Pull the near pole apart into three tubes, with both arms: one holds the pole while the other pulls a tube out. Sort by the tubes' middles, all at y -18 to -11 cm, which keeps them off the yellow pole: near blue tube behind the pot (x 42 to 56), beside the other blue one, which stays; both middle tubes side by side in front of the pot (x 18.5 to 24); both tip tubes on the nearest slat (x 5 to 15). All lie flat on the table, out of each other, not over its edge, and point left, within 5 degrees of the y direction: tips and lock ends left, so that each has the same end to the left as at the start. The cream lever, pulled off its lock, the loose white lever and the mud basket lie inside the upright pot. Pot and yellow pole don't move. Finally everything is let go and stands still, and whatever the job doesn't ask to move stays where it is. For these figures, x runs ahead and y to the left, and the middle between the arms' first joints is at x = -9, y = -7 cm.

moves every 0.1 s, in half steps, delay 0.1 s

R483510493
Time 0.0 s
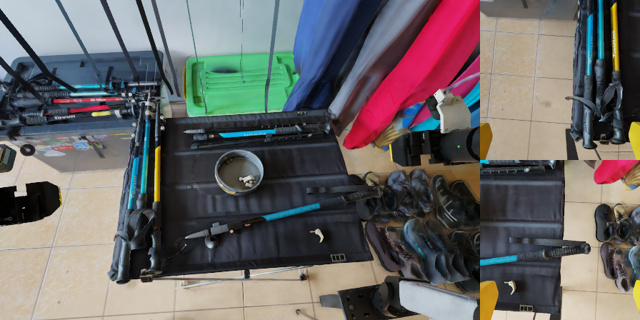C561 R597617315493589545599502512093 L401616288494588547599500514093

R465520489498498500500
R427538475496498499495
R404540466498500498495
R385546457501502496494
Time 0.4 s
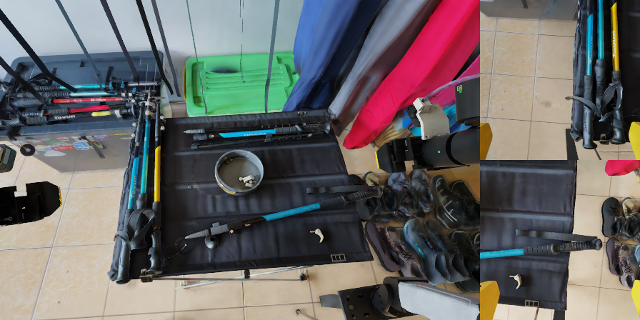C561 R585625312490592538598503518089 L401616288494588547599500514093

R383550459503508496500
R382556463502514498495
R383558467502518498500
R383558471502520498494
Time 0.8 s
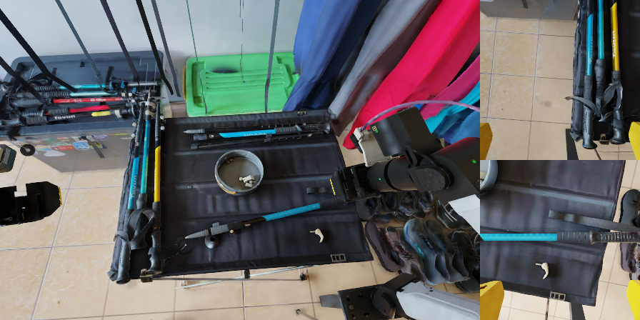C561 R563635302491594533597501525083 L401616288494588547599500514093

R380562475502518498500
R376572476498518498494
R376572474498516498500
R373570472500516500495
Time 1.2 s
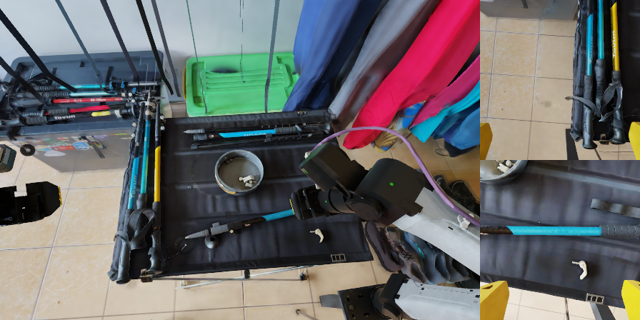C561 R541647295493595530597499526075 L401616288494588547599500514093

R371568471500514500500
R365562471500512502495
R360556474501510504500
R356552473501510504494
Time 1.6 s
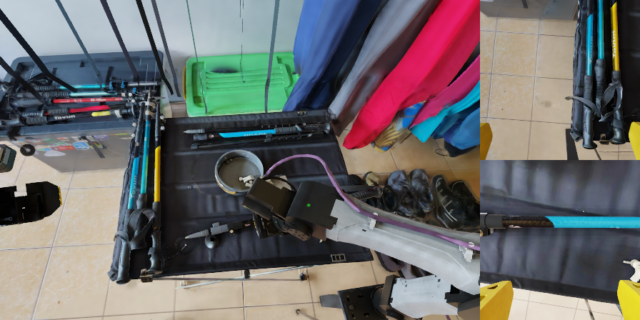C561 R520661288496597525597497526069 L401616288494588547599500514093

R357554469499508504500
R365556469498506502495
R377556468498506500500
R399546469496504499500
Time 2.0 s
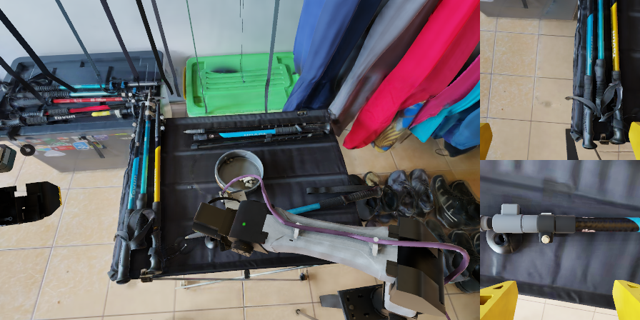C561 R497672282496597523596498526063 L401616288494588547599500514093

R415540472496504499500
R443528476496504497500
R461522478495504495500
R486514482495504493500
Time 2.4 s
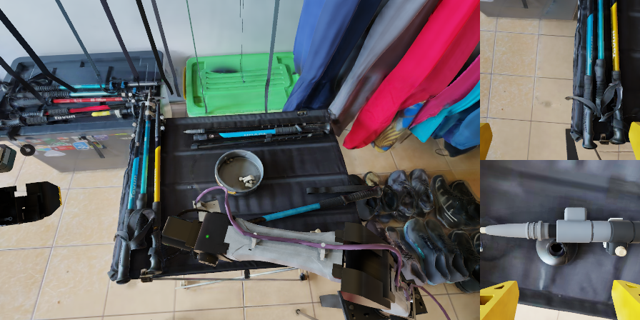C561 R483677280492597523597502526063 L401616288494588547599500514093

R504510484495502491500
R514508486495502489500
R514508488495502489500
R514508488495502489500
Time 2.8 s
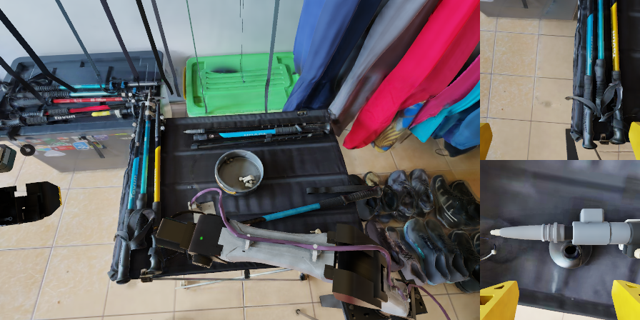C561 R482677280491597523597503525063 L401616288494588547599500514093

R514508488495500489500
R514508488495500489500
R512506490497500492500
R507504495
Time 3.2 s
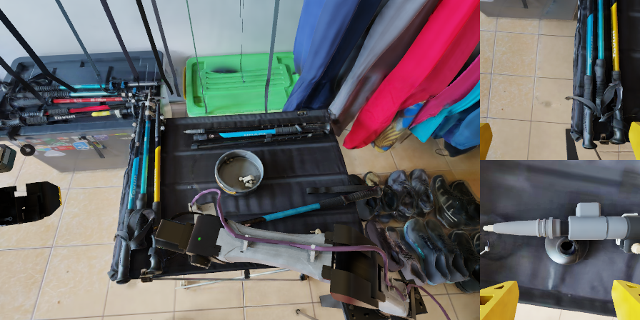C561 R483678278495598521597499525063 L401616288494588547599500514093

R504500499
hold
hold
hold
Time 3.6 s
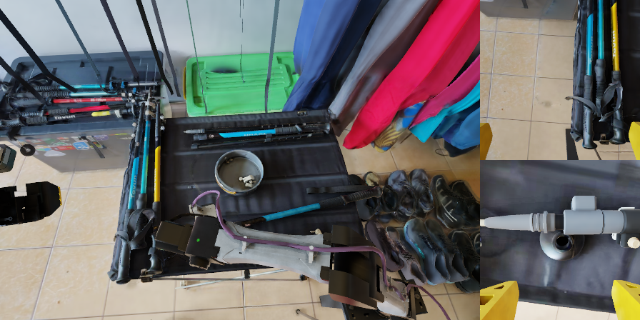C561 R484678278497598521597498525063 L401616288494588547599500514093

hold
R495516507500500502495
R492530511500500502495
R492546517
R489558521
R491562521
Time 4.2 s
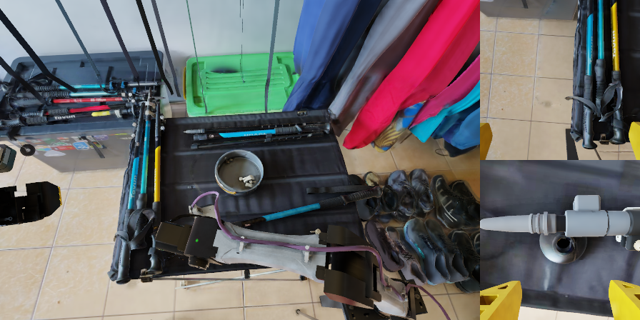C561 R483682278497598521597498525058 L401616288494588547599500514093

R493562523
R495556523
R495550523
R495536520
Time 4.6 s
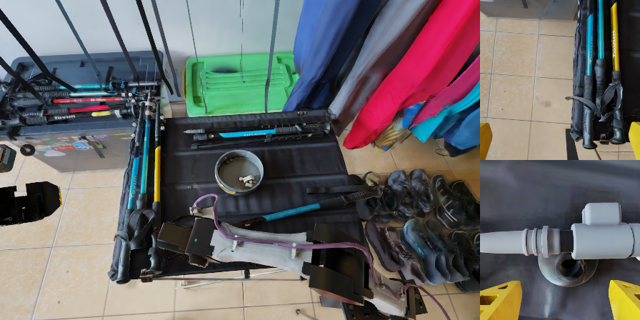C561 R482689280497598521597498524058 L401616288494588547599500514093

R498526516
R500518512
R503516510
R505516511
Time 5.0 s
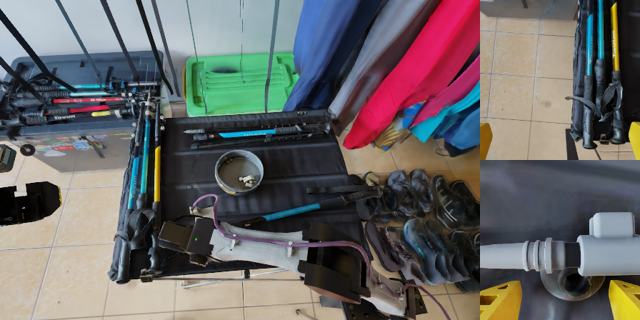C561 R481691280496598521597499524058 L401616288494588547599500514093

R505516511
R503510510
R503508508
R505508507
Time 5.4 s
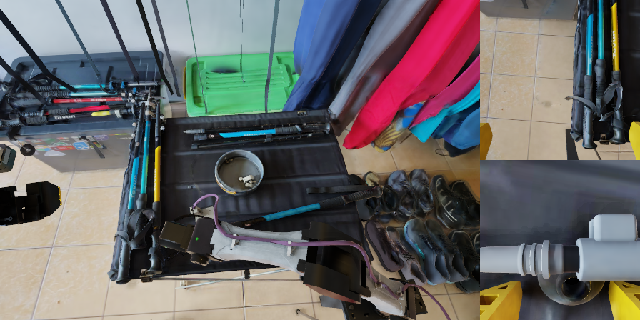C561 R482691281496598520597498525058 L401616288494588547599500514093

R505508507500502498460
R505508507500502498460
R505508507500502498460
R505508507502502500460
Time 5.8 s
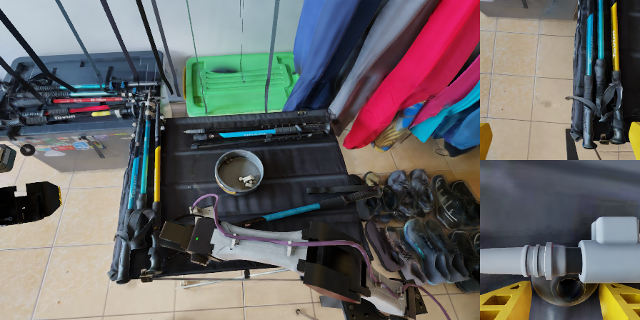C561 R481691281496598521597499525044 L401616288494588547599500514093

R505508507502502500460
R505508507
R507510505
R507510505
R509510505
R507510505
R507510505
R507510505
R507510505
R510504497
R512498488
R515490480
R516484472
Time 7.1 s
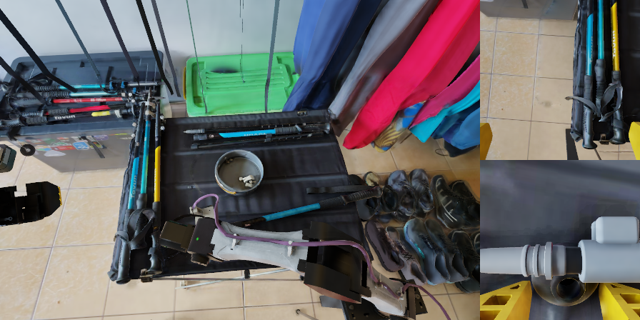C561 R481691281495598521597500525044 L401616288494588547599500514093

R516474476
R516468472
R516468476
R515468478
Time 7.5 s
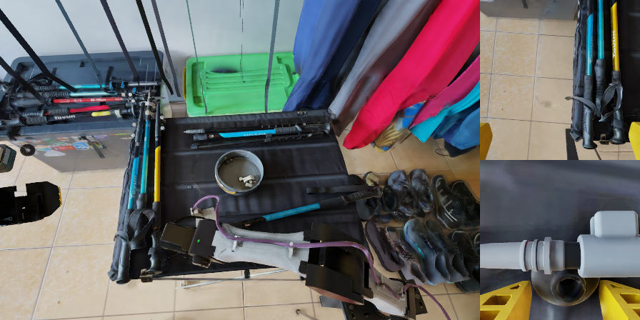C561 R482691280495598522597499525044 L401616288494588547599500514093

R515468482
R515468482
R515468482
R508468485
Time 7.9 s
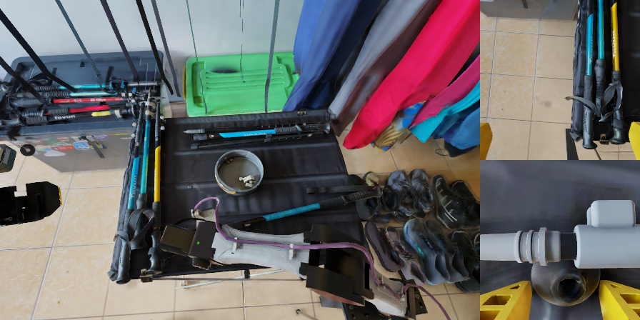C561 R483691278497598521597497524044 L401616288494588547599500514093

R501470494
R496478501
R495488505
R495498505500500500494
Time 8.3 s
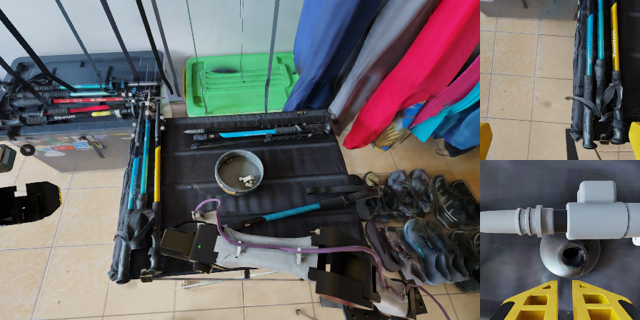C561 R484687277496598521597498524003 L401616288494588547599500514093

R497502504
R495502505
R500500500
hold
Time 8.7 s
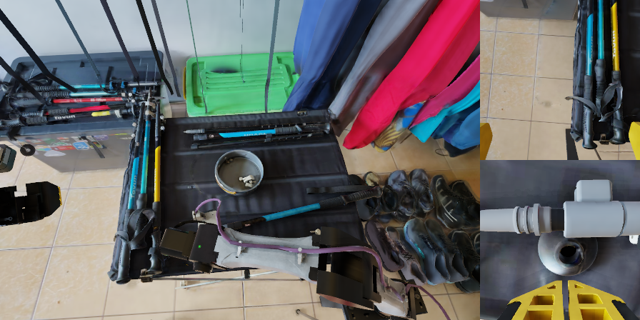C561 R484687277497598521597498524000 L401616288494588547599500514093

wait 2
R500500500500500500540
R500500500500500500540
R500500500500500500539
R500500500500500500516
R500500500500500500508
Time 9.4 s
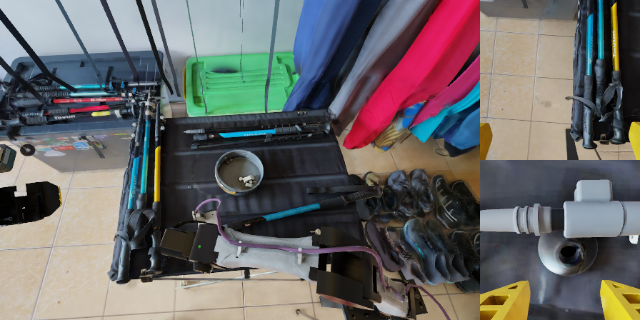C561 R484687277497598521597498524054 L401616288494588547599500514093

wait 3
R499500506494504499500
R499500510490508499500
R498500514484512498500
R497502518480514497500
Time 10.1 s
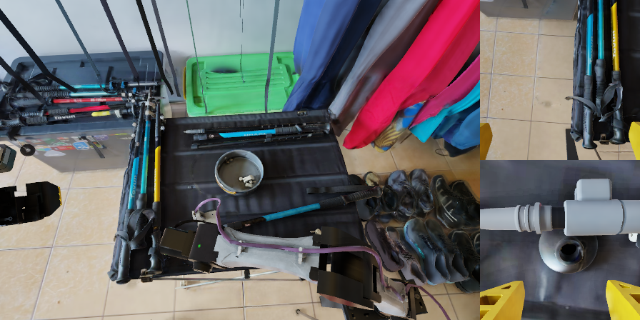C561 R483685277496598519597499523054 L401616288494588547599500514093

R501514520477516493500
R508530515473516488500
R511548506476512486500
R516558500478510485500
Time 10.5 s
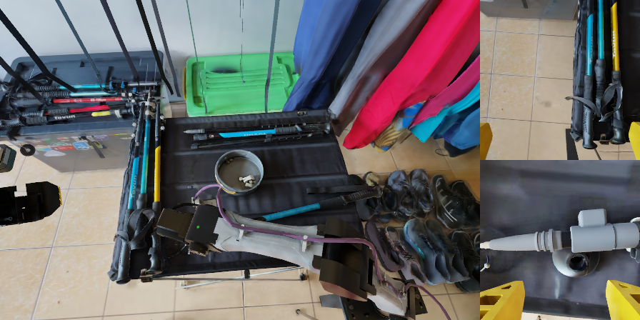C561 R481681281494599513599504516054 L401616288494588547599500514093

R512560498482506487500
R506560499487504490500
R504552499489502490500
R504546499491502493500
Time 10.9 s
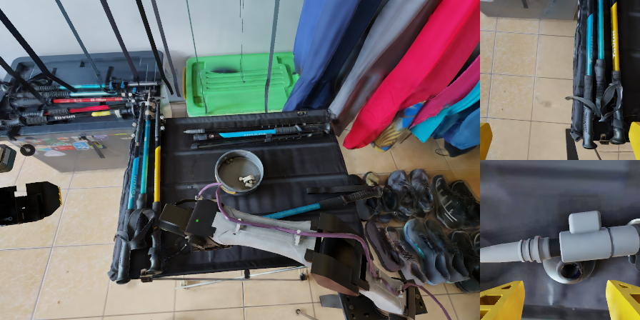C561 R483685282498600508599501514054 L401616288494588547599500514093

R502544498493502493500
R502540500493502493500
R504540501493502493500
R504540501493502493500
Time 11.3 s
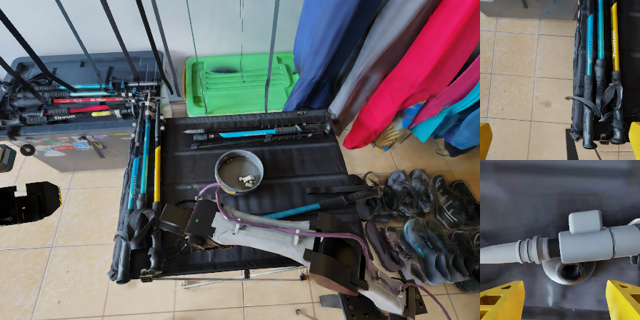C561 R483685281498600507599501513054 L401616288494588547599500514093

R504536501495502493500
R500522500
R498506500
hold
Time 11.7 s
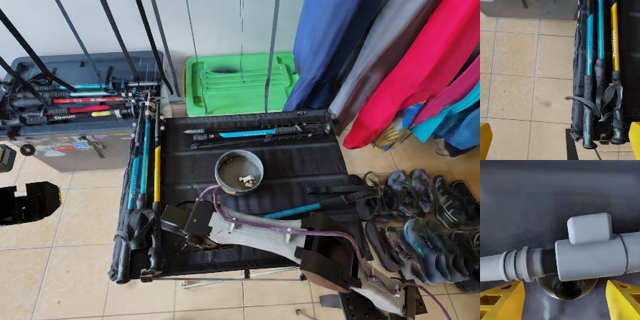C561 R483690281500600504599499513054 L401616288494588547599500514093

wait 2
R502508502
R503514505
R505518507
R505520507
R505520505
R508518503
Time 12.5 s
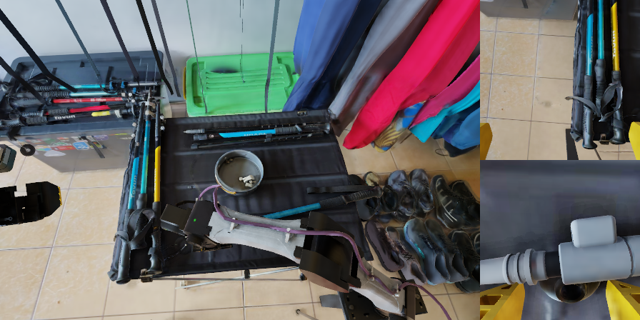C561 R483690282500600505599500512054 L401616288494588547599500514093

R508518501
R510518501
R510516501
R510514501
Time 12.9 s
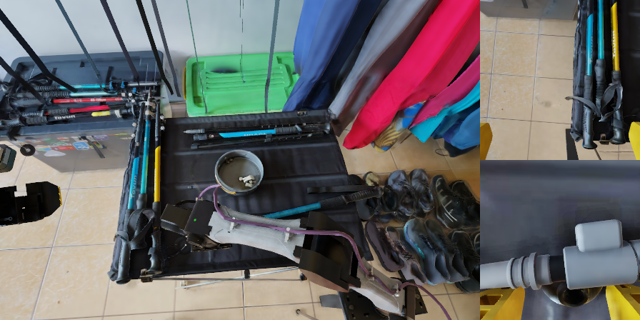C561 R482691282499600505599500512054 L401616288494588547599500514093

R510510501
R504504501
R504504501
R504504501
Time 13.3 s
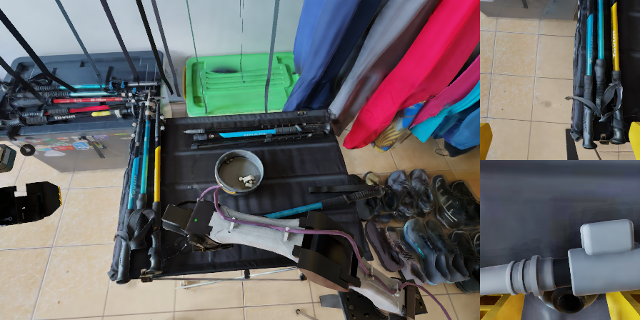C561 R483692282500600504599500512054 L401616288494588547599500514093

R504504501
R504504501500500498460
R504504501500500498460
R506504501500500498460
R506504501500500498460
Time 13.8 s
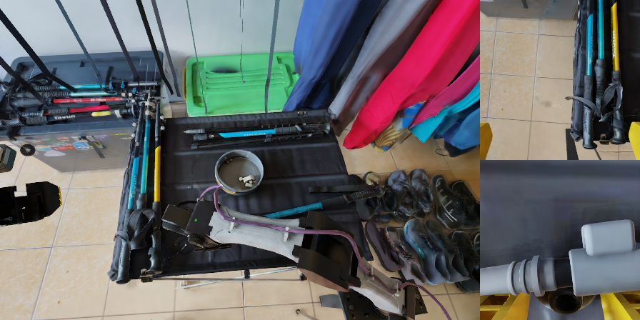C561 R483692282500600504599500512046 L401616288494588547599500514093

R506504501500500498460
R506504501
R506504501
R506504501
R506504501
R506504501
R506504501
R506504501
R506504501
R508498489
R511492479
R512480471
R515470466
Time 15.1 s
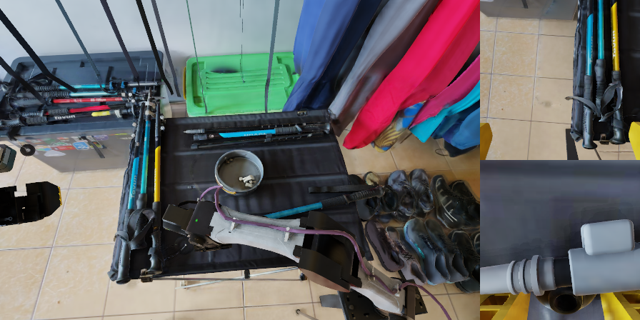C561 R484692282499600504599500512046 L401616288494588547599500514093

R512434471
R508396473
R514368514508484503490
R512346558516470512490
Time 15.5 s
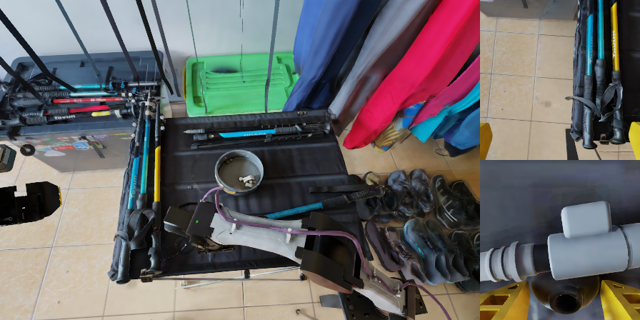C561 R486688280504600503599496512046 L401616288494588547599500514093

R519360608525452520490
R527370649535442525490
R526382669540432528490
R518398668544426531490
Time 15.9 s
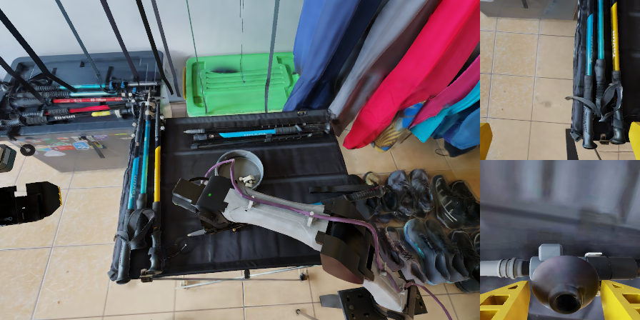C561 R493678299498599510595499531046 L401616288494588547599500514093

R503404662546420533490
R493404659548418535490
R483404645547422537490
R478404628545424539490
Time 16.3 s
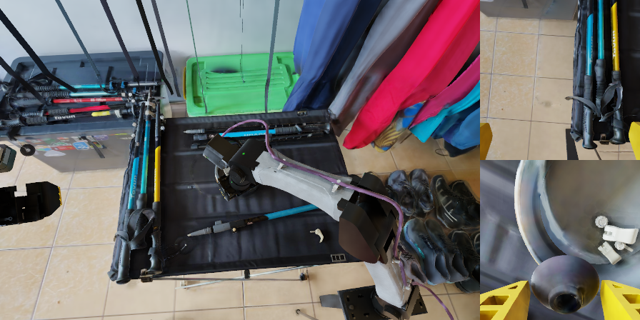C561 R501676325487597520581499558046 L401616288494588547599500514093

R467430588538440534490
R458452557532454531490
R451478529524468528490
R447494515521478525490
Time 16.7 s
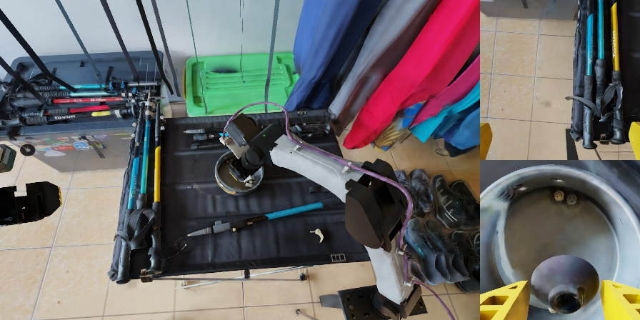C561 R505680335478595523569498573046 L401616288494588547599500514093

R447502515519484525490
R449510517519488523490
R449506519517490523490
R449502519515490522490
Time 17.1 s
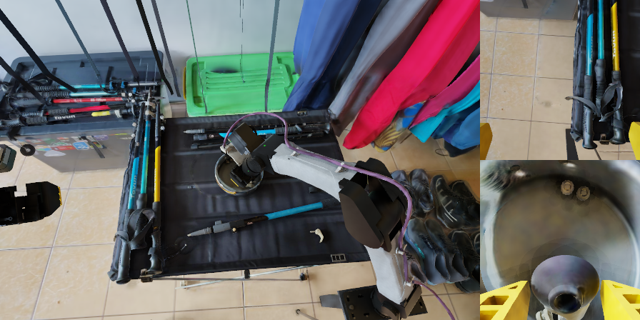C561 R504686335475593525566498575046 L401616288494588547599500514093

R456502510512492518490
R463502503506492513490
R470502498503492510514
R473502494501492508512
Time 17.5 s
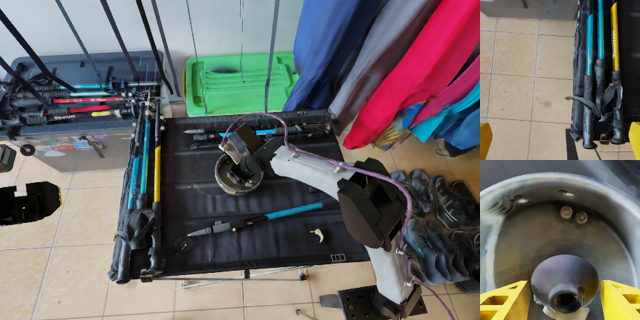C561 R502686338470591530566498575046 L401616288494588547599500514093

R473502494501492508511
R470488500505492511500
R467472503508492511500
R471472504508494511500
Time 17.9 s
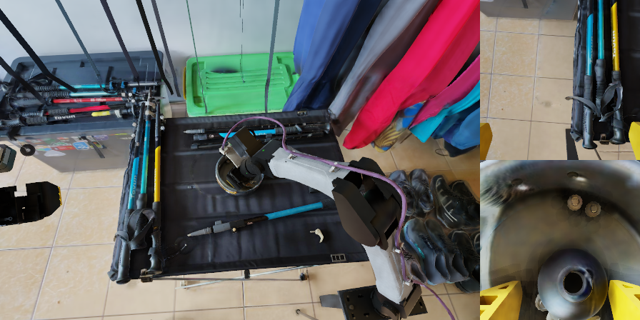C561 R501690337470591527565499576058 L401616288494588547599500514093

R477474503505496507500
R485478504503498505500
R493480505
R495480507
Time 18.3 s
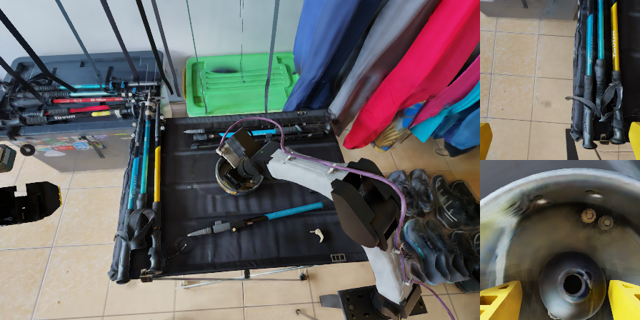C561 R499689336467590527564500577058 L401616288494588547599500514093

R495480507
R497482506
R499486504
R502492500
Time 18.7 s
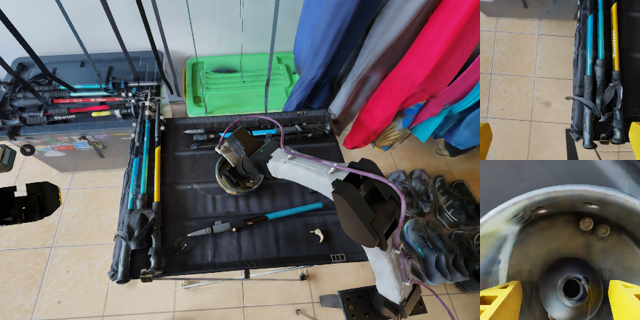C561 R498688337466590528564499577058 L401616288494588547599500514093

R502492500
R504494499
R504494499
R504496499
R504496499
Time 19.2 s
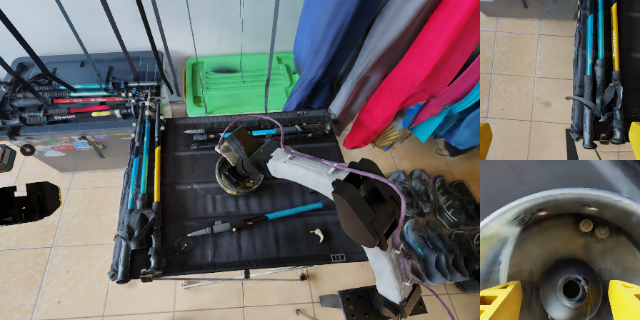C561 R498688337466590528564499577058 L401616288494588547599500514093

R502494500
R502494500
R502494500
R500494502
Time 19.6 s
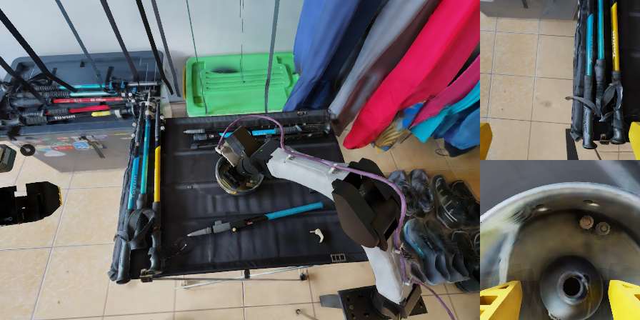C561 R498688337467590528564500577058 L401616288494588547599500514093

R500494502
hold
hold
hold
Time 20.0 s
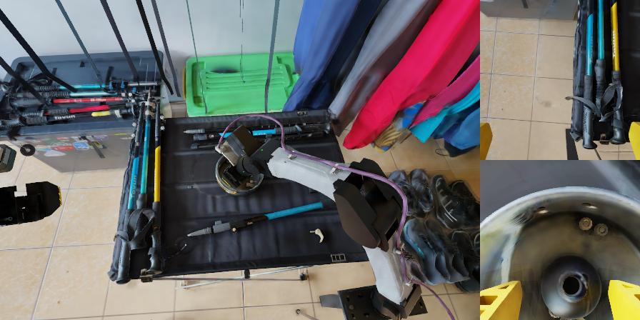C561 R498687337466590528564500577058 L401616288494588547599500514093

R502482502
R502462500
R502420502
R502384500
R536390473498506498500
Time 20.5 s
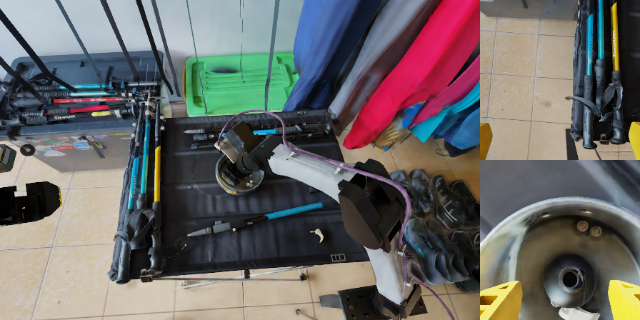C561 R498680337466590528564499577058 L401616288494588547599500514093

R573416442491512493500
R614474407482518485500
R634522394475524480500
R643554391473528476500
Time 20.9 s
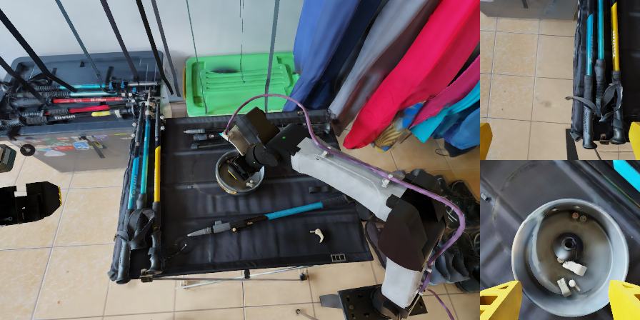C561 R506661329465589530565501576058 L401616288494588547599500514093

R640556395475530476500
R639548403479532479500
R639542405480534481500
R641546407480534481494
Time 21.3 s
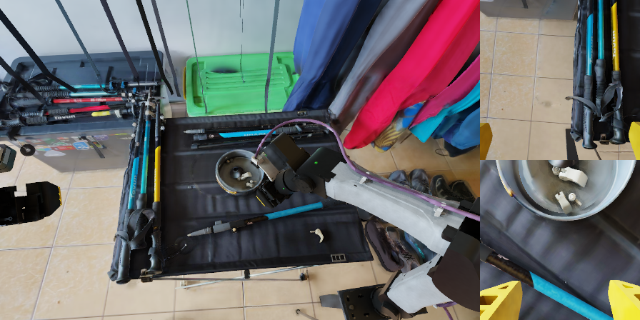C561 R529666309476595522574503567058 L401616288494588547599500514093

R641556405479534479494
R632568408479532477488
R624576413479530477491
R606572426481526479490
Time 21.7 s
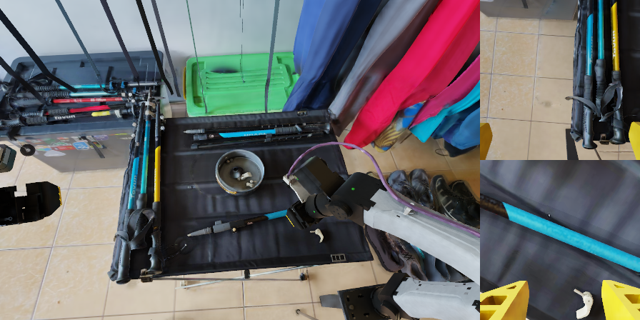C561 R547671295484597518582503557044 L401616288494588547599500514093

R594566439482522481494
R573552454488518484495
R558546462490516486500
R540534475492512487500
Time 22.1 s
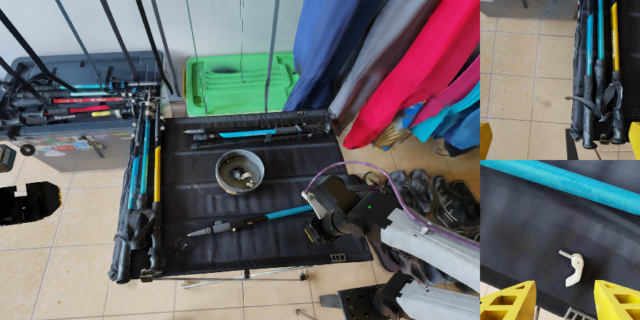C561 R557677287489598514586502551036 L401616288494588547599500514093

R533530484492510487500
R528526490492508489500
R526526490493508489500
R524526487493508489500
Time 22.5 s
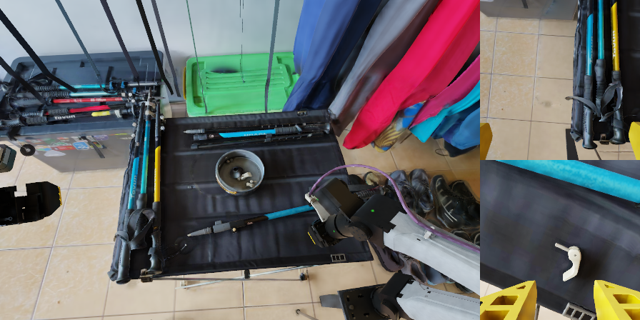C561 R558677287489598514587502549036 L401616288494588547599500514093

R524526487493506489500
R520522489493506489500
R513514494495504493500
R508510497497502495500
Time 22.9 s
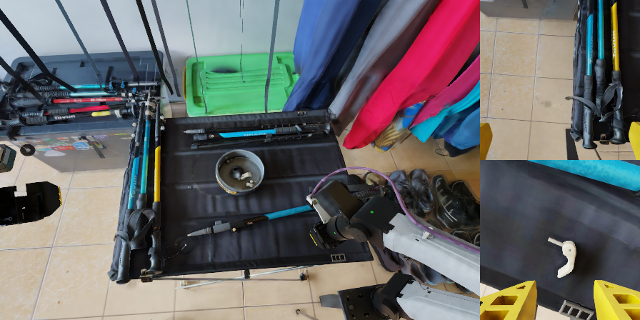C561 R560679286493599513588500547036 L401616288494588547599500514093

R504508499
R502506498
hold
hold
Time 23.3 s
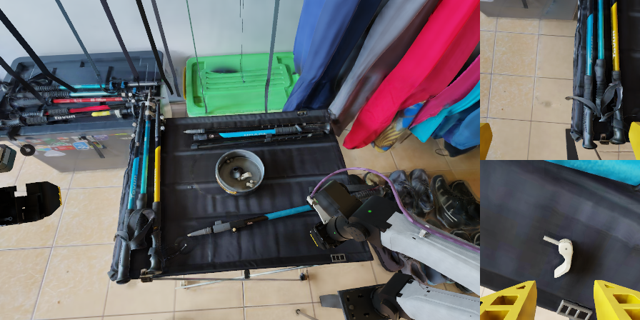C561 R561680285494599512588500547036 L401616288494588547599500514093

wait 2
R500514500500502500500
R502528500500506500500
R502544500500508500500
R499548508502510502500
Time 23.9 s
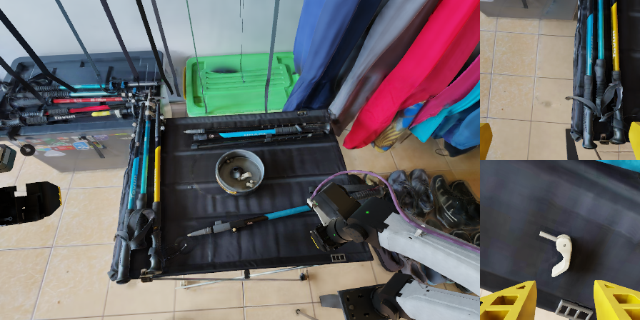C561 R563684283497600509589499546036 L401616288494588547599500514093

R494540513505510505500
R490530517507510505500
R487514518509506507500
R487504518507504505500
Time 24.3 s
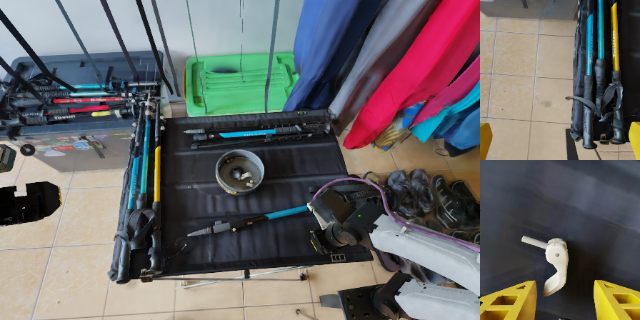C561 R563690283498600508591499542036 L401616288494588547599500514093

R488498514507502505500
R490498511506502503500
R493498509
R493498507
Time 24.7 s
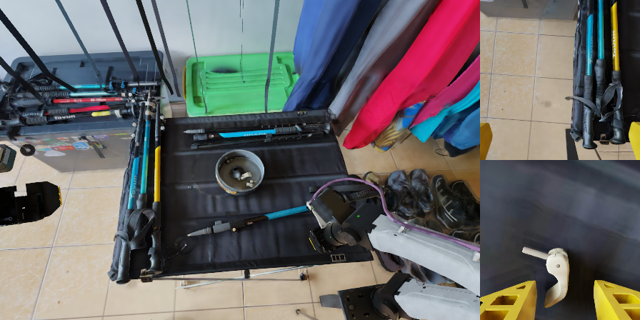C561 R563691284497599510591499541036 L401616288494588547599500514093

R495498505
R495498503
R498498502
hold
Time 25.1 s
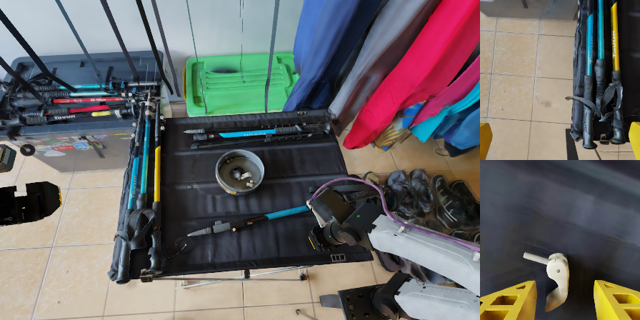C561 R562691285496599511592499540036 L401616288494588547599500514093

R498498502500498502463
R498498502500498502463
R498498502500498502486
R505506491496498497492
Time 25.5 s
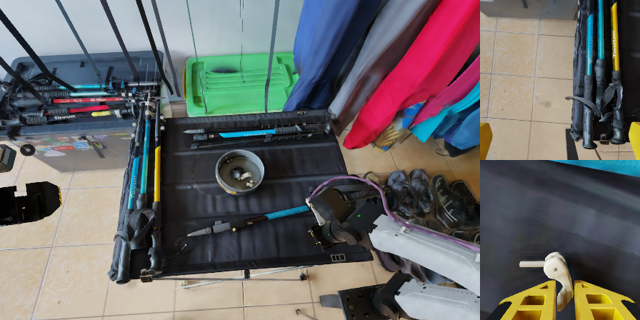C561 R561690286494599514592500540009 L401616288494588547599500514093

R505506491496498497492
R505504493496498497492
R503502496
hold
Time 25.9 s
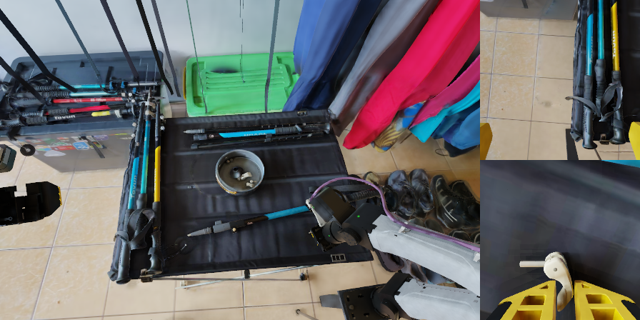C561 R562691286495599513592500540009 L401616288494588547599500514093

hold
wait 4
R500478498
R500458498
R493416505
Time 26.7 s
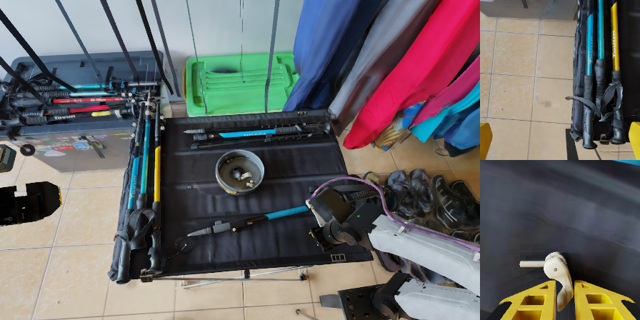C561 R562690285497599510591499541009 L401616288494588547599500514093

R479378521505502505492
R441384560513506508492
R417414583515510508492
R401452599514512504492
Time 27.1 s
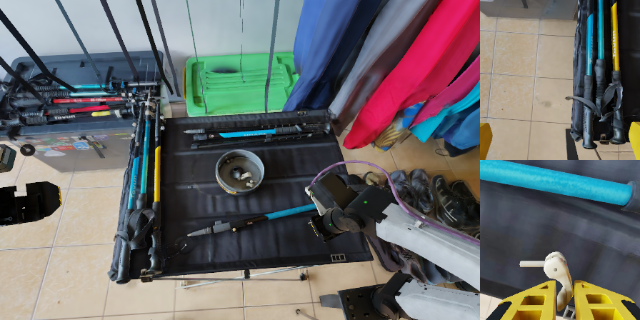C561 R555674293493599515591500541009 L401616288494588547599500514093

R394472608516516504492
R388468619521518507492
R381462626525518510492
R376458632527518512492
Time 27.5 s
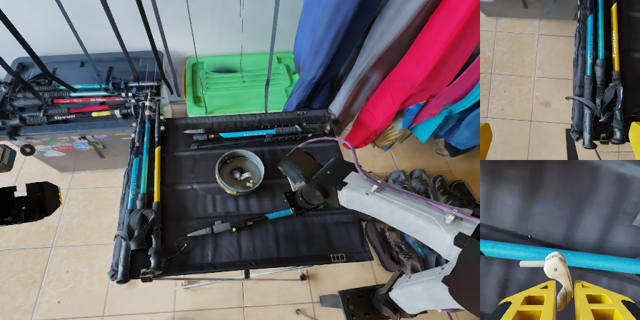C561 R540673307495598517593498537009 L401616288494588547599500514093

R378460630527518510492
R383464625525518510492
R388466619523518507492
R402472605521518507492
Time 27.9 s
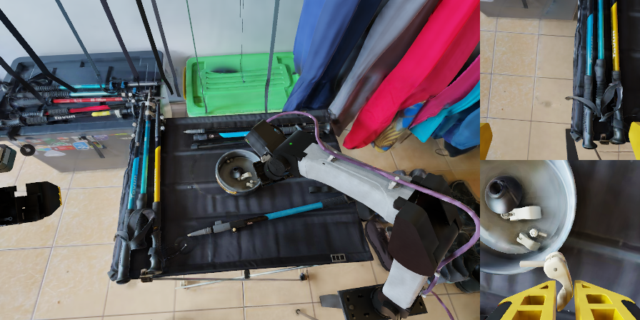C561 R520669328492596528595499532009 L401616288494588547599500514093

R414478591520516505492
R441506562514514502492
R457530544510512501492
R478552523508510501492
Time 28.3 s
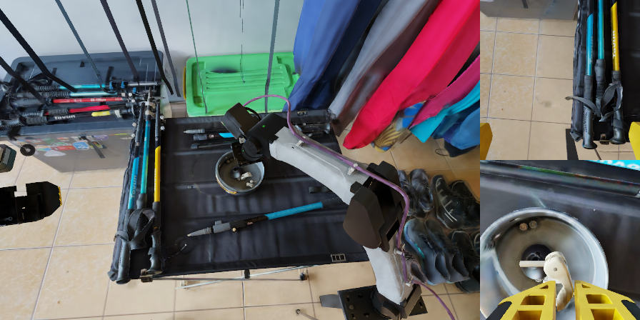C561 R507671341492594534596498527009 L401616288494588547599500514093

R483560518508508503492
R483550518511506506492
R479544519511506508492
R477538523513506508492
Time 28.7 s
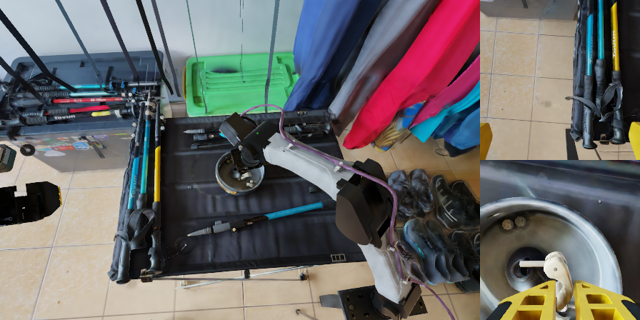C561 R508679341495594532596496526009 L401616288494588547599500514093

R477536523513506510492
R479532521513506508492
R479532519511506508492
R479520519511506508492
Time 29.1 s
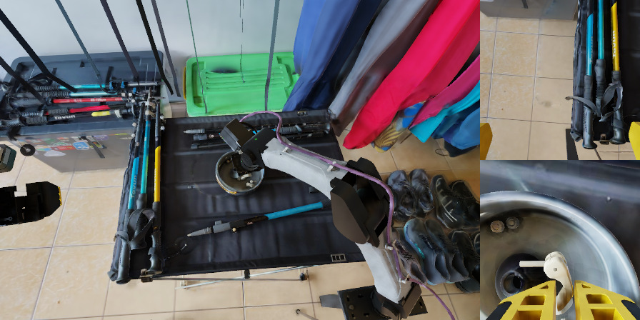C561 R508685341494594533596496526009 L401616288494588547599500514093

R479512517511506508492
R482504516511506508516
R482502516511504508516
R484500514509504507513
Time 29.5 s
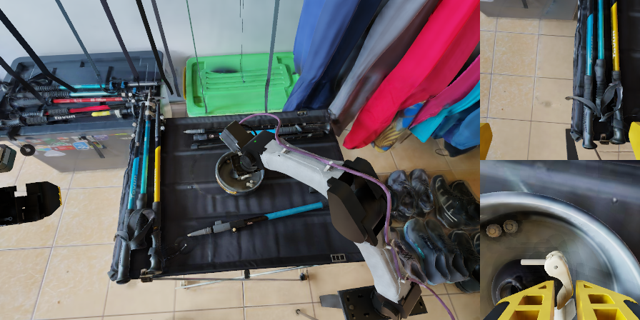C561 R508687341494594534597497526023 L401616288494588547599500514093

R484498514509504505500
R484498512509504505500
R489500508506504503500
R493502505
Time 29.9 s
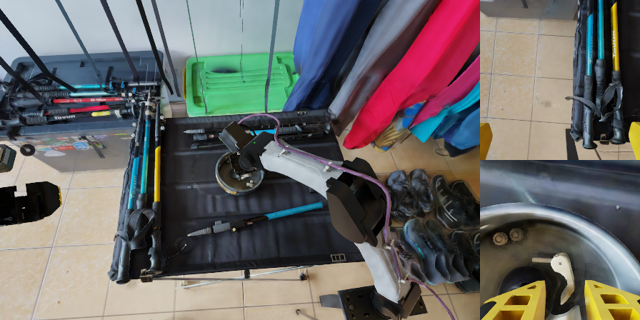C561 R506686343492592537597498525023 L401616288494588547599500514093

R499504504
hold
R500496502
R500492502
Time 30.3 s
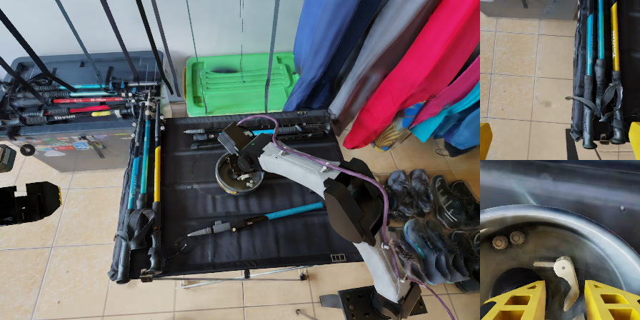C561 R506688343493593537597498524023 L401616288494588547599500514093

R499492504
R500492502
R500492502
R500492502
R500492502
R500492502
R500494502
R502496500
hold
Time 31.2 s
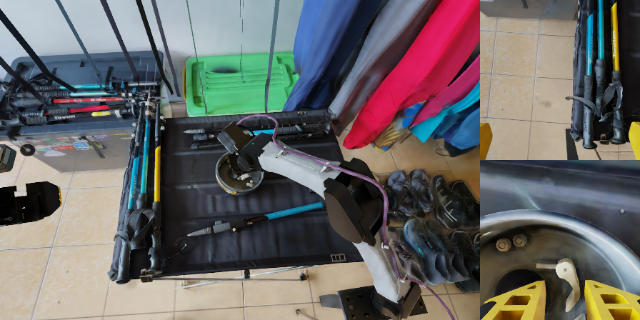C561 R505687343492592538597498524023 L401616288494588547599500514093

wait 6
R500486500
R498474502
R495438505
R493408507
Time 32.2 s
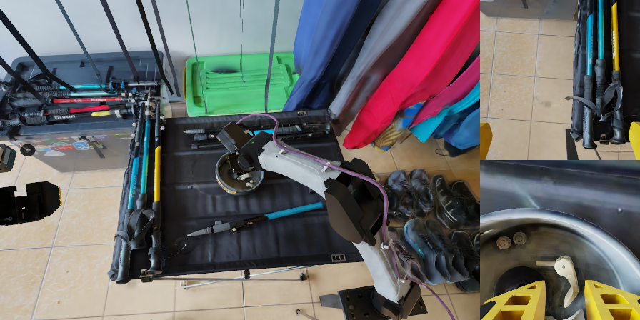C561 R505684343493592537597498524023 L401616288494588547599500514093

R516400488500482500500
R543406466497464495500
R578438436493438491500
R595454427493418493500
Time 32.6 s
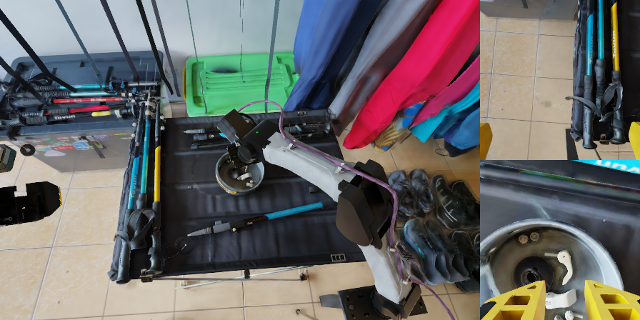C561 R507674342491593537595496532023 L401616288494588547599500514093

R598474423494404497500
R581480431497396504500
R566486435499392508500
R558488434499388508500
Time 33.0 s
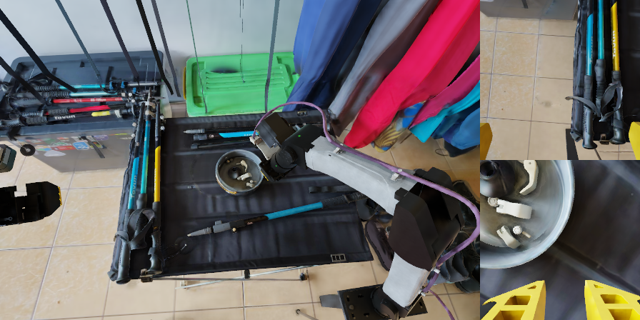C561 R530671328486597522571494570023 L401616288494588547599500514093

R560494432499386508500
R565500426499386508500
R572514417495388507514
R577526412493392505514
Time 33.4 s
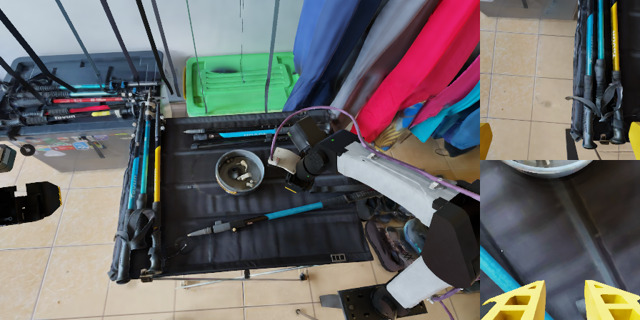C561 R544673319479597511529496596030 L401616288494588547599500514093

R564530418493404505514
R553528425493414505508
R531518442495432509507
R519510452495446509500
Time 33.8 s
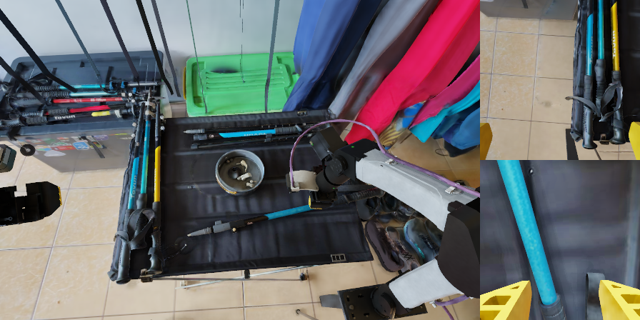C561 R555679311480598499490499599046 L401616288494588547599500514093

R507500463494464511500
R499496467494478511500
R496494471492488511500
R494494471492492511500
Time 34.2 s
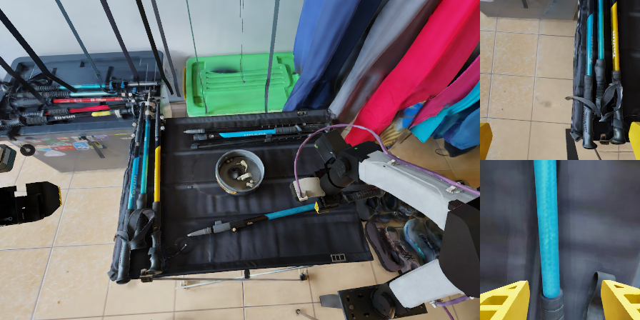C561 R557680310480598497477498597047 L401616288494588547599500514093

R494492471493496509500
R494492473493496509500
R495494477493498509500
R496496485493498507500
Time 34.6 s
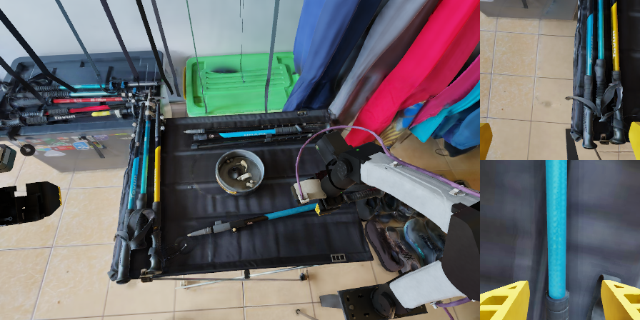C561 R556679308478598496475499597047 L401616288494588547599500514093

R497500490
R499500494
hold
hold
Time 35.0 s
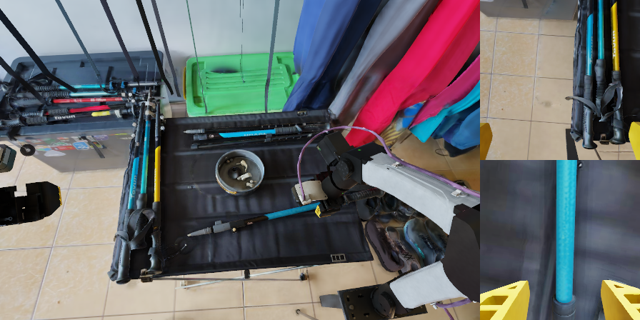C561 R556678306476597493475501597047 L401616288494588547599500514093

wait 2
R502518502
R504534503500502498500
R503550505
R500560514504504501500
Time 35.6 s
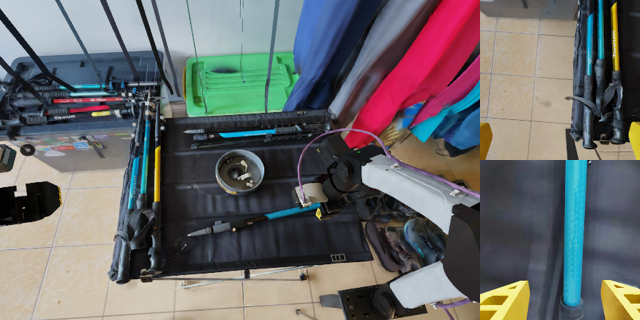C561 R557681304476597490475503597047 L401616288494588547599500514093

R499560522506504501500
R497558524506504501500
R494542525508504501500
R494528525508504501500
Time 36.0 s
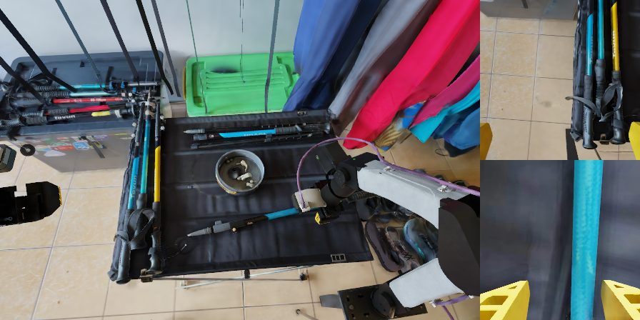C561 R557688304476597491475503597047 L401616288494588547599500514093

R495518523506504501500
R497516520
R498516516
R498516516
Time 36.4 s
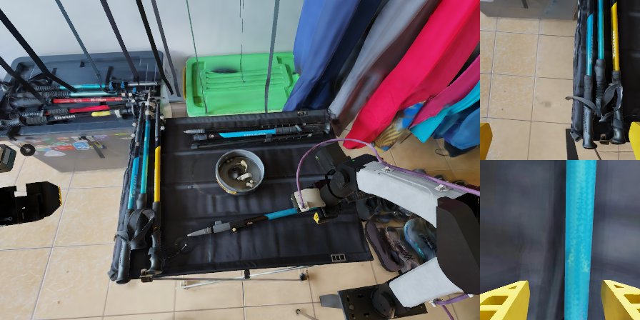C561 R557688305476597493475501597047 L401616288494588547599500514093

R498514514
R499508510
R499502508
R499500504
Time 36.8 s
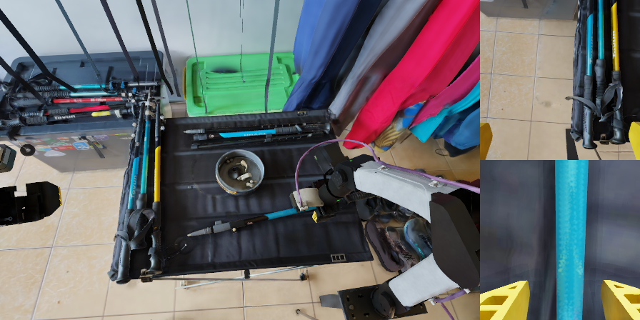C561 R557690306475597493476501597047 L401616288494588547599500514093

hold
R502500502500500498460
R502500500500500498460
R502500500500500498473
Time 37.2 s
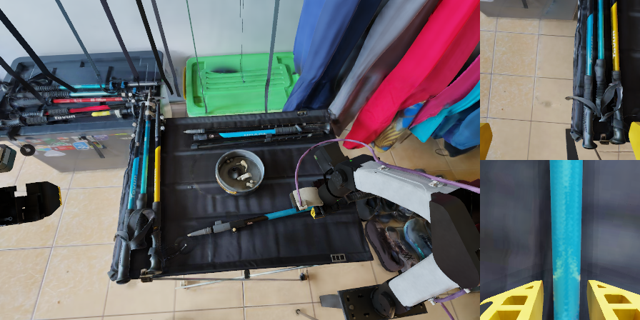C561 R557690306475597494477500597018 L401616288494588547599500514093

R502500500500498498483
R502500500500498498483
R502500500500500498483
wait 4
R502488500 L514504504502502500500
R502474500 L527508506506502499500
R502448500 L555518512512504500494
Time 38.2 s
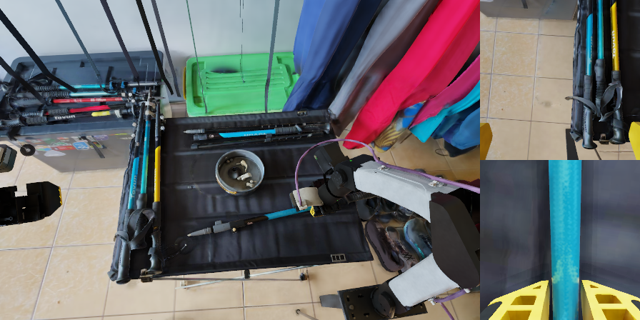C561 R557690306475597494477500597018 L403617288495588547599499512093

R500422500 L572518516520504501494
R510394501500506502490 L592518523528502500492
R518370501499512506490 L598516534535500499495
R542360500499526508490 L601518541536496499492
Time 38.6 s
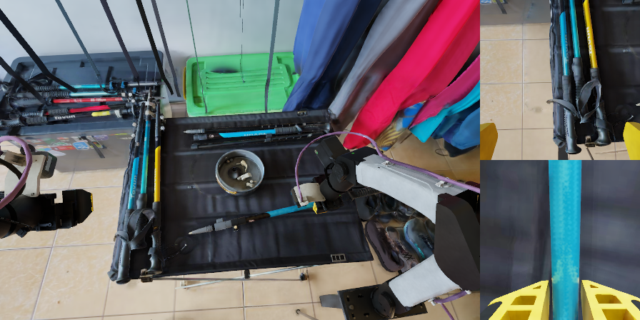C561 R559681308479597493479502598018 L420623289501585552600498501083

R563366495495538507490 L602516547541494498494
R570380488489544507490 L600514551543492496492
R567388483487544508490 L600510553545490494495
R555398482489540508490 L599504557546488492492
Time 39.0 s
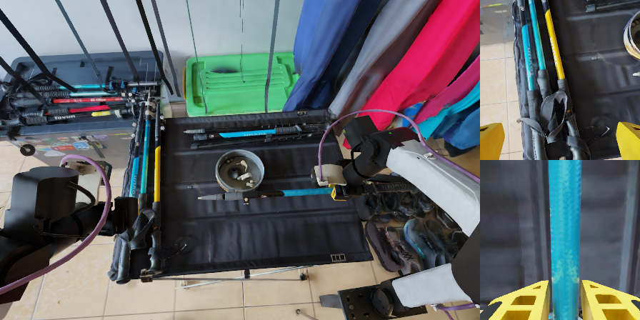C561 R571666312478598496501504600018 L440631292506579562600498493073

R547404480493536509490 L603502557548490493494
R533412479495530509490 L605504559546490490492
R525420479496524512490 L609512560544490492495
R515432480498518512490 L611512558544492490492
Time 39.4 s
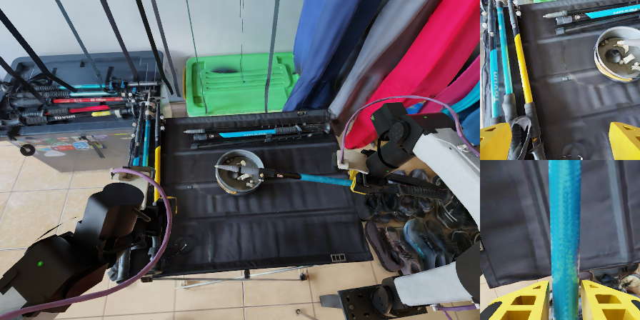C561 R580657313478597496518508598018 L459636297510568573599499487063

R507440481501514510490 L613508557546494488494
R495450481503508510490 L613506555546494488492
R488456484505504511490 L616504553544496486495
R488460486505502511490 L618504551544496486492
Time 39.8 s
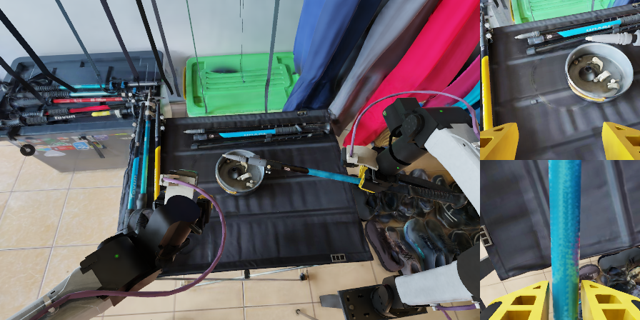C561 R582654312478597495523511597018 L479643302514556582598500482053

R488460488507502511490 L616504549544498486494
R487460490507502511490 L615502545544498488492
R487462490507502511490 L613498542544500488495
R487466490507502511490 L605488541540500488494
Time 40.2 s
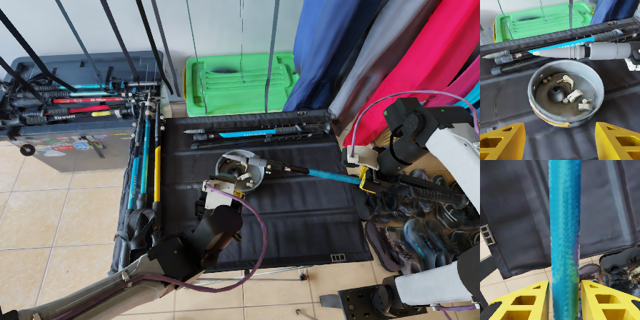C561 R582652311477597495524510597018 L498651306519544588598502478043

R487476492505502509490 L601474541540500486500
R491488495501500506490 L586462537536500485500
R494498499 L572464531532500486500
R497502504 L551468523526498490500
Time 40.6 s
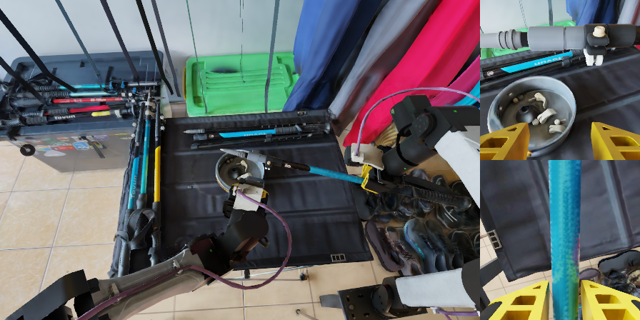C561 R581649310474596497524509597018 L512653310523532592597502475039

R499504504 L540472520521498491500
R499504504 L524474514517496492500
R499504504 L515478510513496494500
R499504504 L509480507511496495500
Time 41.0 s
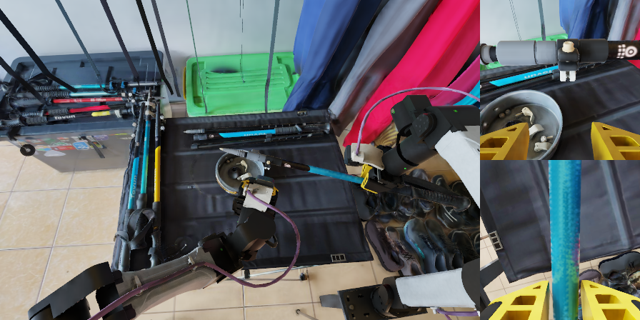C561 R580649310473596497524509597018 L516652312525526593597501474039

R501504504 L509482507509496495500
R501504504 L507486507507496497500
R499504504 L507488507507496497500
R500506502 L505490505507496497500
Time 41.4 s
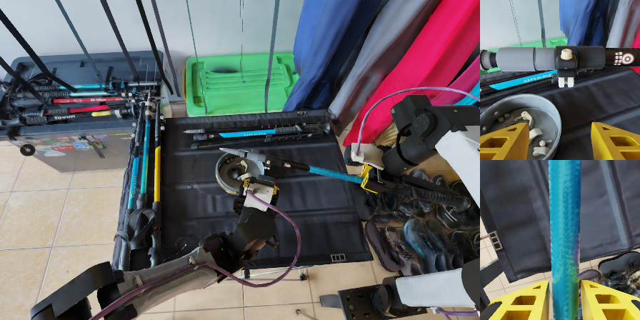C561 R580648310473596498524509597018 L517651313525524594597501475039

R500506502 L504494503
R502506502
R502506502
R502504502
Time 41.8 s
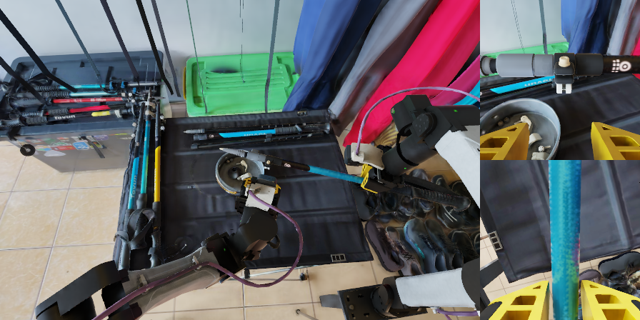C561 R580649310473596497524509597018 L517650313523521595597500476039

hold
hold
hold
L506506515
L510510530
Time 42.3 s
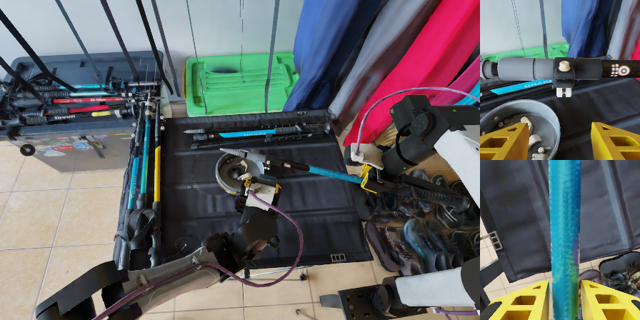C561 R580649310473596497524510597018 L517650313523521595597500476039

L514514544
L513516552
L511514552
L512512546
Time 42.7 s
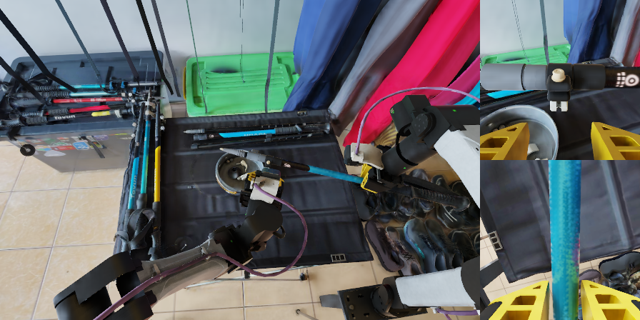C561 R580649310473596497524510597018 L520652320521521596598501479039

L512508526498506500500
L508508513496506501500
L505508505496506501500
L504508503496506501500
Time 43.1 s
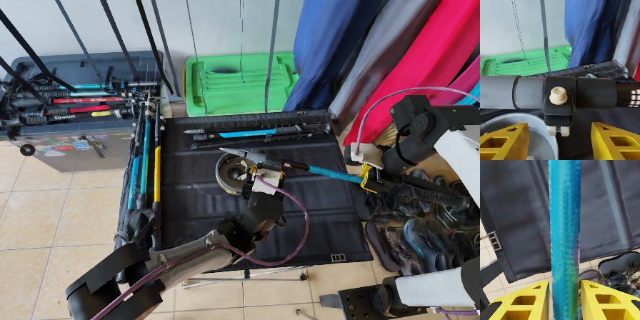C561 R580649310473596497524509597018 L521652323521520596598500479039

L502510502496506501500
L502510502496506501500
L500510502496504501500
L497510504
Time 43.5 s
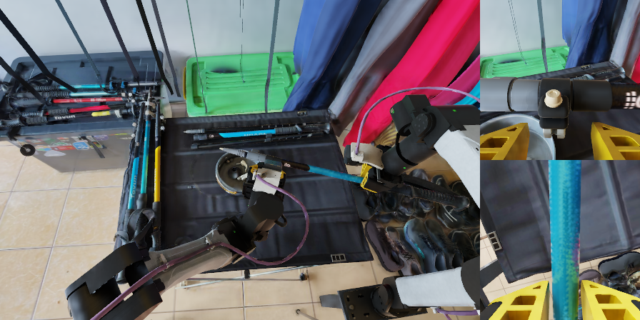C561 R580649310473596497524509597018 L521652323523520595597500477039

L498510500
L498508500
L498506498
L498504500
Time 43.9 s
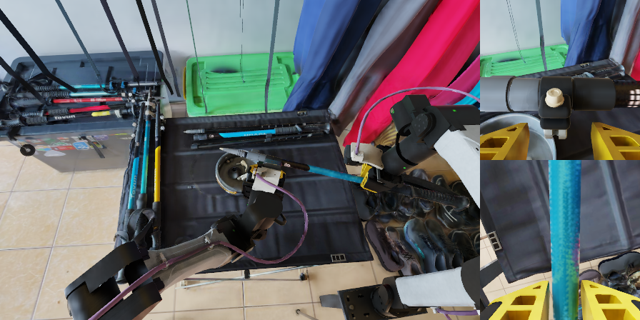C561 R580649310473596497524509597018 L521653324523522595597500476039

hold
L498502500500500500461
L498502500500500500461
L500502500500500500484
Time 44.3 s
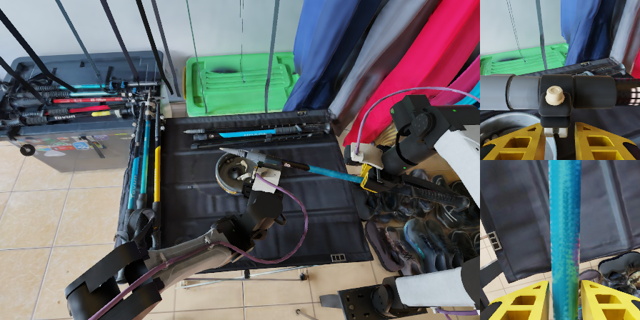C561 R581649310474596497524509597018 L521653324523522595597501476011

L502500498500500500489
L500500498500500500489
L500500498500500500489
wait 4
L501510496
L501520496
L499530496
L497540495
L497546493
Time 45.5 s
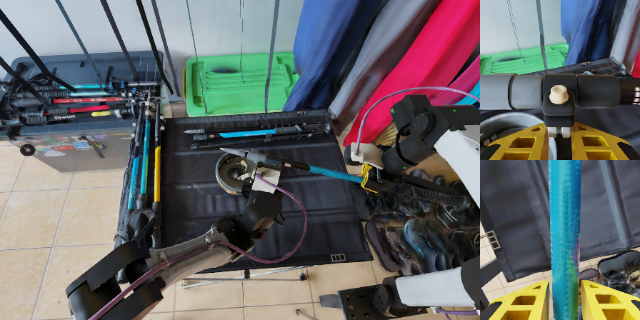C561 R581649311474597497524509597018 L521654324524521595597500476011

L495552491
L497538493
L501512494
L503494496505500495490
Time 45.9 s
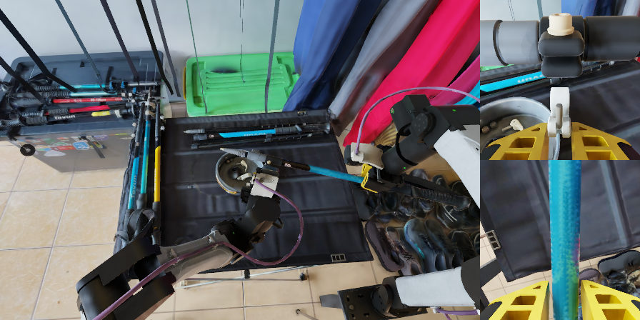C561 R581649311474597497524509597018 L520661323523525594597503476011

L503492496505500493490
L503494496505500495490
L501496496
L503498496
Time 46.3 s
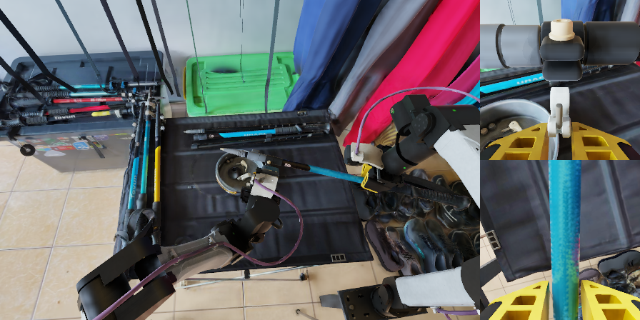C561 R581649311474597497524509597018 L520660323523523595597501476011

hold
hold
hold
L496504501
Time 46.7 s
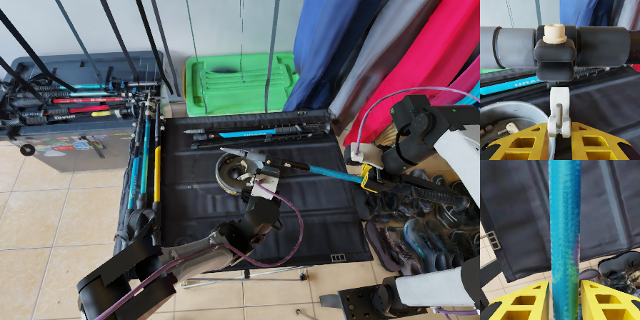C561 R581649311474596497524509597018 L521660323524521595597500475011

L496504501
L496502501
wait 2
R512498498502502500490 L480502497
R527494496506504499490 L461504492
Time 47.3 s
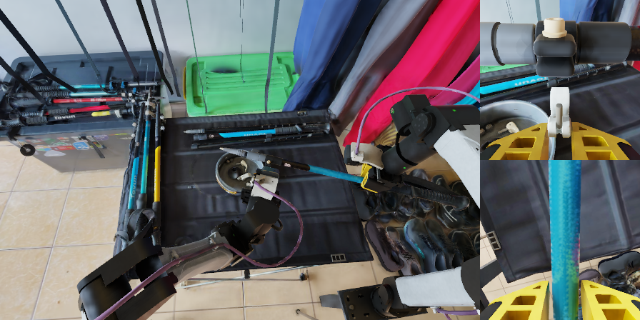C561 R581649310473596497524509597018 L521661322524522595597500475011

R555488494510508497490 L441502491
R578478493517510494490 L434480497
R596466492525510492490 L439452516497504492490
R607462489528508490490 L453430530491508491490
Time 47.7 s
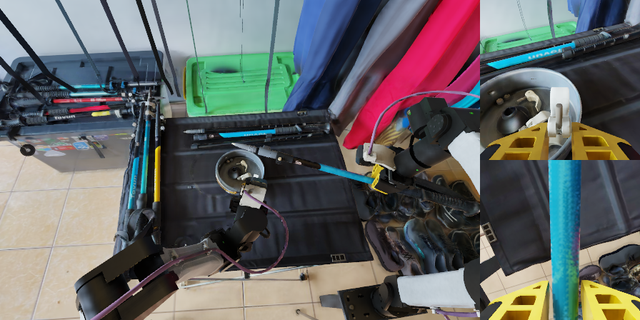C561 R591648310473596503531506595018 L509671320520529593597507477011

R603466488526506488490 L470432542477516495490
R596472490522504489490 L475456547459522506490
R578476491518500488490 L484478552444526512490
R568474494518500488490 L486486553435528515490
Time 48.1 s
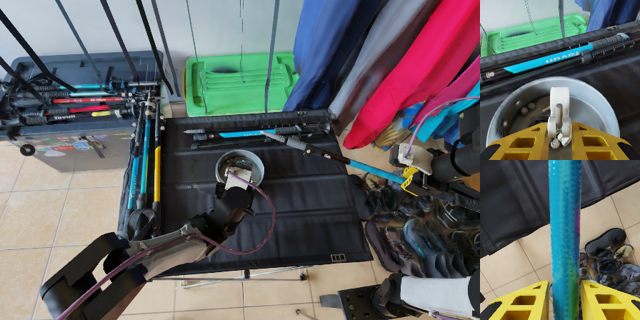C561 R607645308477596514538496592018 L503666330522542588596506473011

R549474497516498490490 L488496539433530515490
R538472501516498490490 L487516522429530518490
R521472505515498492490 L487554504432528523490
R513472506513498492490 L485586490432524525490
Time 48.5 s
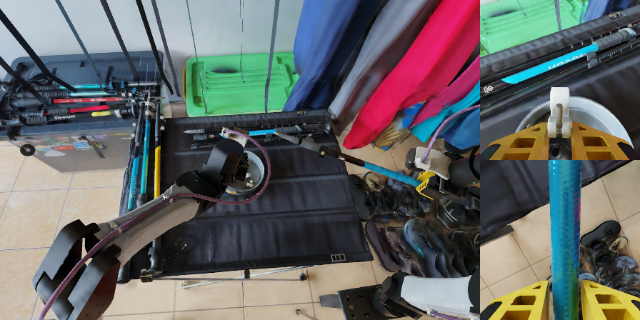C561 R613645306478596516538493592018 L501660342528562574593501464011

R509472507513498494490 L486604474438518523490
R509472509513500494490 L488596470447514521490
R509472509511502493490 L492572471460510514490
R507472509511502493490 L495548477470508510490
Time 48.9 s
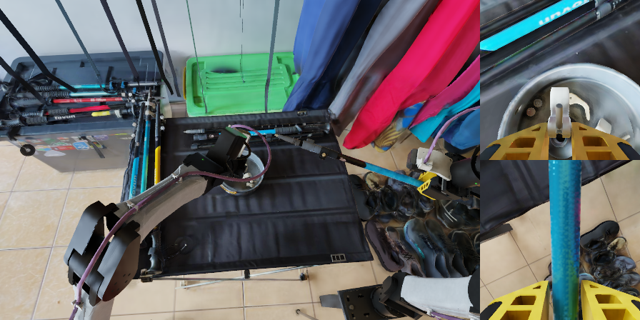C561 R614645306478596517537492593018 L500678340523581554591502458011

R507476507511502493490 L494532483479506505490
R505484505507502497490 L497524492486504502490
R504494503 L497520493490504499490
R503500505 L499522496490502499490
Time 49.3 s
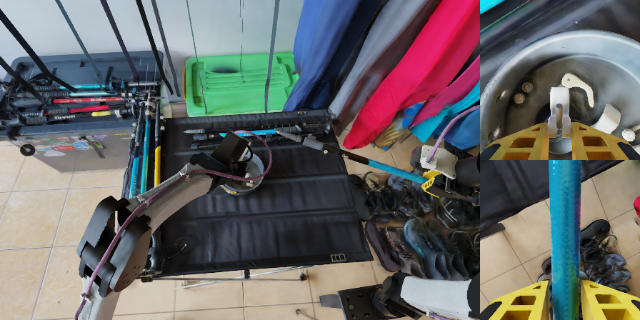C561 R614641307481596522537486592018 L499684339520585548590503457011

R502504502 L498512498492502497490
R500504502 L498506500494502497490
R500504502 L500500500494502497514
R500504502 L500496500494502497513
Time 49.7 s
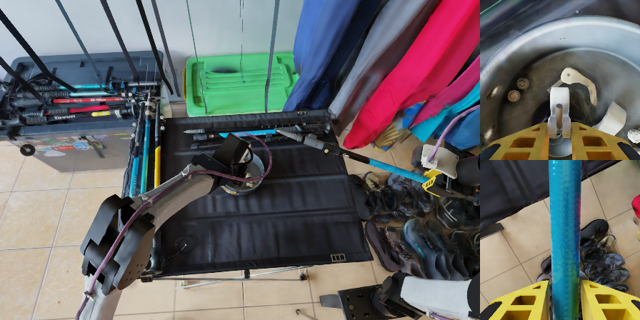C561 R614641307481596522537486592018 L499686338520586547590503457012

R500504502 L500496500494502497511
R500504502 L500496500497502495500
R500504502 L500494502
R500504502 L500494500
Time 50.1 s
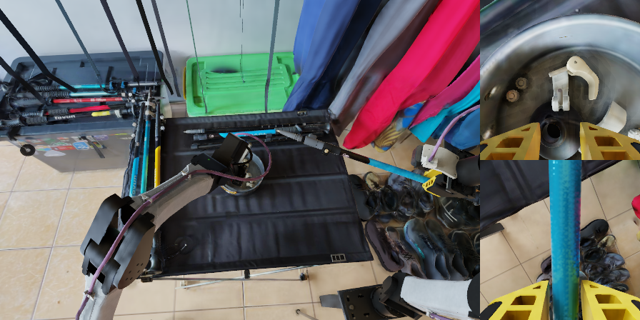C561 R614641307481596522537486592018 L499686338521586546590501457023

L502494500
R500504502 L502494498
L500494498
hold
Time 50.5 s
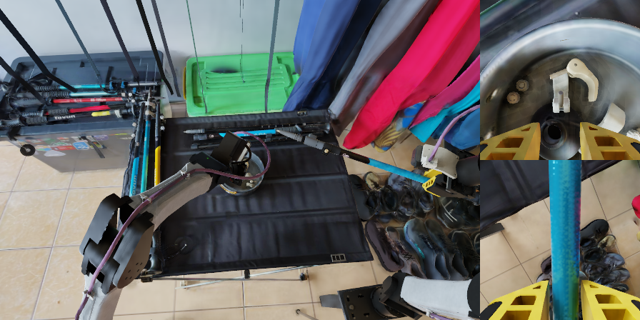C561 R614641307481596522537487592018 L499686339522586546590500457023

hold
hold
hold
L500474500
L500452500
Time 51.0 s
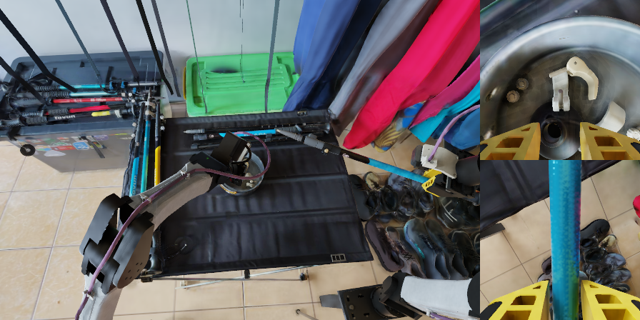C561 R614641307481596521537487592018 L499686338522587545590500456023

L495402503
L491358509
L445368529515524508500
L399392544526548518500
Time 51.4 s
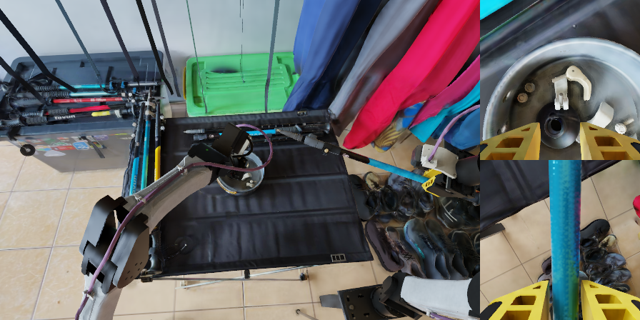C561 R614642307481596521537487592018 L499674341522586545589501454023

L354432558533566527500
L339464568538578532500
L356486574542588532500
L382490578548596531500
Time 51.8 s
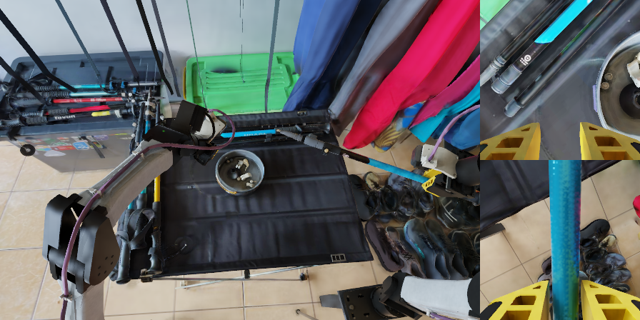C561 R614642307481596521537487592018 L470670351523585548571519432023

L421506584551598527500
L449536590551598527500
L480566586543586524500
L495580578535576521500
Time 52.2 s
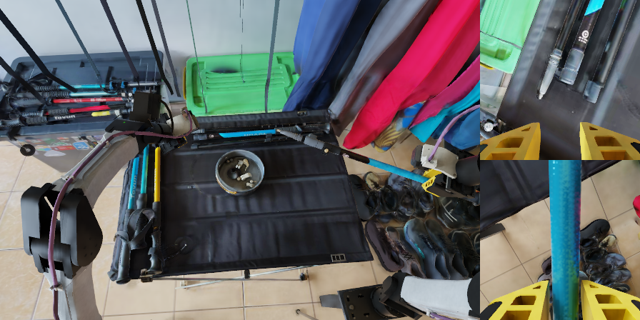C561 R614642307481596521537487592018 L455673365533579552534542416023

L508558558530560514500
L511528548527546508500
L512502532522530503500
L511490524516518500500
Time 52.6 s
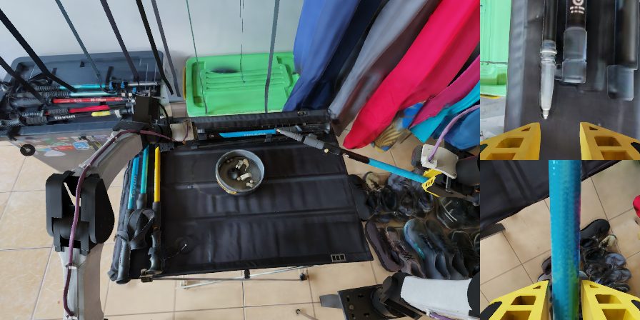C561 R614642307481596521537487592018 L454683371539577550510551414023

L510494514510512497500
L509500509507508497500
L509504509505504495500
L507504509505502495500
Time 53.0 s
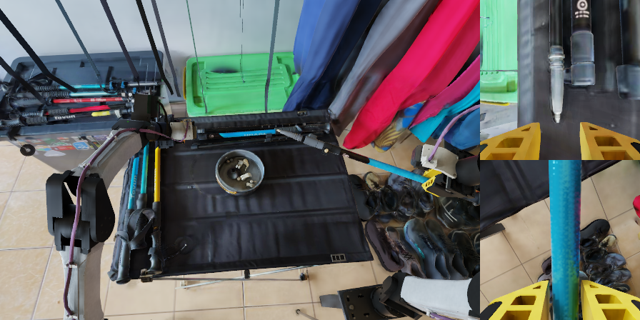C561 R614642307481596521537487592018 L455681372541576551506554416023

L505504509
L503504507
L502504502
hold
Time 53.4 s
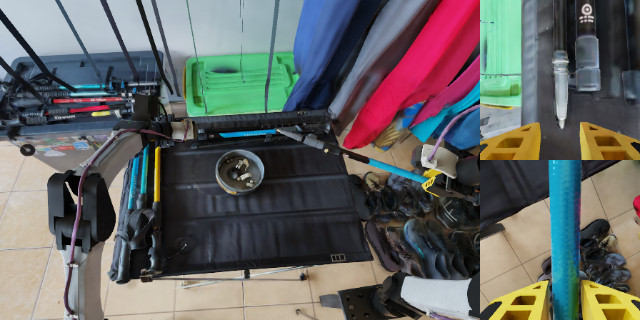C561 R614642307481596521537487592018 L456682373543574552506555417023

hold
hold
hold
hold
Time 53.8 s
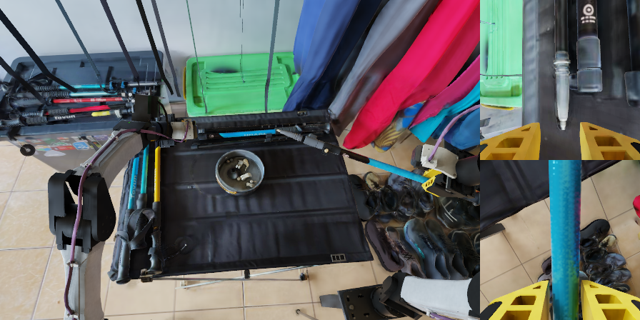C561 R614642307481596521537487592018 L456682373543574552506556417023

L510512503
L521524509
L522534517
L517538523
L515532524
L513524524
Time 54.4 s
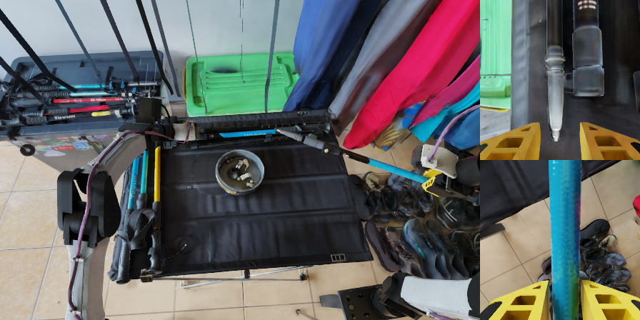C561 R614642307481596521537487592018 L456689376543574551507554416023

L512510518
L511506508
L510506499
L510506497
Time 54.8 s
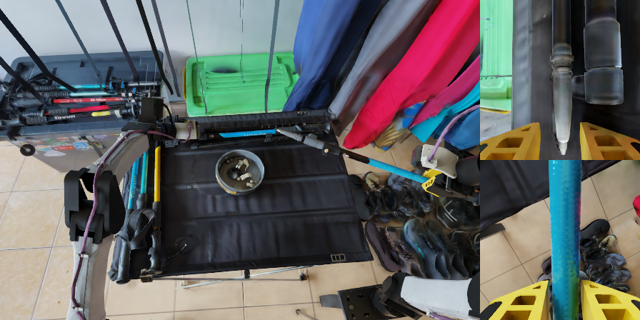C561 R614642307481596521537487592018 L457689378543573553507556417023

L510506497
L508504497
L507504497
L502504498
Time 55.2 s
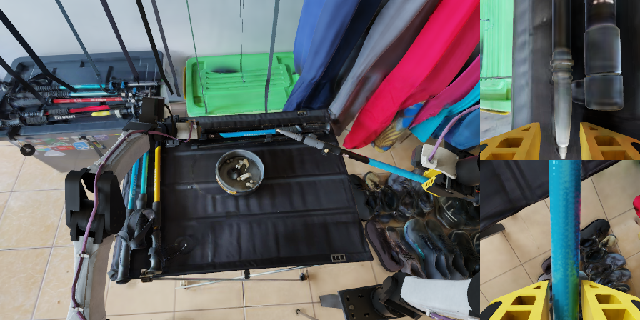C561 R614642307481596521537487592018 L458689378543573553507556417023

L498506498
L496504499
L494504497
L494504499
L496504497
L496504497
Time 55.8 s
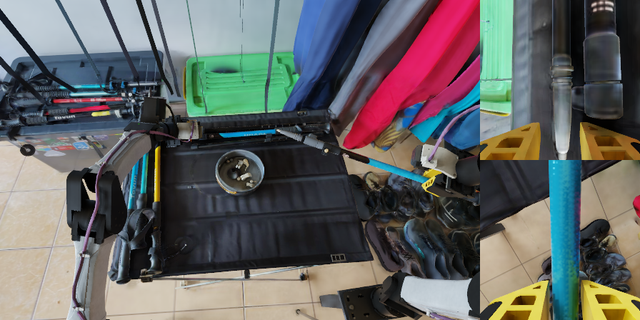C561 R614642307481596521537487592018 L458689378543573553507556417023

L496504497
L496504497
L496504497
L496504497
L496504497
L498504498
L496504497
L498504498
L498504498
L501504496
L501504496
L501504496498500500476
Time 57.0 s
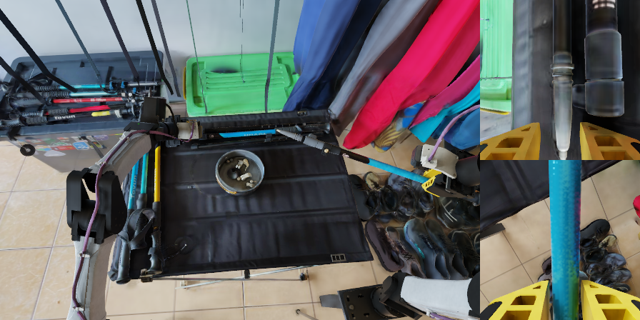C561 R614642307481596521537487592018 L458689378542573553507556417023

L500504498498500500476
L502500500500500500492
L502500498500500500492
L502500498500500500492
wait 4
L501494508504500499492
L499486518508500499492
L499464520510500497492
L499442520512500498492
L499410518517500496492
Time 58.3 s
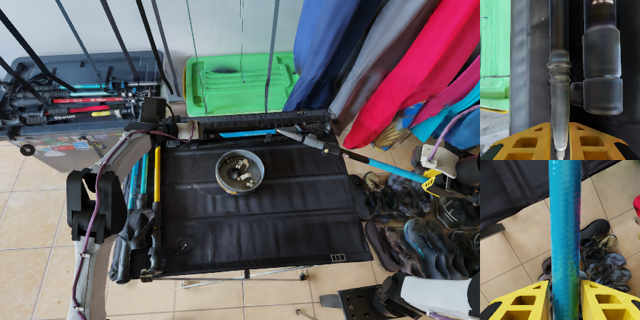C561 R614642307481596521537487592018 L458690378542574552507555417009

L501376518521500495492
L501354520523500493492
L501332518527500492492
L503324523529502492492
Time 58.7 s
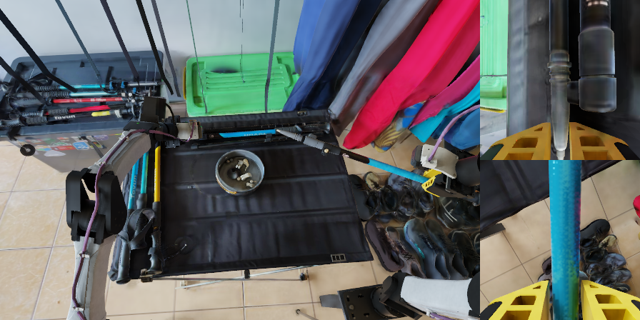C561 R614642307481596521537487592018 L457689377541576551507553415009

L506322527533502493492
L506342527531502492492
L507364523527502492492
L505378521525502494492
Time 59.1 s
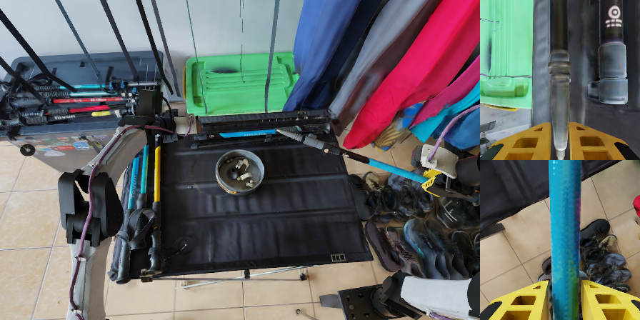C561 R614642307481596521537487592018 L457681378542574553508556417009

L505380521525502494492
L507378523527502492492
L506378525527502492492
L506382525527502492492
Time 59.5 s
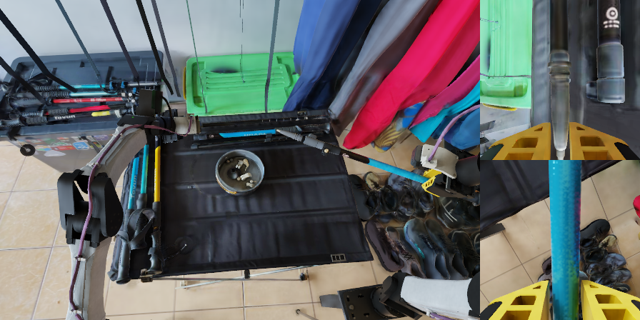C561 R614642307481596521537487592018 L457679378542573554508556418009

L507400521523502493492
L506436513515502494492
L505476507507502495492
L502510502
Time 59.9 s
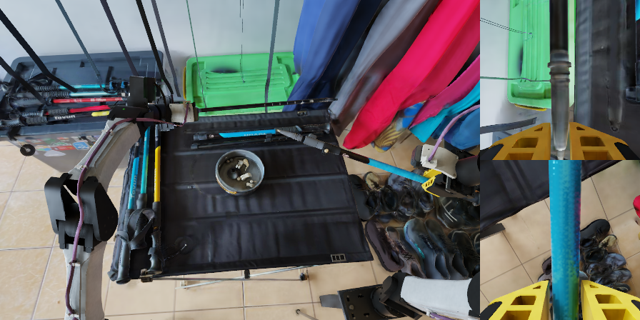C561 R614642307481596521537487592018 L458663381544565562509566425009

L500524498
L498524500
L496524499
L496524499
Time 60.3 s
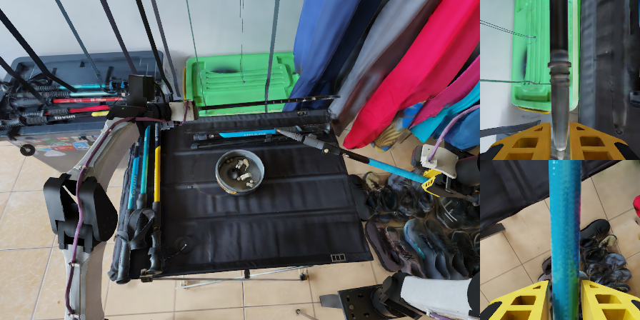C561 R614642307481596521537487592018 L459663381545565562509566425009

L496524499
L496524497
L498524498
L500524498
L500524498
L501524496
L500522498
L500518498
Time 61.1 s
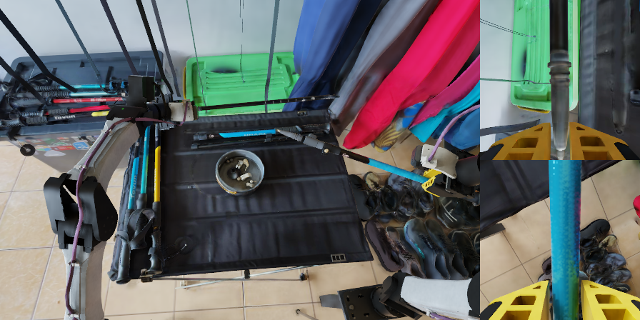C561 R614642307481596521537487592018 L458664381545565562509565425009

L500510500
hold
L500496500
L500494500
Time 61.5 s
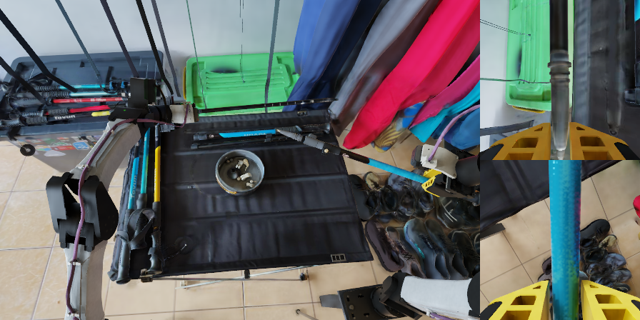C561 R614642307481596521537487592018 L458666381545566561509564424009

L501492480
L502490460
L503480434
L508432430510500499492
L511392421516500498492
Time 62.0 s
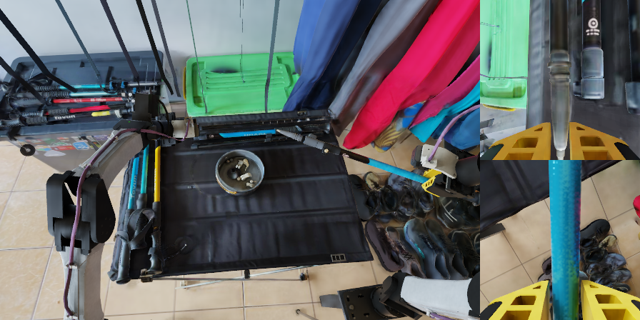C561 R614642307481596521537487592018 L457681368543574551508553416009

L515382409515500496492
L519402380505500497492
L518430357494500497492
L516452343486500498492
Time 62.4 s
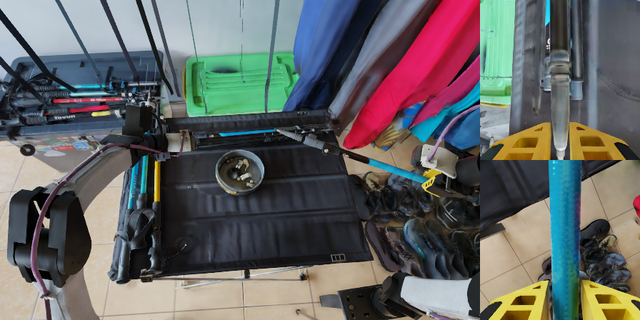C561 R614642307481596521537487592018 L458672349545575549509551414009

L515460339484500498492
L514464334482500497492
L511470328478500499492
L511476324476500499492
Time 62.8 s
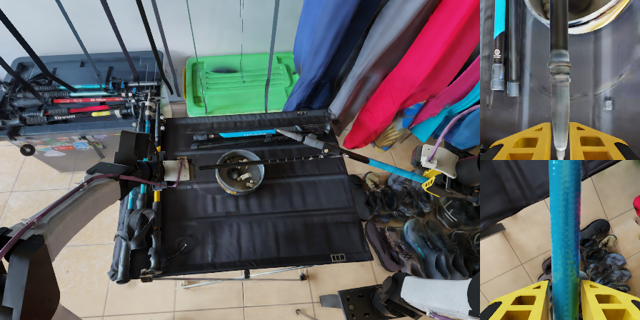C561 R614642307481596521537487592018 L460670323546579541510541409009

L510482320472498500492
L506488315470498500492
L505492313468498499492
L500498318467498501492
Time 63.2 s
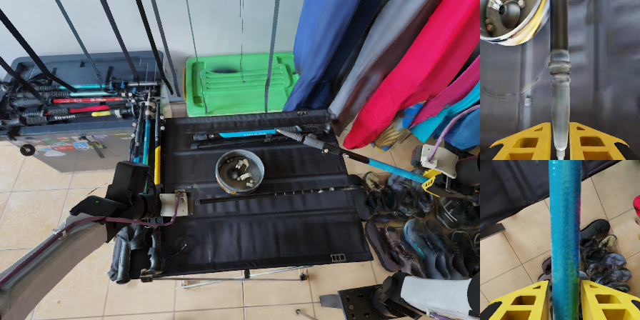C561 R614642307481596521537487592018 L462669296548582530510529405009

L499502324467498501492
L496530360473498504492
L493556394477496505492
L489578436485496508492
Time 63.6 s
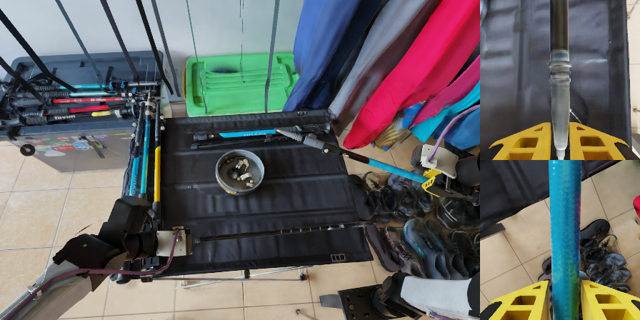C561 R614642307481596521537487592018 L464673273548586518509516402009

L492578471495496505492
L498556500506498503492
L502542512510500501492
L504528517512502502492
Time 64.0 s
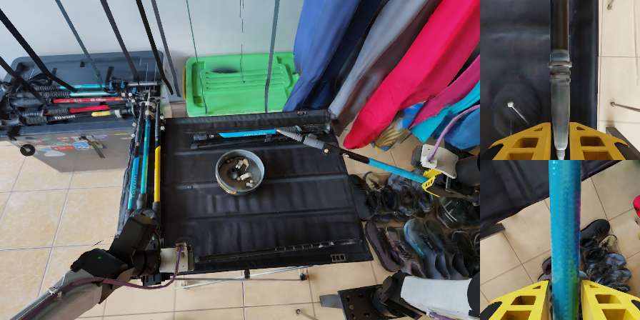C561 R614642307481596521537487592018 L462686268546588513511509401009

L504524515512502502492
L503514508510502501492
L499506504508502501492
L499498504508502503492
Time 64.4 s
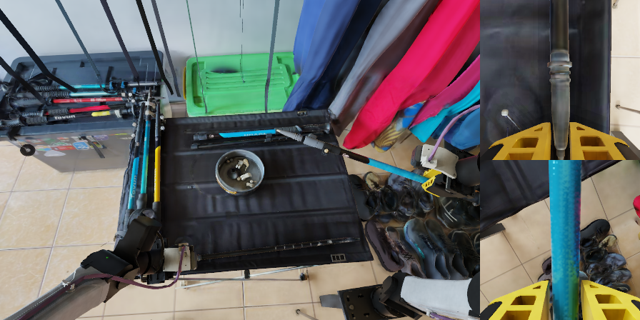C561 R614642307481596521537487592018 L463689269547587515511511401009

L498496502506502503492
hold
L496498497
L496498497
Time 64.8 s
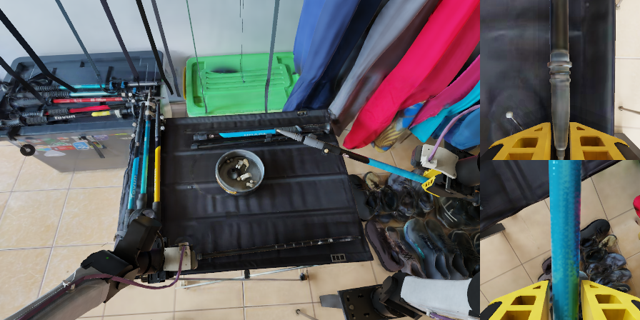C561 R614642307481596521537487592018 L463689270547587516512512401009

L496498497
L498496500
L498496500
hold
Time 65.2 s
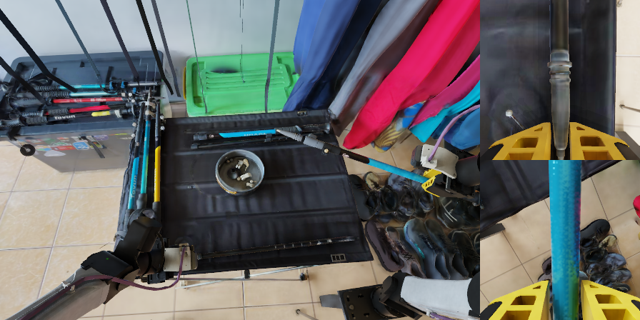C561 R614642307481596521537487592018 L463689270546587517511513402009

hold
L499502496
L499502496
L499502496
hold
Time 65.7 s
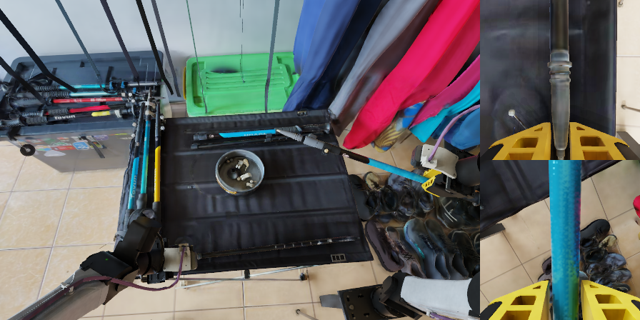C561 R614642307481596521537487592018 L463689270546587518511514402009

hold
hold
hold
L500500498500500500514
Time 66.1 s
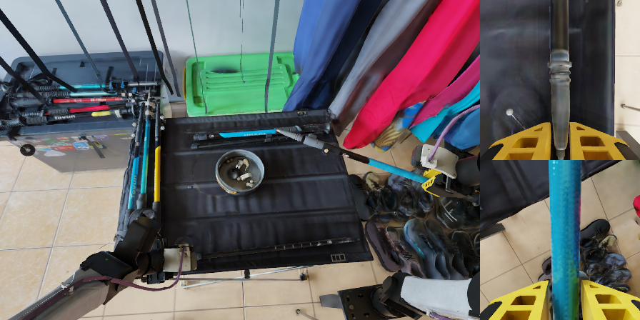C561 R614642307481596521537487592018 L462689270546587517511514402009

L500500500500500500512
L500500500500500500510
hold
hold
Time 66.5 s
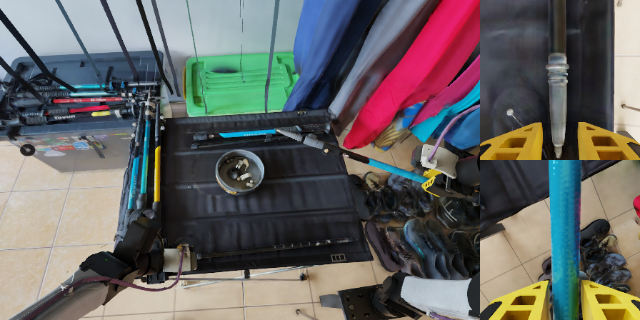C561 R614642307481596521537487592018 L463688270546587517511514402020

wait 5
L500492500
L502482498
L502468498
L506452501
L508418511
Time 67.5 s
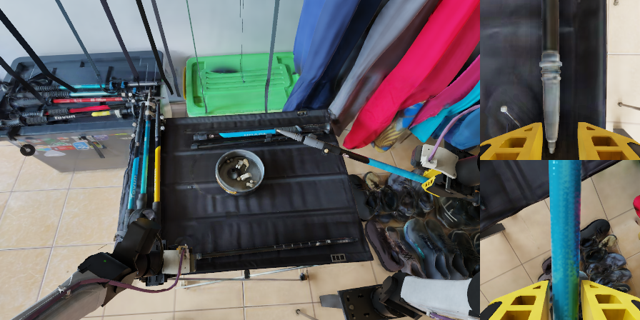C561 R614642307481596521537487592018 L462687268545588516510513401020

L510392516
L503400565504498501500
L495426606503496505500
L486462641501496508500
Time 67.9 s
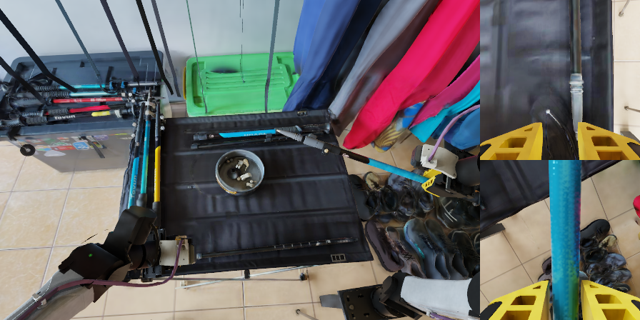C561 R614642307481596521537487592018 L464672275547586520510518402020

L484480653501498508500
L488480658507500505500
L489476662510502503500
L490478666512502504500
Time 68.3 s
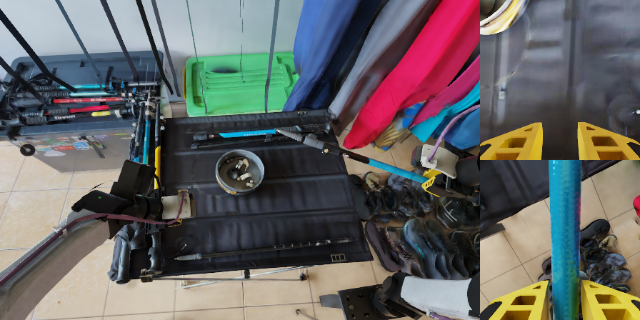C561 R614642307481596521537487592018 L462668304542587524513520403020

L490486666509502505500
L491504662507500505500
L491522660507500507500
L491546646505498507505
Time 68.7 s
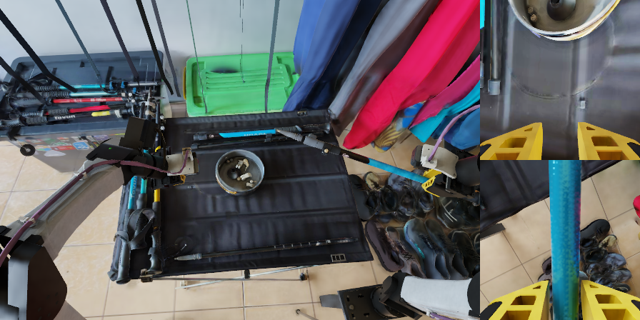C561 R614642307481596521537487592018 L462666332541586530513527405020

L491562636505498507505
L490566612503496507505
L490560598503496507500
L488546573501496506500
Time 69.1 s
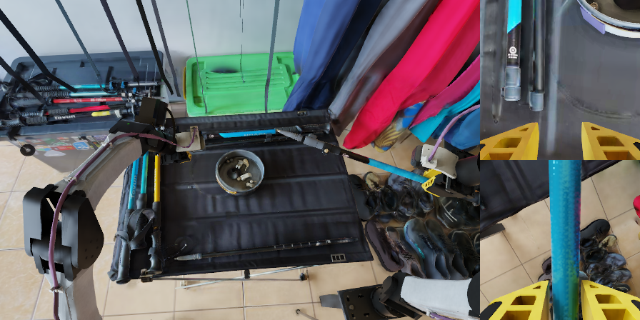C561 R614642307481596521537487592018 L463676352540586533513530406027

L488534557501496506500
L485524532499496506500
L483520518499496506500
L482520510497496504500
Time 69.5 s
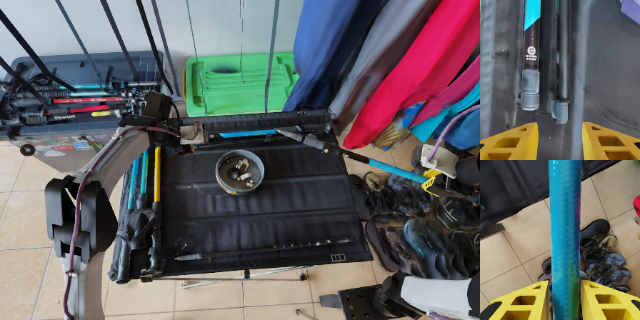C561 R614642307481596521537487592018 L464678358539585535513532406027

L482520510
L484520510
L484520510
L487518508
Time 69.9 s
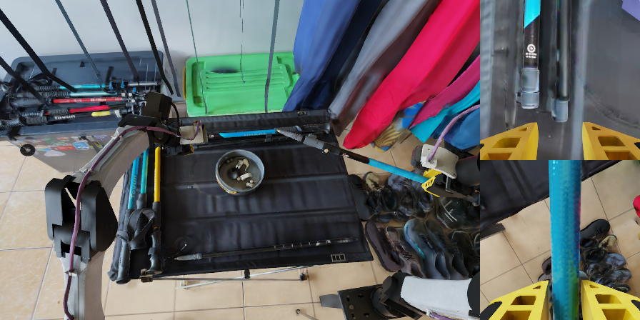C561 R614642307481596521537487592018 L463678358539585535513532406027

L491512505
L495504503
L502498502
L502496502
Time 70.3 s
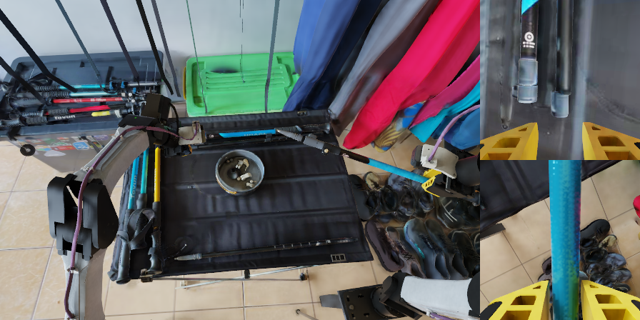C561 R614642307481596521537487592018 L461680359537586534514531406027

hold
hold
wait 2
L512514504500504500500
L521526507500508500500
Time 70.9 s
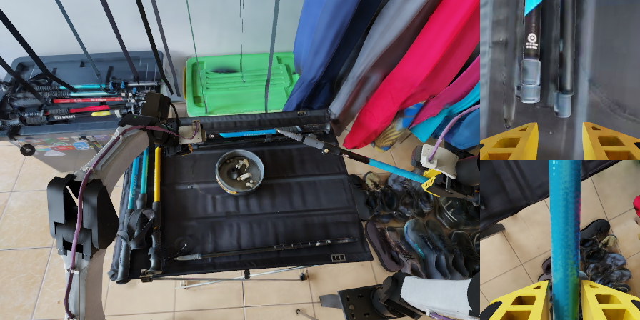C561 R614642307481596521537487592018 L461680359537586535514532406027

L523538511500508500500
L516544512
L514538512
L514530514
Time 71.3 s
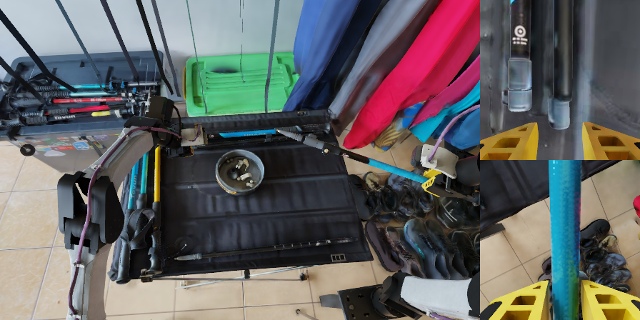C561 R614642307481596521537487592018 L462688360537588531512529405027

L516510516507502497500
L516496516508502497500
L514490516508502497500
L514494512507502497500
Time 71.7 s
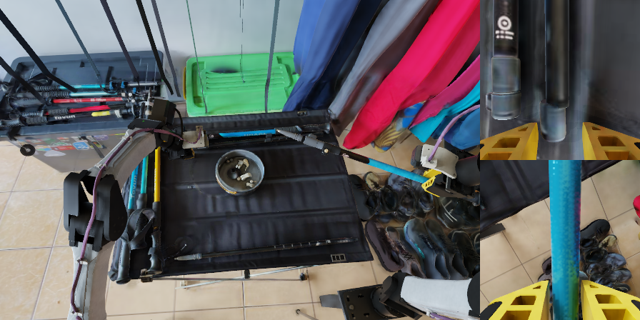C561 R614642307481596521537487592018 L462690361537588531512529405027

L515494510507502497500
L513496508507502497500
L513496508505502497500
L512498504
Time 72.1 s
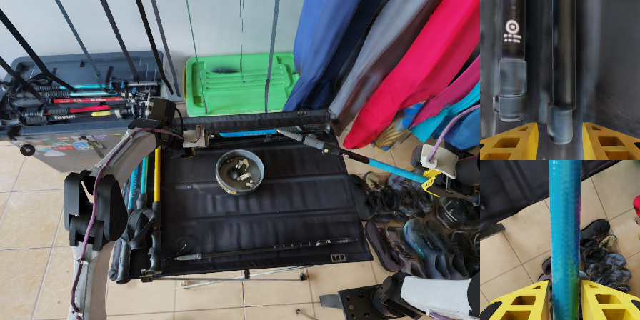C561 R614642307481596521537487592018 L463690362537587533512531406027

L508500501
hold
hold
L502498500500500500473
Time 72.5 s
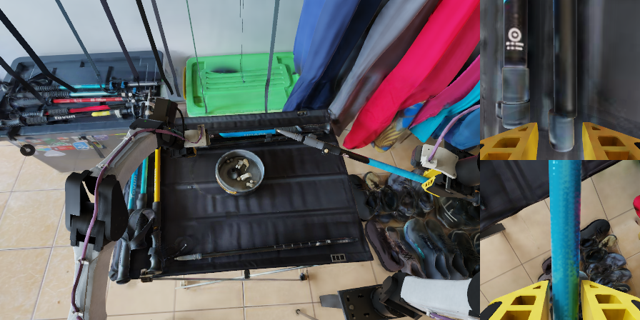C561 R614642307481596521537487592018 L463690362537587533511531406027

L500498498500500500473
L500498500500500498482
L500498500500500498482
L500498500500500500482
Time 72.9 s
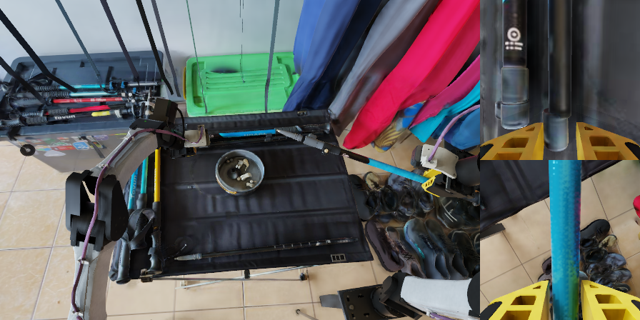C561 R614642307481596521537487592018 L463690362537587533511531406018

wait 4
L501484496506500499490
L501470492510500497490
L501436490514500498490
L502400488515500496490
L503372492517500496490
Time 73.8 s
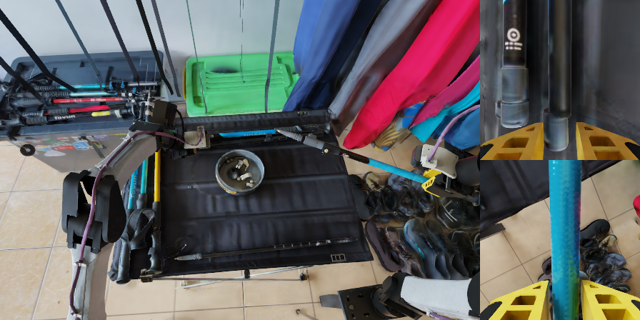C561 R614642307481596521537487592018 L463689361538586535511534406018

L503348496519500495490
L503358494517500494490
L501378492513500496490
L501410492511500495490
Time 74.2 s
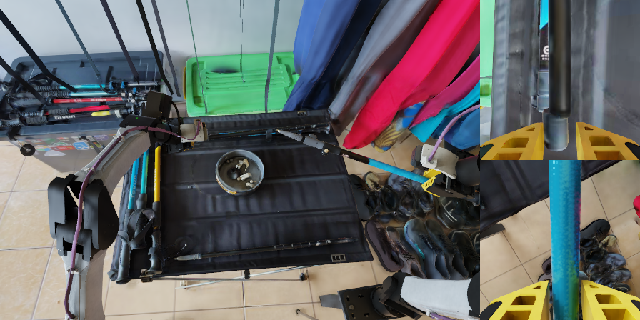C561 R614642307481596521537487592018 L463675362539582541512540409018

L501428492507500497490
L501436490507500497490
L501438492507500497490
L503436494508500497490
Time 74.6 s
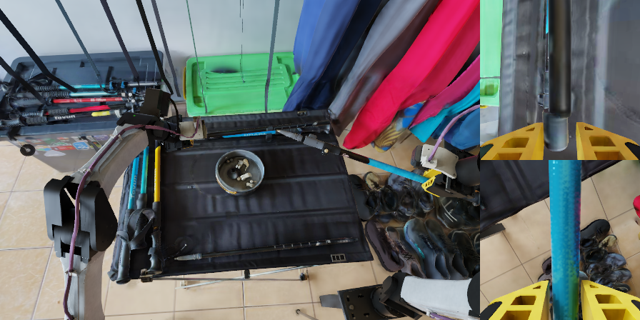C561 R614642307481596521537487592018 L463675362539583541512539409018

L503436494508500497490
L503440496508500497490
L502452498507500497490
L502476498
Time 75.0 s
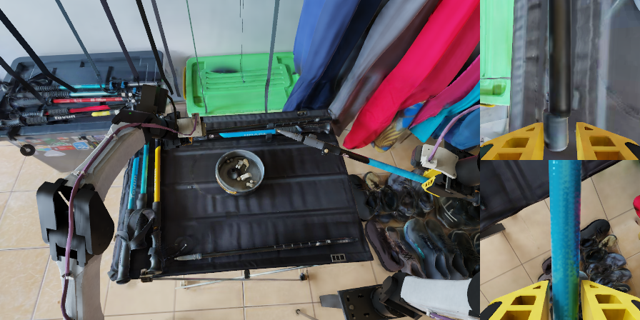C561 R614642307481596521537487592018 L463666361540581544512543410018

hold
L500512498
L500510500
L500510500
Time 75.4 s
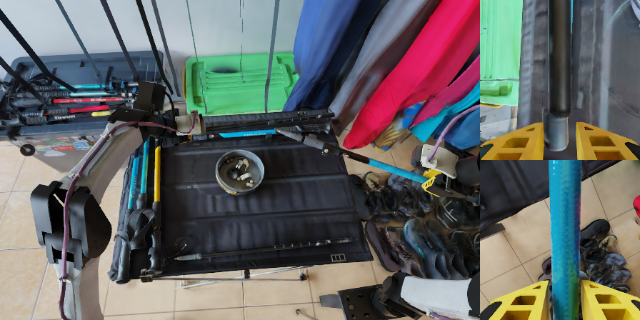C561 R614642307481596521537487592018 L464665361540580544512543410018

L500510502
L500510502
L500508502
L502508502
L500508502
L500508502
L500508500
L500508500
L500510500
L500508500
L500508500
L500508500
L501506482
L503504464
L503500440
L504472428
L506440418510500497490
L507430410514498498490
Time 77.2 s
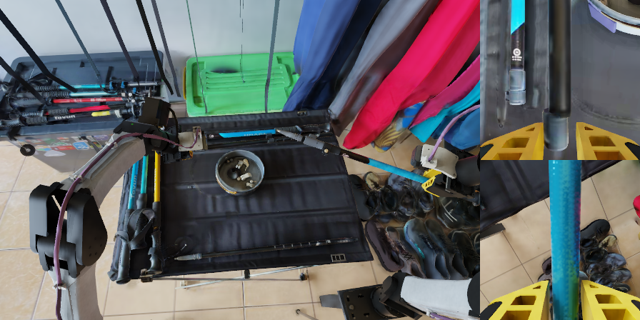C561 R614642307481596521537487592018 L464674347540585535511533406018

L504446387508498497490
L503468367502498500490
L501482355496498501490
L501486353496496501490
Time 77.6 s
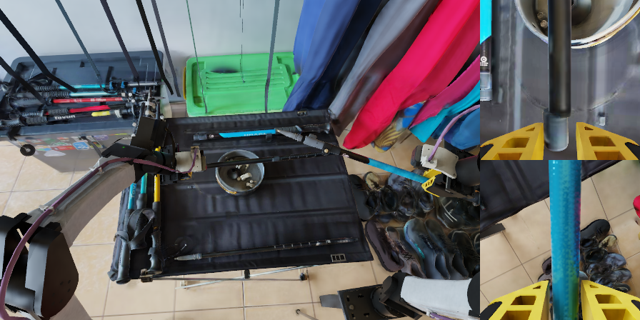C561 R614642307481596521537487592018 L466670328541585532510530405018

L497492364496496501490
L496498376495494503490
L492526416499494504490
L490554446503494507490
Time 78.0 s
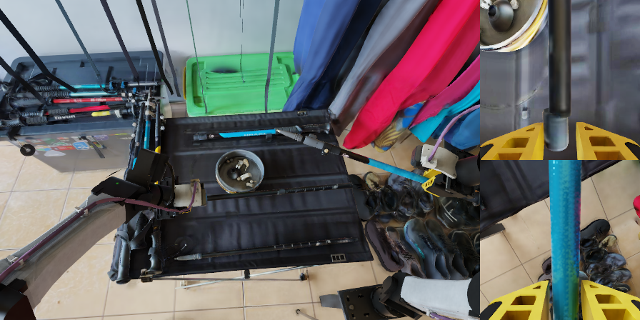C561 R614642307481596521537487592018 L468671302542588524509522403018

L487570480507494507490
L486570500511494508490
L490554515514494504490
L492550517511496506490
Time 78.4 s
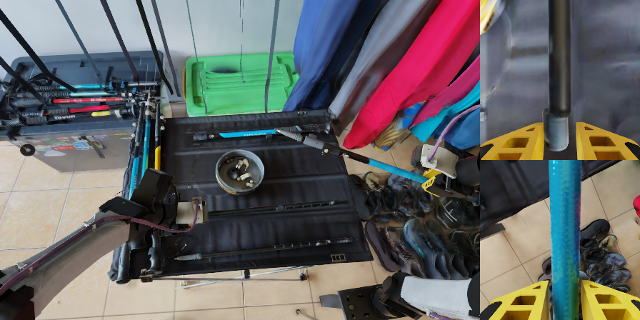C561 R614642307481596521537487592018 L467682298540588523510521403018

L490542513509496505490
L491538509509496505490
L489528505507498505490
L488520502505498505490
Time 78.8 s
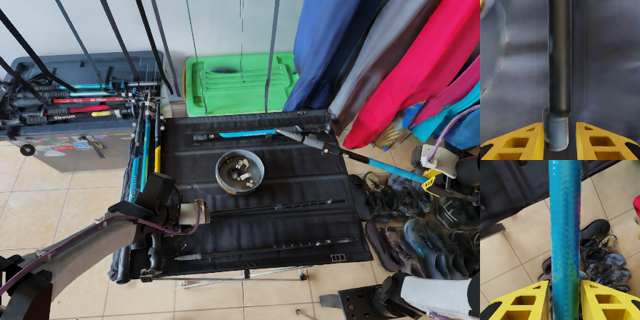C561 R614642307481596521537487592018 L468687299540588525511523403018

L488512502505498505490
L488510500505498507490
L486512498505498507490
L486512496503498507490
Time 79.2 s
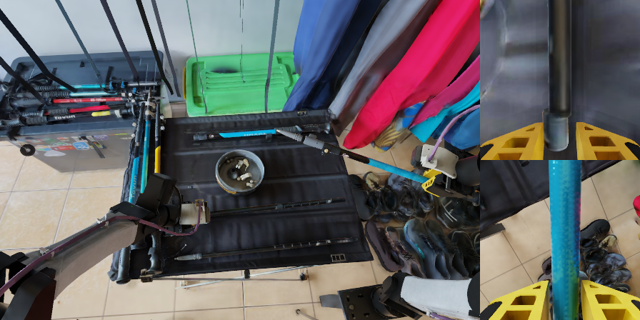C561 R614642307481596521537487592018 L468687300541588526511524403018

L488510496503498507490
L492504501
L496500501
hold
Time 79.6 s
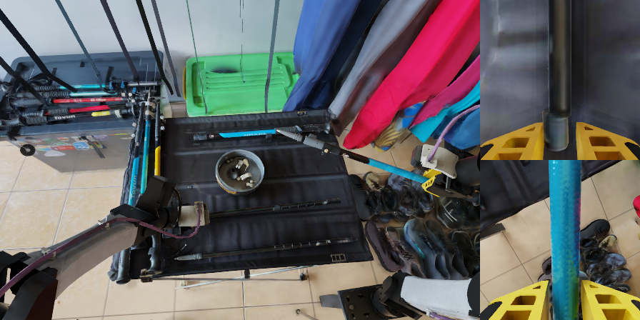C561 R614642307481596521537487592018 L466689299538588527511525404018

hold
hold
L502496500
L502496500
L502496500
L500496500
L500496500
L500496502
L500496502
L500496502
L500496502
hold
L500496502
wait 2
L502496500500504498490
hold
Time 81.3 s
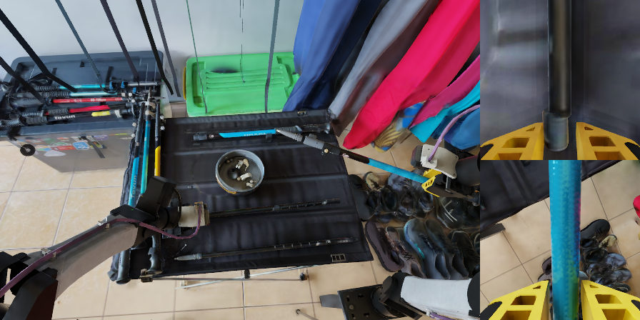C561 R614642307481596521537487592018 L466689299537589528511525404018

L502498498500506498490
L502498498498506498490
L502498498498506498490
hold
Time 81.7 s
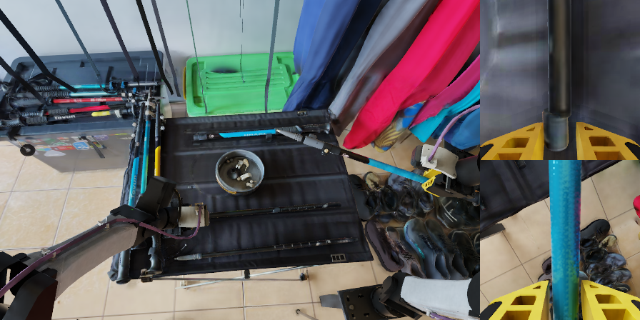C561 R614642307480596521537487592018 L466689299538588527508526404018

hold
hold
hold
hold
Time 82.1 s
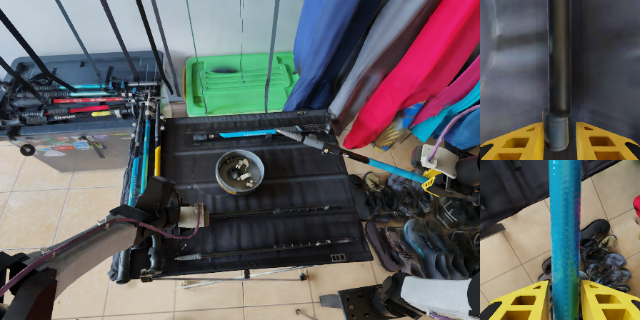C561 R614642307480596521537487592018 L466689299539588526507526404018

hold
hold
hold
hold
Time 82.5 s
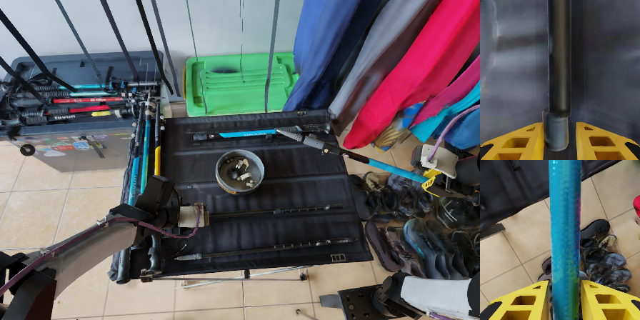C561 R614642307480596521537487592018 L467688299539588526507525404018

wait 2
L500504500
L500506500500498502490
L500508502
L500510502
L500510502500496502514
L500510502500496502512
L500510502500496502510
L500510502
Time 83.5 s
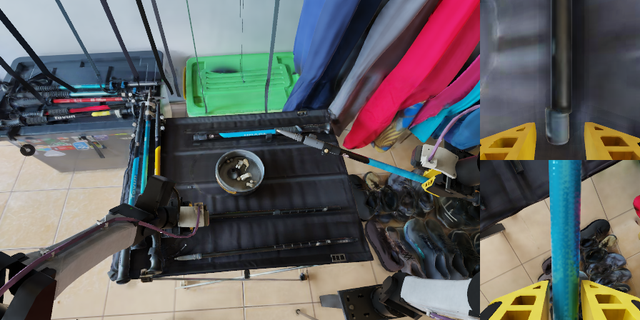C561 R614642307480596521537487592018 L467688299539588526507525404030

L500510502
L500510502
L498510502
L496510499
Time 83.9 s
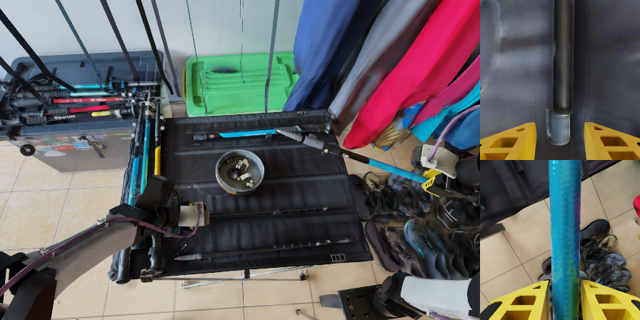C561 R614642307480596521537487592018 L467688300540588527509526404029

L496508499
L494506497
L496506497
L497504495
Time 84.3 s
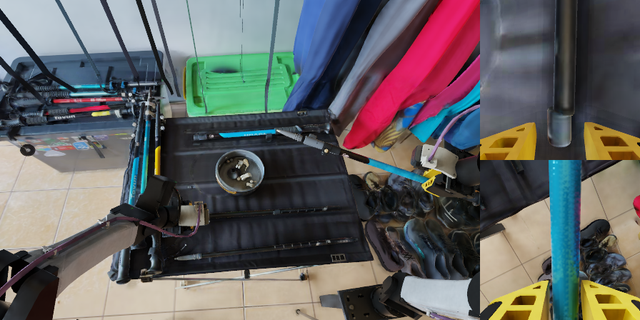C561 R614642307480596521537487592018 L466689300539588527509526404029

L499504496
L499504496
L499504496
L499504496
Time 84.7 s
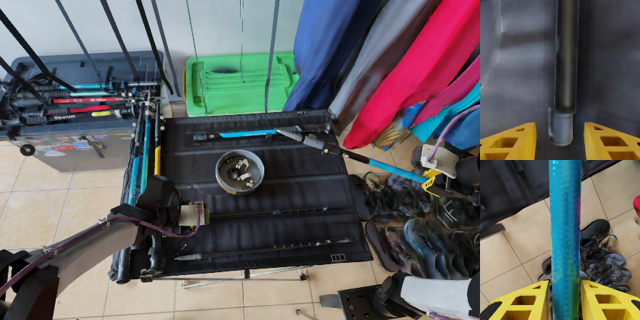C561 R614642307480596521537487592018 L466689300538588527509525404029

L499504496
L499504496
L499502496
L499502496
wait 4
L502490498
L503482496
L503468494
L503456492
R480508509498496500490 L509422495500500502500
R463516519498490500490 L516388502
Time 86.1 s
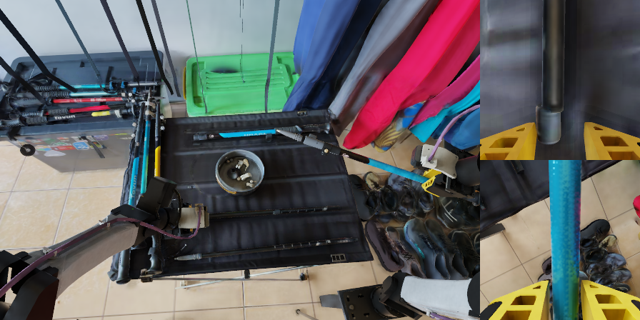C561 R614642307480596521537487592018 L466688297537590524508523403029

R422534537494482499490 L527346512501496506500
R394550551492478501490 L529328510496492514500
R374564563488474500490 L527322506489490521500
R371570570488476498490 L519330497482488526500
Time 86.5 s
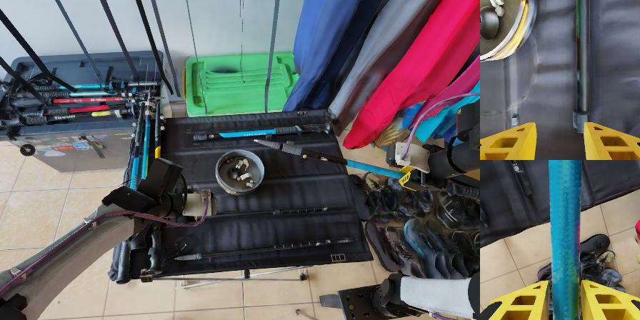C561 R597647314476596515521491597018 L475663303536589528507528404029

R365562568488478496490 L506376515475486531513
R360550563490478497490 L495426536469484536513
R357524550494480497490 L481486546467486536518
R356504544498480498490 L473512545471488530511
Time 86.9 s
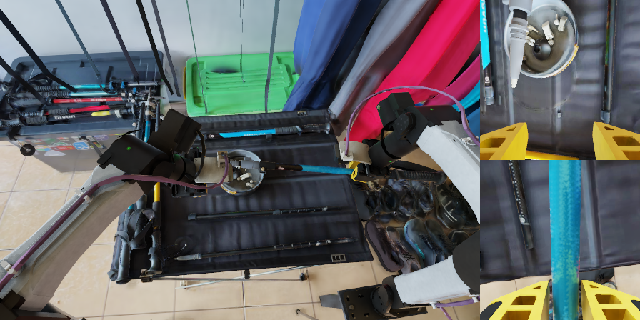C561 R572657322474597501502499600018 L482643315526593526508525403047

R374494531500484498490 L468514526476490525510
R392494521496486497490 L467504521483492518505
R428498510494492497490 L471494506488494512500
R451498505494496497490 L475492494493496509500
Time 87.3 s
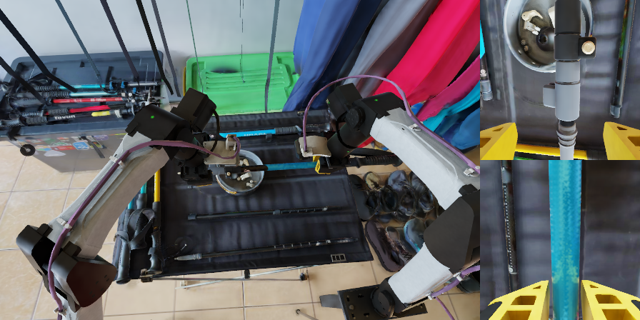C561 R552657327473596500490497599018 L481646321519596520509518402057

R479500495493500495490 L475494488493498507500
R491498493493502495490 L479494493495498505500
R499498494495502495490 L480494495497498506500
R501498494495502495490 L482494497
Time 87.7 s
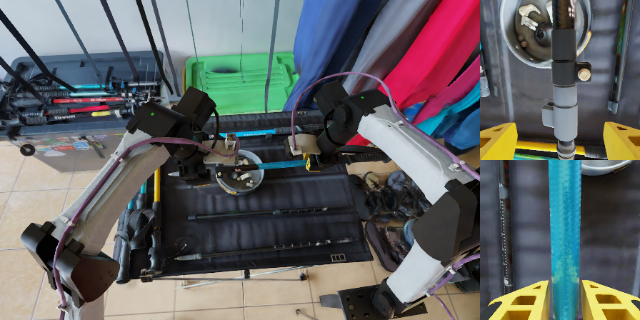C561 R549657328473596499489498599018 L480646320517597518509516402057

R501498494495502495490 L486494498
R501498494495502495490 L490494501
R501500494 L494498499
R501502494 L498500500
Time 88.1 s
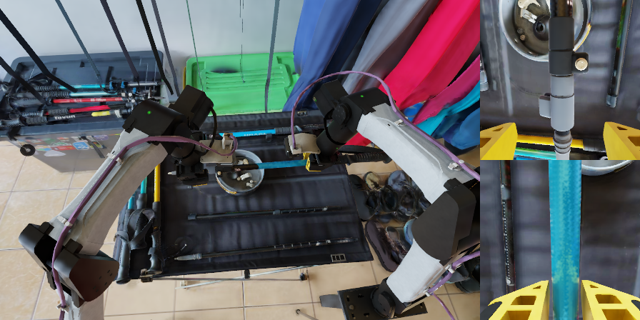C561 R549656327473596498490499599018 L478645320515597517510516402057

R503502496
hold
hold
hold
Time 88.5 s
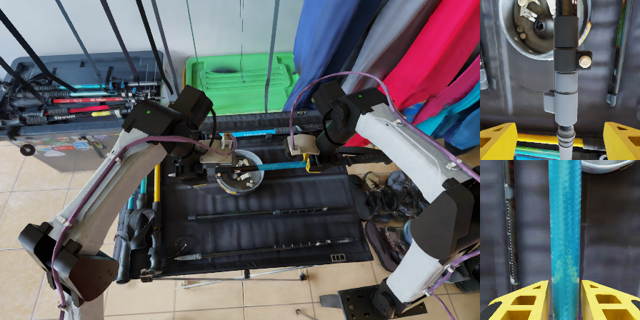C561 R549657327475597497490501599018 L478645320515597517510516402057

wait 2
L508514503
L515528506500498502500
L513548508
L512566512
L510566512
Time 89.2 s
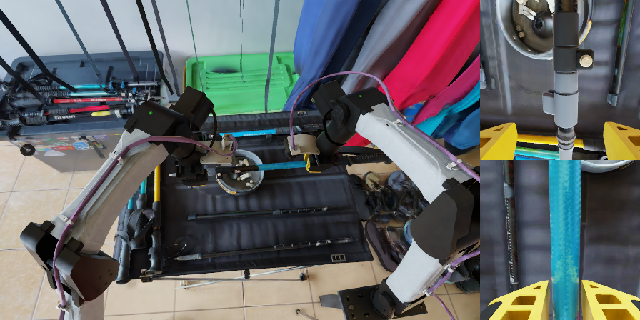C561 R549657327475597497490501599018 L478650320513598515510514401057

L514548516
L514526516505498497500
L512514514505498495500
L511512510
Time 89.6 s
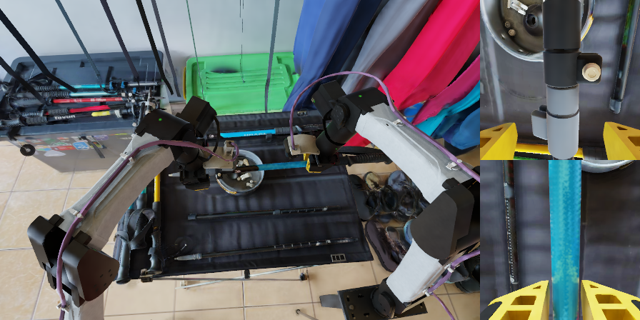C561 R549657327475597497490501599018 L478655321513598515510514402057

L509512505
L510512503
L510512501
L508510501
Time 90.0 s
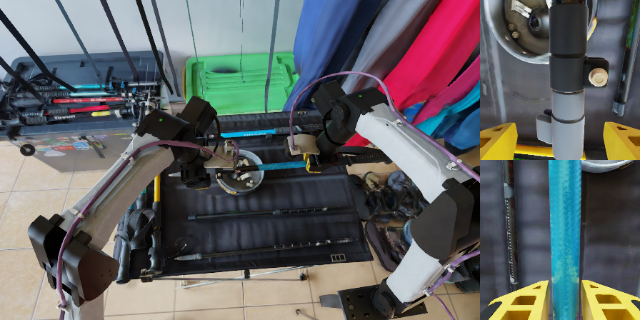C561 R549657327475597497490501599018 L479655321513598516510515402057

L506506501
L506504501
L504502499
L502502498
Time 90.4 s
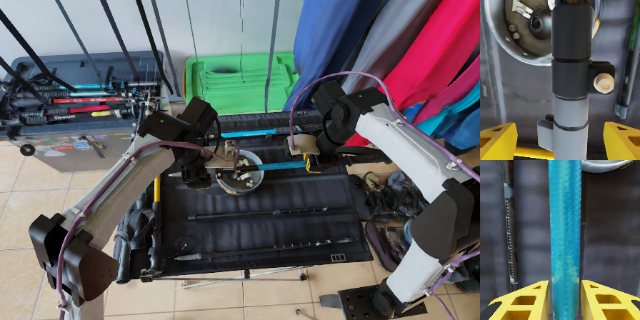C561 R549657327475597497490501599018 L479656322513598517511516402057

L503502496
L503502496
hold
hold
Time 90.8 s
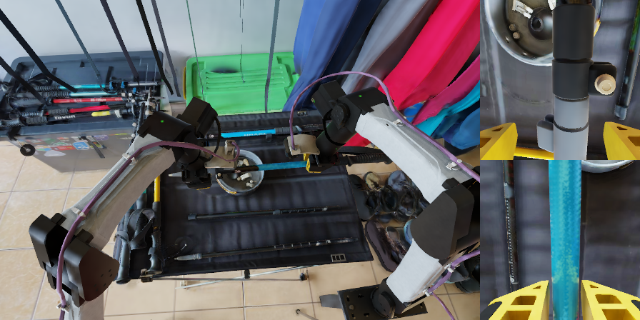C561 R549657327475597497490501599018 L479656322514598517511515402057

hold
L502500498500500500460
L502500498500500500460
L502500498500500500462
L500500500500500502470
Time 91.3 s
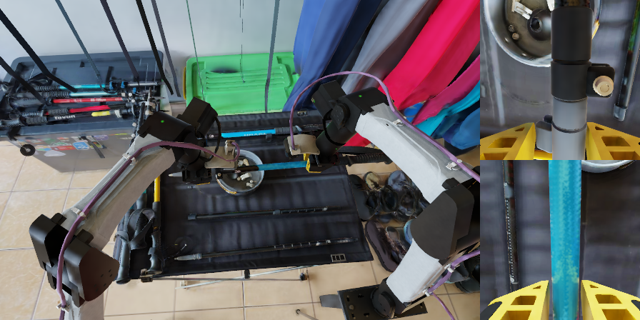C561 R549657327475597497490501599018 L479656322514598516511515402030

L500500500500500502470
L500500500500500500470
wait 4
R520500503 L478498497
R542500506 L454498495
R574502507 L417498490
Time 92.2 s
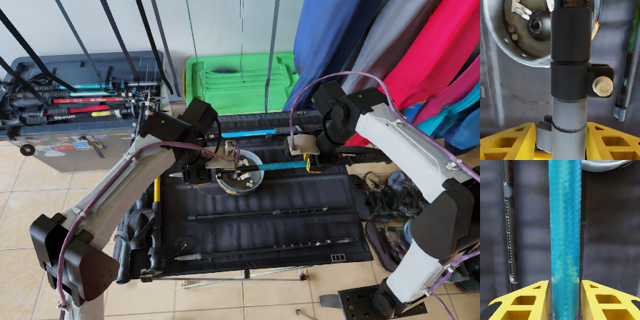C561 R550657327476597497490500599018 L480658322515597516512515402030

R602502507 L377486484
R619500503 L351470483505502507490
R621496499 L351460483507504505490
R622494493 L359456482510504501490
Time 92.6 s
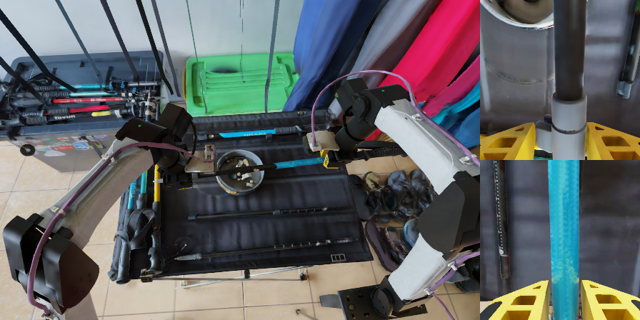C561 R566658332474597498488499599018 L461661320514598513513511401031

R623494489 L363458480510504499490
R619494487 L371458482510504499490
R615496486 L377458482510506499490
R597496486494500497490 L397460485510504499490
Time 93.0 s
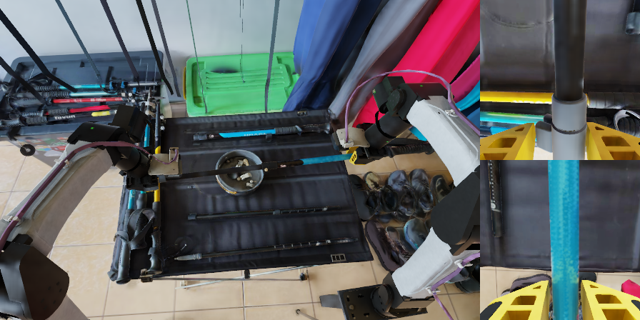C561 R585657333473596499489498599018 L441661318513598513512511401031

R581498485492500497490 L411460483508504499490
R565504485490500499490 L428462482508502499490
R557508482488500498490 L434464478506502499490
R555510480488498498490 L439464477506502499490
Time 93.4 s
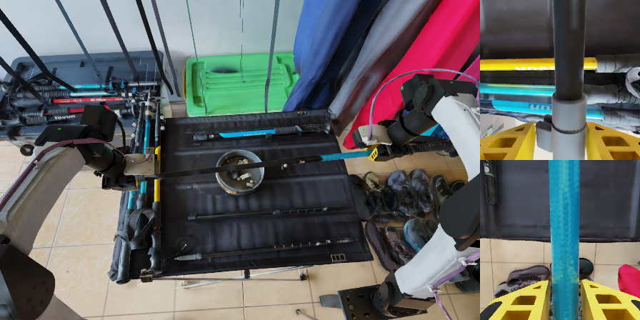C561 R595656335473596502490495599018 L429660318514598514512512401031

R555508480488500498490 L439462477506502501490
R550506479488498498490 L445462476506502499490
R544506478486496498490 L451462475506504499490
R526508473486494498490 L469462477506504499490
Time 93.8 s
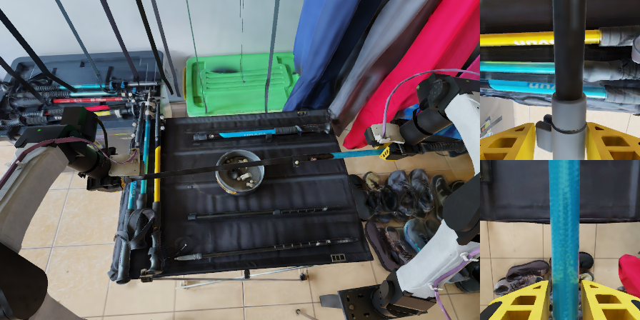C561 R604656336473596503492494600018 L420661318513598514513512402030

R512508471486494498490 L485462480506506499490
R505510468484494498490 L497462479506506499490
R505508468486496498490 L501462480506506499490
R504508470486496498490 L501462480506504499490
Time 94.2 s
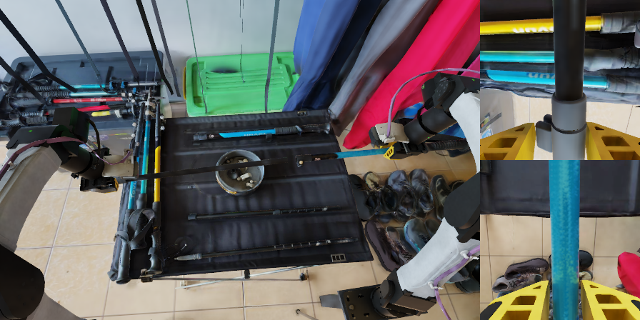C561 R605656336473596503491495599018 L418661317513598514513513402030

R504508470486498498490 L499462480506504499490
R504508474486498498490 L500464484506504499490
R505508480490498499490 L499476490
R504508486492500499490 L499492496
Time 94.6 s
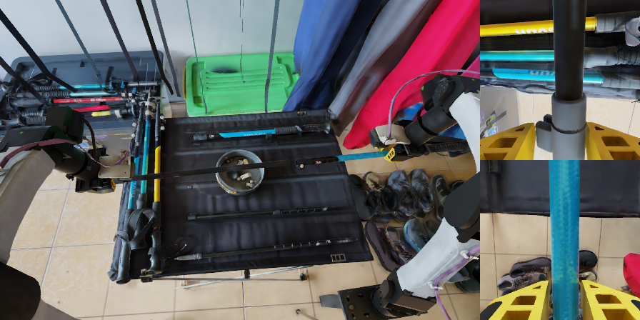C561 R605657334474597498489499599018 L418655315513598517510516402030

R503506492
R501504496 L502504502
R498504498 L504504503
R498504500 L504504503
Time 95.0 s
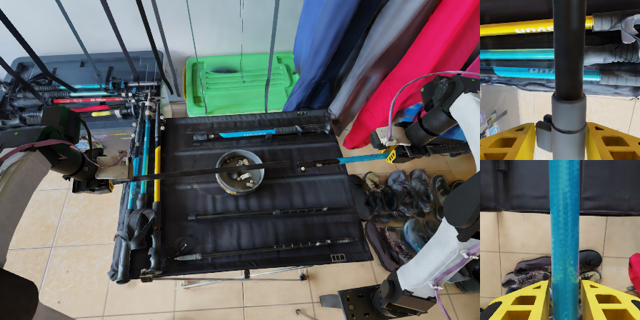C561 R605657333475597497489501599018 L418655315513598517510516402030

L502504502
L502504502
L500504502
L500504502
L500504502
L500504502
L500504502
L500504502
L500504502
hold
L499502504
hold
L499500504
L502510484
L505518462
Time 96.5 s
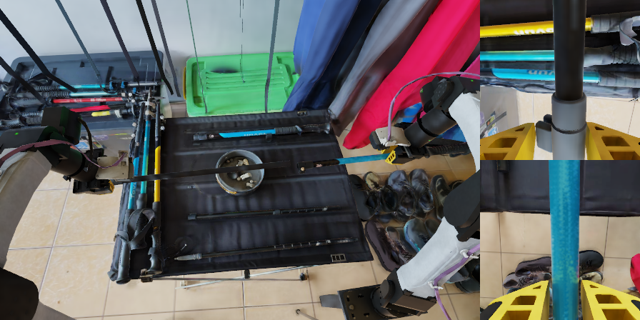C561 R605657333474597496489501599018 L418656314514598516510515402030

L516528432
L524516417508500501490
R480498501502500500490 L539496441514500502490
R460498500504500501490 L555488471516500500490
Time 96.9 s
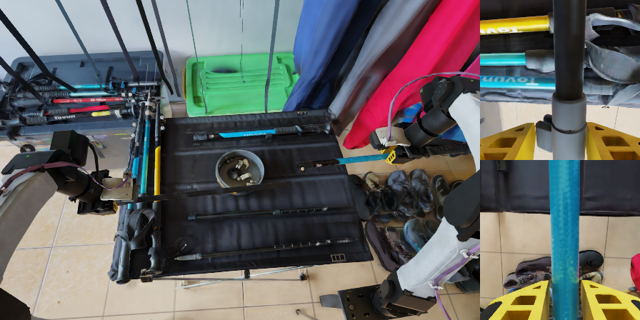C561 R605658333474597496490502599018 L421664299515598510510508401030

R417492502508500501490 L564488505514498502490
R381480509514498502490 L564492515512496502490
R350464515522500501490 L562488521510492501490
R340450519528504504490 L559488525508492503490
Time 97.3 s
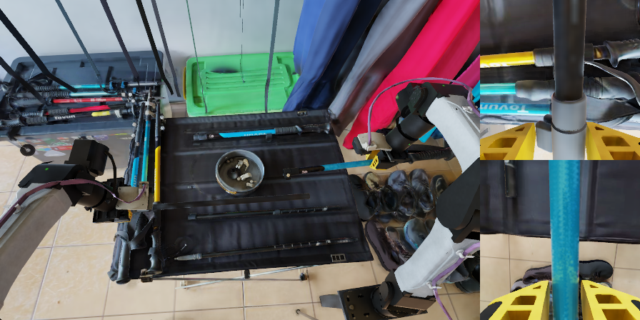C561 R590662330475596489487507599018 L433664299516598513506512401030

R335448525531508507490 L557488526508490503490
R334452529529510508490 L556488534507490505490
R336462543529512510490 L557486540507490505490
R338464560531512510490 L556484544509490505490
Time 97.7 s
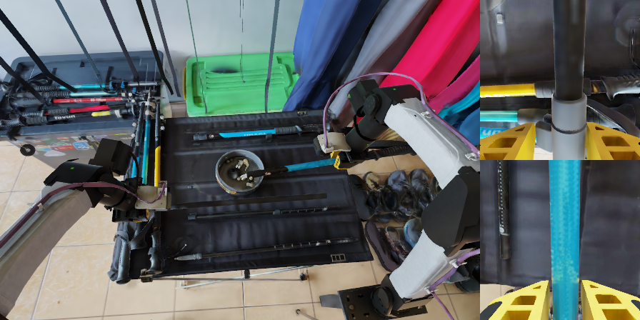C561 R563660330477597495485501599018 L443665300517598512506511401030

R344468591541512512490 L559484543509492505490
R348482616549514511490 L559484543509492505490
R359496635551514509490 L559486543509492505490
R366496648555514510490 L559486541509490505490
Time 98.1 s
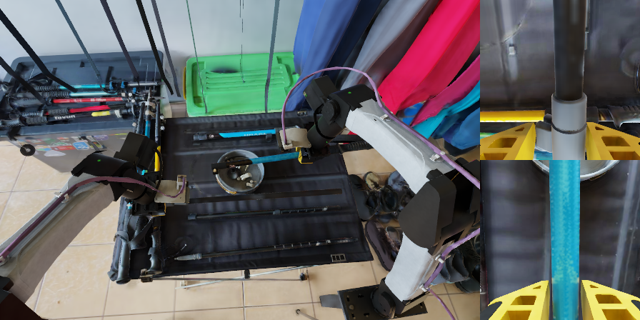C561 R542660337474597505486491599018 L453664303517598512506511401030

R377496654557512510490 L559486539509490505490
R386498649557510512490 L559486539509492505490
R416510619539508510490 L551486536507492505490
R440522592525506510490 L542486532507492505490
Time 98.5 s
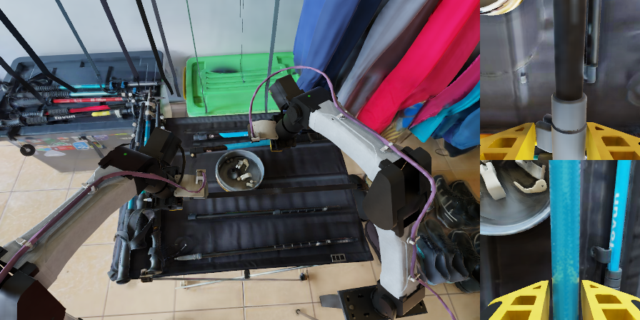C561 R525667353474594521489476596018 L463664307516598513506512401030

R464516566515506508490 L521486523505492505490
R475508551513504508490 L508486517507492505490
R479484546517502508490 L498488512505492505490
R480468544519502509490 L496488512505494507490
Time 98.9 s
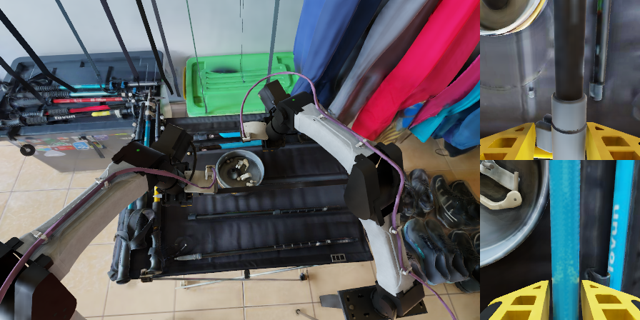C561 R522677357476595519491478597018 L468664309517598514507513401030

R480462542521502509490 L496488512505494507490
R480462540521500509490 L496488512505496507490
R482466538519500509490 L498490512505496505490
R482466538519500509490 L499494508
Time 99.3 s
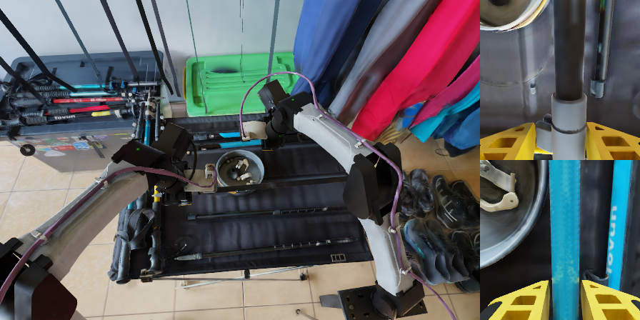C561 R521676358475595520491477597018 L468663310515598516509514401030

R483468536519500509490
R486474530515500506490
R492486517510500503490
R497490510
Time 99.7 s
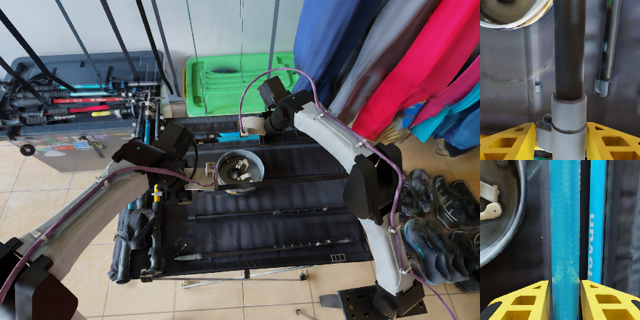C561 R519673362472592527492470595018 L467663311514598516509515402030

R499498504
hold
hold
hold
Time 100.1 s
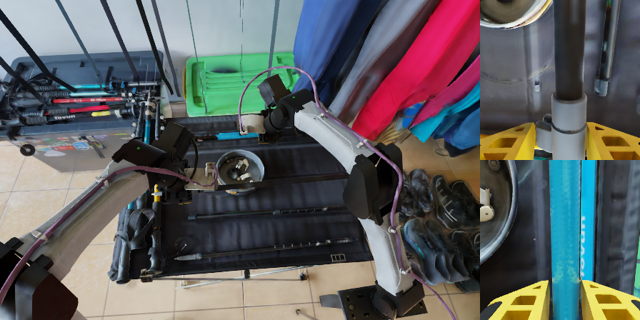C561 R519672363471592528492469595018 L467663311513598516509515402030

R502514498498500500490
R502530498496500497490
R505546497492500497490
R505562493489500494490
R505572491487500494490
R505570491489500494490
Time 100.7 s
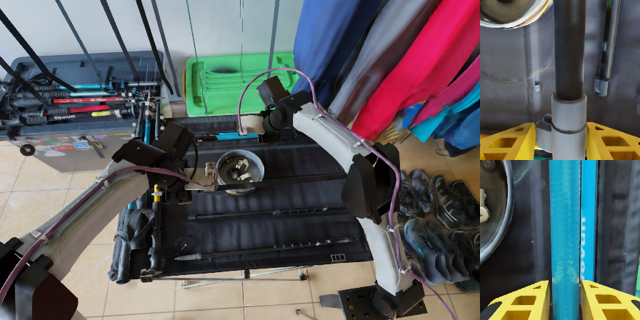C561 R518677363472592527492470595018 L467663311513598516509515402030

R505556493490500497490
R503548494492500497490
R505546495494500497490
R505548495494500497490
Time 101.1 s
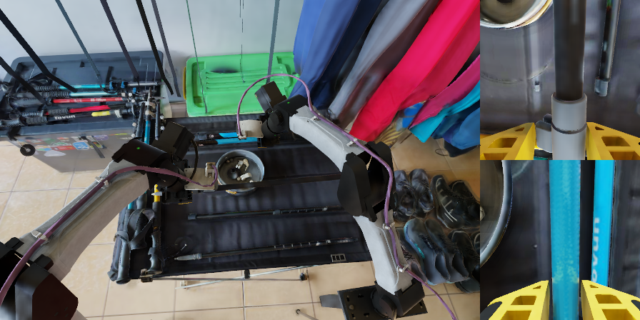C561 R518681364473593526492471595018 L467663311513598516509515402030

R505548495494500497490
R505548495492500497490
R505546491492500497490
R508538489492500497490
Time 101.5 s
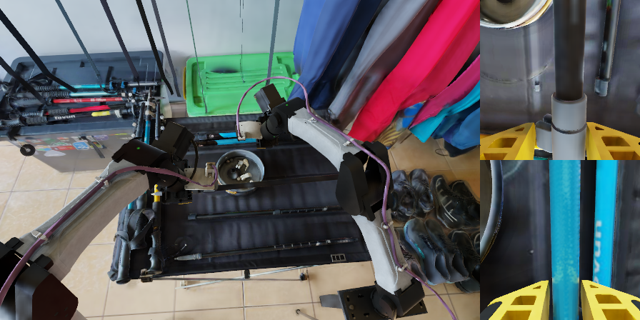C561 R518684364473593526492471595018 L467663311513598516509515402030

R508530489492500497490
R508526489494500497490
R508526489492500497490
R510526489492500497490
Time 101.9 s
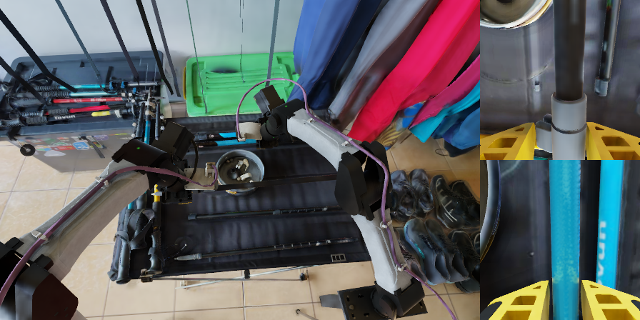C561 R518685364472593526492471595018 L467663311513598516509515402030

R510524489492500497490
R508520489494500497490
R507514491
R505506497
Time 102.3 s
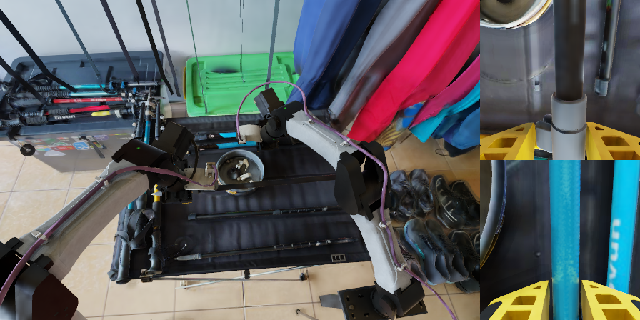C561 R519688363474594523492474596018 L467663311513598516509515402030

hold
R502500500500500500514
R500500500500500500512
R498500500500500500511
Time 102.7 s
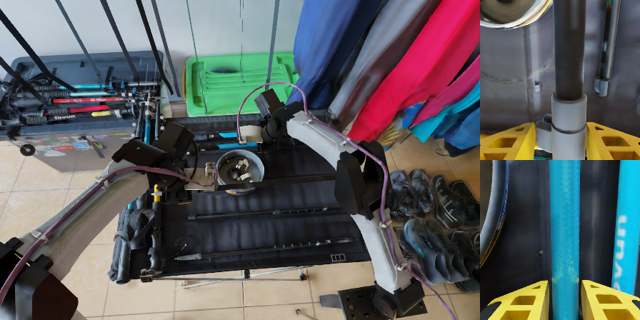C561 R519688363474594524492474596029 L467663311513598516509515402030

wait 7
R498490498
R499480496
R499470494
R499460492
R500440488
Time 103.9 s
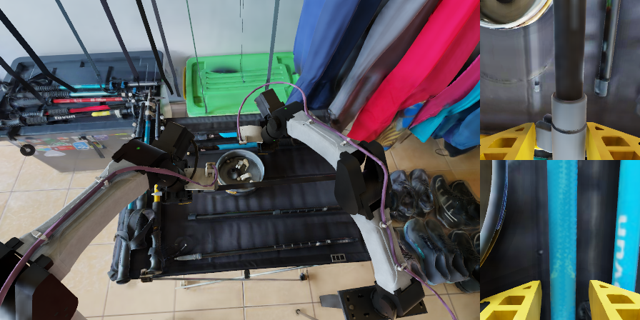C561 R519688363474594523492474596029 L467663311514598516509515402030

R500422486
R508382471498500500500
R515346454496500499500
R531312428490500499512
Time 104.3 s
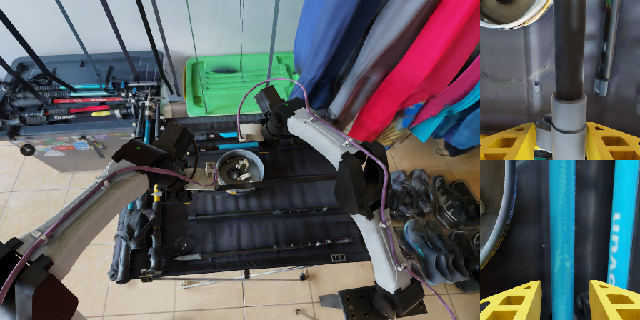C561 R520682361476595521492477597029 L467663311514598516509515402030

R542290405486500498512
R553302372480500497514
R563330341473498494508
R561396313465498493505
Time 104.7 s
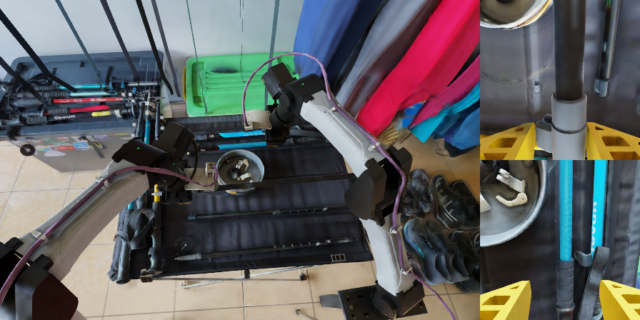C561 R525655352477595518491479597048 L467663311514598516509515402030

R553450299463498493500
R539490316464498495500
R522498348474500498500
R511492393485502504500
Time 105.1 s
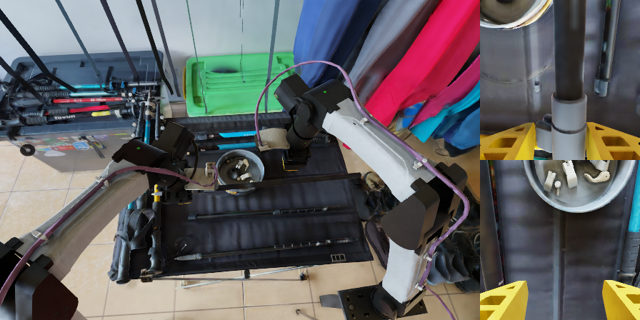C561 R534653325484599501489497599049 L467663311514598516509515402030

R505484422491502507500
R499474453499502510500
R494470471501502510500
R493470477501502510500
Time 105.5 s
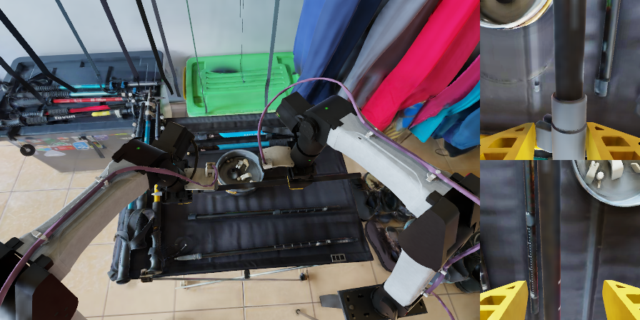C561 R535655318485599497490501599049 L467663311514598516509515402030

R493470477501500508500
R495470477499500508500
R495472475499500508500
R497474477499500508500
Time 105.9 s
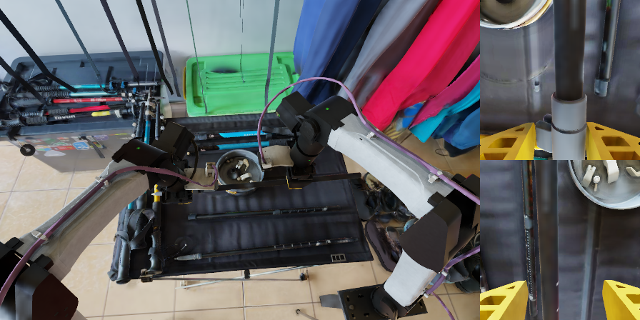C561 R534654318483598498490500599049 L467663311514598516509515402030

R501482482
R502494488
R503504492
R505508495
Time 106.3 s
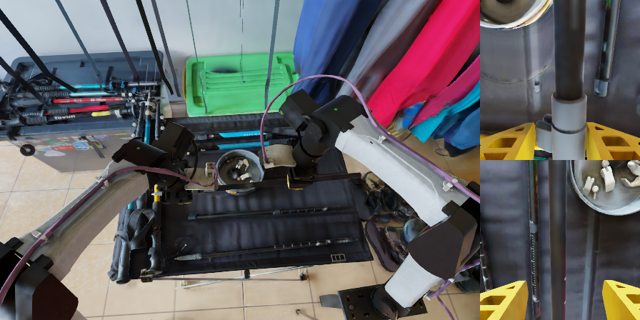C561 R534650316479598499490498599049 L467663311514598516509515402030

R505508495
R505506497
R502506498
R502504500
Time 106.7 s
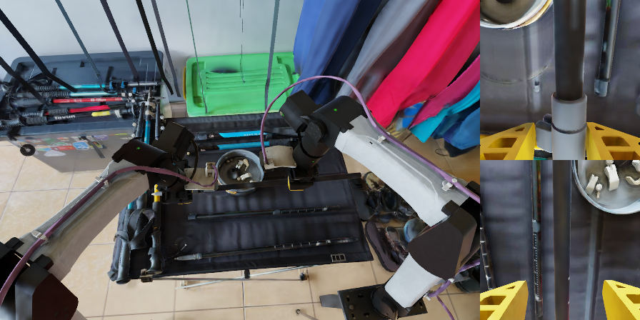C561 R534651315480598498490500599049 L467663311514598516509515402030

R500504502
R500504502
R500504502
hold
R500504502
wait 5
R500524500500500498500
R500546500501500496500
R500558500
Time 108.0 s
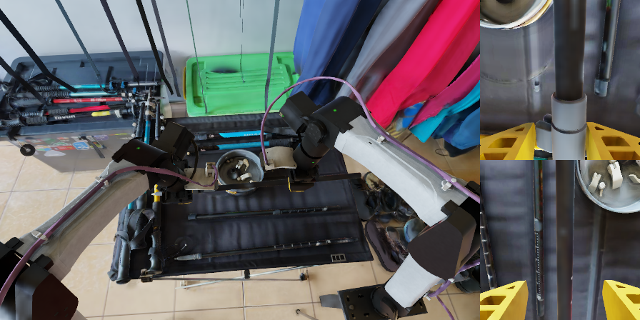C561 R535654314482598495490503599049 L467663311514598516509515402030

R493550509506502499500
R489528519510502501500
R489510523512502502500
R491502523512502502500
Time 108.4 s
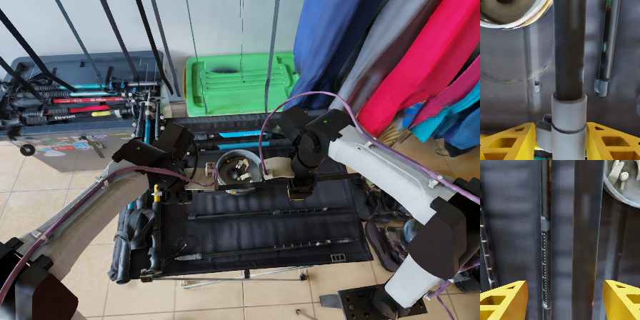C561 R535660313483598494490505599049 L467663311514598516509515402030

R495502520510502501500
R495502518508502499500
R498502516508502499500
R498502512506500499500
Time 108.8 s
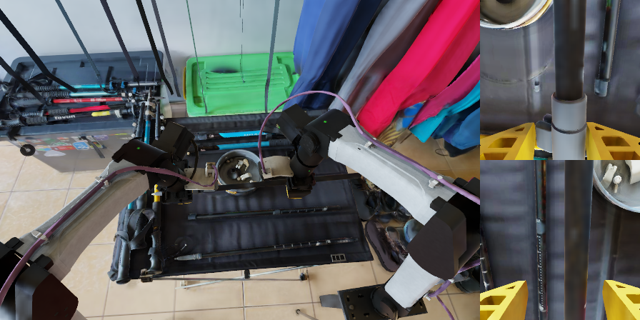C561 R535660314482598495490503599049 L467663311514598516509515402030

R499502510
R499502504
hold
hold
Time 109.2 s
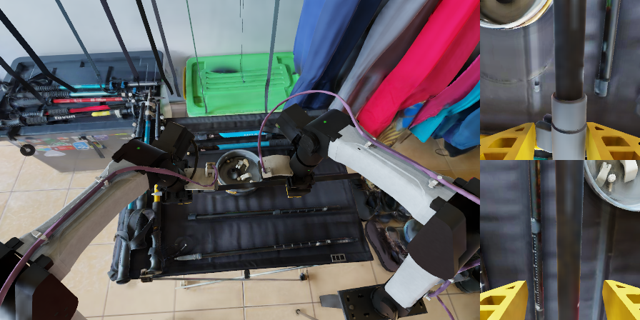C561 R535660315483599497490501600049 L467663311514598516509515402030

R500502500500500500460
R500502500500500500460
R500502498500500500470
R500502498500500500486
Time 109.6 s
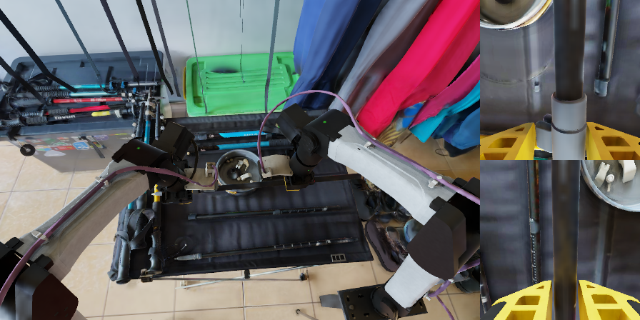C561 R535660315483599498490501600014 L467663311514598516509515402030

R500502498500500500487
R500500498500500500487
hold
hold
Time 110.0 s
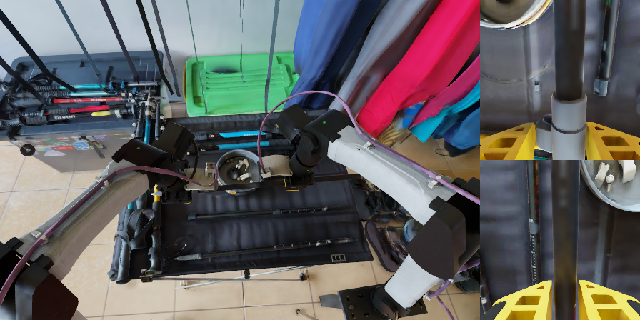C561 R534660315483599498491500600014 L467663311513598516509515402030

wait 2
L502500500500500498522
L502500500500500500522
L500500500500500500520
R498494502
R495492503 L496502501
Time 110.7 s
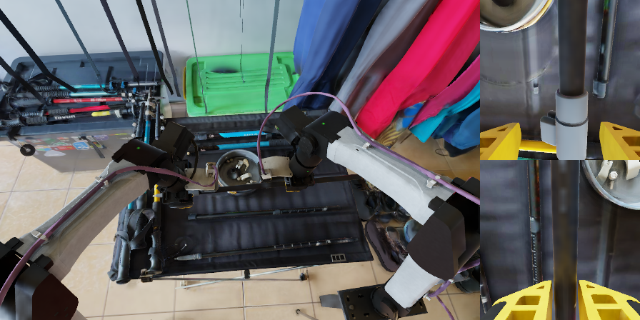C561 R535661315484599498491501600014 L468663310515598515509514401052

R495492503 L496502501
R497492504 L478502499
R495494503 L458504494
R495494503 L437504489
R496494501 L422504483
R498494502 L428496484
R498494502 L443492486504504499500
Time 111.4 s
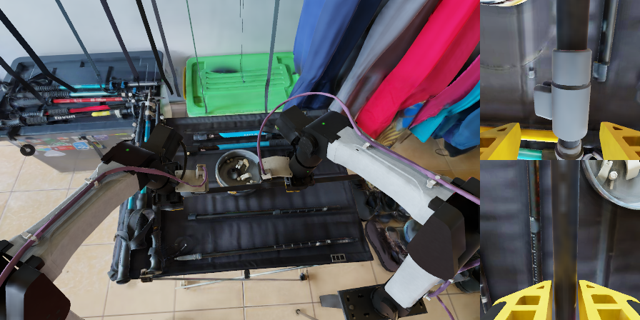C561 R535661315484599498491501600014 L458664309513598515511513402052

R498494502 L467494487504506499500
R498494502 L482498487502506498500
R498494502 L492500489
R498494502 L491500491
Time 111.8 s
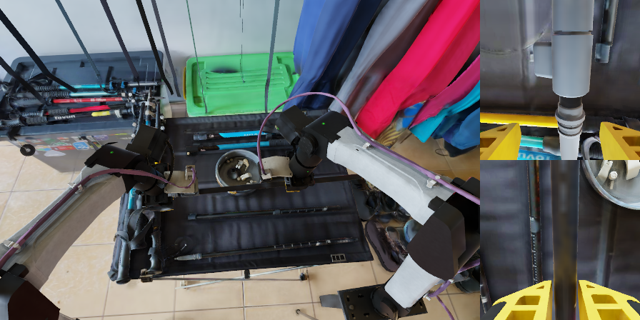C561 R535661315484599498491501600014 L455664309513598516510515402052

R498494502 L491498491
R498494502 L492500489
R498494502 L491498491
R498494502 L495498495
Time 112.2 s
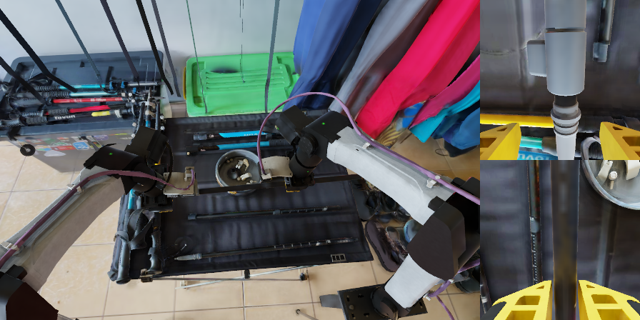C561 R535661315484599498491501600014 L455664308514598516509515402052

R498496500
hold
hold
hold
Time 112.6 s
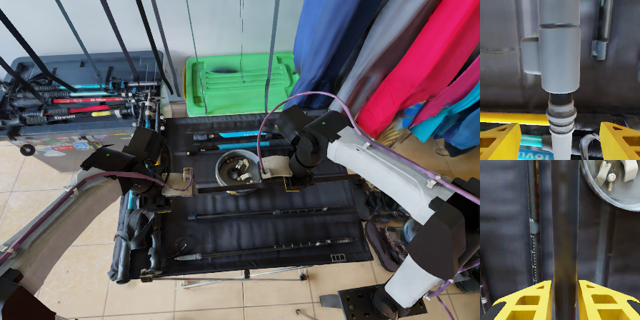C561 R534661315483599498490501600014 L454663308514598516509515402052

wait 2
L500500500500500500460
L500500500500500500460
L500500500500500500468
L500500500500500500486
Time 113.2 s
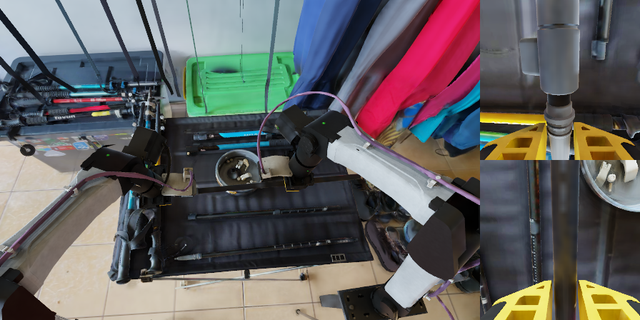C561 R534661315483599498491501600014 L454663308514598516509515402014

L500500500500500500486
L500500500500500500486
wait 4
R524498501 L478500497
R546498505 L456502496
R584498506 L420502493
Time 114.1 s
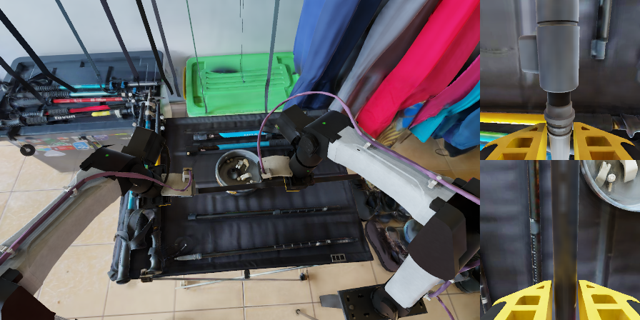C561 R536660315483599498491500600014 L452664307515598516509515402014

R610500510 L398502491
R624504510 L386504490
R626506508 L385504488
R627508504494498497490 L387504484
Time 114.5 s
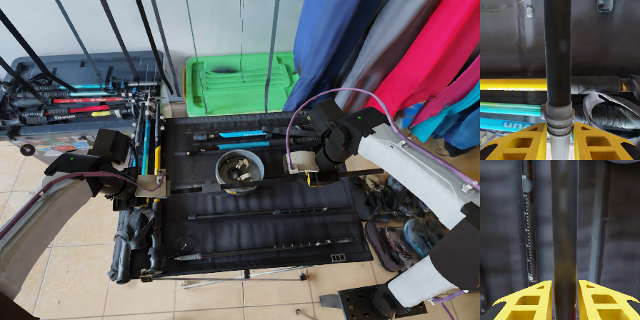C561 R555658318481598501491497600014 L434664307515597518510517402014

R627510500492498497490 L387504482
R624512494490498497490 L392504478
R623512489488498496490 L395506475494504501490
R605514485486498496490 L415506474492504501490
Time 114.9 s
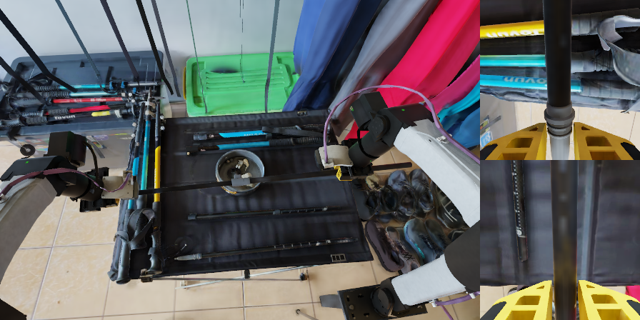C561 R572657322480598504491495599014 L417664307514597521510519402014

R589514482486498496490 L431508474490504501490
R572514480487498494490 L449508477490504501490
R563514481486498496490 L454506481490504499490
R559512482484498496490 L456508486490506499490
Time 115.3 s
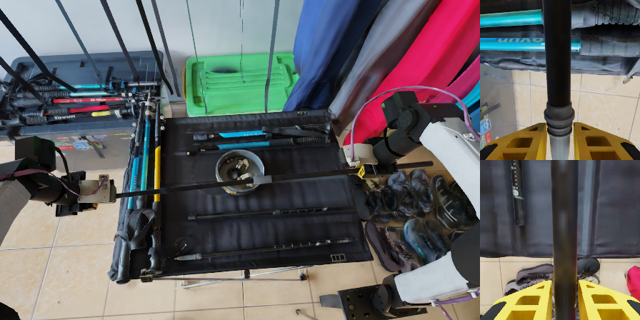C561 R586657322480598504491494599014 L404664304513597521511520403014

R559512484484498496490 L455508488490506499490
R552512487484496496490 L461510490490506499490
R546514486484496496490 L467510491488506498490
R531520484482496497490 L481510491488506496490
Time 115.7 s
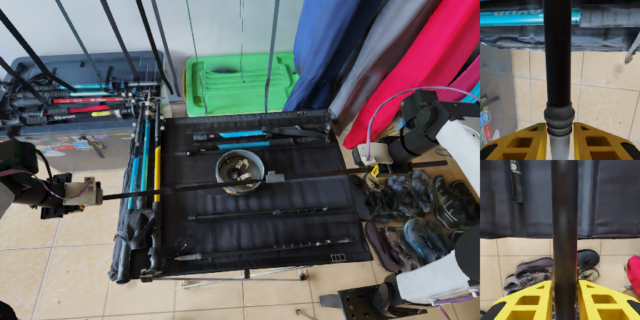C561 R594656323481598506491492599014 L397664303513597522510520403014

R519524482480496497490 L493508493488504496490
R511526481480496497490 L501510492488504496490
R508526483480498497490 L503510494488502496490
R508526483480500497490 L503510494488502496490
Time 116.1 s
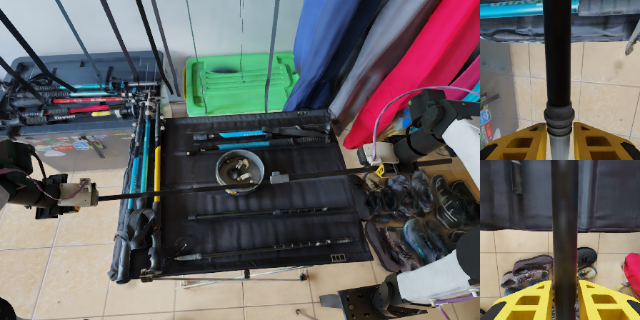C561 R596655323481598506490492599014 L395664303512597521509520402014

R508526483480500497490 L503508494488500496490
R508522485482500497490 L503508494490500497490
R508514489488500496490 L503504492494500497490
R507504493492500497490 L503502494
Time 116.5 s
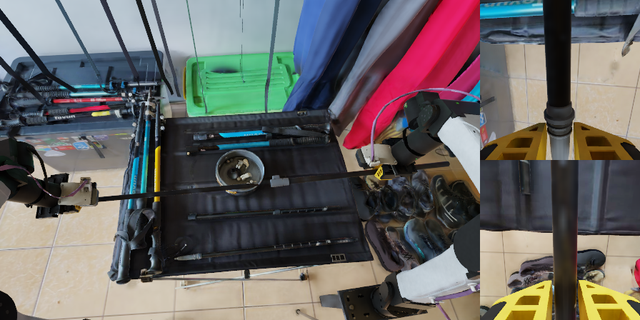C561 R596659321481598499490499599014 L395665303514597517509516402014

R505500497
hold
R500504498
hold
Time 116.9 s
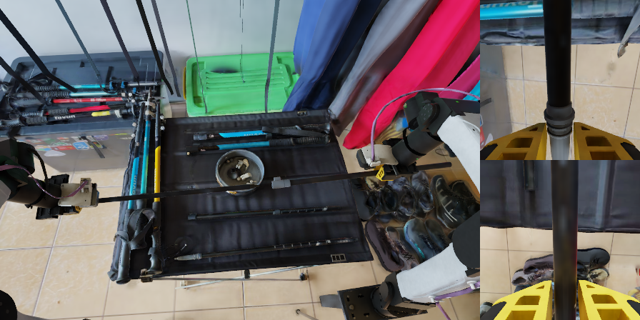C561 R597658321482598497490501599014 L396665302514598517509515402014

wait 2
L503498482
L507496463498500500490
L525492423
L540484389496500499490
R478504497 L583480399496500501490
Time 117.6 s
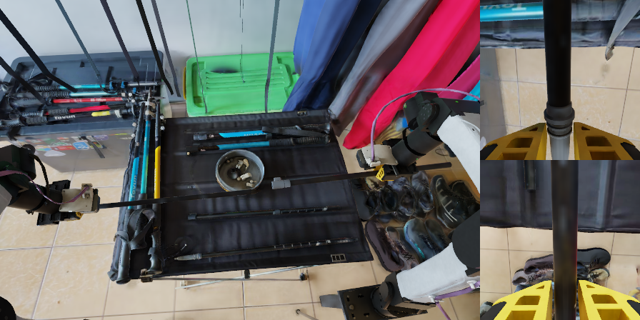C561 R597658321482598497490501599014 L399666294516598514509512401014

R458506494 L620484426494500501490
R419510488 L650500455492498499490
R383514485500502502490 L660510468488492498490
R356512488503506505490 L651510475488482500490
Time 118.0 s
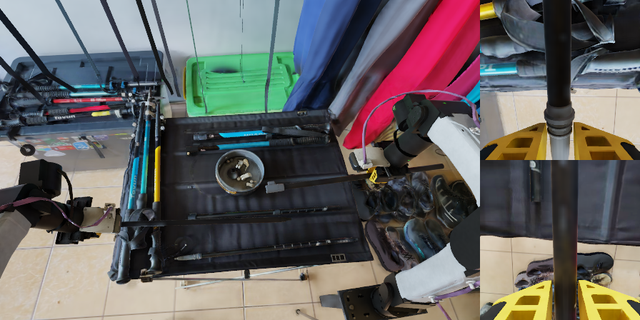C561 R587661318483598491486506599014 L422664285517598510500510400014

R348506492509510505490 L646508483492478501490
R341502495511514508490 L645508486494474501490
R335500497511516510490 L645510492496474501490
R333502496508518511490 L633526503496474501490
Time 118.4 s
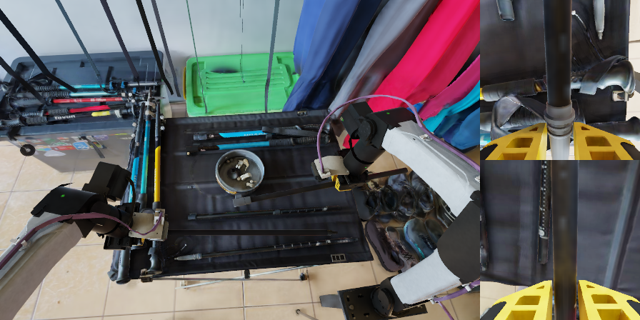C561 R563664314485598491483507598014 L448665280517599502499502400014

R329506498506518513490 L623538516500474500490
R340524505506518515490 L583554524504476499490
R351538511506518515490 L555564528509478495490
R391552515506516517490 L530556529511482495490
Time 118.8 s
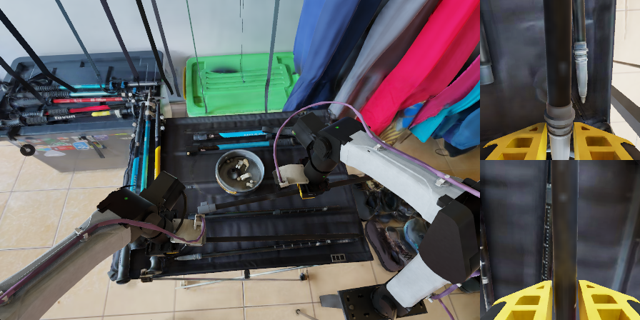C561 R541669310485598490484508598014 L463673279515599497504497400014

R420560521508514517490 L517552521508486497490
R444550524508512517490 L513534520508490497490
R459546516506508515490 L512520518510494497490
R466530513506506515490 L508512513510496497490
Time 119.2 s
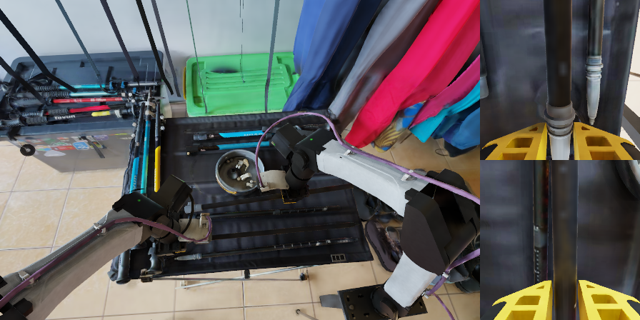C561 R534677311484598491488507599014 L464678280515599497509496400014

R468514510506504513490 L507510509508496497490
R469504508504504513490 L503510507506496499490
R471502506504502513490 L503508507506496499490
R473502504502502512490 L503504507506496499490
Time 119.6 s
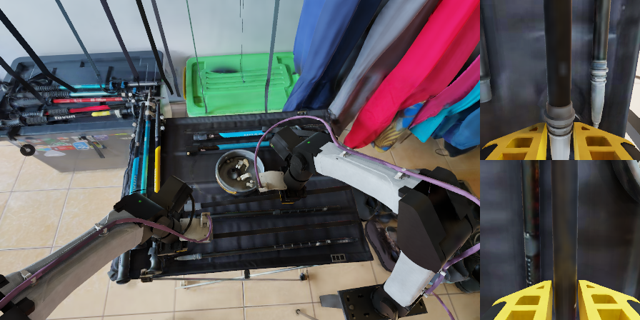C561 R534679312483598493489506599014 L465679280516599499510498400014

R473502504502502512490 L503502507
R478502501503502508490 L501498506
R484502500501502506490 L501496504
R490502501
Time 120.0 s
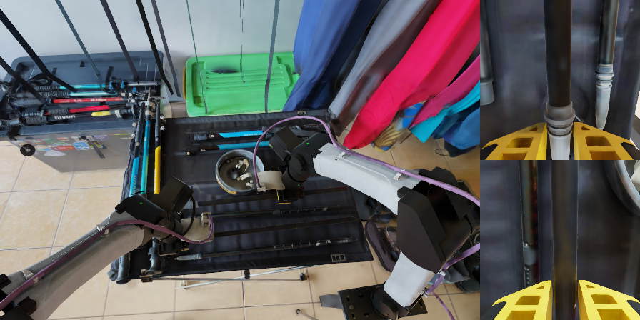C561 R531680312479598493490505599014 L465680281516599501511500401014

hold
hold
hold
hold
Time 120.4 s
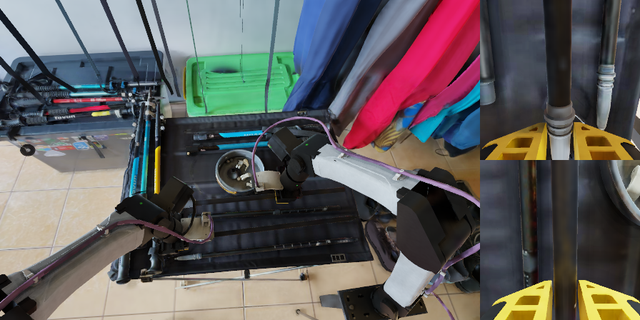C561 R530680312478597493490505599014 L465680281516599502511500401014

hold
hold
hold
hold
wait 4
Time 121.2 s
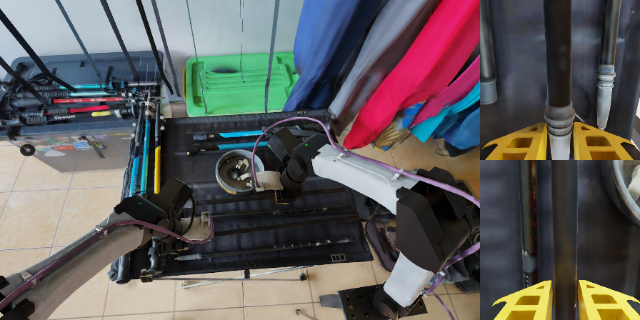C561 R530680312478597493490505599014 L465680281516599502511500401014

hold
R502512500 L500514500
R500526500502502502490 L500528498500502500490
R503540496 L500542498
R500544498501504504490 L502548502
R495536503501504504490 L505544507
R491528509503502507490 L505544507
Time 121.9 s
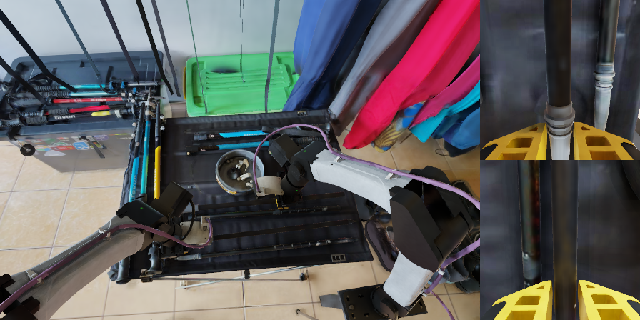C561 R532687310479597492491506599014 L464684280517599502511500401014

R489522508503502507490 L505542507
R491520505 L505542507
R493514503 L503534505
R493506503 L503528505
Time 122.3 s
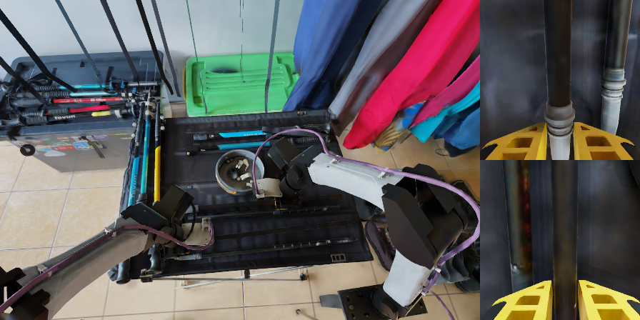C561 R531690311477597493491505599014 L465688281517598503511501401014

R498504502 L502522502
L502520502
L500522500
L500522500495504503490
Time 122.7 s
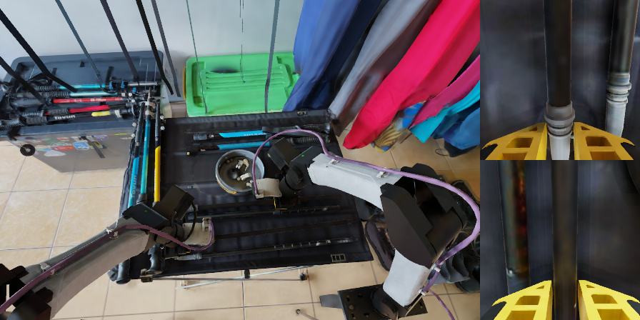C561 R530690311477597494491504600014 L465688281517598503511501401014

L500518500
L500508500
hold
hold
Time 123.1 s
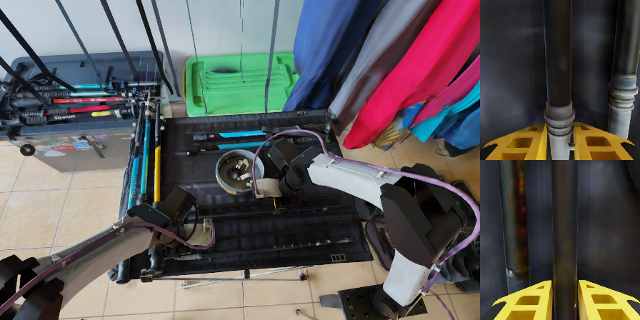C561 R530690311477597494491504600014 L465691281516599501510499401014

hold
hold
hold
hold
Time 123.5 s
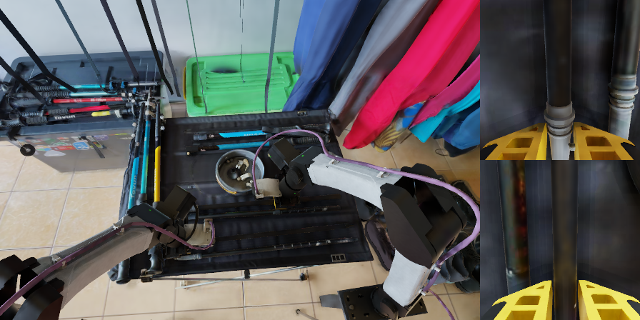C561 R530690311477597494491504600014 L465691281516599501509500400014

hold
hold
R498500500500500502514 L500498502500498500514
R498502502500500500510 L500498502500498500512
R499500504500500500508 L500498502500498500510
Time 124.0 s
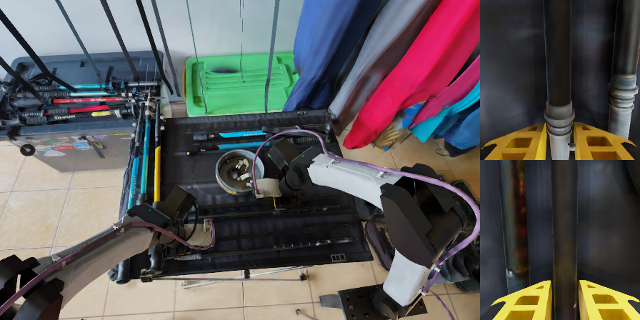C561 R530690311476597494491504600025 L465691281516599501509500400026

R501500506
R501490506 L502488502
R501478508 L502480502
R501468510 L503472505
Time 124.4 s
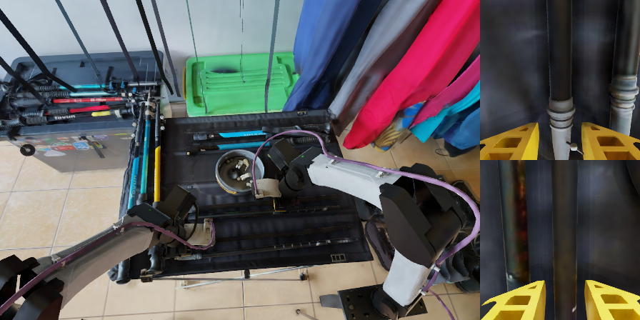C561 R530690311475597493491505599023 L466690282517599502509501400026

R498456514 L498468498
R498440512 L495458493
R501426510 L495450491
R533402513 L485420492
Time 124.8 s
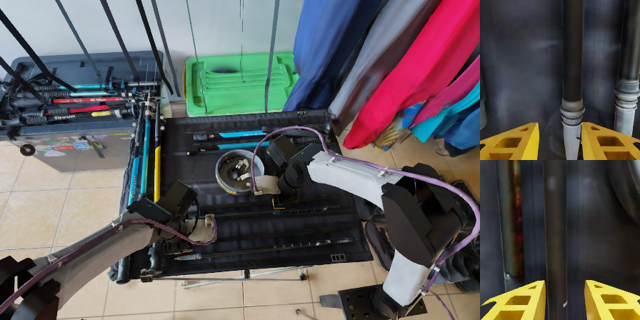C561 R528687313475597494491504600023 L467686283517599502509501400026

R565380513 L475396494
R619378513500500498509 L430384492498500502510
R652380512502496498509 L388388490496500501510
R669392506502490498512 L361404480491500505513
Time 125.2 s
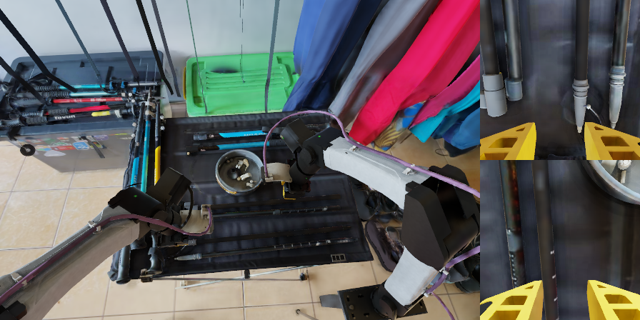C561 R542674319473596495498504600032 L461670287518598507511505401035

R670406496501486496507 L367416473487504504508
R659414488499482496509 L396430467488510502509
R649412489501480496506 L414440465488512500505
R627414488502478498507 L441454463490512499505
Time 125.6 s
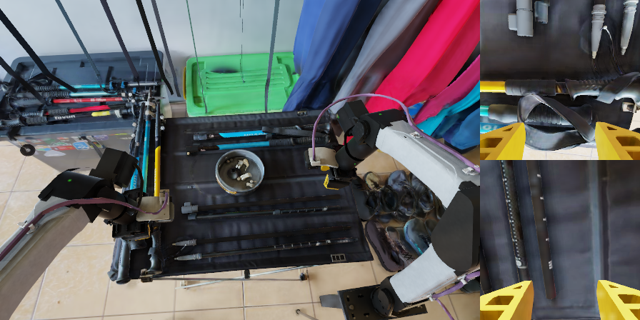C561 R570665323474596496501505600044 L441659289515599506514504401047

R607420483502478498500 L458462466490512497500
R576434475500478498500 L480472469493510495500
R553444471496480497500 L492478471493506495500
R528456472496484497500 L500484474495504495500
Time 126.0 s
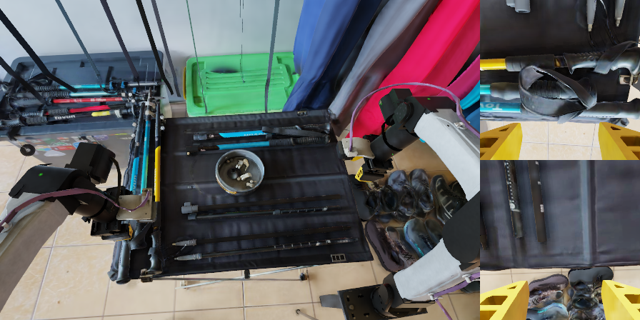C561 R585659325473596497498502600047 L435656288514599504510502401049

R514464474496486497500 L499486476495502495500
R506472475494488497500 L501486478497500495500
R505474477494490497500 L501486480497500493500
R505474479496492497500 L501488482
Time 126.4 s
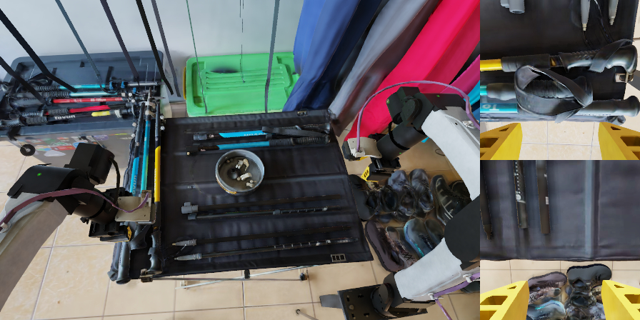C561 R586657324473596496494503600047 L435655286515599502509501400049

R505474480497494495500 L500492488
R505478480497494495500 L501498494
R505482482497496495500
R506488485
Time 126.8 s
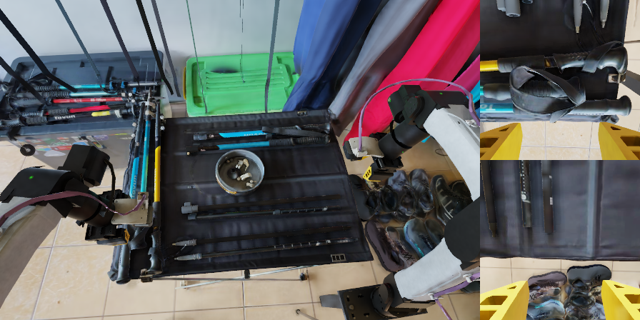C561 R586655323473596494492504600047 L435654285517599502509500400049

R505492491
R505494495
R502494500
R502496502
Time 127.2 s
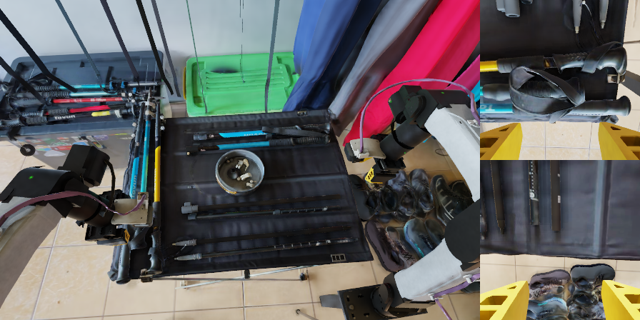C561 R586654321475597493491505599047 L435654285517598502509500400049

hold
hold
hold
hold
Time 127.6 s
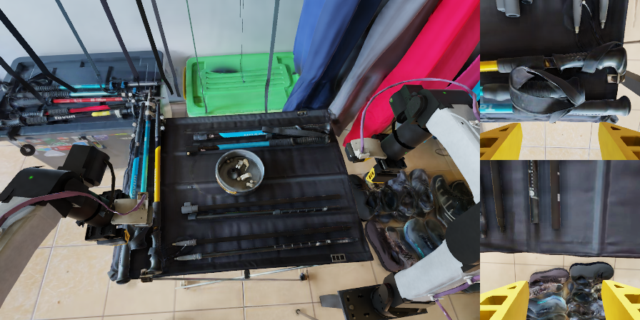C561 R586654321475597493491505599047 L435654285517598502509500400049

hold
hold
hold
hold
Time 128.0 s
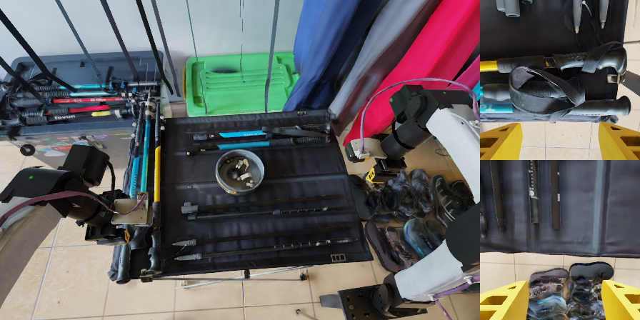C561 R586654321475597493491505599047 L435654285517598502509500400050

hold
hold
hold
hold
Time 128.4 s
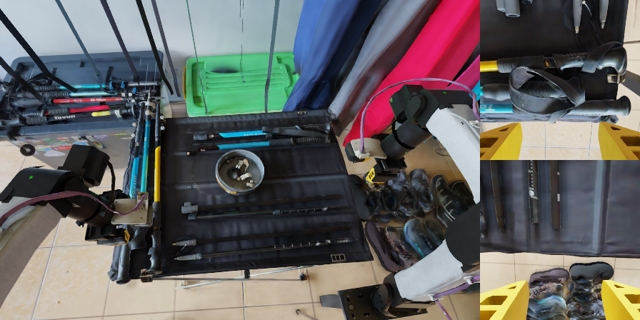C561 R586654321475597493491505599047 L435654285517598502509500400049

hold
hold
hold
hold
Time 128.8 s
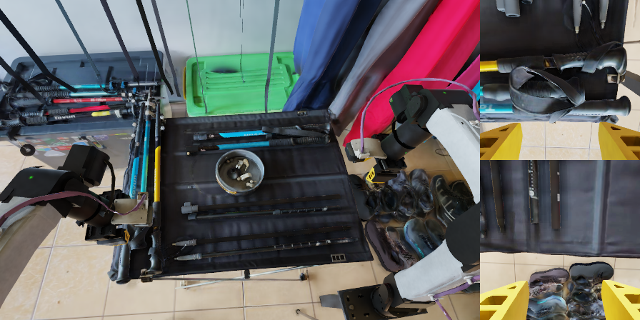C561 R586654321475597493491505599047 L435654285517598502509500400049

done
